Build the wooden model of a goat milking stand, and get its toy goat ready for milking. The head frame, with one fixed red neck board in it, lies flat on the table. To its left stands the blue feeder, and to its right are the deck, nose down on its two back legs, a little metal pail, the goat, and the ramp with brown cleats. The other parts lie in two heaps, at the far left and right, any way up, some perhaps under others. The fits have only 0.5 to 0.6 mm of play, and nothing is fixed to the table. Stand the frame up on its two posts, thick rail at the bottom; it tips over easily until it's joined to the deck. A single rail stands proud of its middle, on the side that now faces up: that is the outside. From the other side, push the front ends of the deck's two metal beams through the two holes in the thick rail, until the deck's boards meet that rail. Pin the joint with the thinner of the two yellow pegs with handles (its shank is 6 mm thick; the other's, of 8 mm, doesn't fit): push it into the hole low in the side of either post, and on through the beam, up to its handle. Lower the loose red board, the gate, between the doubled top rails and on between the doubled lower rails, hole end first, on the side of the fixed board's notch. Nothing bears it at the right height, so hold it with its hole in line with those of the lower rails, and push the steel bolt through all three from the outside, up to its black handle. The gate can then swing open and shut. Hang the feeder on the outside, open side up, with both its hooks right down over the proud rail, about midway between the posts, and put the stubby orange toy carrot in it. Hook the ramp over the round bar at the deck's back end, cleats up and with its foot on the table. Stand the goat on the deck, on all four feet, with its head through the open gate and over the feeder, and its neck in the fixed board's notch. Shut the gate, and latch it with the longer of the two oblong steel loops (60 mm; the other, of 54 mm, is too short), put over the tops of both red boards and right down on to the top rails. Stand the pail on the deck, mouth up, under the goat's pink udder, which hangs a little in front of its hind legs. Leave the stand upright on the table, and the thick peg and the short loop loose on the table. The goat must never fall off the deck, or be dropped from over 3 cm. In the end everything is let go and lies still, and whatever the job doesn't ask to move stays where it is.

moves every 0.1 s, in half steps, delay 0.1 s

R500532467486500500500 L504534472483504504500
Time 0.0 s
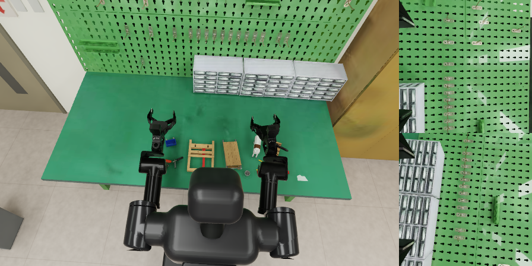C558 R583755438493494600599492507107e574776298 L455751445509477597600501491106e446777305

R497566434469500499500 L508568443466508509500
R498580418465498499500e544504421 L507580426462510511500e428500427
R499578416466498497500e556498424 L506578425462510511500e418492435
R498582415466498494500 L511580424461510513500
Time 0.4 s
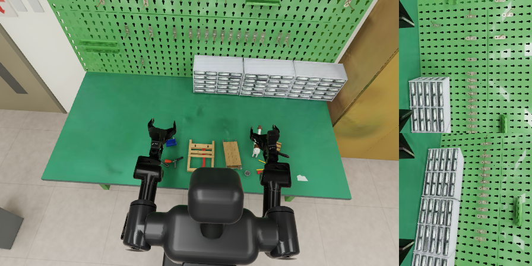C558 R583767426492514599599494508107e578777287 L456765434514501599599503486106e438777294

R492580416464498496500 L513578425462510511500
R494578417465498499500e539488447 L509576427462510511500e456486462
R498574418465498499500e543486452 L506576428462510511500e456484472
R499580416464498496500 L506576428462510511500
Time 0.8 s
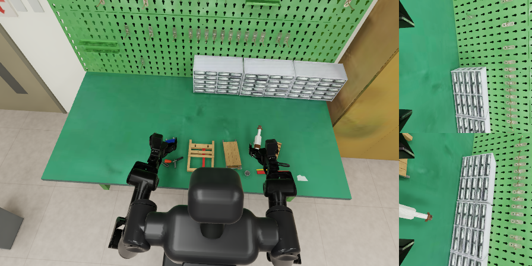C558 R581784409492539592599495511107e585776275 L459782419520531593597505477106e428775286

R498576418466500497500 L506576428462510511500
R498578418465500499500 L505574429463510509500
R498576418465498499500e522488474 L507574431463510509500
R500576419465498499500e522488476 L507576431462508511500
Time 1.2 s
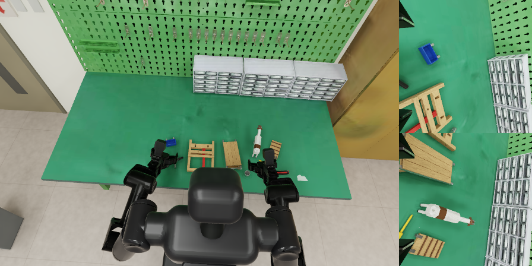C558 R581801392491562578599497513107e588774268 L460799404523558578595504469106e423773283

R503576418466498497500 L510574430462510511500
R500576419466500497500 L511574431463510509500
R497576417465500499500 L509576432463510509500
R495544452478498500500 L506544461477506506500
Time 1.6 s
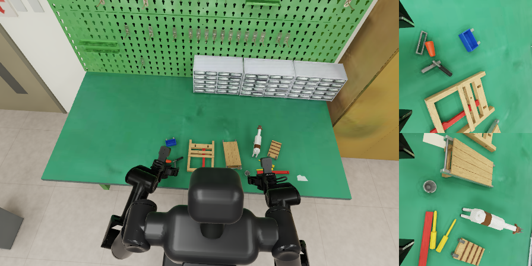C558 R581817375492579560599499514107e591773264 L461816389523579557592501462106e422773285

R497514486493498500500e510496499 L503510492494502501500
L501498503
hold
hold
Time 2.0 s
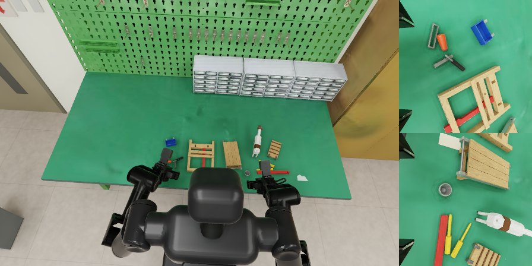C558 R581820371492583555599500515107e591772265 L462819386523583552592500460106e423773287

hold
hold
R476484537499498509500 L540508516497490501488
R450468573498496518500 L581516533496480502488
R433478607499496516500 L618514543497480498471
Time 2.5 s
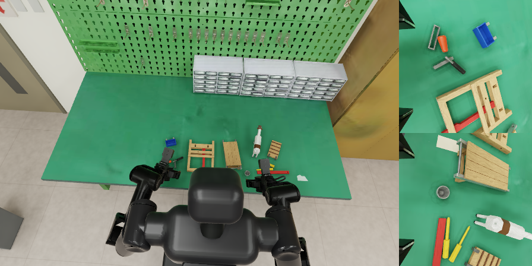C558 R578819375488584553599504516107e590773270 L465821388517584552594501466101e429775289

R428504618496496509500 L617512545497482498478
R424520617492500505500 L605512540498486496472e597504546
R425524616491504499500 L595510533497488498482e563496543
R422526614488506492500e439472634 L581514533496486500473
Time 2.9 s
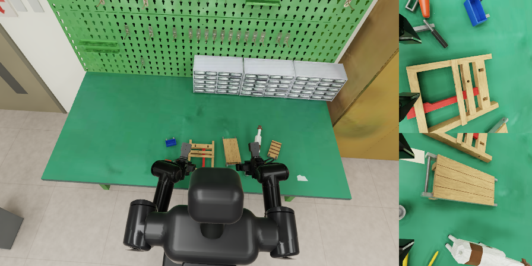C558 R564822397484585549598510515107e582775295 L486824396511585552598500479067e452779298

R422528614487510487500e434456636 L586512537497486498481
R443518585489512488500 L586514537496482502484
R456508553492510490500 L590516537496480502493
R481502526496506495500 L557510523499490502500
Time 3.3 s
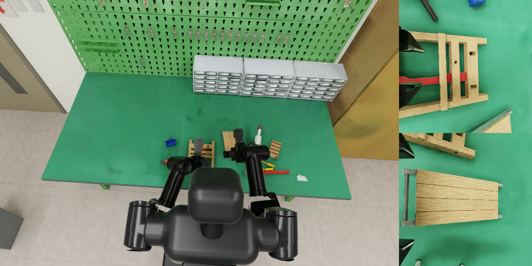C558 R552828415496590542600501507107e570769317 L503827403504586550600499493043e457776309

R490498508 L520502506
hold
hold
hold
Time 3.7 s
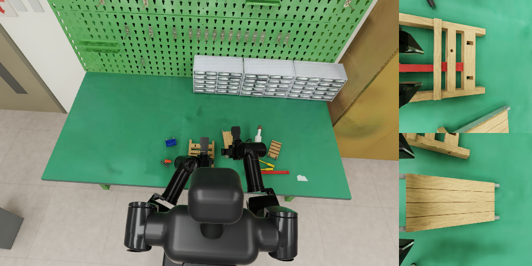C558 R551828417498591542600500505107e568765322 L508828405503586550600500495041e459774313

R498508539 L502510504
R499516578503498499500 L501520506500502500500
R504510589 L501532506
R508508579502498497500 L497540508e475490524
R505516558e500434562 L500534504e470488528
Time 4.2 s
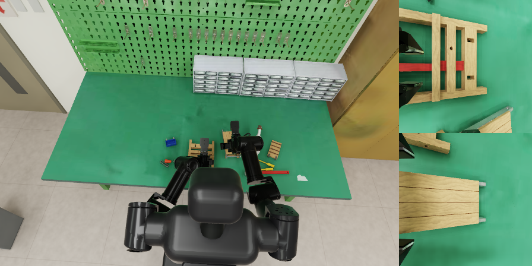C558 R551832431497590543600501506107e567757333 L509832406504586550600499495041e458774315

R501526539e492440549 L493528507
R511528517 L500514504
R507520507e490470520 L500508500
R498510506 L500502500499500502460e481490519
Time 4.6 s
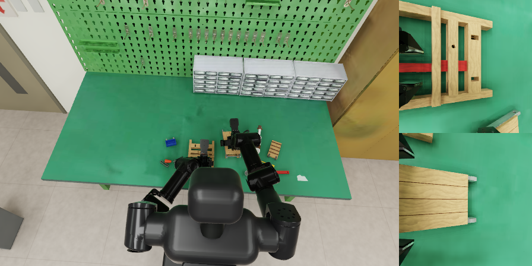C558 R551837437497590543600500506107e566746342 L509837407503586550600500495041e455773318

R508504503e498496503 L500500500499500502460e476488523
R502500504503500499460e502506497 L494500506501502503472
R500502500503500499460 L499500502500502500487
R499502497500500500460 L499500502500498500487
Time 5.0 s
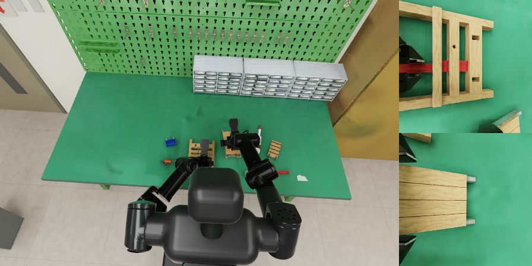C558 R551838439497590544600500507094e564743344 L509837407503587550600500494014e452771320

R502504497498500499460 L500500500500498500487
R502502497498500499460
R501502498500500500460
hold
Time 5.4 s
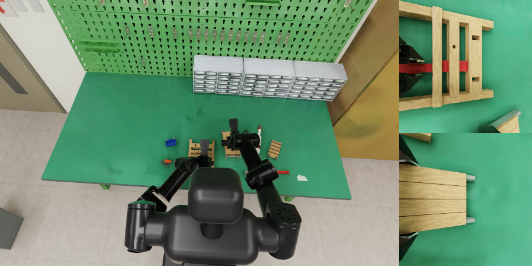C558 R551838439498590544600500507088e565743344 L509837407503587550600500495014e452771320

hold
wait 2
R501488498 L500488500
R499476497500498500490 L499474502503500499490
R493462493502478504490 L492436509525494490490
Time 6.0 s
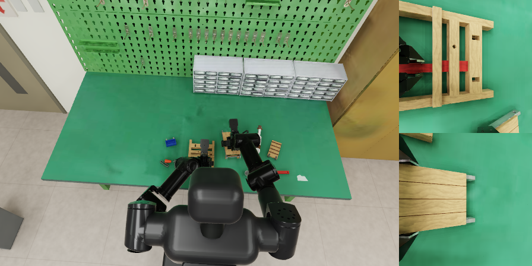C558 R551837437498590543600499507088e567745342 L509836406502587550600500495014e450772320

R484452487506460506490 L483408511542486482490e432518447
R482464472508448503490 L481402500521474468490e446512455
R477480459508440503490 L483402496498468458490
R474494448506438502490 L478406512484462454490
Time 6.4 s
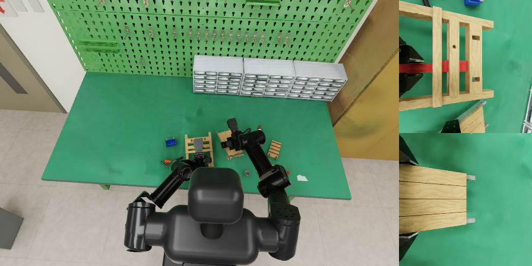C558 R547830434483589543595503531088e578750338 L506822407507577563599487505014e442774313

R476496449506438502490 L481422511474462452490
R472500448508438503490 L485438512470466454490e506496516
R473502449508438503490 L485446512466468457490e498490525
R473506447508438503490 L481456511464470460490
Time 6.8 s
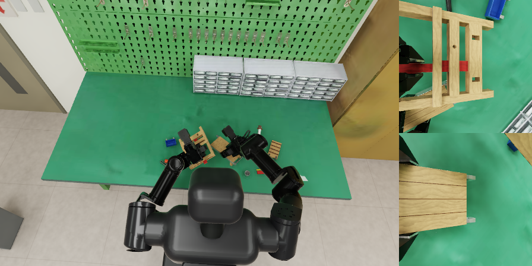C558 R540830422462586533571504571088e592750333 L504806408520584551584459535014e444774312

R473506449508438503490 L486460510463470457490
R472506451507438504490 L490468508461470458490e505490522
R474508455507440504490 L491472511460472459490e494488527
R481508466505448503490 L486478510460474462490
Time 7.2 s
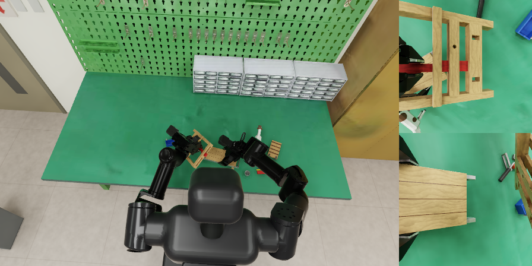C558 R532832409445583512525502597088e597748332 L502798408540587528556452568014e446773317

R485506476505452503490 L490480508460474459490
R488498492505474503490 L493486507460474459490
R495496504503494499490 L488494507458474461490
R497494505 L492500505458476461490
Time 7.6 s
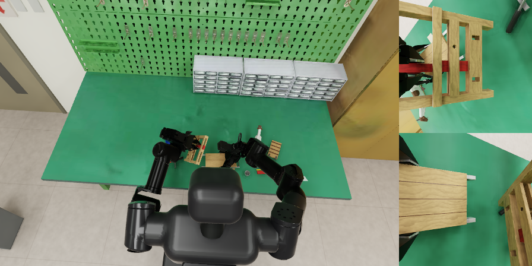C558 R530834404442582499500501600088e595748334 L501794409562577512528464589014e445770321

R495494504 L490506505461478465490e488492511
R495494504 L492512505464482467490e487492508
R495494504 L492518505467482469490
R496496502 L494526506471484474490
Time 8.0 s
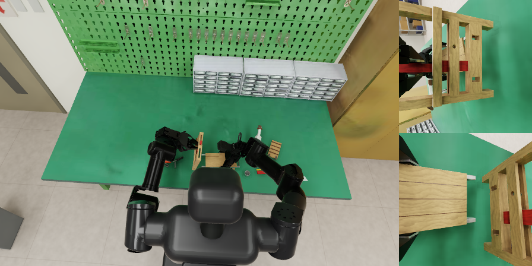C558 R530834404443582500500500600088e594747334 L500796409580560502507487599014e443769323

R497498501 L498528503476488478490
L499528502487494487490e478492505
L501526503e468490505
L494526498
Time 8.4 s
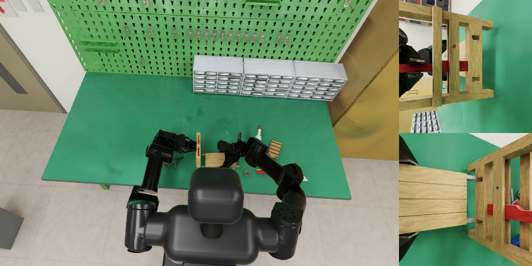C558 R530833404443582500499500600088e594747334 L500801410587549501499500600014e443769323

L501516498
L502506501
hold
hold
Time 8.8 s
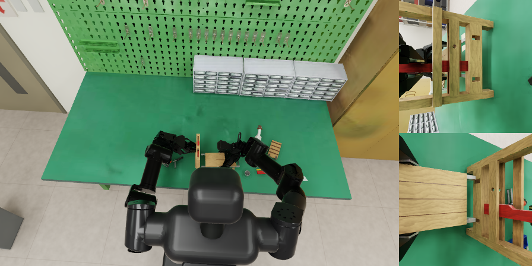C558 R530833404443582500499500600088e594747334 L499804410587549500500500600014e441768324

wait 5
R496500502
R492502505501500503490
R491504506
R495506504498502503490
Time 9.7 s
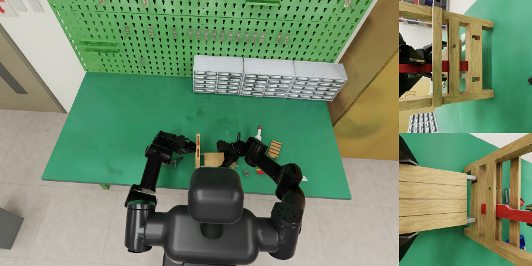C558 R529833405442581500499499600088e593748335 L499804410587549500500500600014e441768324

R492504502
R493502500
R494500498
R491498499
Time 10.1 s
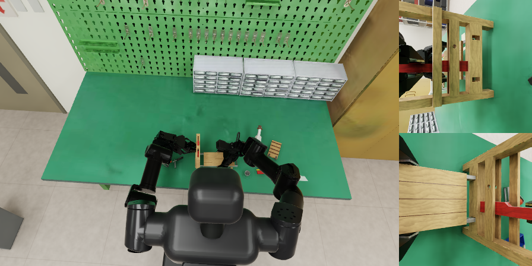C558 R528834406441581500499500600088e591748335 L499804410587549500500500600014e441768324

R491498499
R488498500
R493498500
R496498500
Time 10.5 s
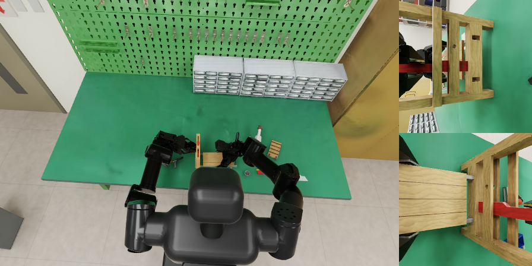C558 R526834406441581500499500600088e591748335 L499804410587549500500500600014e441768324

hold
hold
R491498499
R484500499
R480500501501500503490
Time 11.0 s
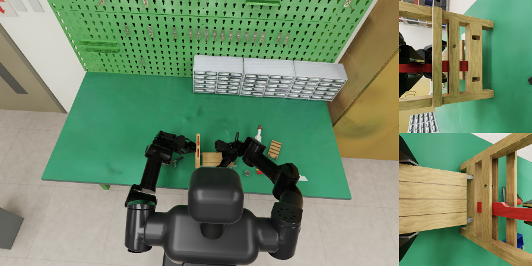C558 R525834406441581500499500600088e590748335 L499804410587549500500500600014e441768324

R480500501
R483500501
R484500499
R491500499
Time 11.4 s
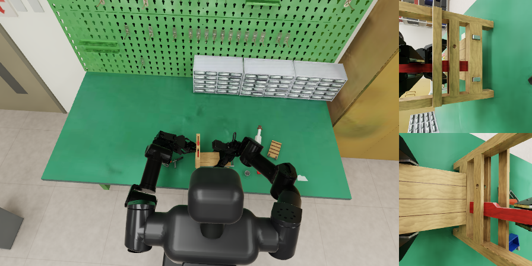C558 R522834406440580500499500600088e589749336 L499804410587549500500500600014e441768324

R493500500
R493498500
R493498500
R494498498
R494498498
R493498500
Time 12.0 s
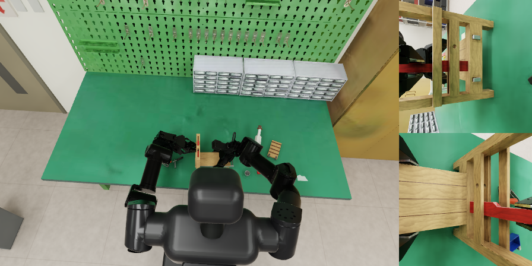C558 R522834406441580500500500600088e588749336 L499804410587549500500499600014e441768324

R493498500
R494498498502500501520
R494498498502500501520
R496498500501500503517
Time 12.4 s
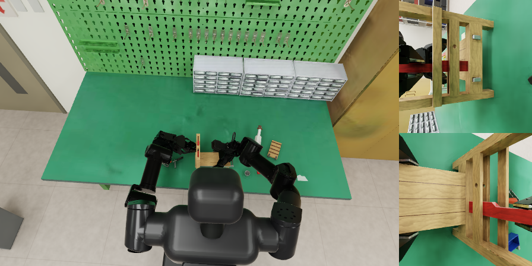C558 R521834406441580500500499600089e588749336 L499804410587549500500499600014e441768324

R507504500498502499506
R507506497
R502504497
hold
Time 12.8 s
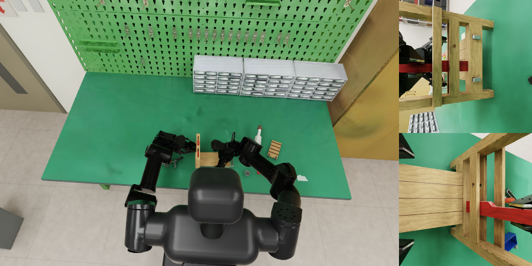C558 R520833406440580501500499600107e588749336 L499804410587549500500499600014e441768324

R503478499
R503454499
R506448483
R511454464501504498500
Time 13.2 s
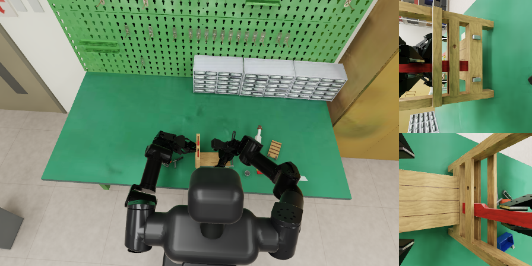C558 R520828404440580500500500600107e593747335 L499804410587549500500499600014e441768324

R544468443499510490500
R570474429497512486500
R599486440495514485479
R613494454496514483479
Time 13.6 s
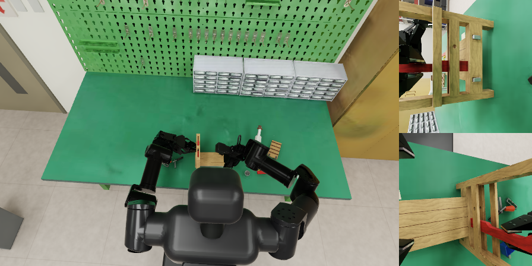C558 R530822393446584503507501600105e609743327 L499804410587549500500499600014e441768324

R622502470496516483467
R624506478496516483478e553480451
R626510489496518483472e543482456
R624514492496516483481
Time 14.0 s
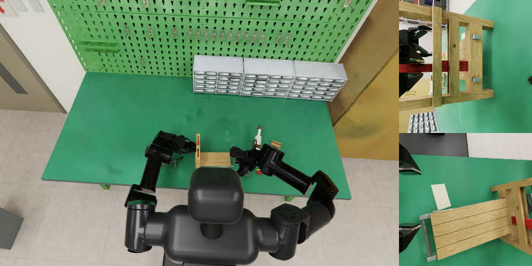C558 R555823387457590506518502598068e621738318 L499804410587549500500499600014e441768324

R626516501496516483473
R629516510496516483481
R626518519495516482473
R624518530496516481482
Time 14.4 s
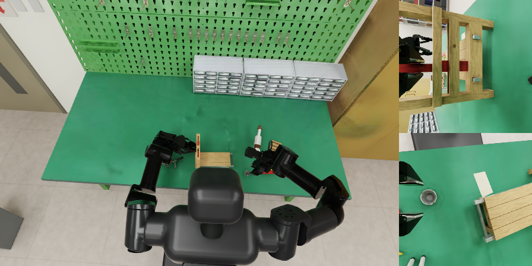C558 R580826387468595507529502596037e626734313 L499804410587549500500499600014e441768324

R613516547498516482487
R603514557498516484495
R568508568498512489500
R543504573499510490500
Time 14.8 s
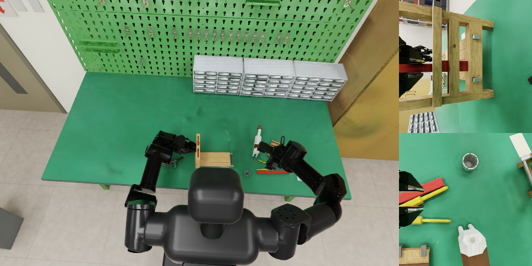C558 R601829395480598507539501592022e625733316 L499804410587549500500499600014e441768324

R512500548500504496500e467516533
R501498517e487510508
hold
hold
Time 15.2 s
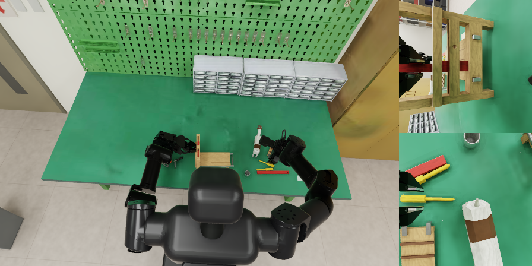C558 R606830404484598507542500591021e618736323 L499804410587549500500499600014e441768324

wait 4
R498530499
R498560499
R496556495
R498538496
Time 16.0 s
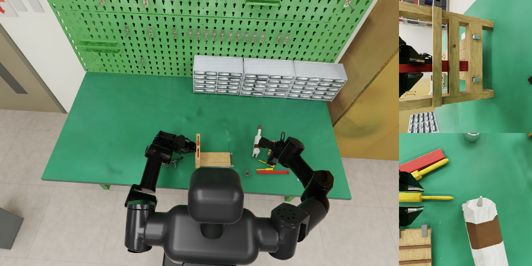C558 R606836404484598508542500591021e616739324 L499804410587549500500499600014e441768324

R500518500
R501510498
R501504498501500498479
R501502498501500498479
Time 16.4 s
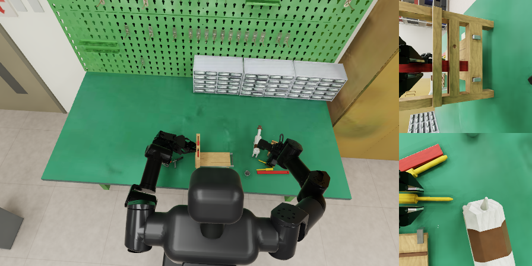C558 R606840404484598507543500591021e613741325 L499804410587549500500499600014e441768324

R501500498500500500488
R503500499500500500487
R503502499500502500487
R503502499
R501500498
hold
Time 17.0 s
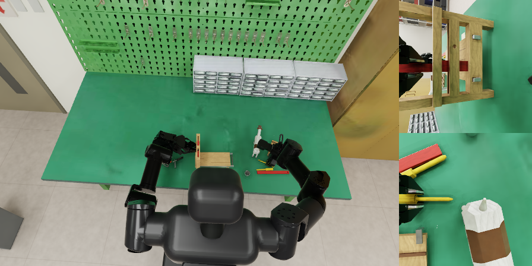C558 R605840404484598508543500591014e613741325 L499804410587549500500499600014e441768324

hold
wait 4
R501482498
R499464497
R500456464500504500490
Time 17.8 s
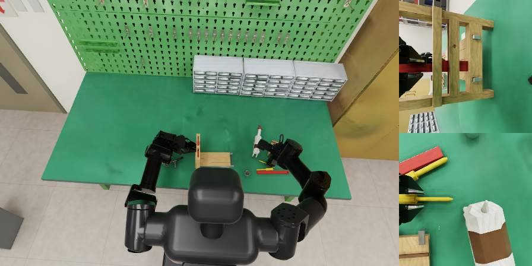C558 R606838403484598507543500590014e616740323 L499804410587549500500499600014e441768324

R498454430502508501490
R500484393500510500490
R500510379500512500490
R497528376499512502490
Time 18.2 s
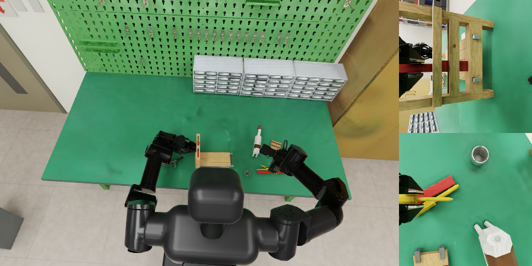C558 R605833388485598510550499587014e627735311 L499804410587549500500499600014e441768324

R500534386498512499490
R500532433498506499490
R498528477
R498514503
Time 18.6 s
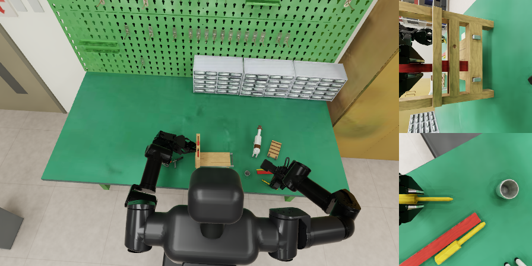C558 R605839370486598510555500583014e632733300 L499804410587549500500499600014e441768324

R498504503
R498500503
R498500503
R498500503
R498500503
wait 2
R499500502500500500518
R499500502500500500518
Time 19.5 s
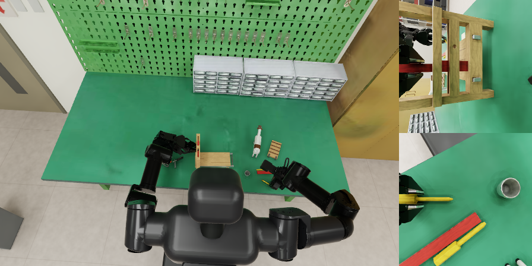C558 R605840370485598510555499583015e632734300 L499804410587549500500499600014e441768324

R500500500500500500515
R500500500500500500505
hold
hold
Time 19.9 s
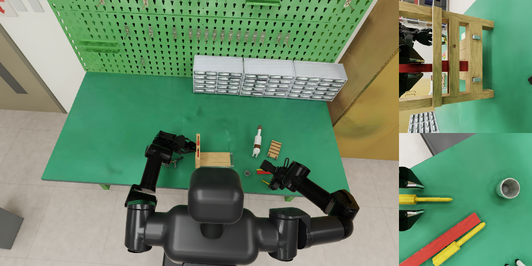C558 R605840370485598510555500583031e632733300 L499804410587549500500499600014e441768324

hold
R500482500
R500466500
R520448491500500500506
R537440479500500500506
R531462485
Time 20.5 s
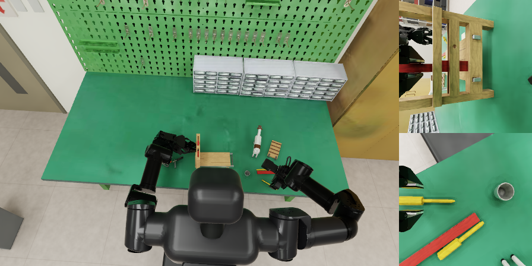C558 R607833369485598510555500584034e634730298 L499804410587549500500499600014e441768324

R509486497
R496498500
hold
hold
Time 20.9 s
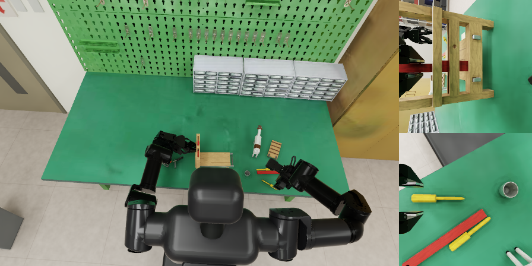C558 R610830368486598510555499583036e636726296 L499804410587549500500499600014e441768324

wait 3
R497530501
R496560500
R497556493
R499538494
R502518501
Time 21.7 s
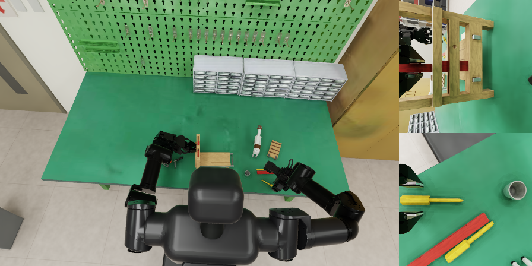C558 R609838368485598510555500583036e634730298 L499804410587549500500499600014e441768324

R501512498
R503506499498498499465
R504504498498498499465
R503502499501500498477
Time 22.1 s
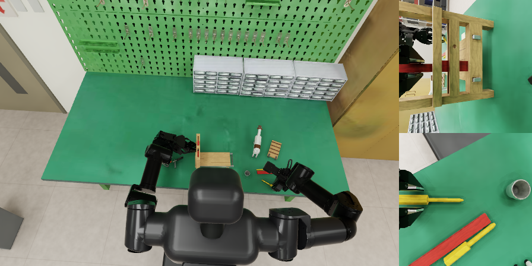C558 R609840368485598509555500584019e633732298 L499804410587549500500499600014e441768324

R503502499501500498487
R502502497500500500487
R502500497500500500487
hold
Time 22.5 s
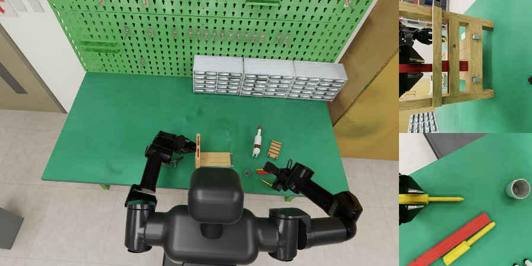C558 R609840368485598510555499584014e633731298 L499804410587549500500499600014e441768324

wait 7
R497484501499502502490
R496466500498504503490
R452452500495516511490
R413448498491528518490
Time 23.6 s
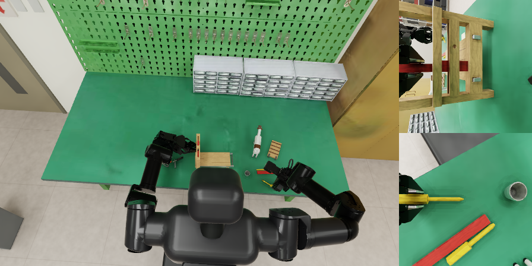C558 R608837367484598509556502583014e634730298 L499804410587549500500499600014e441768324

R381458499491528521490
R374468499493526522490
R368478493493524522490
R371482493492524519490
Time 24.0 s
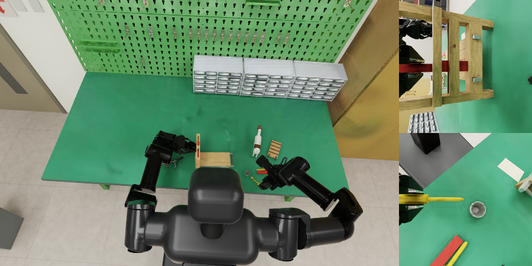C558 R585829365472596506573517566014e632734300 L499804410587549500500499600014e441768324

R370486492491524521490
R368488493491524521490e450576501
R371492493491526521490e443580496
R367494492490526522490
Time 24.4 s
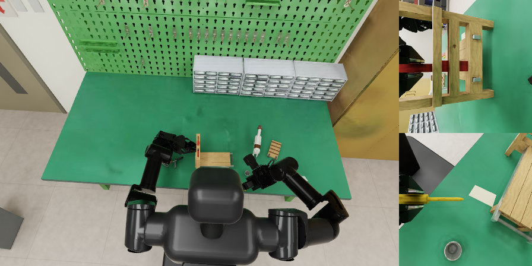C558 R559826363462592507581530550014e623747302 L499804410587549500500499600014e441768324

R371498490489526521490
R370498494491526521490
R370500494490528522490
R370502494490528522490
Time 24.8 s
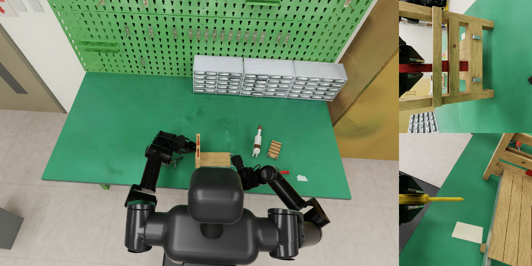C558 R534826361451587509584544532014e611760300 L499804410587549500500499600014e441768324

R372508498489528521490
R370510499488528523490
R387520508489528521490
R408530517489528521490
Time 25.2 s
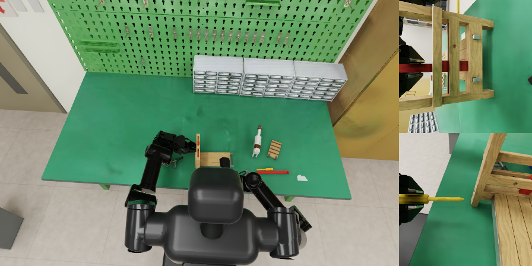C558 R508827362441579515580558510014e597770296 L499804410587549500500499600014e441768324

R451520513492516512490
R483506501
R500500504
R500498504
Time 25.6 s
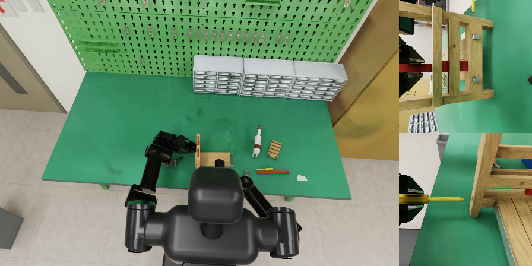C558 R500831363437576517577564500014e589773295 L499804410587549500500499600014e441768324

R500498504
R500498504
R500498504
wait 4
R498500506
R498502511
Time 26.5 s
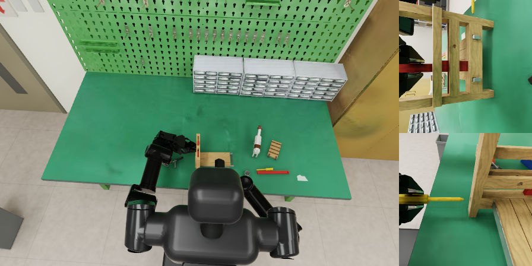C558 R500831364437576517577564500014e589773295 L499804410587549500500499600014e441768324

R498500511
R498500511
R498500511
R499500509
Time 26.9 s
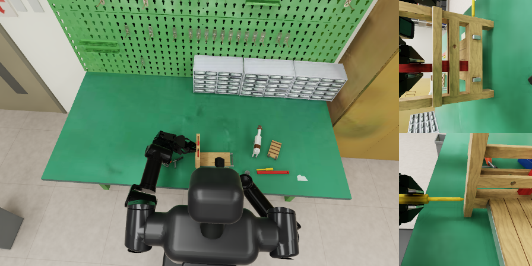C558 R500831366437576517577564500014e588773297 L499804410587549500500499600014e441768324

R498500511
R499500513
R498500511e508494517
R501500510e508492517
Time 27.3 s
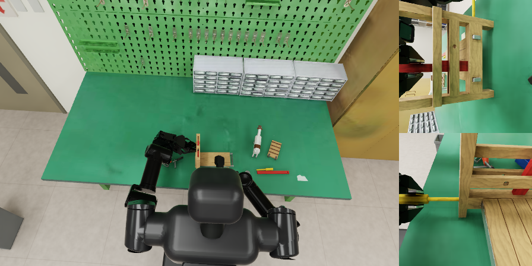C558 R499831369437576517577564500014e587773299 L499804410587549500500499600014e441768324

R501500513
R501500510
R500500512
R500500512
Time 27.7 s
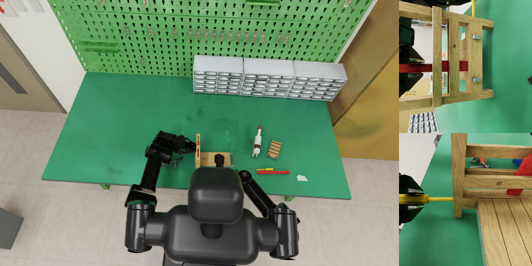C558 R500831371437576517577564500014e588772302 L499804410587549500500499600014e441768324

R501498510
R500500512
R500500514
R500500512
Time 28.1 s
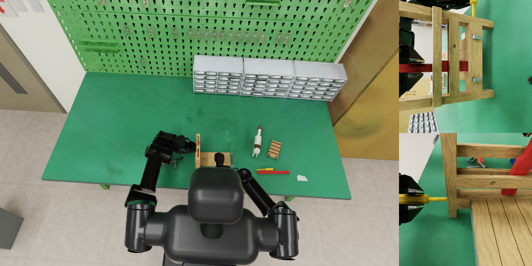C558 R500831373437576517577564500014e587771304 L499804410587549500500499600014e441768324

R500500512e505492518
R499500513e506490520
R501500510
R501498510
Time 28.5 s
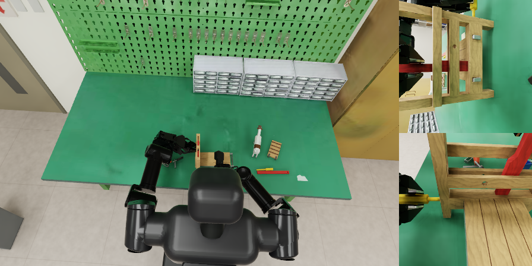C558 R499831376437576517577564500014e588770307 L499804410587549500500499600014e441768324

R500498512
R500500512
R499500513
R500500514
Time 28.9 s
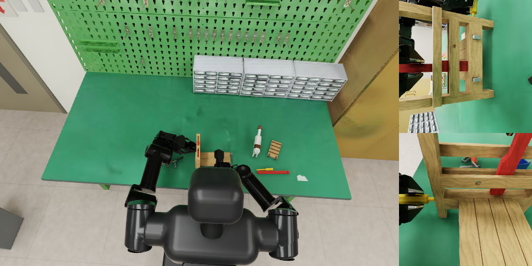C558 R499831378437576517577564500014e587769309 L499804410587549500500499600014e441768324

R500498512
R500498512
R499500513
R500500512e505490518
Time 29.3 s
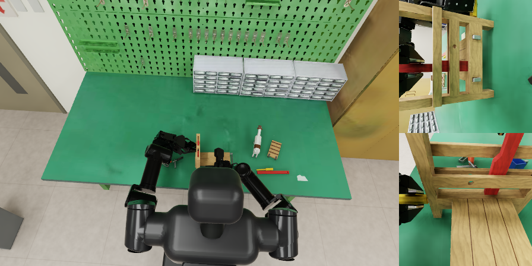C558 R499831380437576517577564500014e586769311 L499804410587549500500499600014e441768324

R498498506e508492513
R500500500
hold
hold
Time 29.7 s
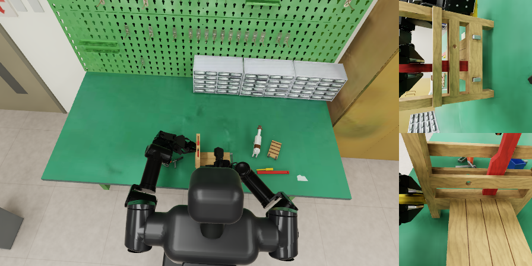C558 R499831381437576517577564500014e587768312 L499804410587549501500499600014e441768324

hold
hold
R500500500500500500514
R500500500500500500514
R500500500500500500511
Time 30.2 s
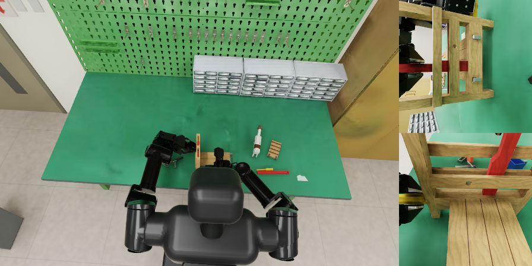C558 R499831381437576517577564500020e587768312 L499804410587549501500499600014e441768324

hold
hold
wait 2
R517482496
R532462492
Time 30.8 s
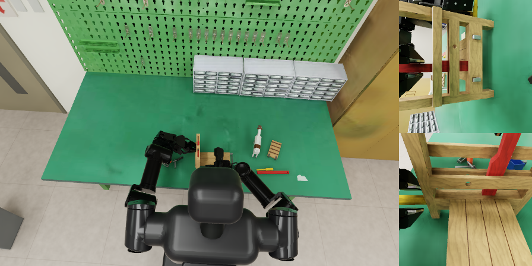C558 R500830381437576517577564500026e588768311 L499804410587549501500499600014e441768324

R545466467496510495500
R550480442491520492500
R576500430486534489500
R608510439484546485500
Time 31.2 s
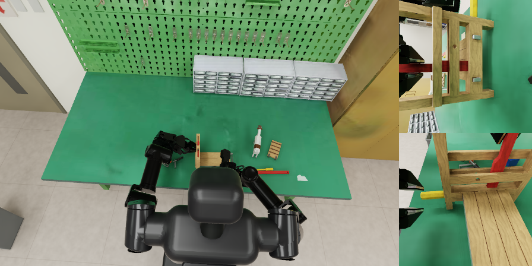C558 R509824374443579521579560489026e596769302 L499804410587549501500499600014e441768324

R626512456482548484500
R629512467482546484500
R631510485482544484506
R632510490482544484506
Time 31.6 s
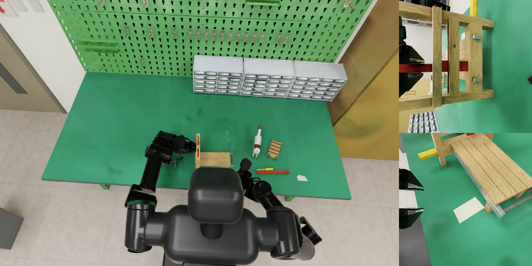C558 R532825368459587527577549459026e604768284 L499804410587549501500499600014e441768324

R635508502485544483507e514490459
R633508505484542485500e511492469
R630506513485544486500
R632508517486544484500
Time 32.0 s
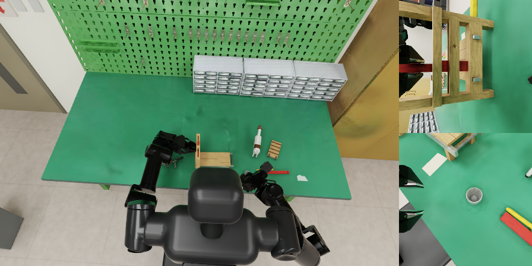C558 R562827368481595525562532428034e608765277 L499804410587549501500499600014e441768324

R632508521484542485505
R630508527484542485505
R629502540486544484505
R625502546486544484500e513488561
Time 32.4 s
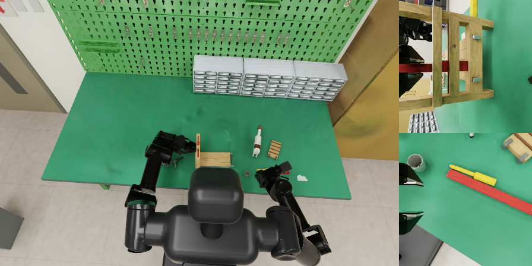C558 R589829372499599517539516410038e610764280 L499804410587549501500499600014e441768324

R616502561486544484500e509484582
R611500567485540483500
R577496576490534486500
R548496581492528490500
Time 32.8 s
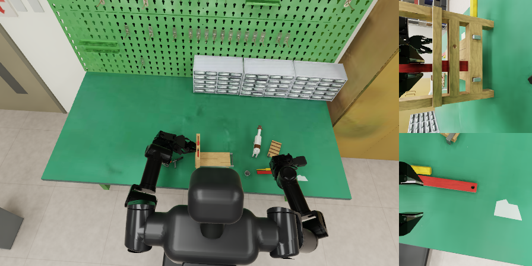C558 R613830383514599504511502401040e610762295 L499804410587549501500499600014e441768324

R514496552496514495500
R500494522
Re505494503
R499502497e507494500
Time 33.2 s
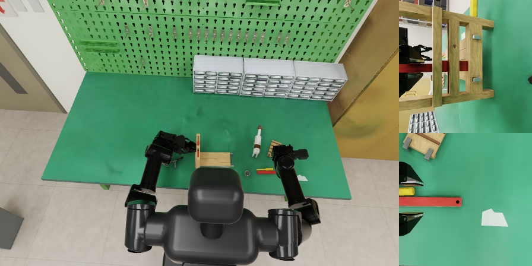C558 R617829392518598501502500400040e606761307 L499804410587549501500499600014e441768324

R504500498
hold
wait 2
R502530497
R505562496
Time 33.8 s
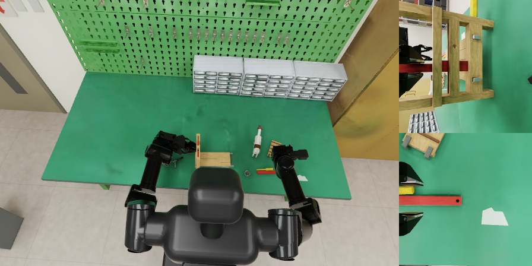C558 R617830391518598500502500400040e607761307 L499804410587549501500499600014e441768324

R503556492
R499534494
R499514502
R498508499
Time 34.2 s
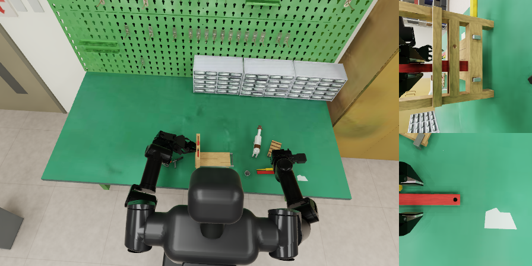C558 R618839391518598500501500400040e605761308 L499804410587549501500499600014e441768324

R499504502500500500461e509492504
R497502501500500500461e509492504
R504500498500500500473
R502502497500500500484
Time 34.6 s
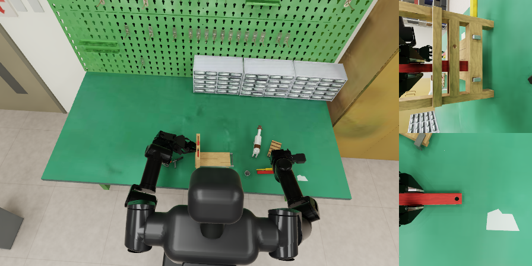C558 R617840391518598501501500400018e605761309 L499804410587549501500499600014e441768324

R501502498500500500484
R501502498500500500484
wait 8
R501490498
R501478498
R503480502500476500490
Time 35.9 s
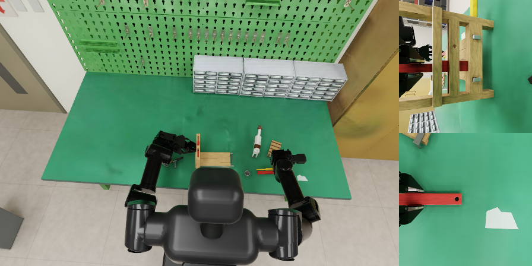C558 R618839390518598500502500400018e607760308 L499804410587549501500499600014e441768324

R509490504500454500490
R518496498500446500490
R521496497500442500490
R525494497499442497490
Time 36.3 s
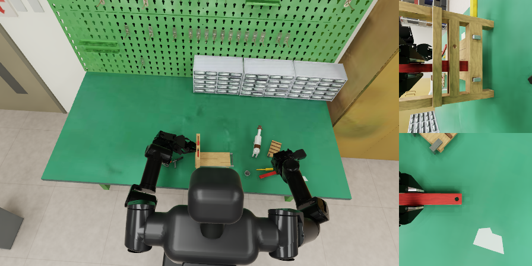C558 R619838390516599506535500406018e613756306 L499804410587549501500499600014e441768324

R524494499499444497490
R521496501500450500490
R518496502500458500490
R512506503501478498490
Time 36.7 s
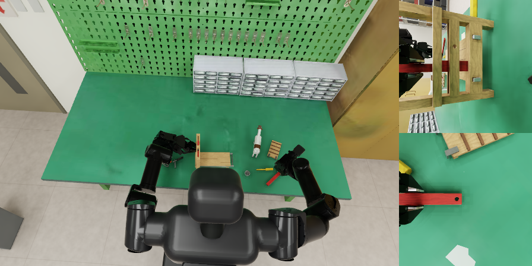C558 R622838390512599511569500427018e619750307 L499804410587549501500499600014e441768324

R507516504
R499512502
R493502503
R496500502
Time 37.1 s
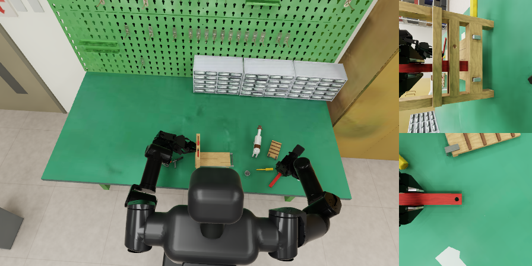C558 R624840390512598512573500431018e619748309 L499804410587549501500499600014e441768324

R496500502
R495500504
R495500504
R496500502
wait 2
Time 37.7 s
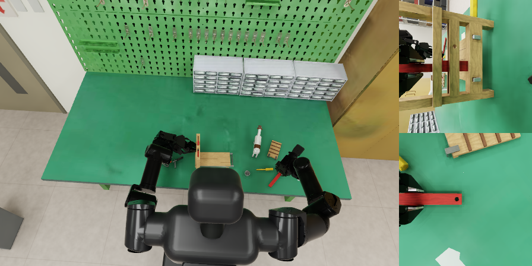C558 R623840390512598513573500431018e619748309 L499804410587549501500499600014e441768324

R497500501500500500518
R498500499500500500518
R500500500500500500515
R502498501500500500505
hold
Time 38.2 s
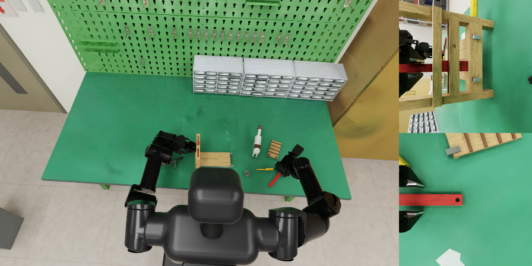C558 R623840390512598513573500432034e619748309 L499804410587549501500499600014e441768324

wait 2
R499480497501500498500
R499460497502502497500
R483464482516502486500
R467480462524500477500
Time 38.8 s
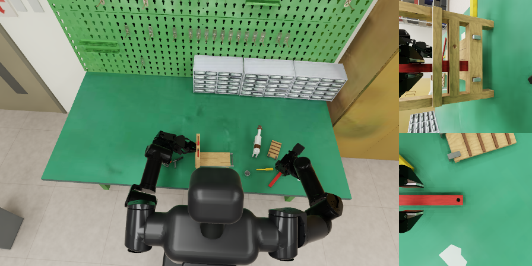C558 R623835390515598516572500431034e621748305 L499804410587549501500499600014e441768324

R439494425527496472505
R430488414533498467505
R425492413531496467505
R430496421528496471500
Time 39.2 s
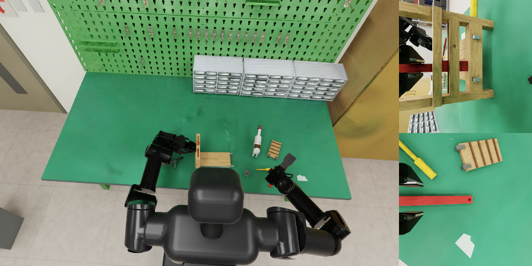C558 R613829380537585538572500430038e625750286 L499804410587549501500499600014e441768324

R457502453516498486500
R479510477
hold
R501496503
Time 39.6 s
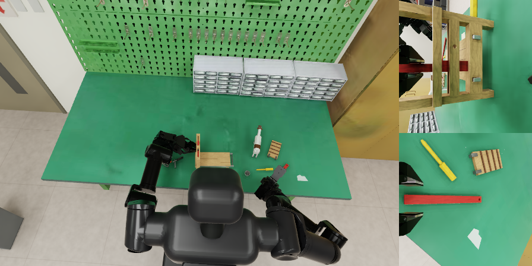C558 R606830371544577546573500431040e622753278 L499804410587549501500499600014e441768324

R501496503
R501496503
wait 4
R508528505
R516556513498498499500
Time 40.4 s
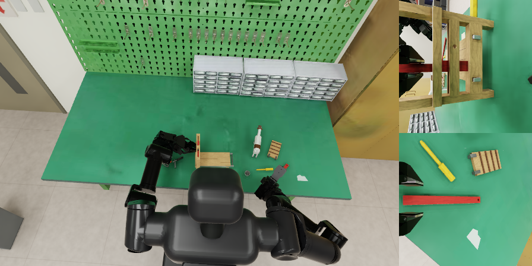C558 R606830372544576547573501431040e622754278 L499804410587549501500499600014e441768324

R512554508
R504534505
R501516503
R497510501
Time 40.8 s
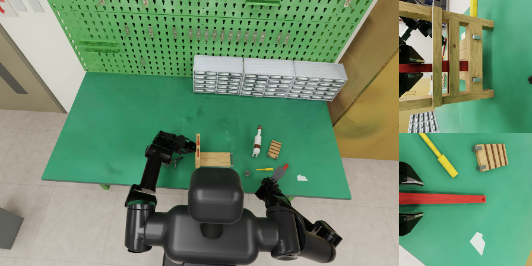C558 R608838374544577547573500432040e619756280 L499804410587549501500499600014e441768324

R497506501500498500461
R496504500500498500461
R498504499500500500473
R499504497499500502484
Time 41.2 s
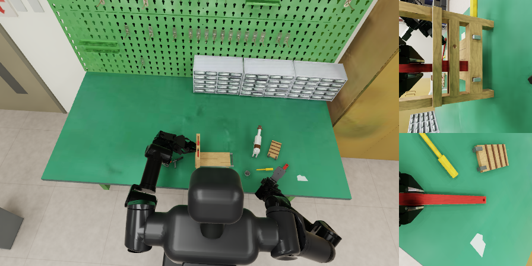C558 R608839374544576547573500432017e619757280 L499804410587549501500499600014e441768324

R499502497499500502484
R499502497500500500484
R499502497
hold
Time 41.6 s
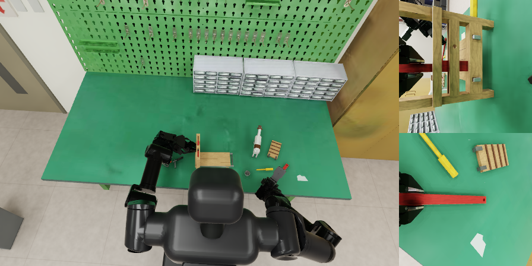C558 R608839374544576547573500432017e619756280 L499804410587549501500499600014e441768324

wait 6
R498484496
R497464493498500503490
R496432488497502508490
R496410483500504512490
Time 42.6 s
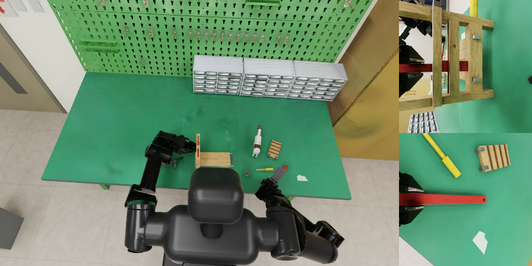C558 R607837372543578546573500432017e621755279 L499804410587549501500499600014e441768324

R482396476497506519490
R472388473494508524490
R459382478495510530490
R449382479493512533490e533438497
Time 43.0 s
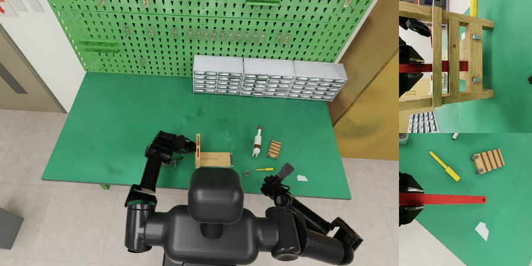C558 R603818366533586540569507428017e630743276 L499804410587549501500499600014e441768324

R437384483490512537490
R429386488491512540490
R422390492492514542490
R417394496492516542490e504490524
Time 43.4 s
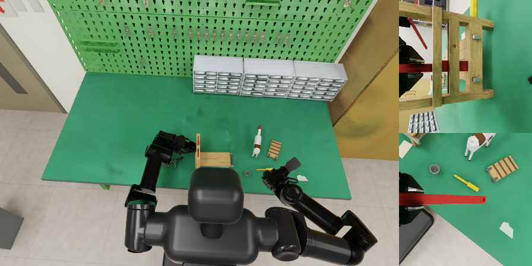C558 R588794359507596527556518419017e635733277 L499804410587549501500499600014e441768324

R409398505492516545490e498508537
R406400508493514543490
R397406512494514546490
R391408513493514548490e481522573
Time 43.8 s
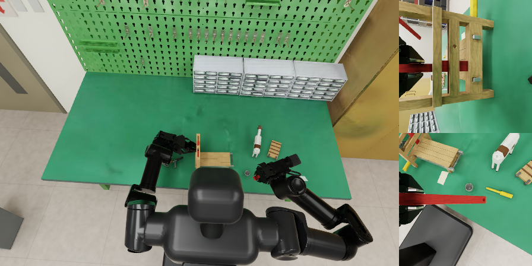C558 R569775358478596518537525411017e633737285 L499804410587549501500499600014e441768324

R392412516493514543490e477516587
R392414520493514541490
R385418523493512541490
R382420524496510540490
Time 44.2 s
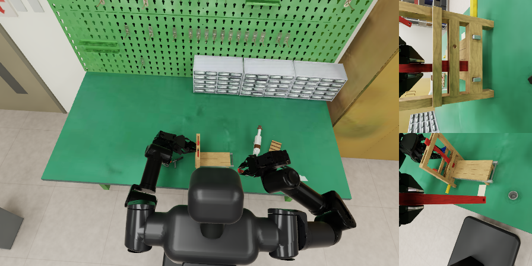C558 R549762359454588514520525405017e627743298 L499804410587549501500499600014e441768324

R383426527497508534490
R381432530495508530490
R381440540500504519490
R381444544502502511490
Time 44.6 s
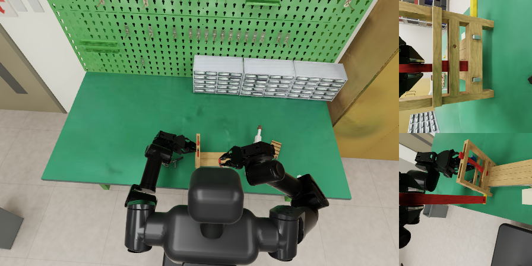C558 R523748365434574513505521402017e608749321 L499804410587549501500499600014e441768324

R390456555
R400468566
R432490572
R460506569
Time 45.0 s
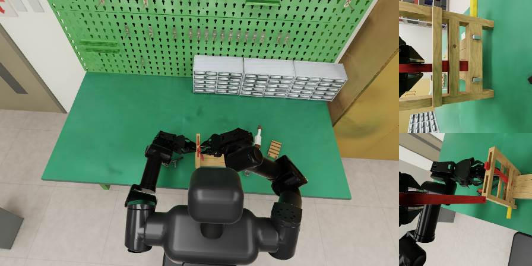C558 R502742376431571513504522402017e591745338 L499804410587549501500499600014e441768324

R486518543
R497522512
R502512501
hold
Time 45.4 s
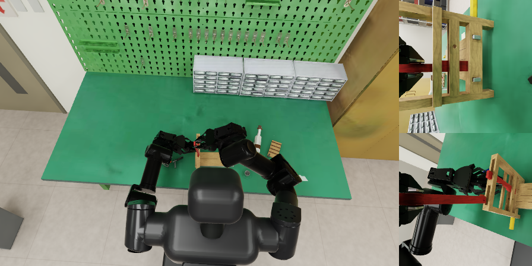C558 R498746383431571513504522402017e587746339 L499804410587549501500499600014e441768324

R502496504
R502496504
R502496504
R502496504
R501496503
R502496501
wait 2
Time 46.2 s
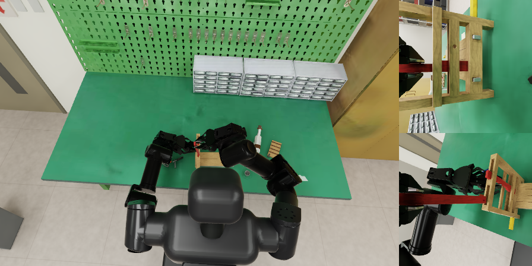C558 R498746383431571514504522403017e587746338 L499804410587549501500499600014e441768324

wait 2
R501506503
R500514504
R498516503
R499514502
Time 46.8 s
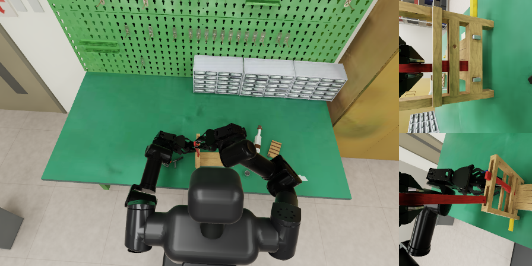C558 R498747384431571514503523403017e587747338 L499804410587549501500499600014e441768324

R497510501
R494508501
R493506500
R492504497
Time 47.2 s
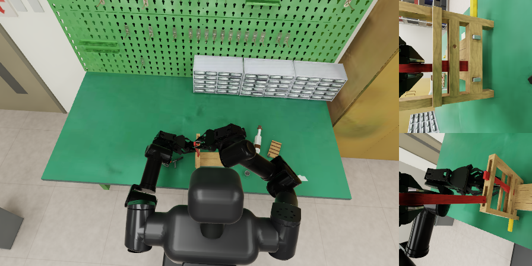C558 R498748385431571514503523403017e587747337 L499804410587549501500499600014e441768324

R492504497
R494504498
R493504500
R493504500
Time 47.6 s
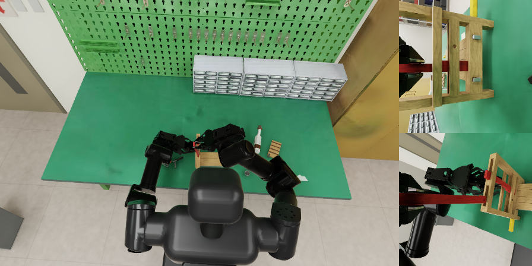C558 R497748384431571514503523403017e587748337 L499804410587549501500499600014e441768324

R498504499
R503504499501500503490
R506504499
R508504498500500504490
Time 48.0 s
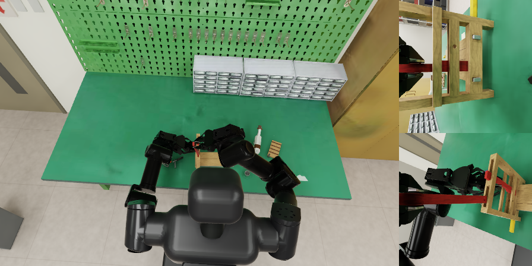C558 R497749385431570515503523403017e586748337 L499804410587549501500499600014e441768324

R508504498498500506490
R510506499
R510506499498500506490
R510506499498500506490
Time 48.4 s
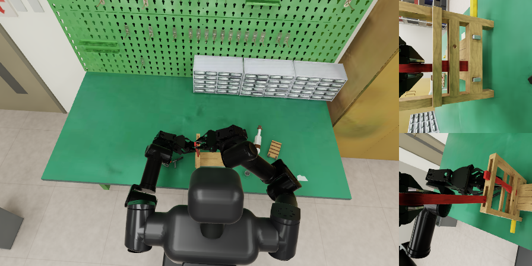C558 R498749385428568515502523403017e588751334 L499804410587549501500499600014e441768324

R511508498498500506490
R511506498498500506490
R510508499
R507510500500500504490
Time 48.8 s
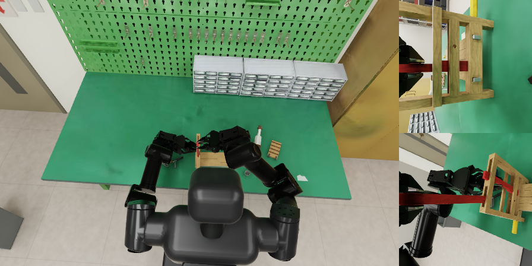C558 R501749385425565515501523403017e589754331 L499804410587549501500499600014e441768324

R506510499
R507510497498498503490
R504504498
R503504499
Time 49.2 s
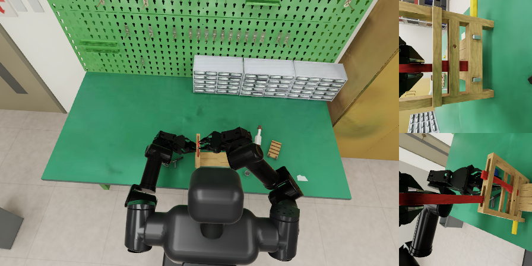C558 R502751385424563514501524403017e590756328 L499804410587549501500499600014e441768324

hold
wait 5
R498512503
R498524506
R499546509
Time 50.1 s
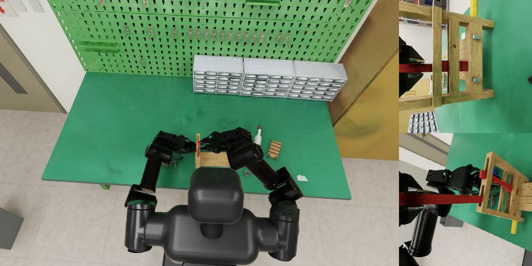C558 R502752385423563514501523403017e590757327 L499804410587549501500499600014e441768324

R500560512
R499568513e488532466
R499568513e484530466
R497568512
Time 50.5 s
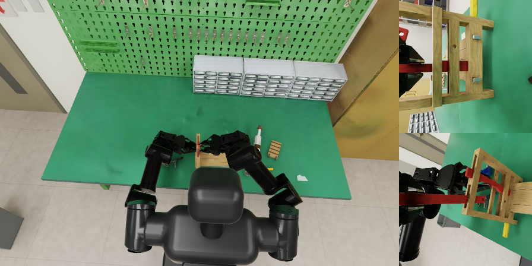C558 R502764388423563514502524403018e590761322 L499804410587549501500499600014e441768324

R499566513
R499546509
R498528503
R496512502
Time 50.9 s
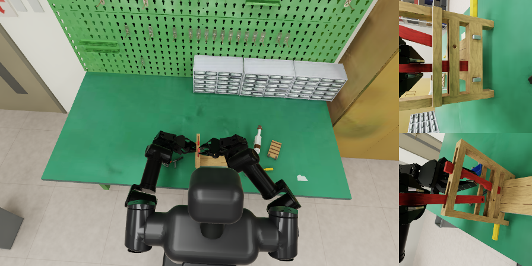C558 R502775391423563514501523403018e589764318 L499804410587549501500499600014e441768324

R497504501
hold
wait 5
R500504500501500503490
R500508500
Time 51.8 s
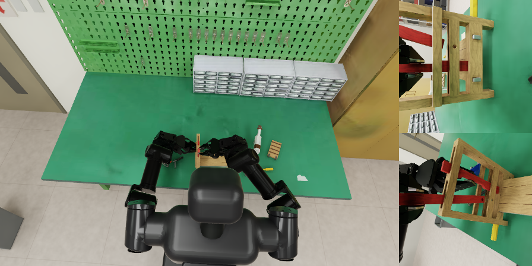C558 R502776391423563514501523403017e589765317 L499804410587549501500499600014e441768324

R502512501
R502512501
R502508501e489508495
R499506502499500497490e488504500
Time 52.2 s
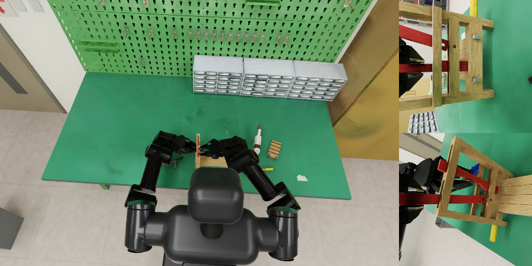C558 R502778391423562514501523403017e589765316 L499804410587549501500499600014e441768324

R499506502499502494490
R499506502499502494490
R500506500499500494490
R500508500500500493490
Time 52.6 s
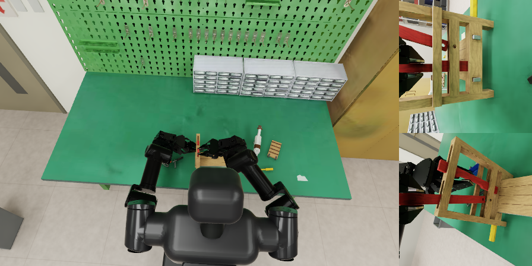C558 R501778391424563514501523403017e587766317 L499804410587549501500499600014e441768324

R502502501499500497490
R503502502
R503504502500500504490
R503504502
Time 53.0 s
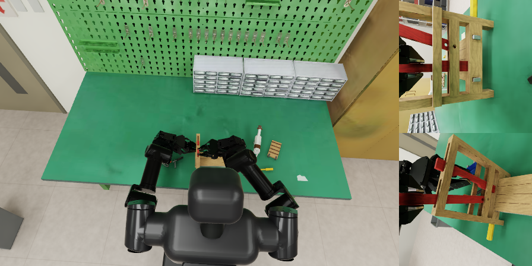C558 R501779391425565514502523403017e587765317 L499804410587549501500499600014e441768324

R504502500
hold
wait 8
R501506503501500503490
R501512506
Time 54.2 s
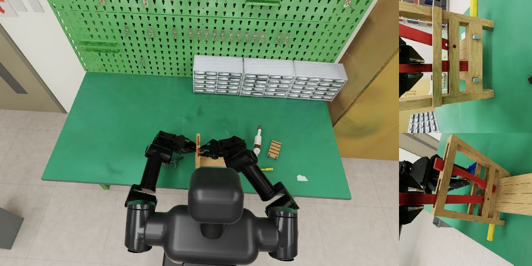C558 R501779391424563514502523403017e587766316 L499804410587549501500499600014e441768324

R501516506
R501518503
R501512503
R500508500
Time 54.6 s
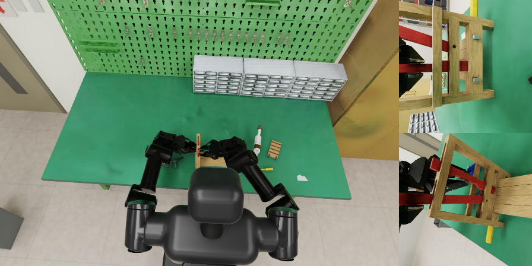C558 R502781392423562514502523403017e587766315 L499804410587549501500499600014e441768324

R500506500
R500504500
R500504500
R500504500
R500504500
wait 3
L499502497499500502514
L499502497499500502514
L499500497500500500511
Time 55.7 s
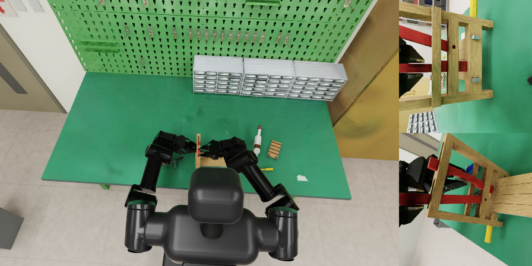C558 R502782392423563514501523403017e587766315 L499804410587550500499500600019e441768324

L499494502
L499494502
L499496502
hold
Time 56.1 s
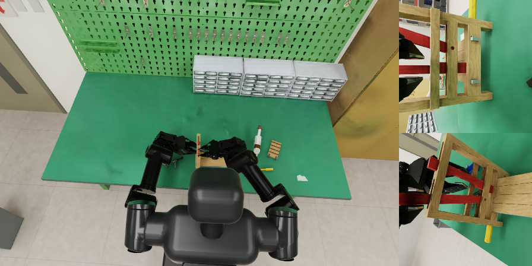C558 R502782392423563514501523403017e587766315 L500804409587550500500500600026e440768324

L478486500
L457476501
L452486505497492512500
L459502504493486522500
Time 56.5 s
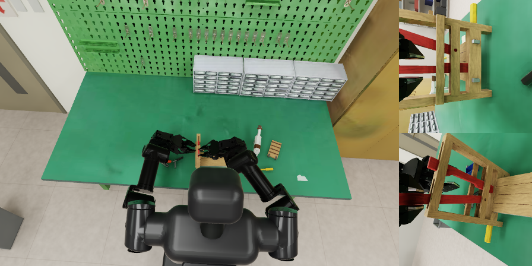C558 R502782392423563514501523403017e587766315 L494802409586551501498501600026e438768323

L463528502490478537500e467498488
L458554502487470549500e468494494
L459566497485470552505
L461566498483470551505
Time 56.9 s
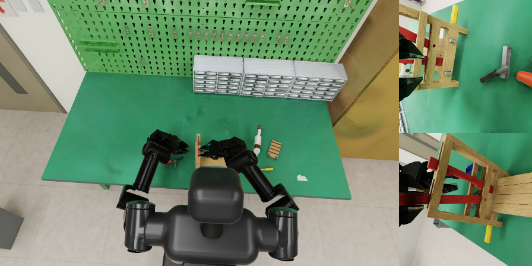C558 R502782392423563514501523403017e587766315 L483810411566574511477506597027e433767322

L461564501483470551506
L465560503486470551500e518476545
L473552501486472548500e527470553
L470542502486476548500
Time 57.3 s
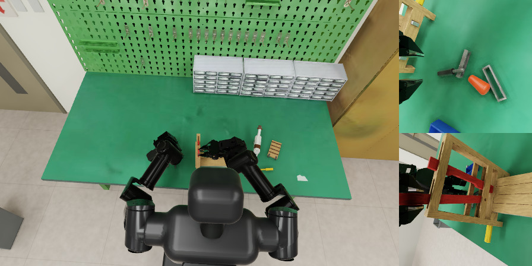C558 R502782392423563514501523403017e587766315 L475822411536593513454505589033e435765327

L491520503493488526500
L503504502498498506500
hold
hold
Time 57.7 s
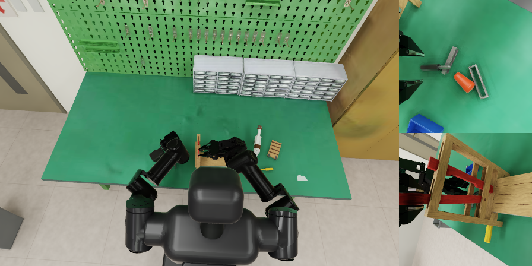C558 R502782392423563514501523403017e587766315 L471827411515598510444500583033e441761334

hold
hold
L525466516499500502540
L550430533499500502540
L568408549503504499540
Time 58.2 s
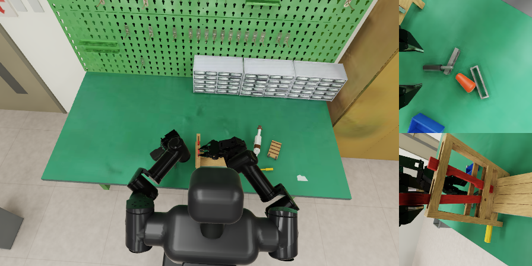C558 R502782392423563514501523403017e587766315 L472826411514599508443501582045e442760335

L562410547503502499540
L536446528502500501531
L514480511502502501518e502480516
L500502500500500500506e491492506
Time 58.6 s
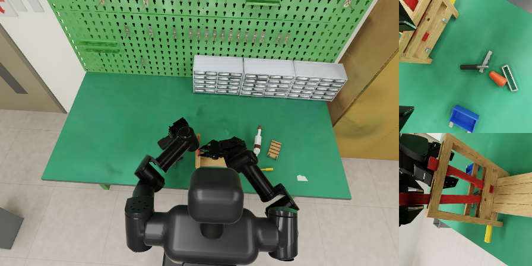C558 R502782392423563514501523403017e587766315 L484810419515598509444501583103e450751345

L495498504
hold
hold
hold
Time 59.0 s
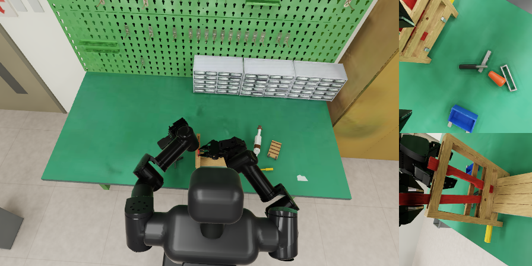C558 R502782392423563514501523403017e587766315 L483810419514599509444500583107e449750345

hold
hold
hold
hold
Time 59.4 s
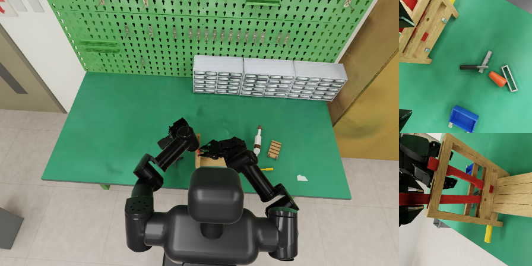C558 R502782392423563514501523403017e587766315 L484810419515598509444501583107e448750345

L478536483502500501466
L456572469502500501466
L444596454497498501460
L447596454496498500460
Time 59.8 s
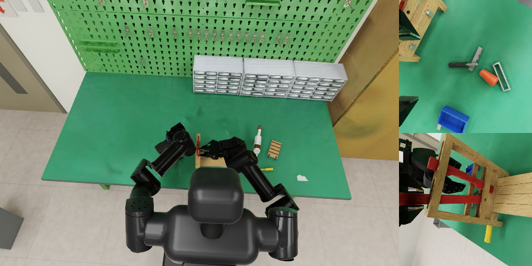C558 R502782392423563514501523403017e587766315 L478819416514598511445498583075e445755341

L464586467497498498465
L480578480498498499479
L493554488497498501492
L501536491
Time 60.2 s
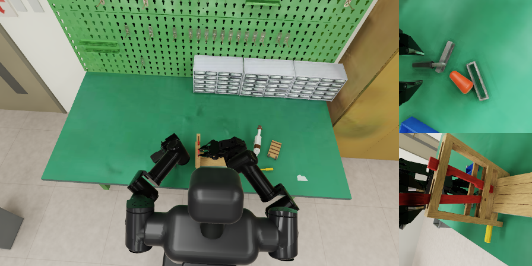C558 R502782392423563514501523403017e587766315 L471833412514598511444498583036e442761334

L503518499
L502510497
L502504497498500499465e492496505
L502502497499500497465e491494503
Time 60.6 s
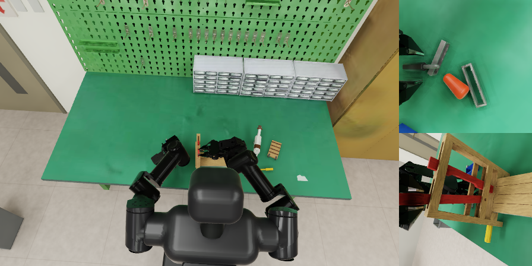C558 R502782392423563514501523403017e587766315 L472838411514599510444500583029e444762333

L495498504502500501478
L499500502500500500489
L504502498498500499489
L501500498500500500489
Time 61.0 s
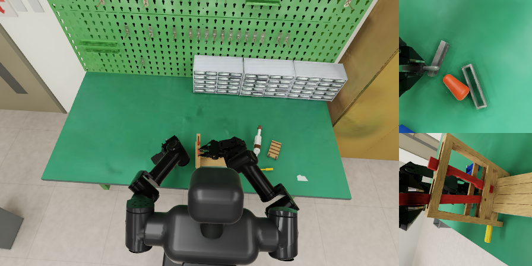C558 R502782392423563514501523403017e587766315 L472838411514599510444500583012e443761334

L500500500
hold
hold
hold
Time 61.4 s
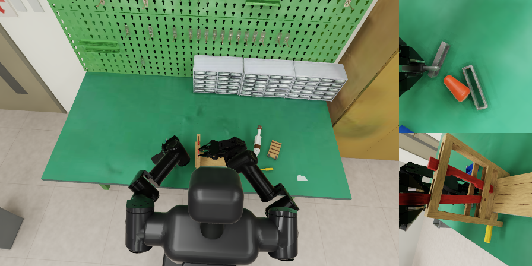C558 R502782392423563514501523403017e587766315 L472838411514598510444500583012e443761334

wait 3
L500484500500502500490
L498466499498506499490
L498452489499530494490
L495448475501552491490
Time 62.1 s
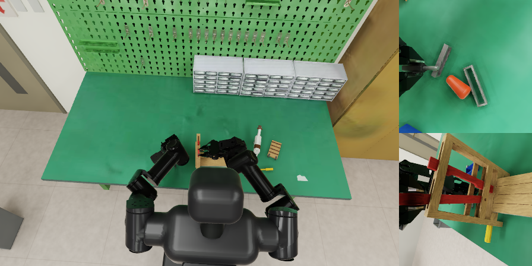C558 R502782392423563514501523403017e587766315 L472834410516598507449502586012e439760334

L489462462500562488490
L490478453498564489490
L487488451499562490490
L488492449498562489490
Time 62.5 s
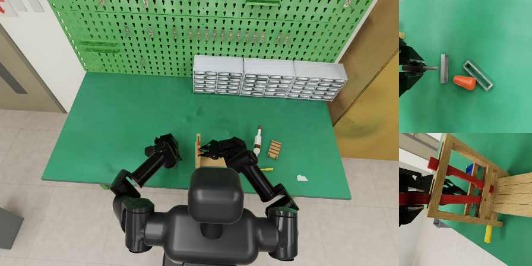C558 R502782392423563514501523403017e587766315 L471826403526596498492505600012e423757330

L486500448498562489490
L487504451498562489490
L482514450497560491490
L484518454497560491490
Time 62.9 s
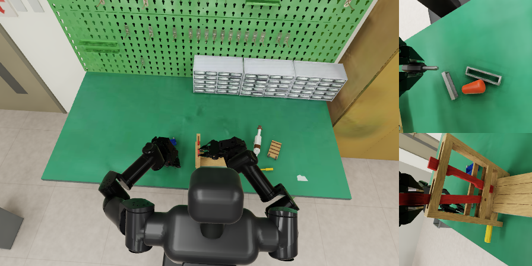C558 R502782392423563514501523403017e587766315 L470826392531594483540504592012e415753327

L484526459497558491490
L485532464497556491490
L492538476497542493490
L496540488499530494490
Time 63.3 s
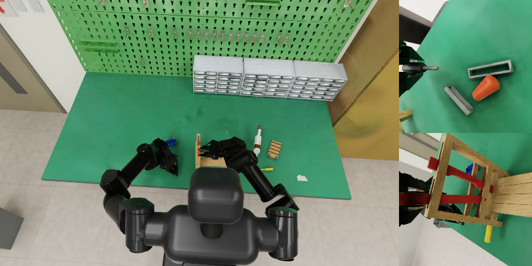C558 R502782392423563514501523403017e587766315 L467831383527591469574501567012e416752330

L499534494499516497490
L500530500
L502516501e510494511
L502506501e502492508
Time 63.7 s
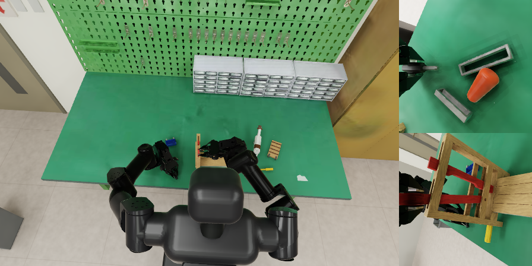C558 R502782392423563514501523403017e587766315 L467837382526590466581499559012e422752334

L496500502
hold
hold
hold
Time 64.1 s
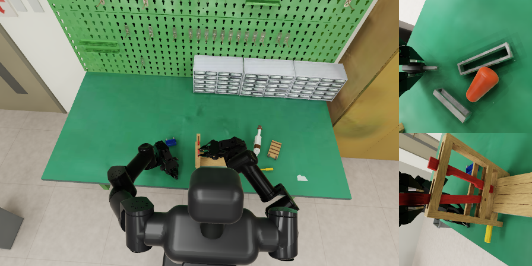C558 R502782392423563514501523403017e587766315 L467838382525590466581500559012e422751335

hold
L500500500500500500518
L500500500500500500518
L500500500500500500514
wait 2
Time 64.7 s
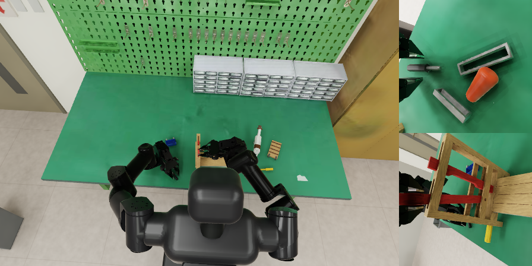C558 R502782392423563514501523403017e587766315 L467838382525590466581500559028e421751335

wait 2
L500480500503502502500
L500460500505502503500
L503470499526514507500
L502490501546526513500
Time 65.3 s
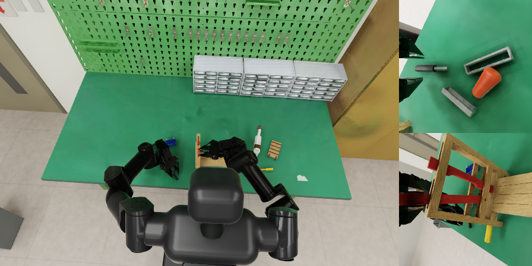C558 R502782392423563514501523403017e587766315 L466834383522593470582499557028e417750332

L507494493552530515500
L509494489556528517500
L511494486556526520500
L513494480555522521500
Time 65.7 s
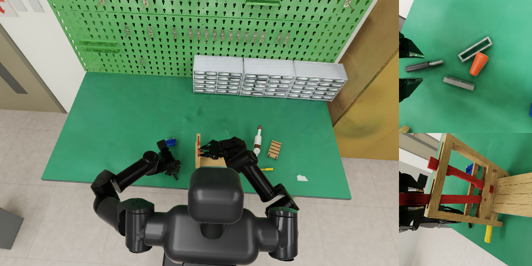C558 R502782392423563514501523403017e587766315 L465832385505600509592492539028e406749323

L514494478555514526500
L514496475555508526500
L517498473550494525506
L517500470546480525506
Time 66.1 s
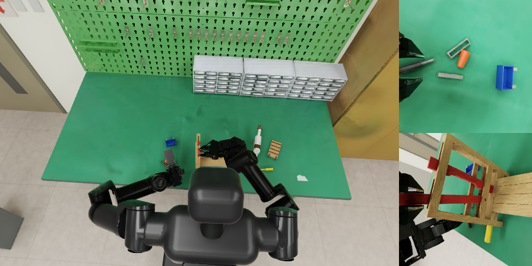C558 R502782392423563514501523403017e587766315 L465829385486585551595498530029e405753314

L520502473536468518500
L512508474525456514500
L509506487516464508500
L508510491506478502500
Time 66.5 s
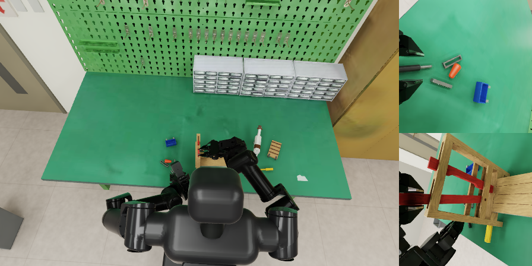C558 R502782392423563514501523403017e587766315 L466827382461566564586501551034e416765310

L492512490498484499500
L494508494497492501500e517514473
hold
hold
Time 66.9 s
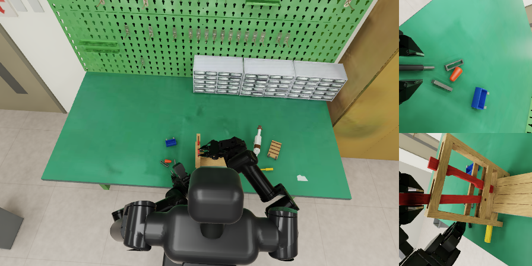C558 R502782392423563514501523403017e587766315 L468828381454564562581500559034e424772300

hold
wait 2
L497526505501504498500
L495552508501508498500
L491548503
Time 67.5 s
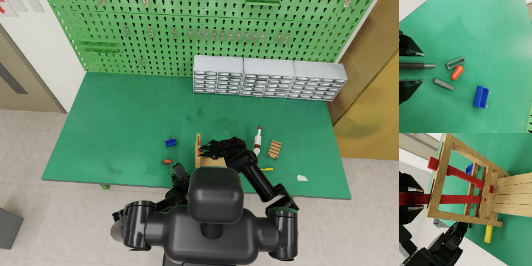C558 R502782392423563514501523403017e587766315 L468829382456564563581499558034e425773299

L494530501e520512480
L499514502e520512477
L495510497
L497504501500498500467
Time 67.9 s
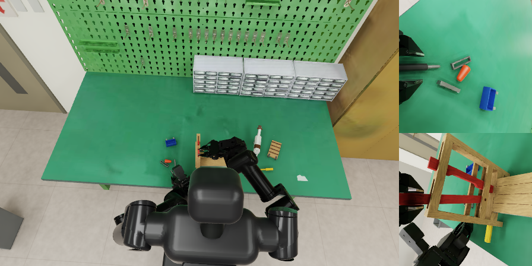C558 R502782392423563514501523403017e587766315 L467837383457564563582500557034e428774296

L500502500500500500467
L502500501500500500479
L500500500500500500490
L500500500500500500490
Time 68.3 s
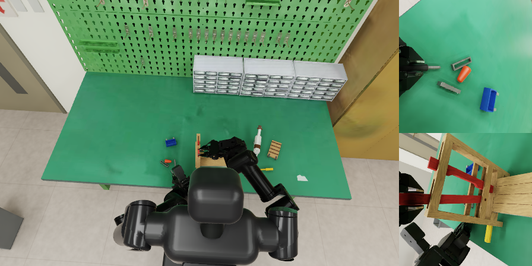C558 R502782392423563514501523403017e587766315 L466837383456564563582500557012e427774296

L500500500500500500490
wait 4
L500484500500502500490
L502468501500506500490
L505456510500532500490
L511450517500554500490e414458497
L510452521502564501490e409446501
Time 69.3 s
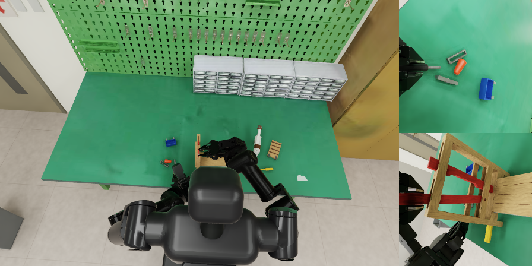C558 R502782392423563514501523403017e587766315 L468831384467565569591500543012e420770297

L515462521501566498490
L510468525502564501490
L511468526502564504490
L513472528502566504490
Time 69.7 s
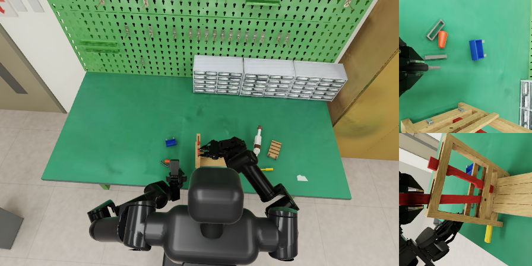C558 R502782392423563514501523403017e587766315 L472825388505565576600499494012e403758299

L512476529502566501490
L509478530502564501490
L507482530502564504490
L508484532502564504490
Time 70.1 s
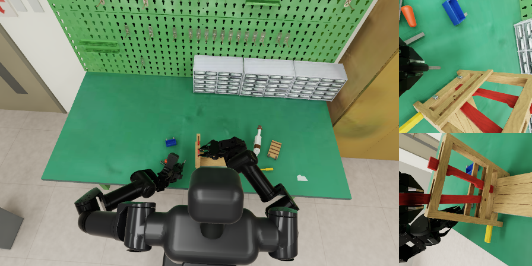C558 R502782392423563514501523403017e587766315 L477820392542564564584499446012e395747306

L507486533503562502490
L505486532502562501490
L509488530501562503490
L511488531502562501490
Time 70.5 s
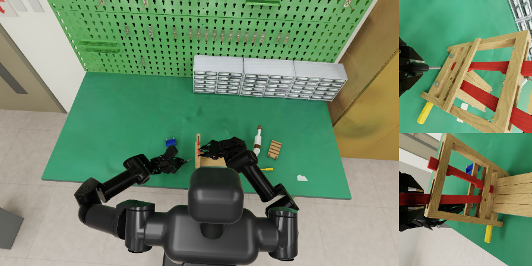C558 R502782392423563514501523403017e587766315 L480818396567565536548499412012e396743315

L511490531503562499490
L506494528502554501490
L505496522502546501490
L502498516502522501490e533512526
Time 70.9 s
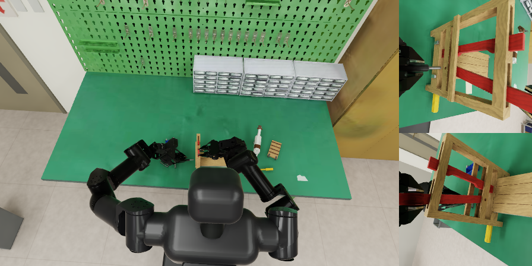C558 R502782392423563514501523403017e587766315 L482816400576564504505500400012e405744326

L498500511e511508505
hold
hold
hold
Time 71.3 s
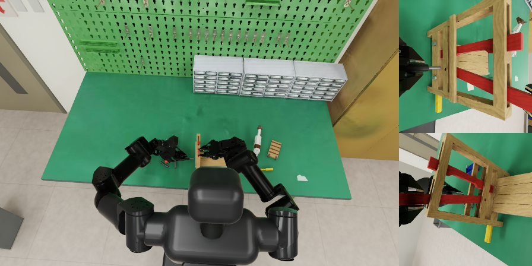C558 R502782392423563514501523403017e587766315 L482816401576565500500500400012e408746329

L510502495
L519506493
L518506495
L512504496
L508502498
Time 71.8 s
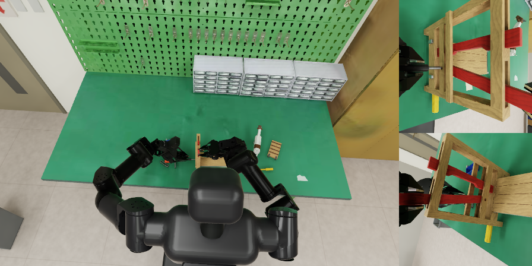C558 R502782392423563514501523403017e587766315 L485817401576565500500500400012e409746329

L507502500
L506502499
L504502500
L503502499
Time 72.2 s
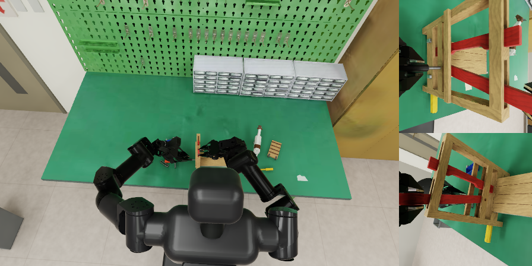C558 R502782392423563514501523403017e587766315 L486817401576565500500500400012e409746329

hold
L503500499
L504500500
L504500500
hold
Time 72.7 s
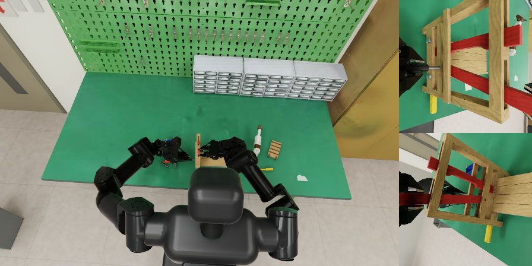C558 R502782392423563514501523403017e587766315 L486817401576565500500500400012e409747329

hold
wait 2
L500500500500502500490
R499500497 L503500499
hold
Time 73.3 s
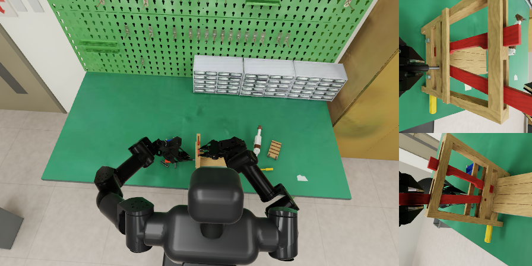C558 R502782392423563514501523403017e587766315 L486817401576565500499500400012e410747329

R500500500 L503500499
R501500503 L504498500
L504498500
R501502503 L506500499
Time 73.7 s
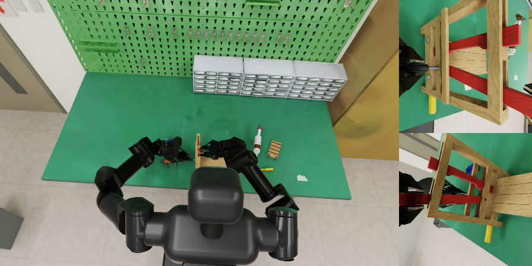C558 R502782392423563514501523403017e587766315 L487817401576565499499500400012e410747330

R500502500 L506500499
R500502496 L506500499
R499500497 L507500500
R500500500 L507498500
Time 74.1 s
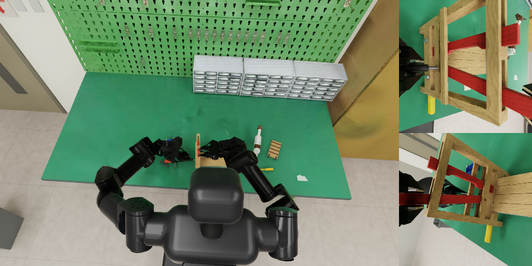C558 R502782392423563514501523403017e587766315 L487817401576565499499500400012e410747330

L506498499
hold
hold
hold
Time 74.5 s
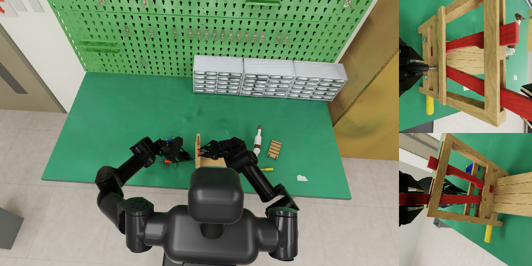C558 R502782392423563514501523403017e587766315 L488817401576565499499500400012e410747330

R500498500 L503500499
L506500499
L510500499
R498500499 L510500499
R500500500 L510500499
R499498502 L510500499
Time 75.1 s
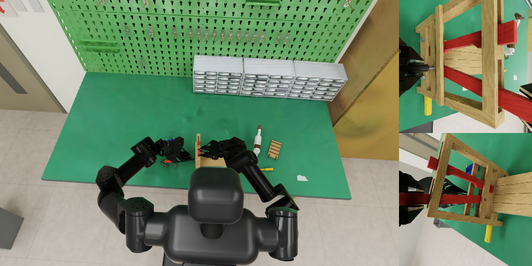C558 R502782392423563514501523403018e587766315 L489817401576565499499500400012e411747330

R499500502 L510500499
L508500498
R500500500 L510500499
L510500499
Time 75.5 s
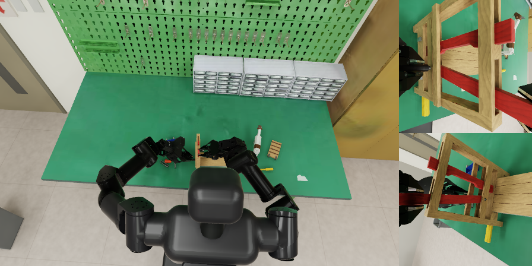C558 R502782392423563514501523403018e587766315 L491817401576565499499500400012e411747330

L507500500
hold
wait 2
R500500500500500500522 L503500499500500500514
R500500500500500500522 L501500498500500500514
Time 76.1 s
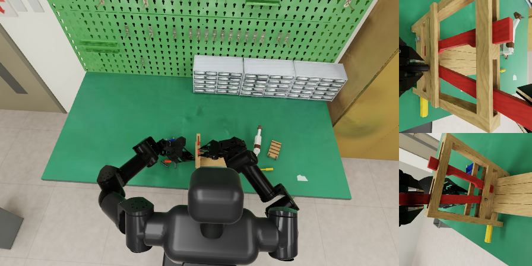C558 R502782392423563514501523403019e587766315 L492817401576565499499500400013e412747331

R500500500500500500518 L501500498500500500511
R500500500500500500506
hold
hold
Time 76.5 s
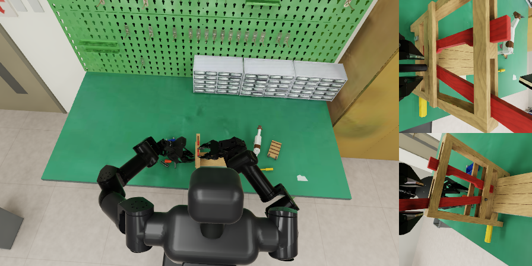C558 R502782392423563514501523403038e587766315 L492817401576565499499500400024e411747330

hold
R514480497 L478484500
R525458495 L460466500
R532450499500504500500 L457456511502484501500
R533452500500506500500 L468454520504470498500
R556472513496528502500 L471472526505454496508
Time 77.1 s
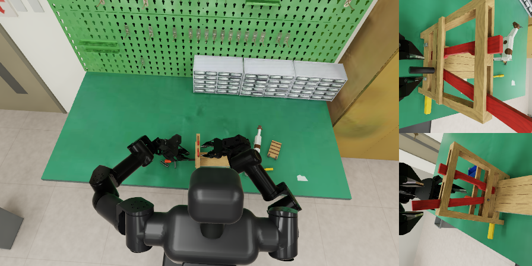C558 R506775391424563514500522402038e590765315 L486811402576565506507501400024e405744327

R580490528493552503500 L467494540505438496508
R604506531491560503508 L464512541506436494518
R614508533491558503508 L462520544506436494514
R622512536489558502512 L459530545503436495521
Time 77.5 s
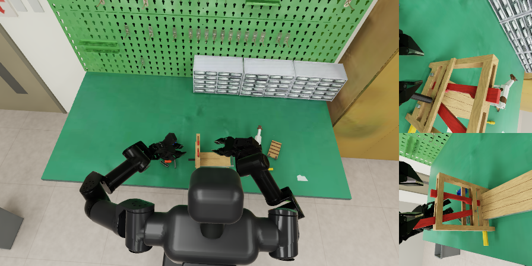C558 R520772396430562534470518406040e592767311 L479809411569561538545505411036e400743320

R620512535491556503509 L461530549504436493515
R621514538492554505512 L466534549504434493521
R619518537491552503508 L463538550504434493514e551564480
R619524537491554503511 L463540550504434493521e565568485
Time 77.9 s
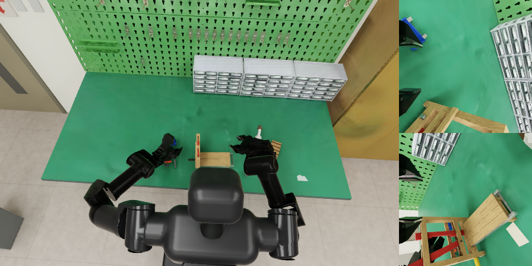C558 R549775405450564558431510428056e591769306 L469816424539556573586506449063e405752315

R618526538491552503508e465510506 L458542549504434493515
R615534536491552503512e459510512 L461540549505434492514
R612538537491552506508 L462540547505434492508
R611544534491550506511 L473534535504440493500
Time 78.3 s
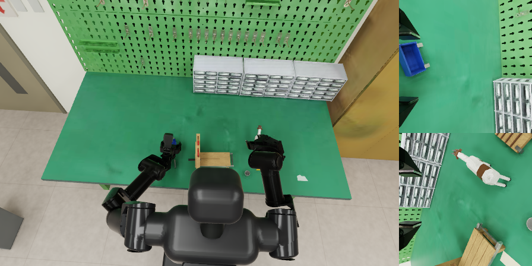C558 R574781413474568569409505460068e585770308 L460824434502552586600503496083e420764315

R611548534492550505508 L479524525503448495500
R603558533492550505511 L490510515502472497500
R598566533492548505507 L498504506501492498500
R589578529491546506505 L493498503
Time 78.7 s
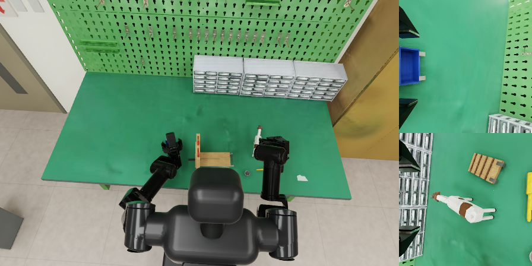C558 R598793420499571570400503495080e577770313 L457828438479550584597500524086e434769318

R582584527493544507500
R561592523494536506500
R552594515495532504500
R535592508495526504500
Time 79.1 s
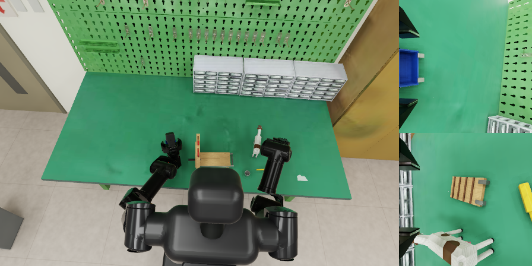C558 R614810426518574565403501525083e572767320 L457828438478550584597500525086e434769318

R524586504495520504500
R513578501496514502500
R506574502498510503500
R500544500498506503500
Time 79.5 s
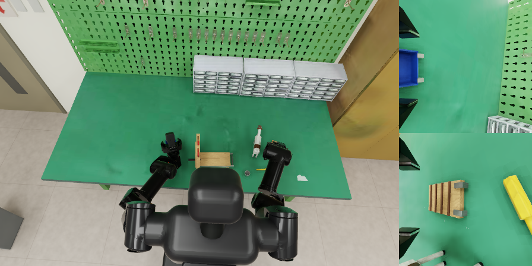C558 R619827427525576560408501538083e573765322 L457828438478550584597500525086e434769318

R499514497
R501496503
hold
hold
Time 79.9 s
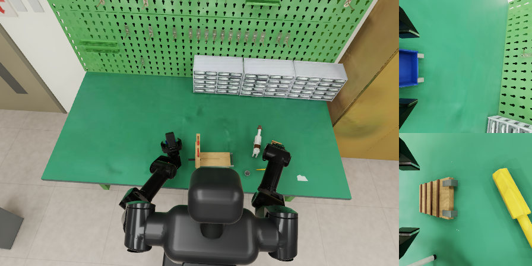C558 R619831427526577559408500540083e573765323 L457828438478550584597500525086e435769318

L498526511
L496550521
L496548514
L496530509
L498514506
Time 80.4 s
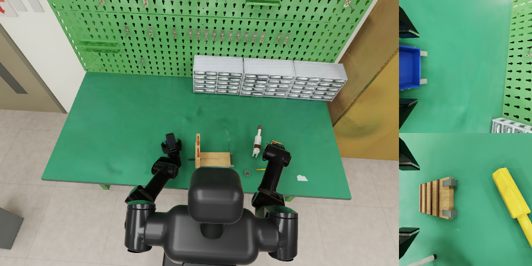C558 R619831427525577559408500540083e573765323 L456834441478550584597500525086e440769321

L499506502
L500502500500502500460
L500502500500502500460
L498502499499500502460
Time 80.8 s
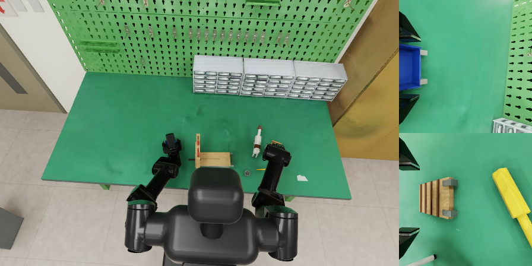C558 R619831427525577559408500540083e573765323 L456836442479550584597499525076e441769323

L498502499499500502460
L498502499500500500460
L498502499500500500460
hold
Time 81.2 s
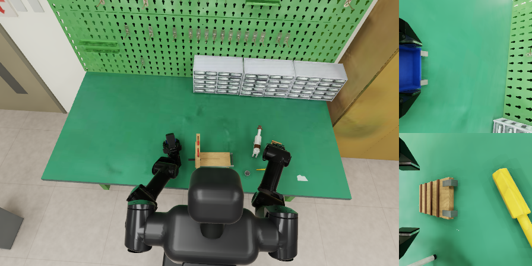C558 R619831427526577559408500540083e573765323 L456836442478550584597500525064e440769322

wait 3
L500486500500502500490
L501472498500504500490
L515450491501528498490
L530438479501550498490
L533440464502558501490
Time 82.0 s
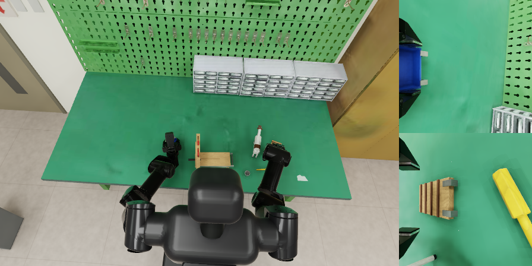C558 R619831427526577559408500540083e573765323 L458830440491551586599500511064e432768319

L547448457502562501490
L552456453502564501490
L550460452502564501490
L551462450500564500490
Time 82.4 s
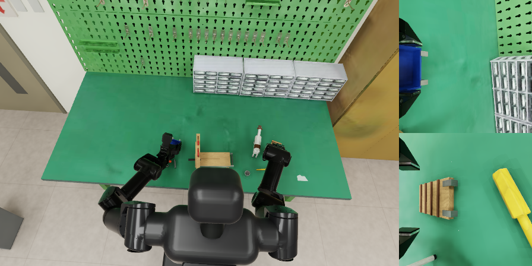C558 R619831427526577559408500540083e573765323 L467821431530550581594500465064e413760315

L550462452500562500490
L549464453503562499490
L549466453503562499490
L544470454502560501490
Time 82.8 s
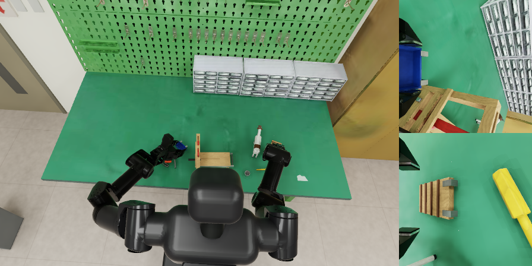C558 R619831427526577559408500540083e573765323 L477815421561550561571499430064e405753316

L544470457502560501490
L542472461503560499490
L543474463503560499490
L535482475501554498490
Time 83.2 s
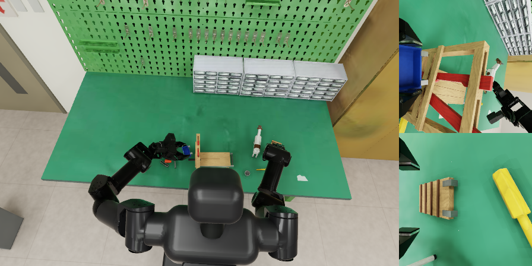C558 R619831427526577559408500540083e573765323 L486810410582550527532499405064e406750322

L526484486501546498490e550506544
L513490499503524499490
L509490508
L502494504
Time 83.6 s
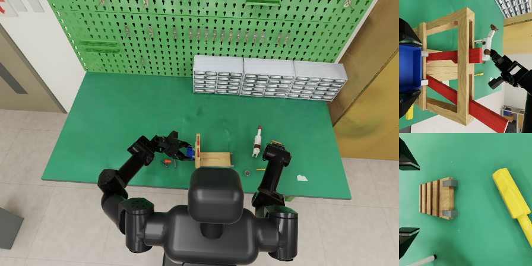C558 R619831427526577559408500540083e573765323 L491808405587550500500499400064e413750329

L505496503
L506496502
L506494502
L503494502
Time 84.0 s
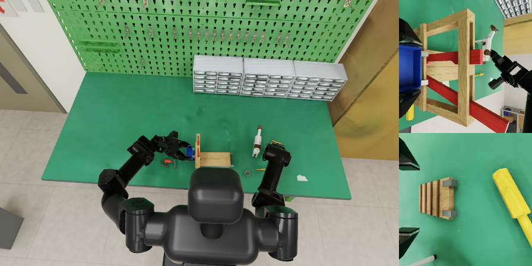C558 R619831427526577559408500540083e573765323 L491808405587550500500500400064e414750330

L502496501
hold
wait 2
L507500500
L514502500
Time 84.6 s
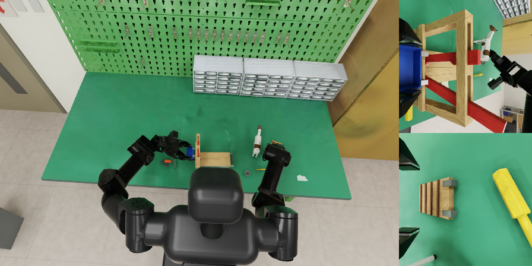C558 R619831427526577559408500540083e573765323 L491807405587550500500500400064e414750330

L517502499
L517504499
L510510499
L503516499
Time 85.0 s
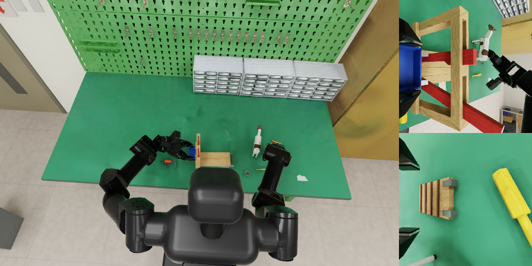C558 R619831427526577559408500540083e573765323 L495807406587549500500500400064e415751330

L497516501
L497516498
L497518498
L495520497
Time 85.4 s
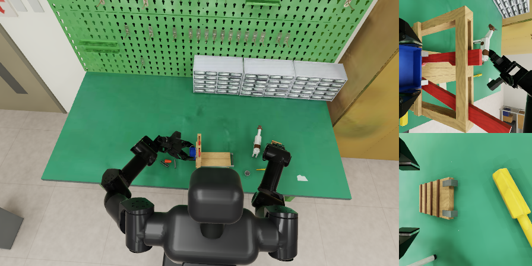C558 R619831427526577559408500540083e573765323 L495809406587549500500501400064e416752331

L493526496
L493524496497498505490
L493524496497498505490
L493524496497498505490
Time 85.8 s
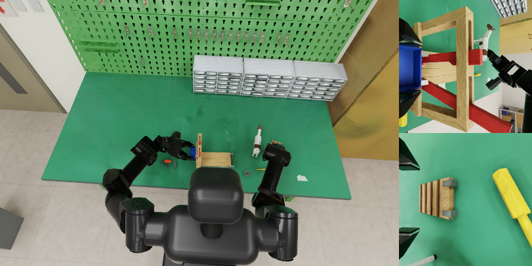C558 R619831427526577559408500540083e573765323 L495809406588548500499502400064e417752331

L492524495497498505490
L492522495497498505490
L492522495497498505490
L492522495497498505490
L492522495497498505490
L494514494497498508490
L496504495496498509490
L498496496497500508490
L499488497498502506490
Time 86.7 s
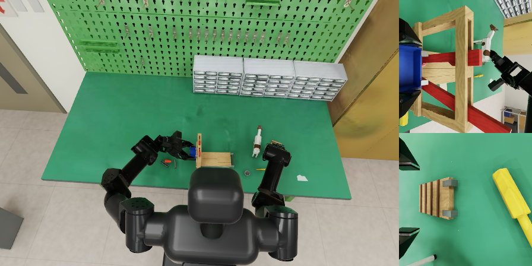C558 R619831427526577559408500540083e573765323 L495809406586551500500500400064e416751331

L494488498
L486492500
L481498500
L487500501
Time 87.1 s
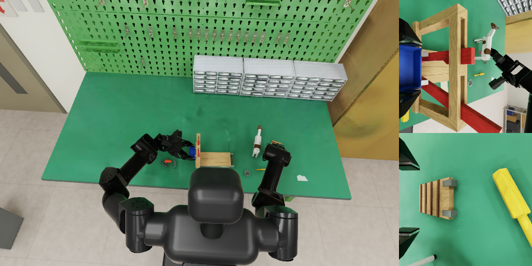C558 R619831427526577559408500540083e573765323 L495807406585552499499500400064e415750331

L494500501
L497502501
L496502500
L496502500
L497502501
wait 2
L502502501
L507504500499500497490
L512506500
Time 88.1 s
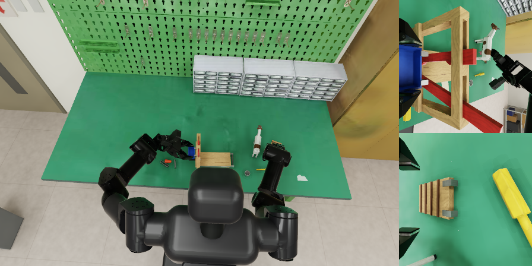C558 R619831427526577559408500540083e573765323 L493807406585553499499500400064e414749331

L514506500500500496490
L509510501
L503516499
L503510499
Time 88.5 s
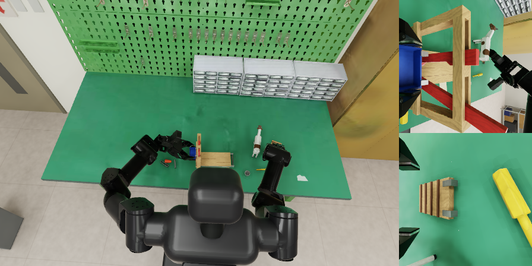C558 R619831427526577559408500540083e573765323 L495808406586550500500500400064e416751331

L501510498
L499514497
L498516499
L499516497
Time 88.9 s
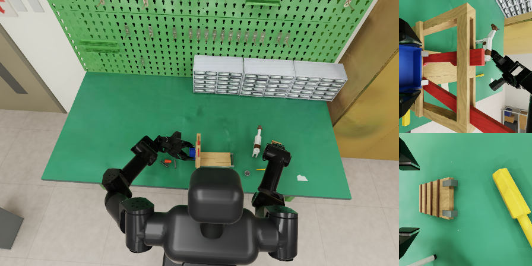C558 R619831427526577559408500540083e573765323 L495810406586550500500500400064e417752331

L501512498
L501506498
hold
hold
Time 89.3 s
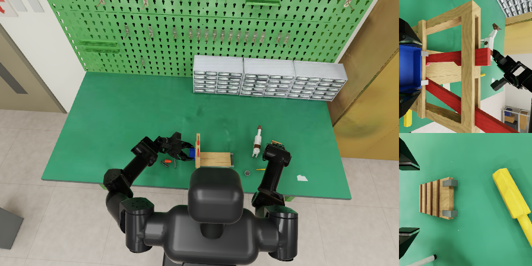C558 R619831427526577559408500540083e573765323 L494812406586550500500500400064e418752331

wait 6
L498502499500500500518
L498502499500500500518
L500502500500500500515
L502498501500500500505
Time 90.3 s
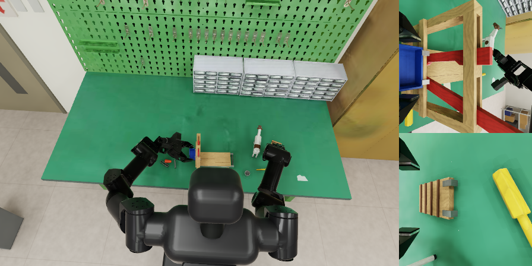C558 R619831427526577559408500540083e573765323 L494812406586550500500500400076e418752331

hold
hold
hold
R505528510503500499500 L478486500
R513556520 L457474501
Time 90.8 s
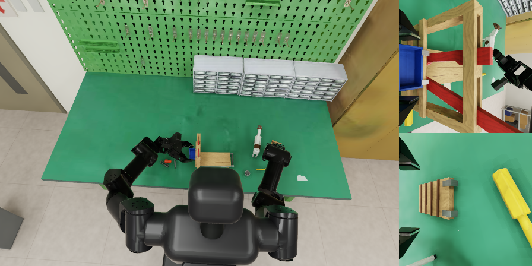C558 R619832428526576560408500540083e574764323 L494812406586550499499500400080e418752331

R509554508 L426482504500496500494
R506530506 L411494504498494499494
R501512506 L420508505483470501488
R500506500e492494509 L438514507470446502491
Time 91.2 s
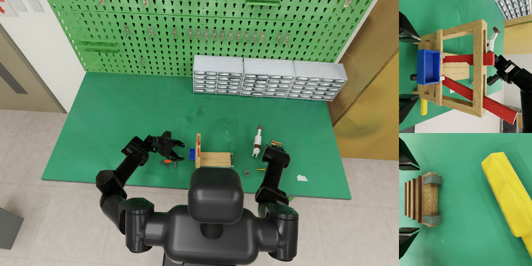C558 R621840430526576560408500540083e577761327 L480809407587550503505497400074e411749328

R500502500500500500460e488498507 L460510496466444502490
R493502503502500501460 L469508492466446502494
R494502501502498501460 L473506494468446501493
R494506498499498502460 L472506496468446501495
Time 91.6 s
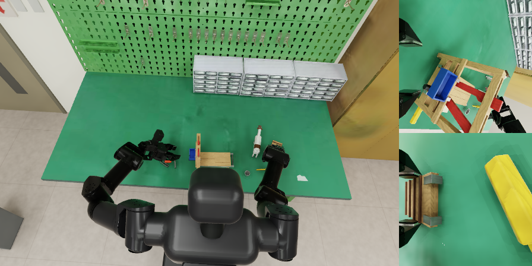C558 R621840430526575560408500540062e576761328 L471811408580554527546474415063e401746319

R497506498499500502460 L474508495467446500494
R497506498500500500460 L475506498468444501500e493512470
R495506497 L475508498468444501494e501520472
R495506497 L479506499468444498500
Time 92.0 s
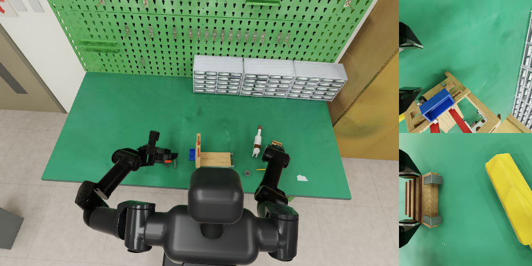C558 R621840430526575561408500540062e576761328 L465813408563564543576457451056e398747313

R495506497 L477508499467444500494
R495504497 L478506500467444500500
R497504498 L481506500469444499494
R497504498 L483508501469444499500
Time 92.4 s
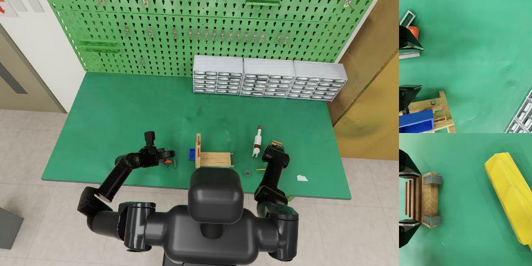C558 R621840430526575561408500540062e576761327 L461815408545575548587452493050e400751310

R497504498 L484512499468444498495
R497504498 L483510501468442498500
R497504498 L486510500468442498500e554546497
R497504498 L488510500469444499500e562544504
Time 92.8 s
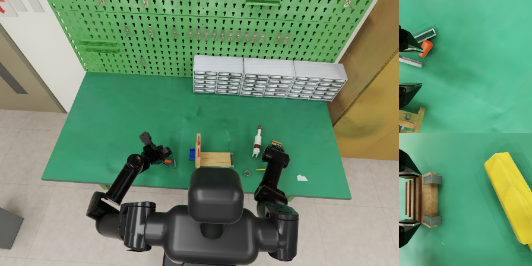C558 R621840430526575561408500540062e576761327 L455818408521588542577458548045e408760308

R497504498 L488512500468442498500
R497504498 L486512500468442498500
R497504498 L491510503471444498500
R497504498 L491512503471446498500
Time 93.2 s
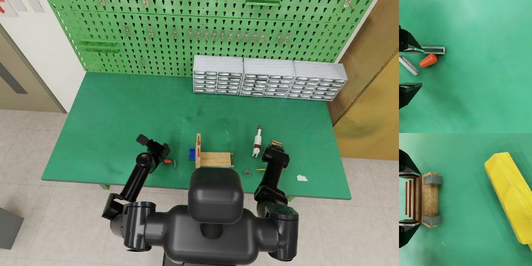C558 R621840430526575561408500540062e576761327 L452821407506597525549475584044e420766312

R497504498 L493516503472450499500e537496546
R497504498 L495516504474454500500e491464561
R497504498 L496516502477462502500
R497504498 L485516505481468507500
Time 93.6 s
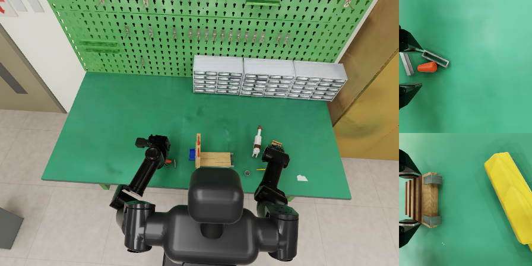C558 R621840430526575561408500540062e576761327 L452824406503600508517492598044e426765320

R497504498 L496510502489484502500
R497504498 L495502504
R497504498 L496500500
R497504498 L497502498
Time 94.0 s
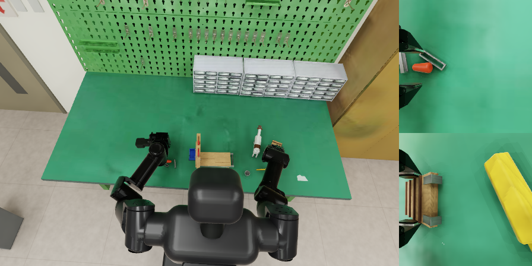C558 R621840430526575561408500540062e576761327 L450826407500600500504500600044e426761326

R497504498
R497504498
R497504498
R497504498
R497504498
R497504498
R496486495498498499490
R497466493499498497490
R501436491504496483490
R503416485506494473490
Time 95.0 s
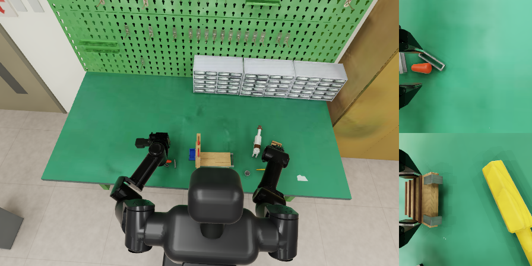C558 R620838428525576559408500539062e574762326 L450826407500600500504500600044e426761326

R496410476508490462490
R495404471509490453490
R486406467513486444490
R481406466516484439490
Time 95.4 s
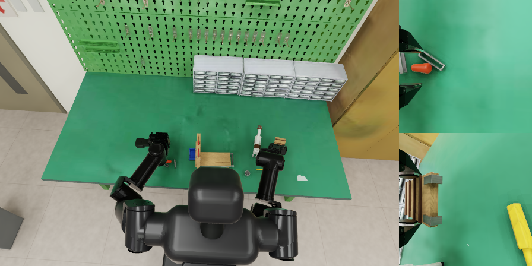C558 R620817423543562566410527534062e572772310 L450826407500600500504500600044e426761326

R475422465518482435490
R476432468519482434490e549518403
R474448467518480435490e567508412
R475450472521476435490
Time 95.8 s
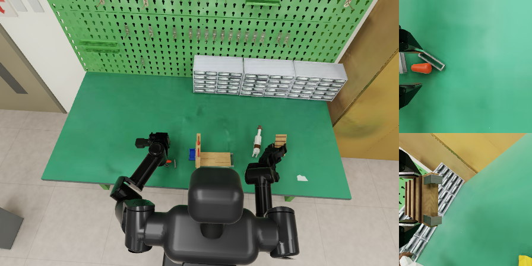C558 R616801417557528577427561531062e575777292 L450826407500600500504500600044e426761326

R474460474522478436490
R473472475521478438490
R472478477522474440490e570480474
R473478480524472441490e570478488
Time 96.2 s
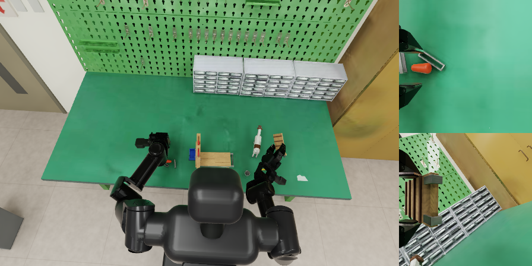C558 R612793412550493586453581534062e585776281 L450826407500600500504500600044e426761326

R474480481523472439490
R471484482525472440490
R471486486526470441490
R472488489525468443490
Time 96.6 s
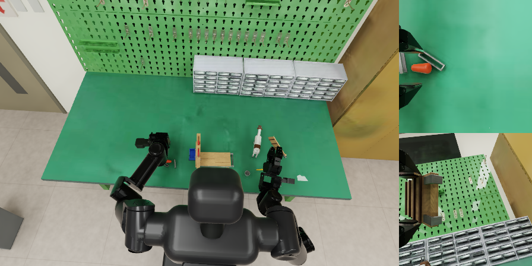C558 R605789407518456588487588546062e598771281 L450826407500600500504500600044e426761326

R473490490523468443490
R473492490523468443490
R473494490523466443490
R474494493523464443490
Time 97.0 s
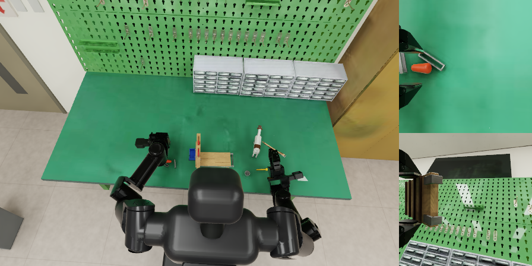C558 R599788403476442578509579561062e605766291 L450826407500600500504500600044e426761326

R474496495523464443490
R474500495520464444490
R474502495518464443490
R474502495518464443490
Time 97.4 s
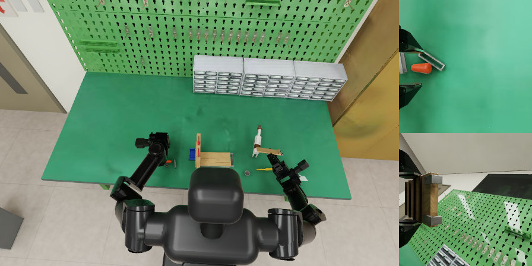C558 R592789399435451557520562576062e608761305 L450826407500600500504500600044e426761326

R474504495517464444490
R474508495515462443490
R476510496512464441490
R478510498512466441490
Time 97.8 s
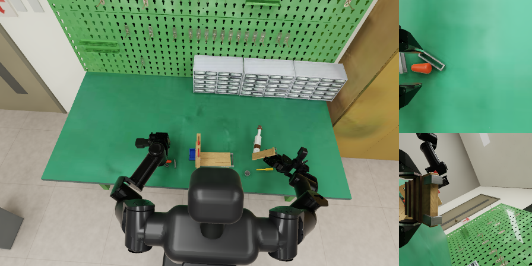C558 R587792397409475534520546587062e608755315 L450826407500600500504500600044e426761326

R478512493512464441490
R476514494509464442490
R477516495509466439490
R477518495507468438490
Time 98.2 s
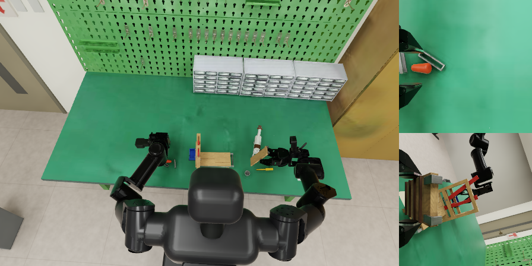C558 R581798395403522507514530594062e615745319 L450826407500600500504500600044e426761326

R477520495505470437490
R476520496505472437490e525458502
R478520498505472437490e515466507
R475520503507476438490
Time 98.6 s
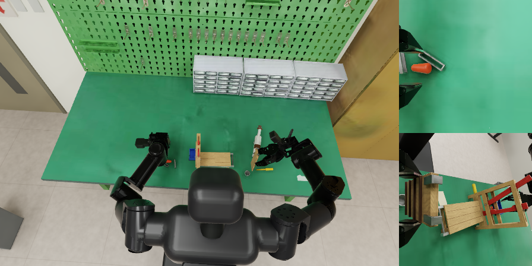C558 R577805394424564490506523597062e621736320 L450826407500600500504500600044e426761326

R475526505506478435490
R473530504507480433490
R469532511509482434490
R466534512509482434490
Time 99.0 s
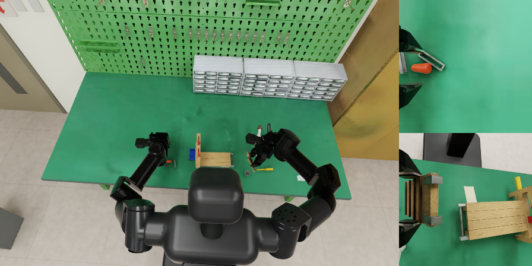C558 R574812394460590485504518598062e620731324 L450826407500600500504500600044e426761326

R470538516511486436490
R469542518513486439490
R475546524513490444490
R480548527513492447490
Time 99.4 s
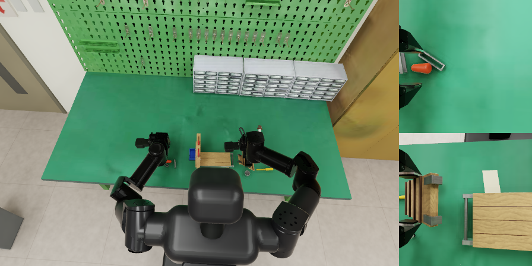C558 R570822398512599492501508600062e603733338 L450826407500600500504500600044e426761326

R487544535512494455490
R490542537511494464490
R498522522509498479490
R496506502502500494490
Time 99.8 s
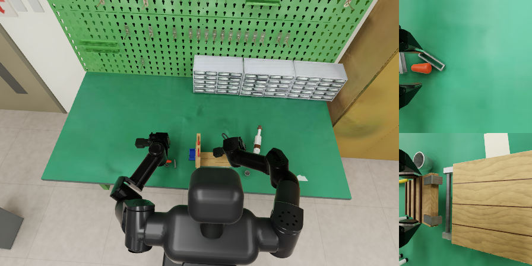C558 R567831405540592501499500600062e584738344 L450826407500600500504500600044e426761326

R503498502
R502498504
R501498503
hold
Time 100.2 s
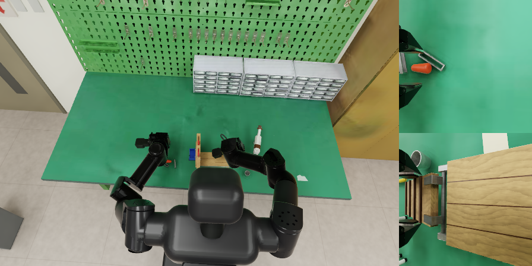C558 R568831405542591501499500600062e581739345 L450826407500600500504500600044e426761326

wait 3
R500502504501500498490
R498508506
R498510503
R496512500
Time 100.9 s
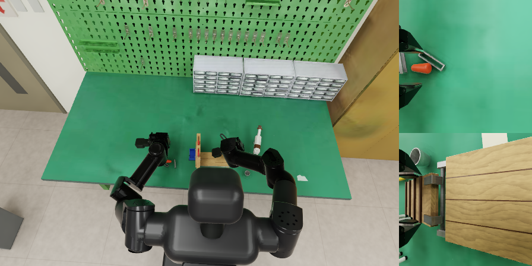C558 R567832406542591501499499600062e580739345 L450826407500600500504500600044e426761326

R496510500501498503490
R497510498
R498510496
R497510498
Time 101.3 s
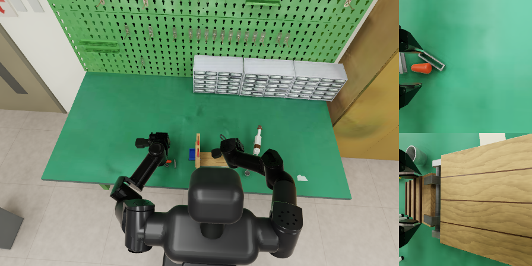C558 R567833406542591502498498600062e580740344 L450826407500600500504500600044e426761326

R498508499
R498504499
hold
hold
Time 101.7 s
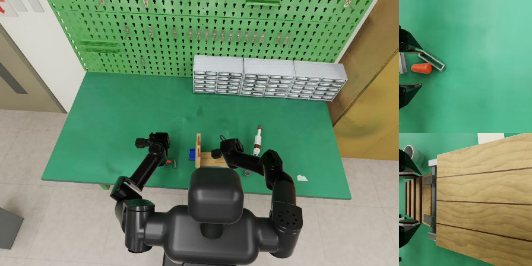C558 R567834406541591502498499600062e579741344 L450826407500600500504500600044e426761326

R500502500499500502518
R500502500499500502518
R501502498499500502515
R501500498500500500505
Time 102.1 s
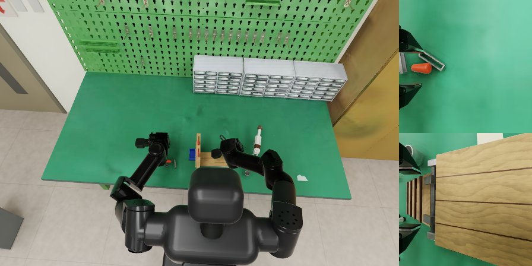C558 R566834406541591502498499600076e579741344 L450826407500600500504500600044e426761326

hold
hold
hold
R490478501 L498508503484502502500
R481454500 L497516505467504503500
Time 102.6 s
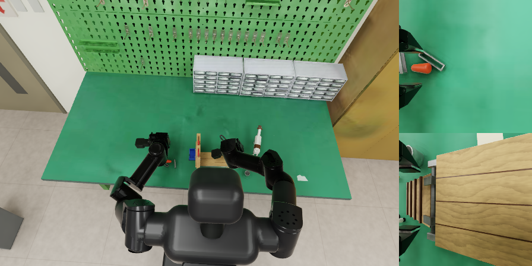C558 R566835406541591502498499600078e580741344 L450826407500600500504500600044e426761326

R485438531508512505500 L486530515474504507500
R498436558516522513500 L486546515484504506500
R516442575525540521500 L500544500490502501500
R530448579531552525500 L502526501
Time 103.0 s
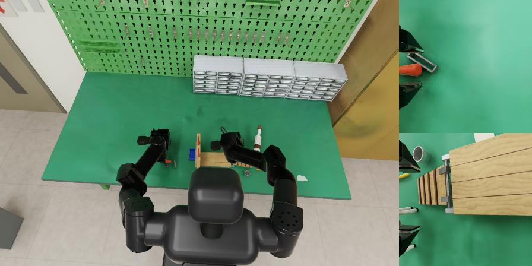C558 R564823413535594504510492599078e581736346 L449835407499598480507520598044e432753339

R537460567532556528495 L503512502e502488511
R535468556531554530495 L504506500e495486511
R537476546531556530493 L493500503502500504460
R536478540533556531495 L498498503501500503460
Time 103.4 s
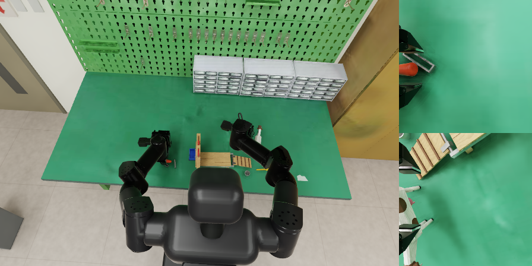C558 R571814427521596518549474583074e582737345 L449838407499598479506521598038e433751341

R534486532530554531493 L503498502500502500469
R533488526530554531495 L503498502500500500481
R530494520531554532493 L503498502500500500481
R523498515530554534495 L503498502500500500481e492486509
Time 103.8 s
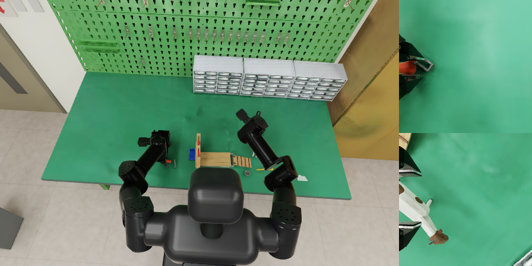C558 R580809436513592536582470549067e583744341 L449838407498598479506521598020e433751341

R526506505530554534493 Le491484511
R524510499530554534495 L491498503
R523520484530552534500
R517526473530550531500
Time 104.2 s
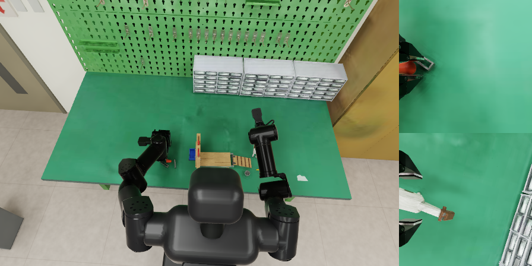C558 R587808438511584554598483507060e578756332 L449837408498598479506521598020e432749342

R509536456523540524500
R500542448516530520500e488552423
R501528465508514510500 Le491488506
R505514484 Le491488506
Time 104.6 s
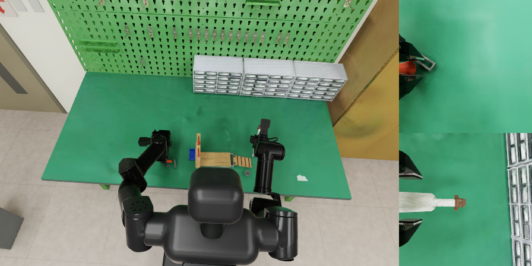C558 R589813431514577563598499480060e571768319 L450838407499598479506521598020e432749342

L494498501
hold
L504502498
hold
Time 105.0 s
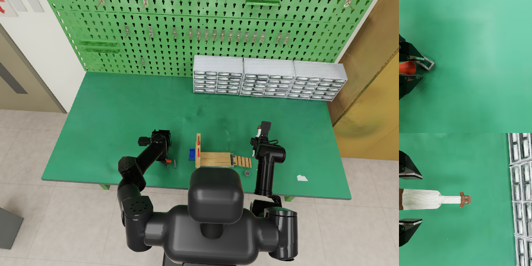C558 R590814430514576563598499479060e571769317 L449838407498598479506521598020e432748343

hold
hold
hold
hold
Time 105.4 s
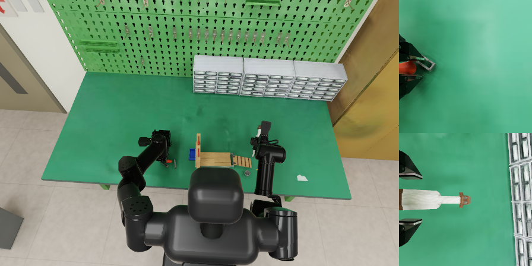C558 R590814430514576563598500479060e571769317 L449838407498598479506521598020e432748343

L500484500503502499490
L500470500503504499490
L512452500514524497490
L522438502524544496490
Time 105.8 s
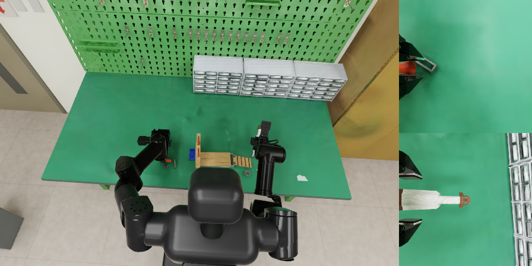C558 R590814430514576563598500479060e571769317 L449833407498598482510518598020e427746342

L533436500531556496490
L543442499534560496490
L550446497532560495490e442466479
L550448497531560496490e450464482
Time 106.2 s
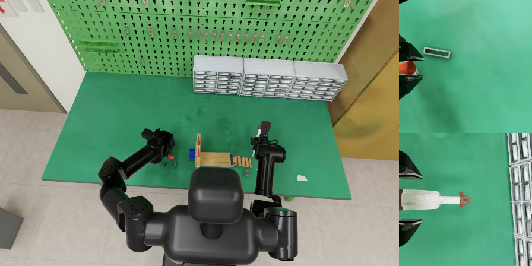C558 R590814430514576563598500479060e571769317 L456821409498600506547495588020e412742336

L549450498533560497490
L553454499534558496490
L552458498533558497490
L554458497533558497490
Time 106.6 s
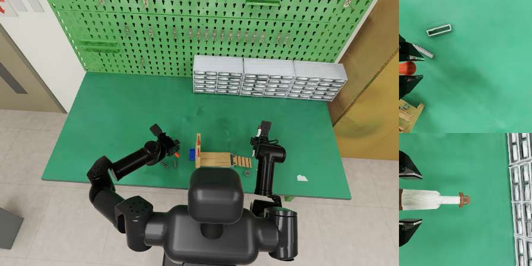C558 R590814430514576563598500479060e571769317 L467811410509595530579475556020e404736332

L556462498533558497490
L556466498533558497490
L559474498531558496490
L560480499531556496490
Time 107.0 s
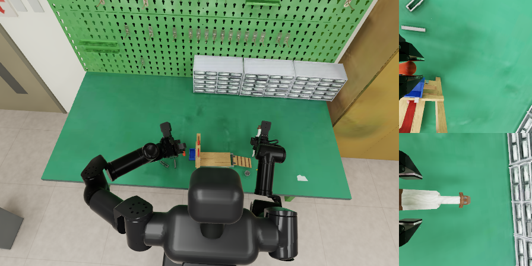C558 R590814430514576563598500479060e571769317 L479803410528584545593464509020e401732331

L558494499528550497490
L554506497524544499490
L533508497512522500490e512516503
L509504497e506514499
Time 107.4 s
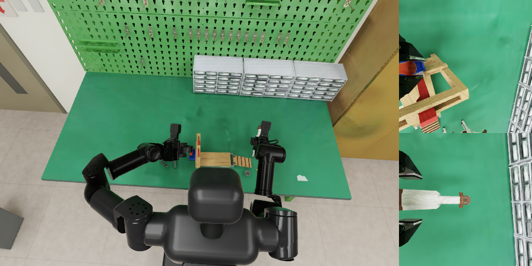C558 R590814430514576563598500479060e571769317 L490801410546575548589465470020e401732332

hold
hold
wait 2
L503510502502502501490
L505516503
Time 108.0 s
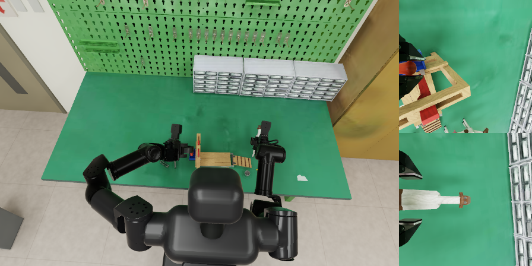C558 R590814430514576563598500479060e571769317 L491802410546574549589465469020e402733332

L507522500501504503490
L507522500
L506514499
L501506498
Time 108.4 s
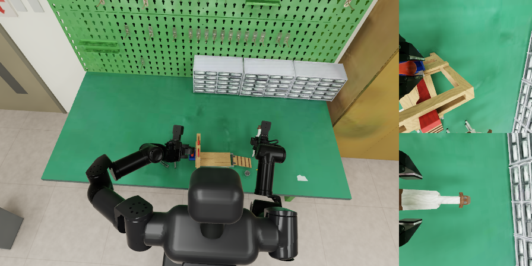C558 R590814430514576563598500479060e571769317 L492805410546574548588467467020e404735333

hold
hold
L500500500500500500514
L500500500500500500512
L500502500500500500509
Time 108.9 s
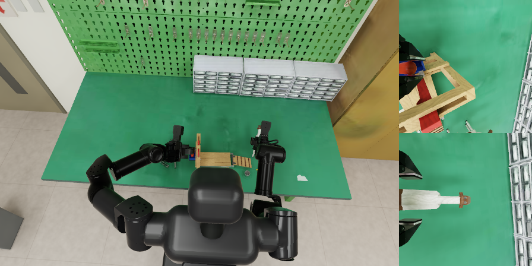C558 R590814430514576563598500479060e571769317 L492806410546575548588467467025e404735333

hold
hold
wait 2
R503528507 L490482489
R506556516 L481466478
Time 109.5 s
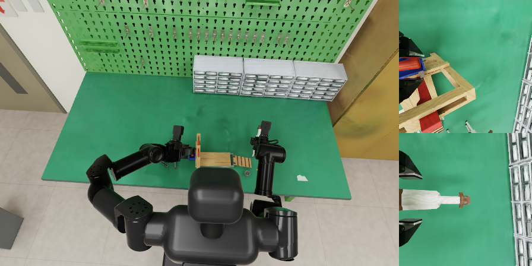C558 R590814431514576564598500479060e572769317 L492805410546575548588466467030e403734332

R505556508 L461472479508502503500
R502534504e527494506 L449484483514506504500
R501514503e532494502 L422520485515508510522
R507510497 L403546487517510514522
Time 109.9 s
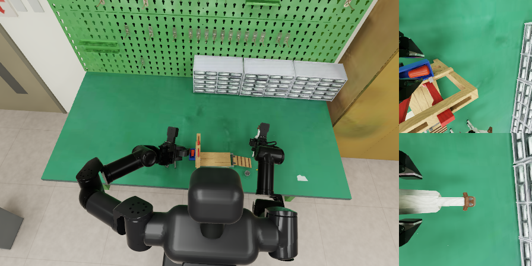C558 R590822433513576564598501479060e574768318 L483801407546572552588471462034e396731326

R503506499498500499460 L396564485512512518531
R499506497497500501460 L396568487509512520520
R499504497498500499460e524496499 L398572491507512522525
R501504498498500499466e530496498 L401578491505514522517
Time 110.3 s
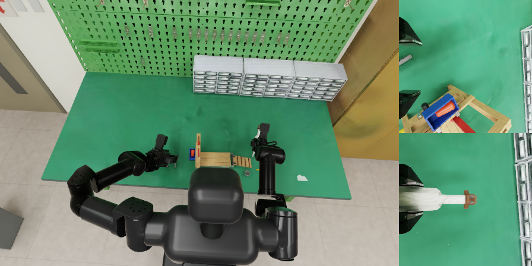C558 R590823433513576563598500479036e576767318 L463813405542572555586487451069e391729319

R506504499498500499466 L423582490500514522510
R502504497498500499466 L442582494500510519500
R498502496 L477548495499506509500e510524499
Re518498498 L493518496e503514495
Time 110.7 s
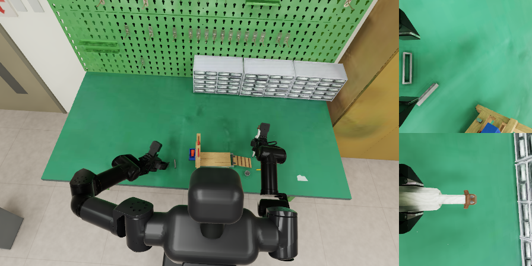C558 R591823433514576563598500479036e579767318 L449828404537576553582500443082e391731318

Re517498499 L501498503
hold
hold
hold
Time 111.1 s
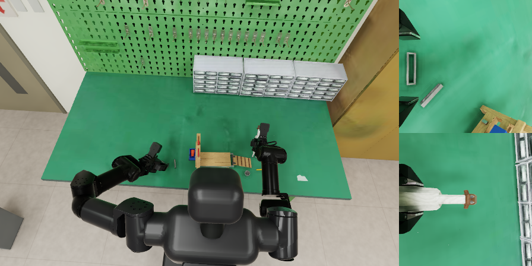C558 R590823433513577563598500480036e581767318 L449829403537577552582500442082e392732317

hold
hold
hold
hold
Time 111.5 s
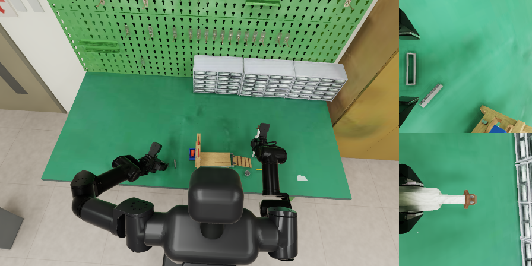C558 R590823433513577563598500480036e581767318 L449829404537577552582500442082e392732317

R500484500500496500490
R498466499500492500490
R473444490502466501490
R450432482503442502490
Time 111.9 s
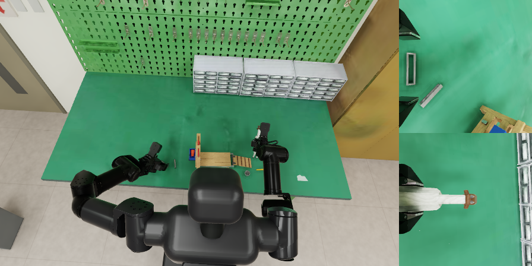C558 R589820432508578562599500487036e585766317 L449829404537577552582500442082e392732317

R442440467504432498490e605470475
R435452460503430495490e601460480
R428464456503430495490
R423466457504430498490
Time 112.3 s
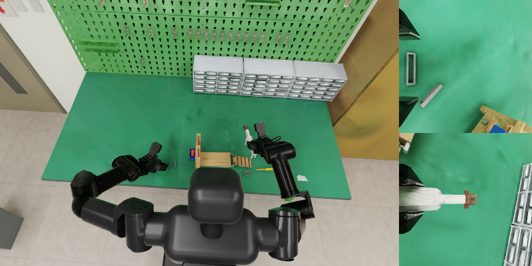C558 R574810424477577559594501535036e602760313 L449829404537577552582500442082e392732317

R421470456504430498490
R420472458502430497490
R416478457501430498490
R412480460503430499490
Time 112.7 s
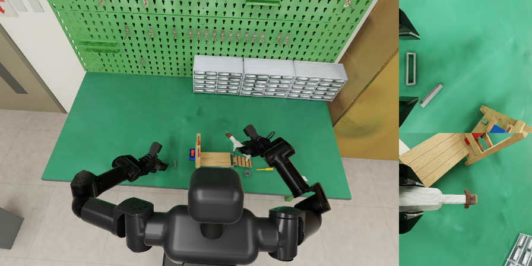C558 R557806414450577540564502577036e613751315 L449829404537577552582500442082e392732317

R413490461503432499490
R411494461503430499490
R417506470503438499490
R422516480504446500490
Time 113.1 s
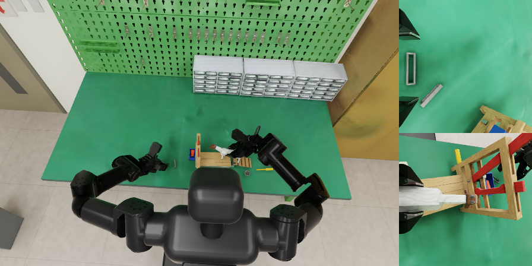C558 R540806404437577511518501598036e612746321 L449829404537577552582500442082e392732317

R453510491502470501490
R480498501502492501490
R495492504
R494492501
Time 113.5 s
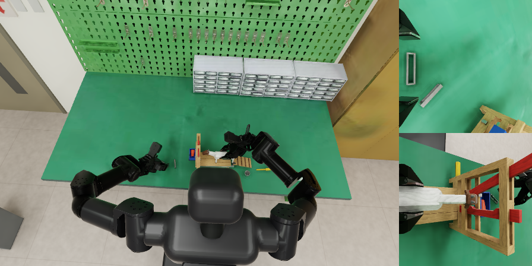C558 R533808402436577500501500600036e607746326 L449829404537577552582500442082e392732317

R494492501
R493492500
R494494501
R496494502
R499496502
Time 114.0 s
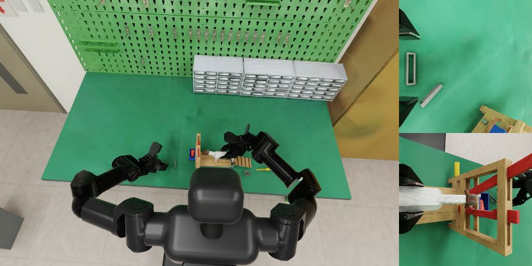C558 R532808402436577500500500600036e607746327 L449829404537577552582500442082e392732317

hold
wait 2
R480502501
R465504503
R458504502
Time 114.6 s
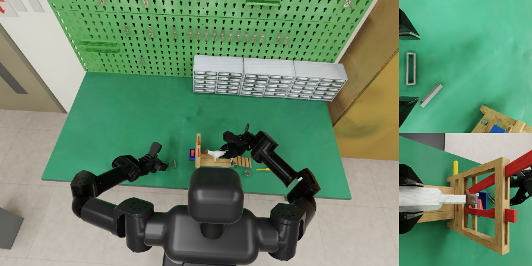C558 R531807403436577501501499600036e606747327 L449829404537577552582500442082e392732317

R464506500497498501490
R467504500
R468504498
R468504498
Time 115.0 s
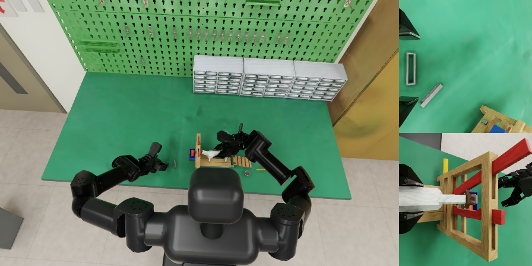C558 R522808403435576500499500600036e601748330 L449829404537577552582500442082e392732317

R471504498
R481502500
R486502503
R486504503
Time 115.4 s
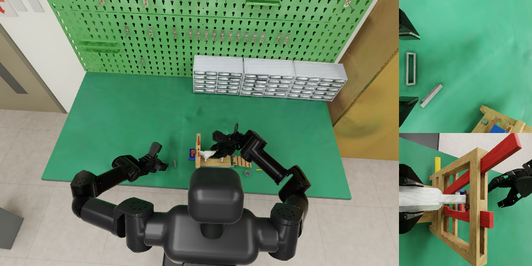C558 R517808403435576499499500600036e598748331 L449829404537577552582500442082e392732317

R484504502
R490504508
R494506513
R495504508
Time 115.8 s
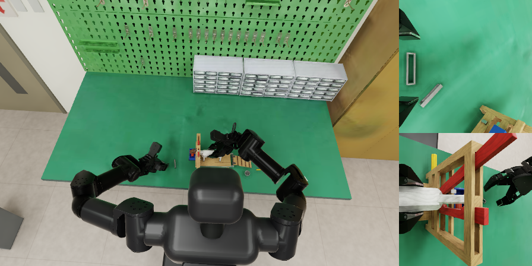C558 R515808405435576500500500600036e596749332 L449829404537577552582500442082e392732317

R496506502
R499510502
R500510500
R500506500
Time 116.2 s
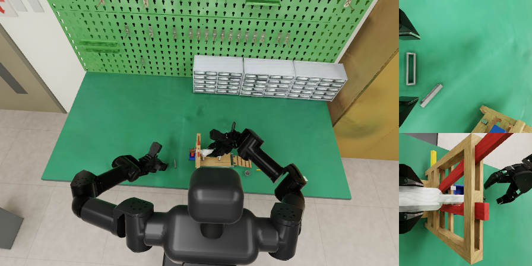C558 R514809406435576500500500600036e594749333 L449829404537577552582500442082e392732317

R499502497
R499502497
hold
R501504498
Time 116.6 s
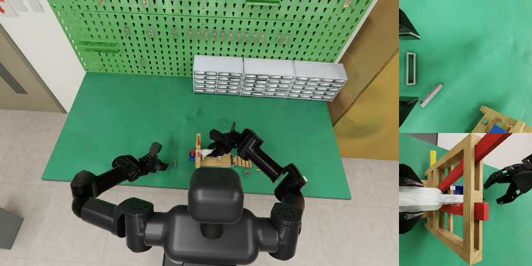C558 R514809406435576500499500600036e594749333 L449829404537577552582500442082e392732317

R503504499
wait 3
R500502500500500500524
R500502500500500500524
R500500500500500500521
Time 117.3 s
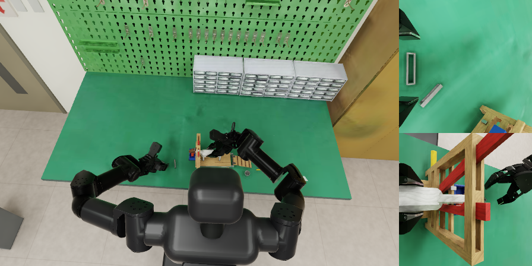C558 R514809406435576499499500600045e594749333 L449829404537577552582500442082e392732317

R498500499500500500507
hold
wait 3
R514482500 L506528506
R531462501 L512556510
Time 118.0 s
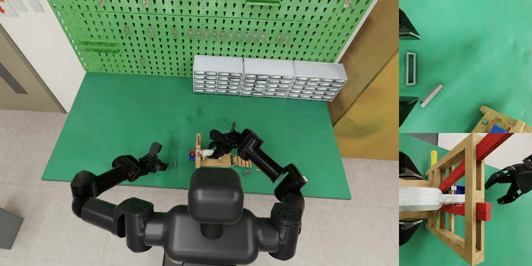C558 R514809405435576499499500600058e595748333 L449830404537577553582500442082e392733318

R543452504 L513552506
R543450507 L506536502
R546440499501512498500 L501518503
R549426494499522497500 L503510499
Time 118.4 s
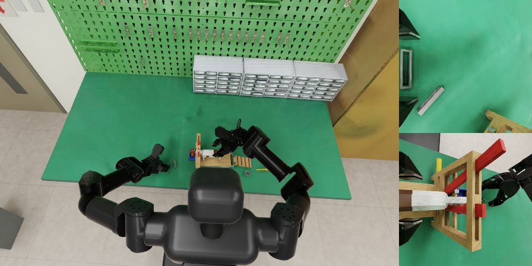C558 R522800405436577500501501600058e602746331 L450838406537577553582500443082e396738320

R573468476499534497500 L502504501500502500460
R599516464500544496500 L502502501500502500460
R611560450496544495500 L502502501500500500460
R603570452495540497500 L502502501500500500460
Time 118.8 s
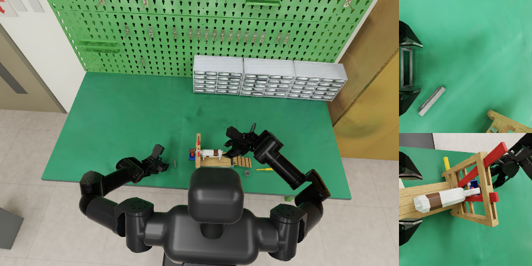C558 R538796401440578517527500596058e614745320 L451839406537577552581500442059e396738320

R598582452495538497496 L502502501500500500460
R594584454495538497500 L500500500500500500460
R590588453495538497495e518522414
R590588453495538497500e508522417
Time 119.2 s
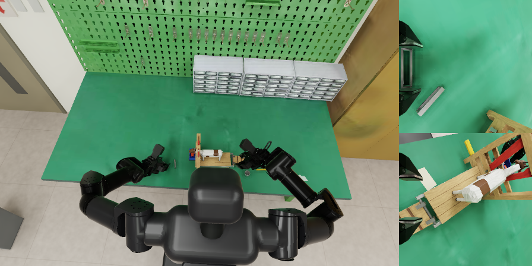C558 R557812394449580533554500584055e622749302 L451839406537577552581500442059e397739321

R580584457495538497500
R575580461495540497500
R541546474496524500500
R510518485497506501500
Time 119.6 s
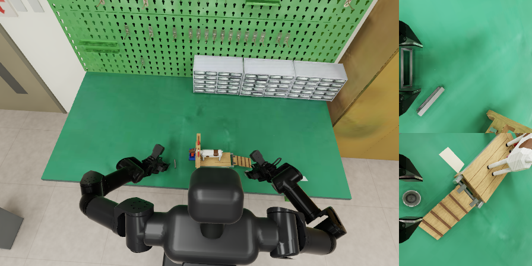C558 R573827387462582543574499567053e622752289 L451839406537577552581500442059e397739321

hold
R501498503
R501498503
R501496503
R501498503
hold
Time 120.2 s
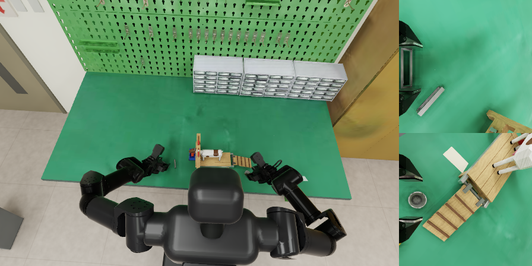C558 R573828386462582543575500566053e622753288 L451839406537577552581500442059e396738320

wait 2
L501486498501502498490
L503472499500504496490
L532434495505520484490
L560400491509536472490
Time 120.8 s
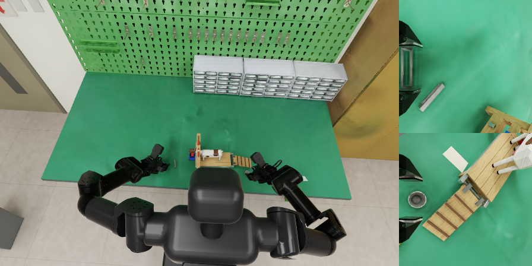C558 R573828386462582543575500566053e622753288 L452835404542575551579497438059e395736319

L570386491510536473490
L569384492511532479490
L576382490511534479490
L575382491510534480490
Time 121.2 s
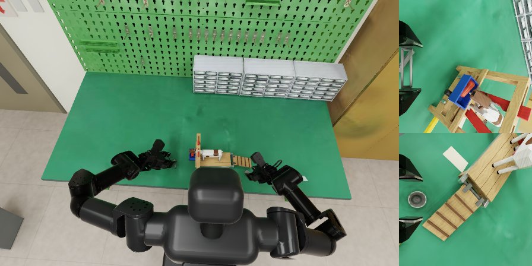C558 R573828386462582543575500566053e622753288 L465816401564565541562489422059e391730317

L575382491511532483490
L576382490513532484490
L574382488514532485490e503492509
L573382490515532488490e507496514
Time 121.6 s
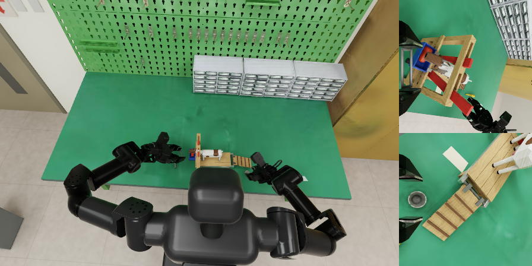C558 R573828386462582543575500566053e622753288 L482791397582552525536488408059e390726319

L577382488515534488490
L581382486515536491490
L566434490516532494490
L555482493516532494490
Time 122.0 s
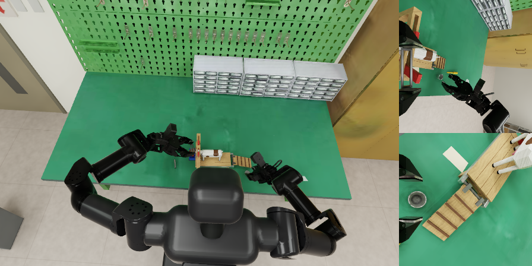C558 R573828386462582543575500566053e622753288 L495771393589545510514493401059e392725323

L528508497507516497490
L509502504
hold
hold
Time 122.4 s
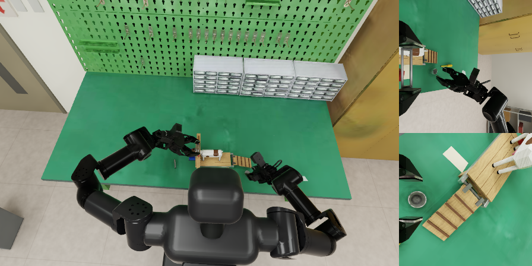C558 R573828386462582543575500566053e622753288 L502769392591543501501500400059e396727328

hold
L499504502
L499508502
L500512500500502500490
L500512500
L500512500
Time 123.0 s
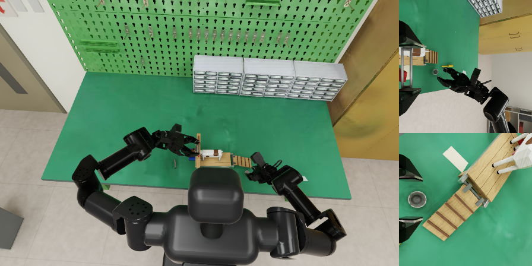C558 R573828386462582543575500566053e622753288 L502771392591542501500500400059e396728328

L500512500499502502490
L504508498
L506504499501500503490
L504500500
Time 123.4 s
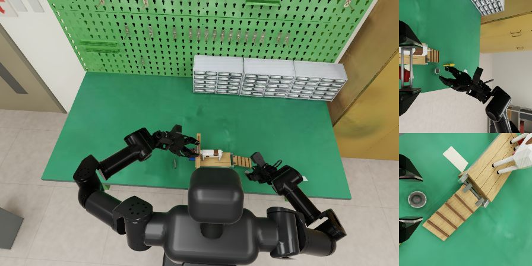C558 R573828386462582543575500566053e622753288 L502772392590543499499500400059e397728328

L507498497501502503490
L508500498500502504490
L508498498
L508500498501500517490
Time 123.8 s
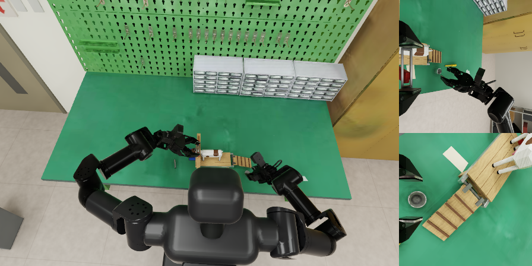C558 R573828386462582543575500566053e622753288 L502773392589545500500500400059e397727329

L507504500502500534490
L508502498501502539490
L507502500502502537490
L507504500503502528490
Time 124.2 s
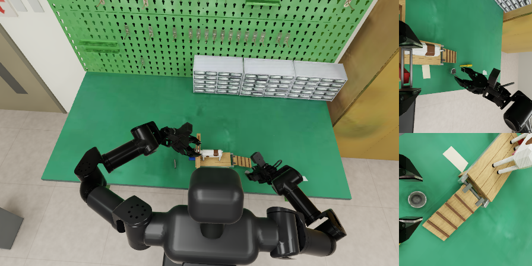C558 R573828386462582543575500566053e622753288 L503774392576565500500499400059e399723334

L504504500502502518490
L503504499502502516490
L503504499501502517490
L506500499501502510490
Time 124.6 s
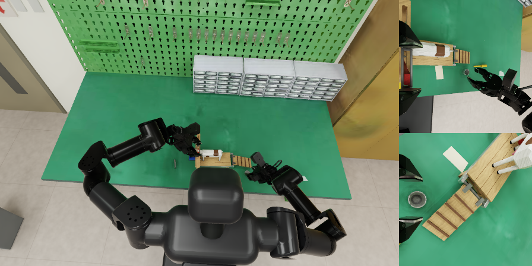C558 R573828386462582543575500566053e622753288 L503776393567574500500500400059e403720338

L506498499
hold
hold
L501500506
L500502512
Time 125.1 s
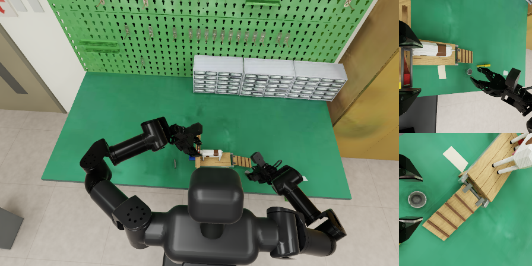C558 R573828386462582543575500566053e622753288 L503776393563577500499500400059e404719340

L499502513
L500502514
L500502514
L500502512
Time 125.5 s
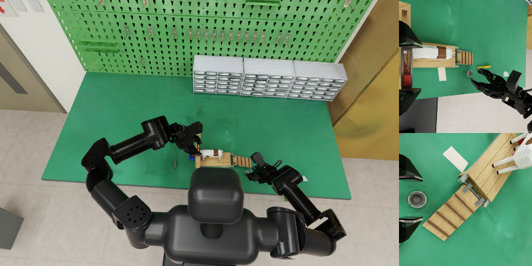C558 R573828386462582543575500566053e622753288 L503776395563577500499500400059e405719341

L499502513
L500502514
L499502513
L500504512
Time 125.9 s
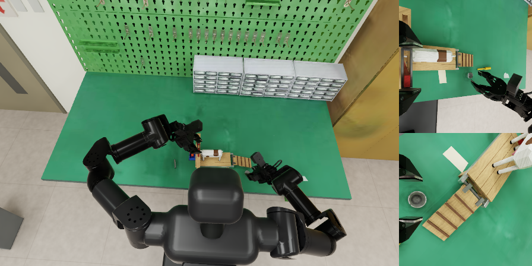C558 R573828386462582543575500566053e622753288 L503777397563577500499500400059e406720342

L500504514
L501504513
L499504513
L500504514
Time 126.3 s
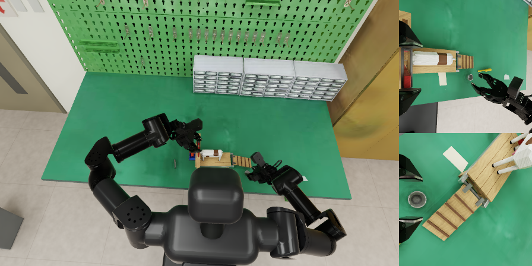C558 R573828386462582543575500566053e622753288 L503778400563577500499500400059e408720343

L500504512
L500504512
L500504514
L500504512
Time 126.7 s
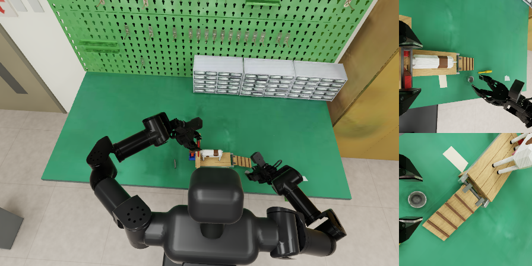C558 R573828386462582543575500566053e622753288 L503778402563577500499500400059e409720344

L500506512
L499508513
L500506512
L499508509
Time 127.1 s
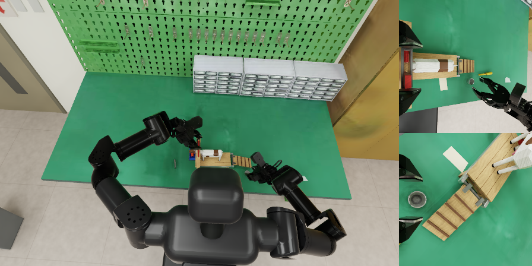C558 R573828386462582543575500566053e622753288 L503779405563577500499501400059e410721344

L500512507
L500512504
L498508503
L498506503
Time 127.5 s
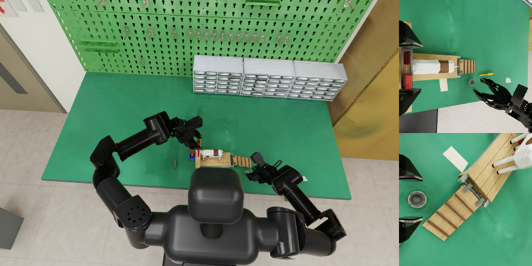C558 R573828386462582543575500566053e622753288 L504781405564577500499500400059e411721345

L498506503
L498508503
L498508503
L498508503
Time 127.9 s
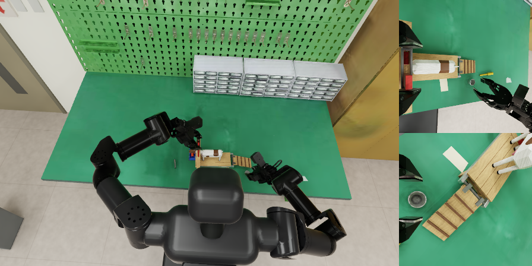C558 R573828386462582543575500566053e622753288 L504782405564577499499500400059e411722345

L499510502
L497516501
L496516502
L499514502
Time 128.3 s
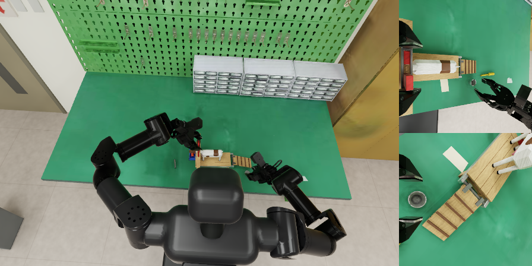C558 R573828386462582543575500566053e622753288 L504783405564577500499501400059e411722345

L500514500
L497514501
L498508499
hold
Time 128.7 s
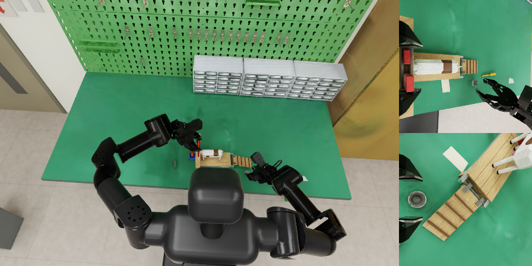C558 R573828386462582543575500566053e622753288 L503786405563577500499501400059e411723345

hold
hold
L499502502498500499516
L499502502498500499516
L500502500500498500513
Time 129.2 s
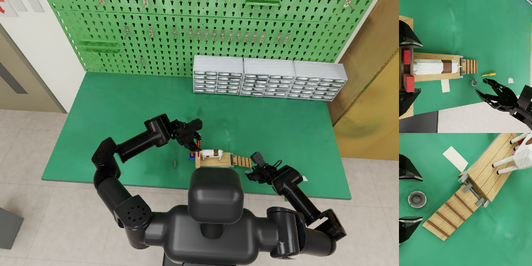C558 R573828386462582543575500566053e622753288 L503786405564577500499500400065e411724345

hold
hold
hold
hold
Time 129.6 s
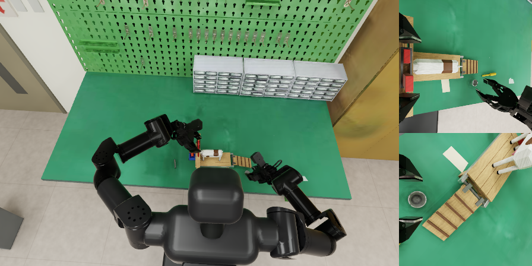C558 R573828386462582543575500566053e622753288 L503786405564577500500500400073e411724345

R497528505 L494476501
R495556508 L492452502
R491552503 L490434505
R493532503 L489432502504498498500
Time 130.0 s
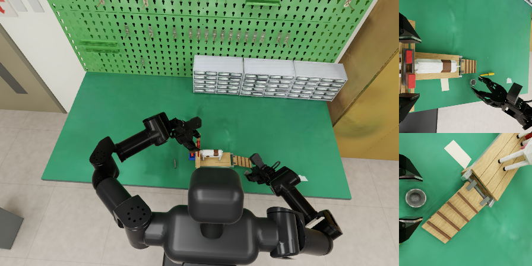C558 R573835387462582543575499566053e620755289 L502781405564577499500499400073e409722343

R497512505 L476448494508484488500
R499506502 L466466483510472480500
R499502502500500500460 L451524461511462476500
R500500500500500500460 L449568446514456471500
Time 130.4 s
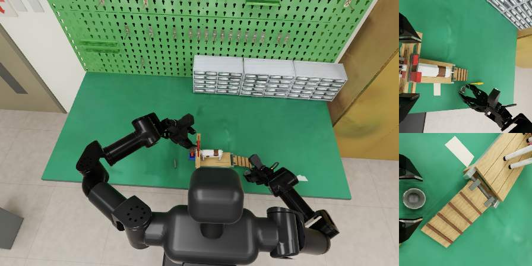C558 R572838388462582543575500566048e618757290 L497771404571569515516506401073e400720335

R498500499500500500460 L448604433511456472507
R500500500500500500471 L453614429509460472507
R500500500500500500471 L457620430505464474507
R500500500500500500471 L455624433504464476500
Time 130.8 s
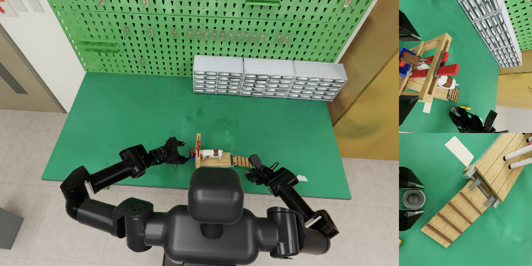C558 R572838388462582543575500566030e618757290 L488785397574550544545511411079e388726316

L450618437507460474505e505564444
L447616435506458473500e519578445
L455604440506460473500
L462586452507460474500
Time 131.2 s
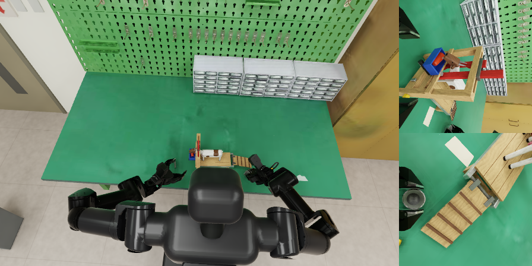C558 R572838388462582543575500566030e618757290 L477807385564528571573506432085e390739304

L482554469503478485500
L496528483
hold
hold
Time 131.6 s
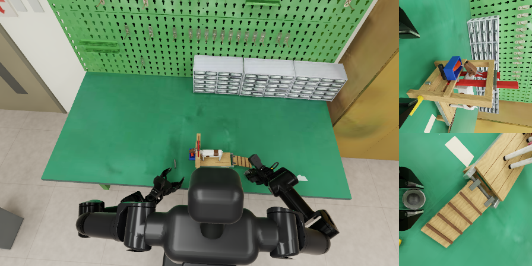C558 R572838388462582543575500566030e618757290 L474816380557520580582500442085e394748300

hold
R498488499
R498476499
R463456498500520500490
R428446494500538500490
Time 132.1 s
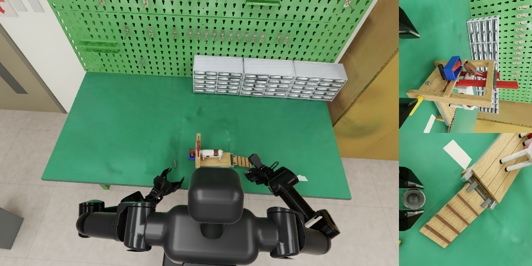C558 R572835387465583544577499563030e616758289 L474816381557520580582500442085e395749300

R385438490501536506490
R386440493501536506490
R380440501503534507490
R379446503503534507490
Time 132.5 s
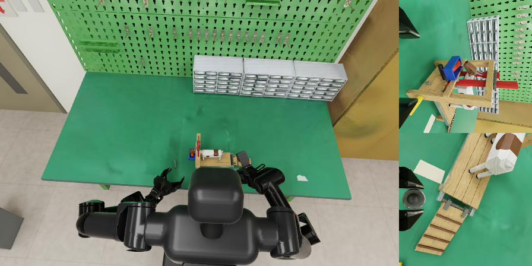C558 R553824386480583553592497539030e598770287 L474816381557520580582500442085e395749300

R382454509500534507490
R389464516500534507490
R407480526501530506490e413502527
R421496530500524504490e477494542
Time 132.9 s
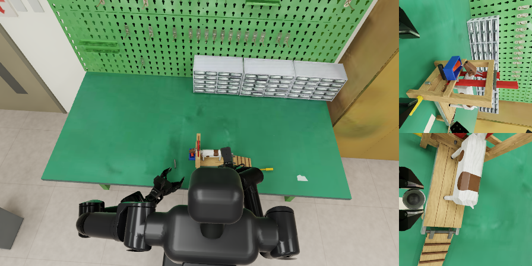C558 R532816388493582557599499515030e568778289 L474816381557520580582500442085e395749300

R454524542499518502490
R468540553500516500490
R484526532498510499490
R493506510
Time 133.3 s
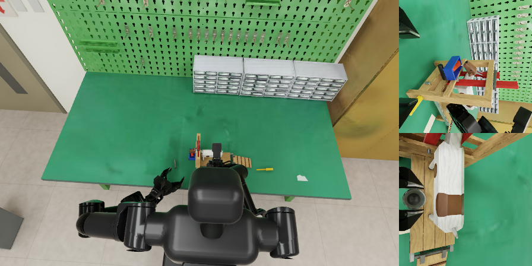C558 R523820396499582558600500501030e564777296 L474816381557520580582500442085e395749300

R500498504
hold
hold
R497504505
R496508509
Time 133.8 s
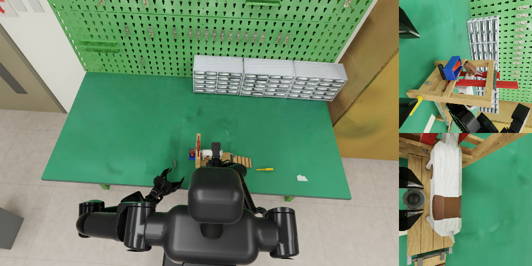C558 R522821397500582557600500500030e564776298 L474816381557520580582500442085e395749300

R498508511e525494521
R500504507e532494521
R507508507
R503510509
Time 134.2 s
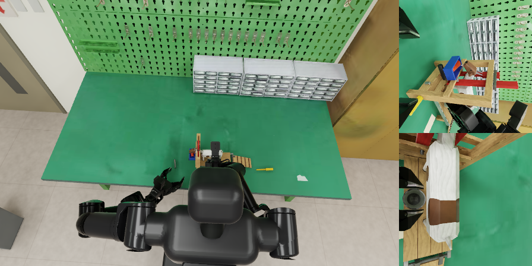C558 R521822399500582557600500500030e568775301 L474816381557520580582500442085e395749300

R501510506
R502504504e525494514
Re525494514
R508502503
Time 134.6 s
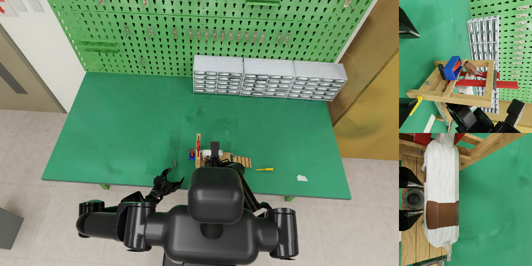C558 R521823400499582557600501500030e569775303 L474816381557520580582500442085e395749300

R504500500
hold
R502500501501498498514
R502500501501498498509
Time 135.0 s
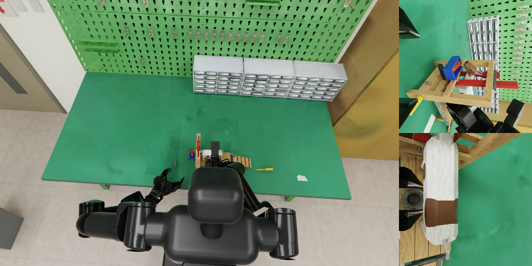C558 R522823400500582557600500501031e571775304 L474816381557520580582500442085e395749300

R502500501500500500507
hold
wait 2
R499500490
R501502479
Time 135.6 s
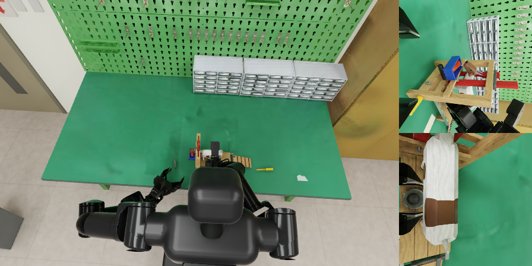C558 R522823400500582558600499501038e571775304 L474816381557520580582500442085e395749300

R500506474
R500506474e534498496
R499506473e539496499
R504504476
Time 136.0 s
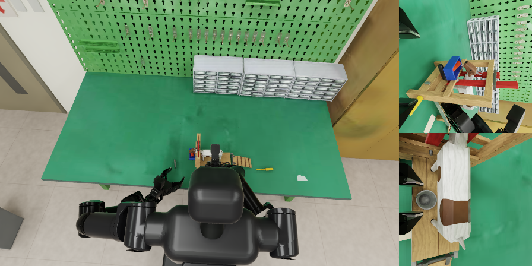C558 R522824395500582557600500500038e574775301 L474816381557520580582500442085e395749300

R500504486501498498475
R498506492500498500475
R498504499500500500483e519492515
R499502502500500500495e521490519
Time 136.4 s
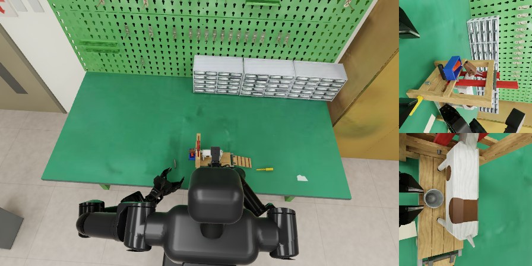C558 R522824393500582558600499501018e577775300 L474816381557520580582500442085e395749300

R505502510
R506502516
R505502518
R506500516e514488523
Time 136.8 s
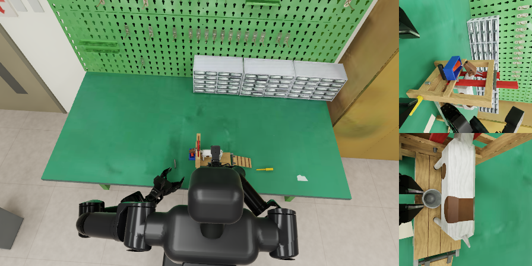C558 R522824395500582558600499501014e580773304 L474816381557520580582500442085e395749300

R506500516e515488524
R510500518
R504500512
R503502509
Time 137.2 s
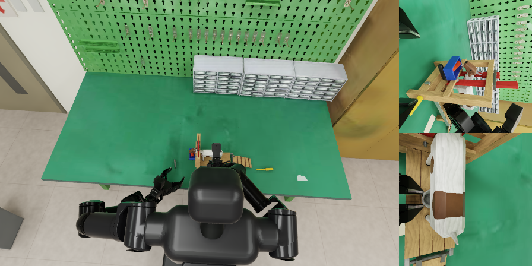C558 R524824398500582558600499501014e582771308 L474816381557520580582500442085e395749300

R502502511
R503502509e511490519
R501500506e512490515
R505502503
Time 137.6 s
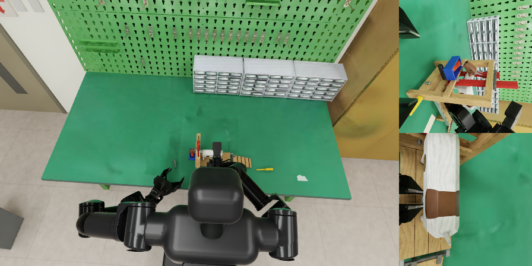C558 R524824400499582558600500501014e583770310 L474816381557520580582500442085e395749300

hold
hold
R499500480
R498500463
R496504443509500501514
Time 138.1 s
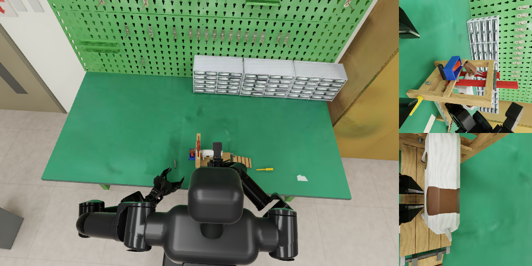C558 R525824399500581558600499501014e584770308 L474816381557520580582500442085e395749300

R498508430516500501514
R497516417519498500526
R498516418522498500519
R499518413520498499528
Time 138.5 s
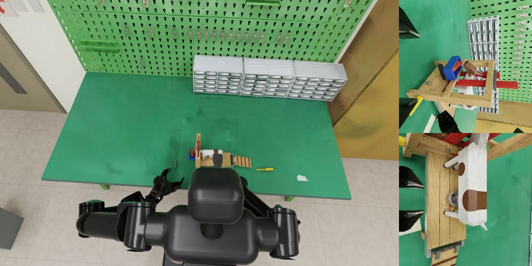C558 R525824387500572569600500500036e590773296 L474816381557520580582500442085e395749300

R497516412520498499520
R495514445512498500512
R497512475
hold
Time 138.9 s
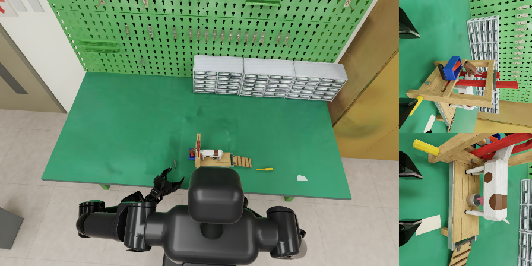C558 R524826374500564577600499501059e594773284 L474816381557520580582500442085e395749300

hold
hold
hold
hold
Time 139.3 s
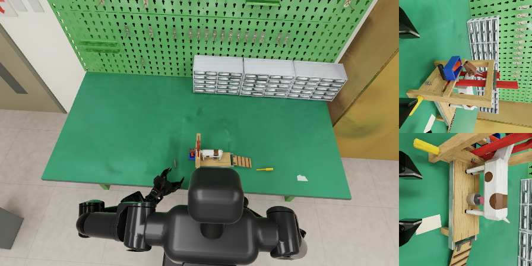C558 R524826374500564577600499501059e594773284 L474816381557520580582500442085e395749300

hold
hold
hold
hold
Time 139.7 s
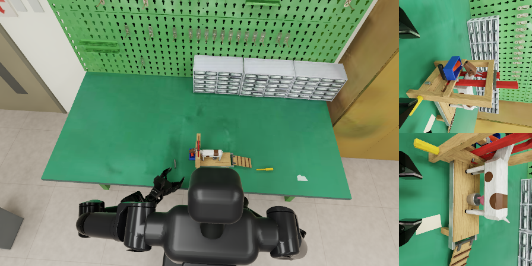C558 R524826374500564577600499501059e594773284 L474816381557520580582500442085e395749300

hold
hold
hold
hold
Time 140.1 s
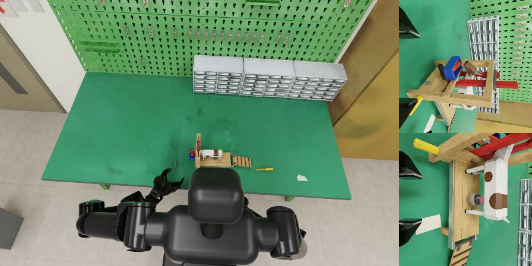C558 R524826374500564577600499501059e594773284 L474816381557520580582500442085e395749300

done
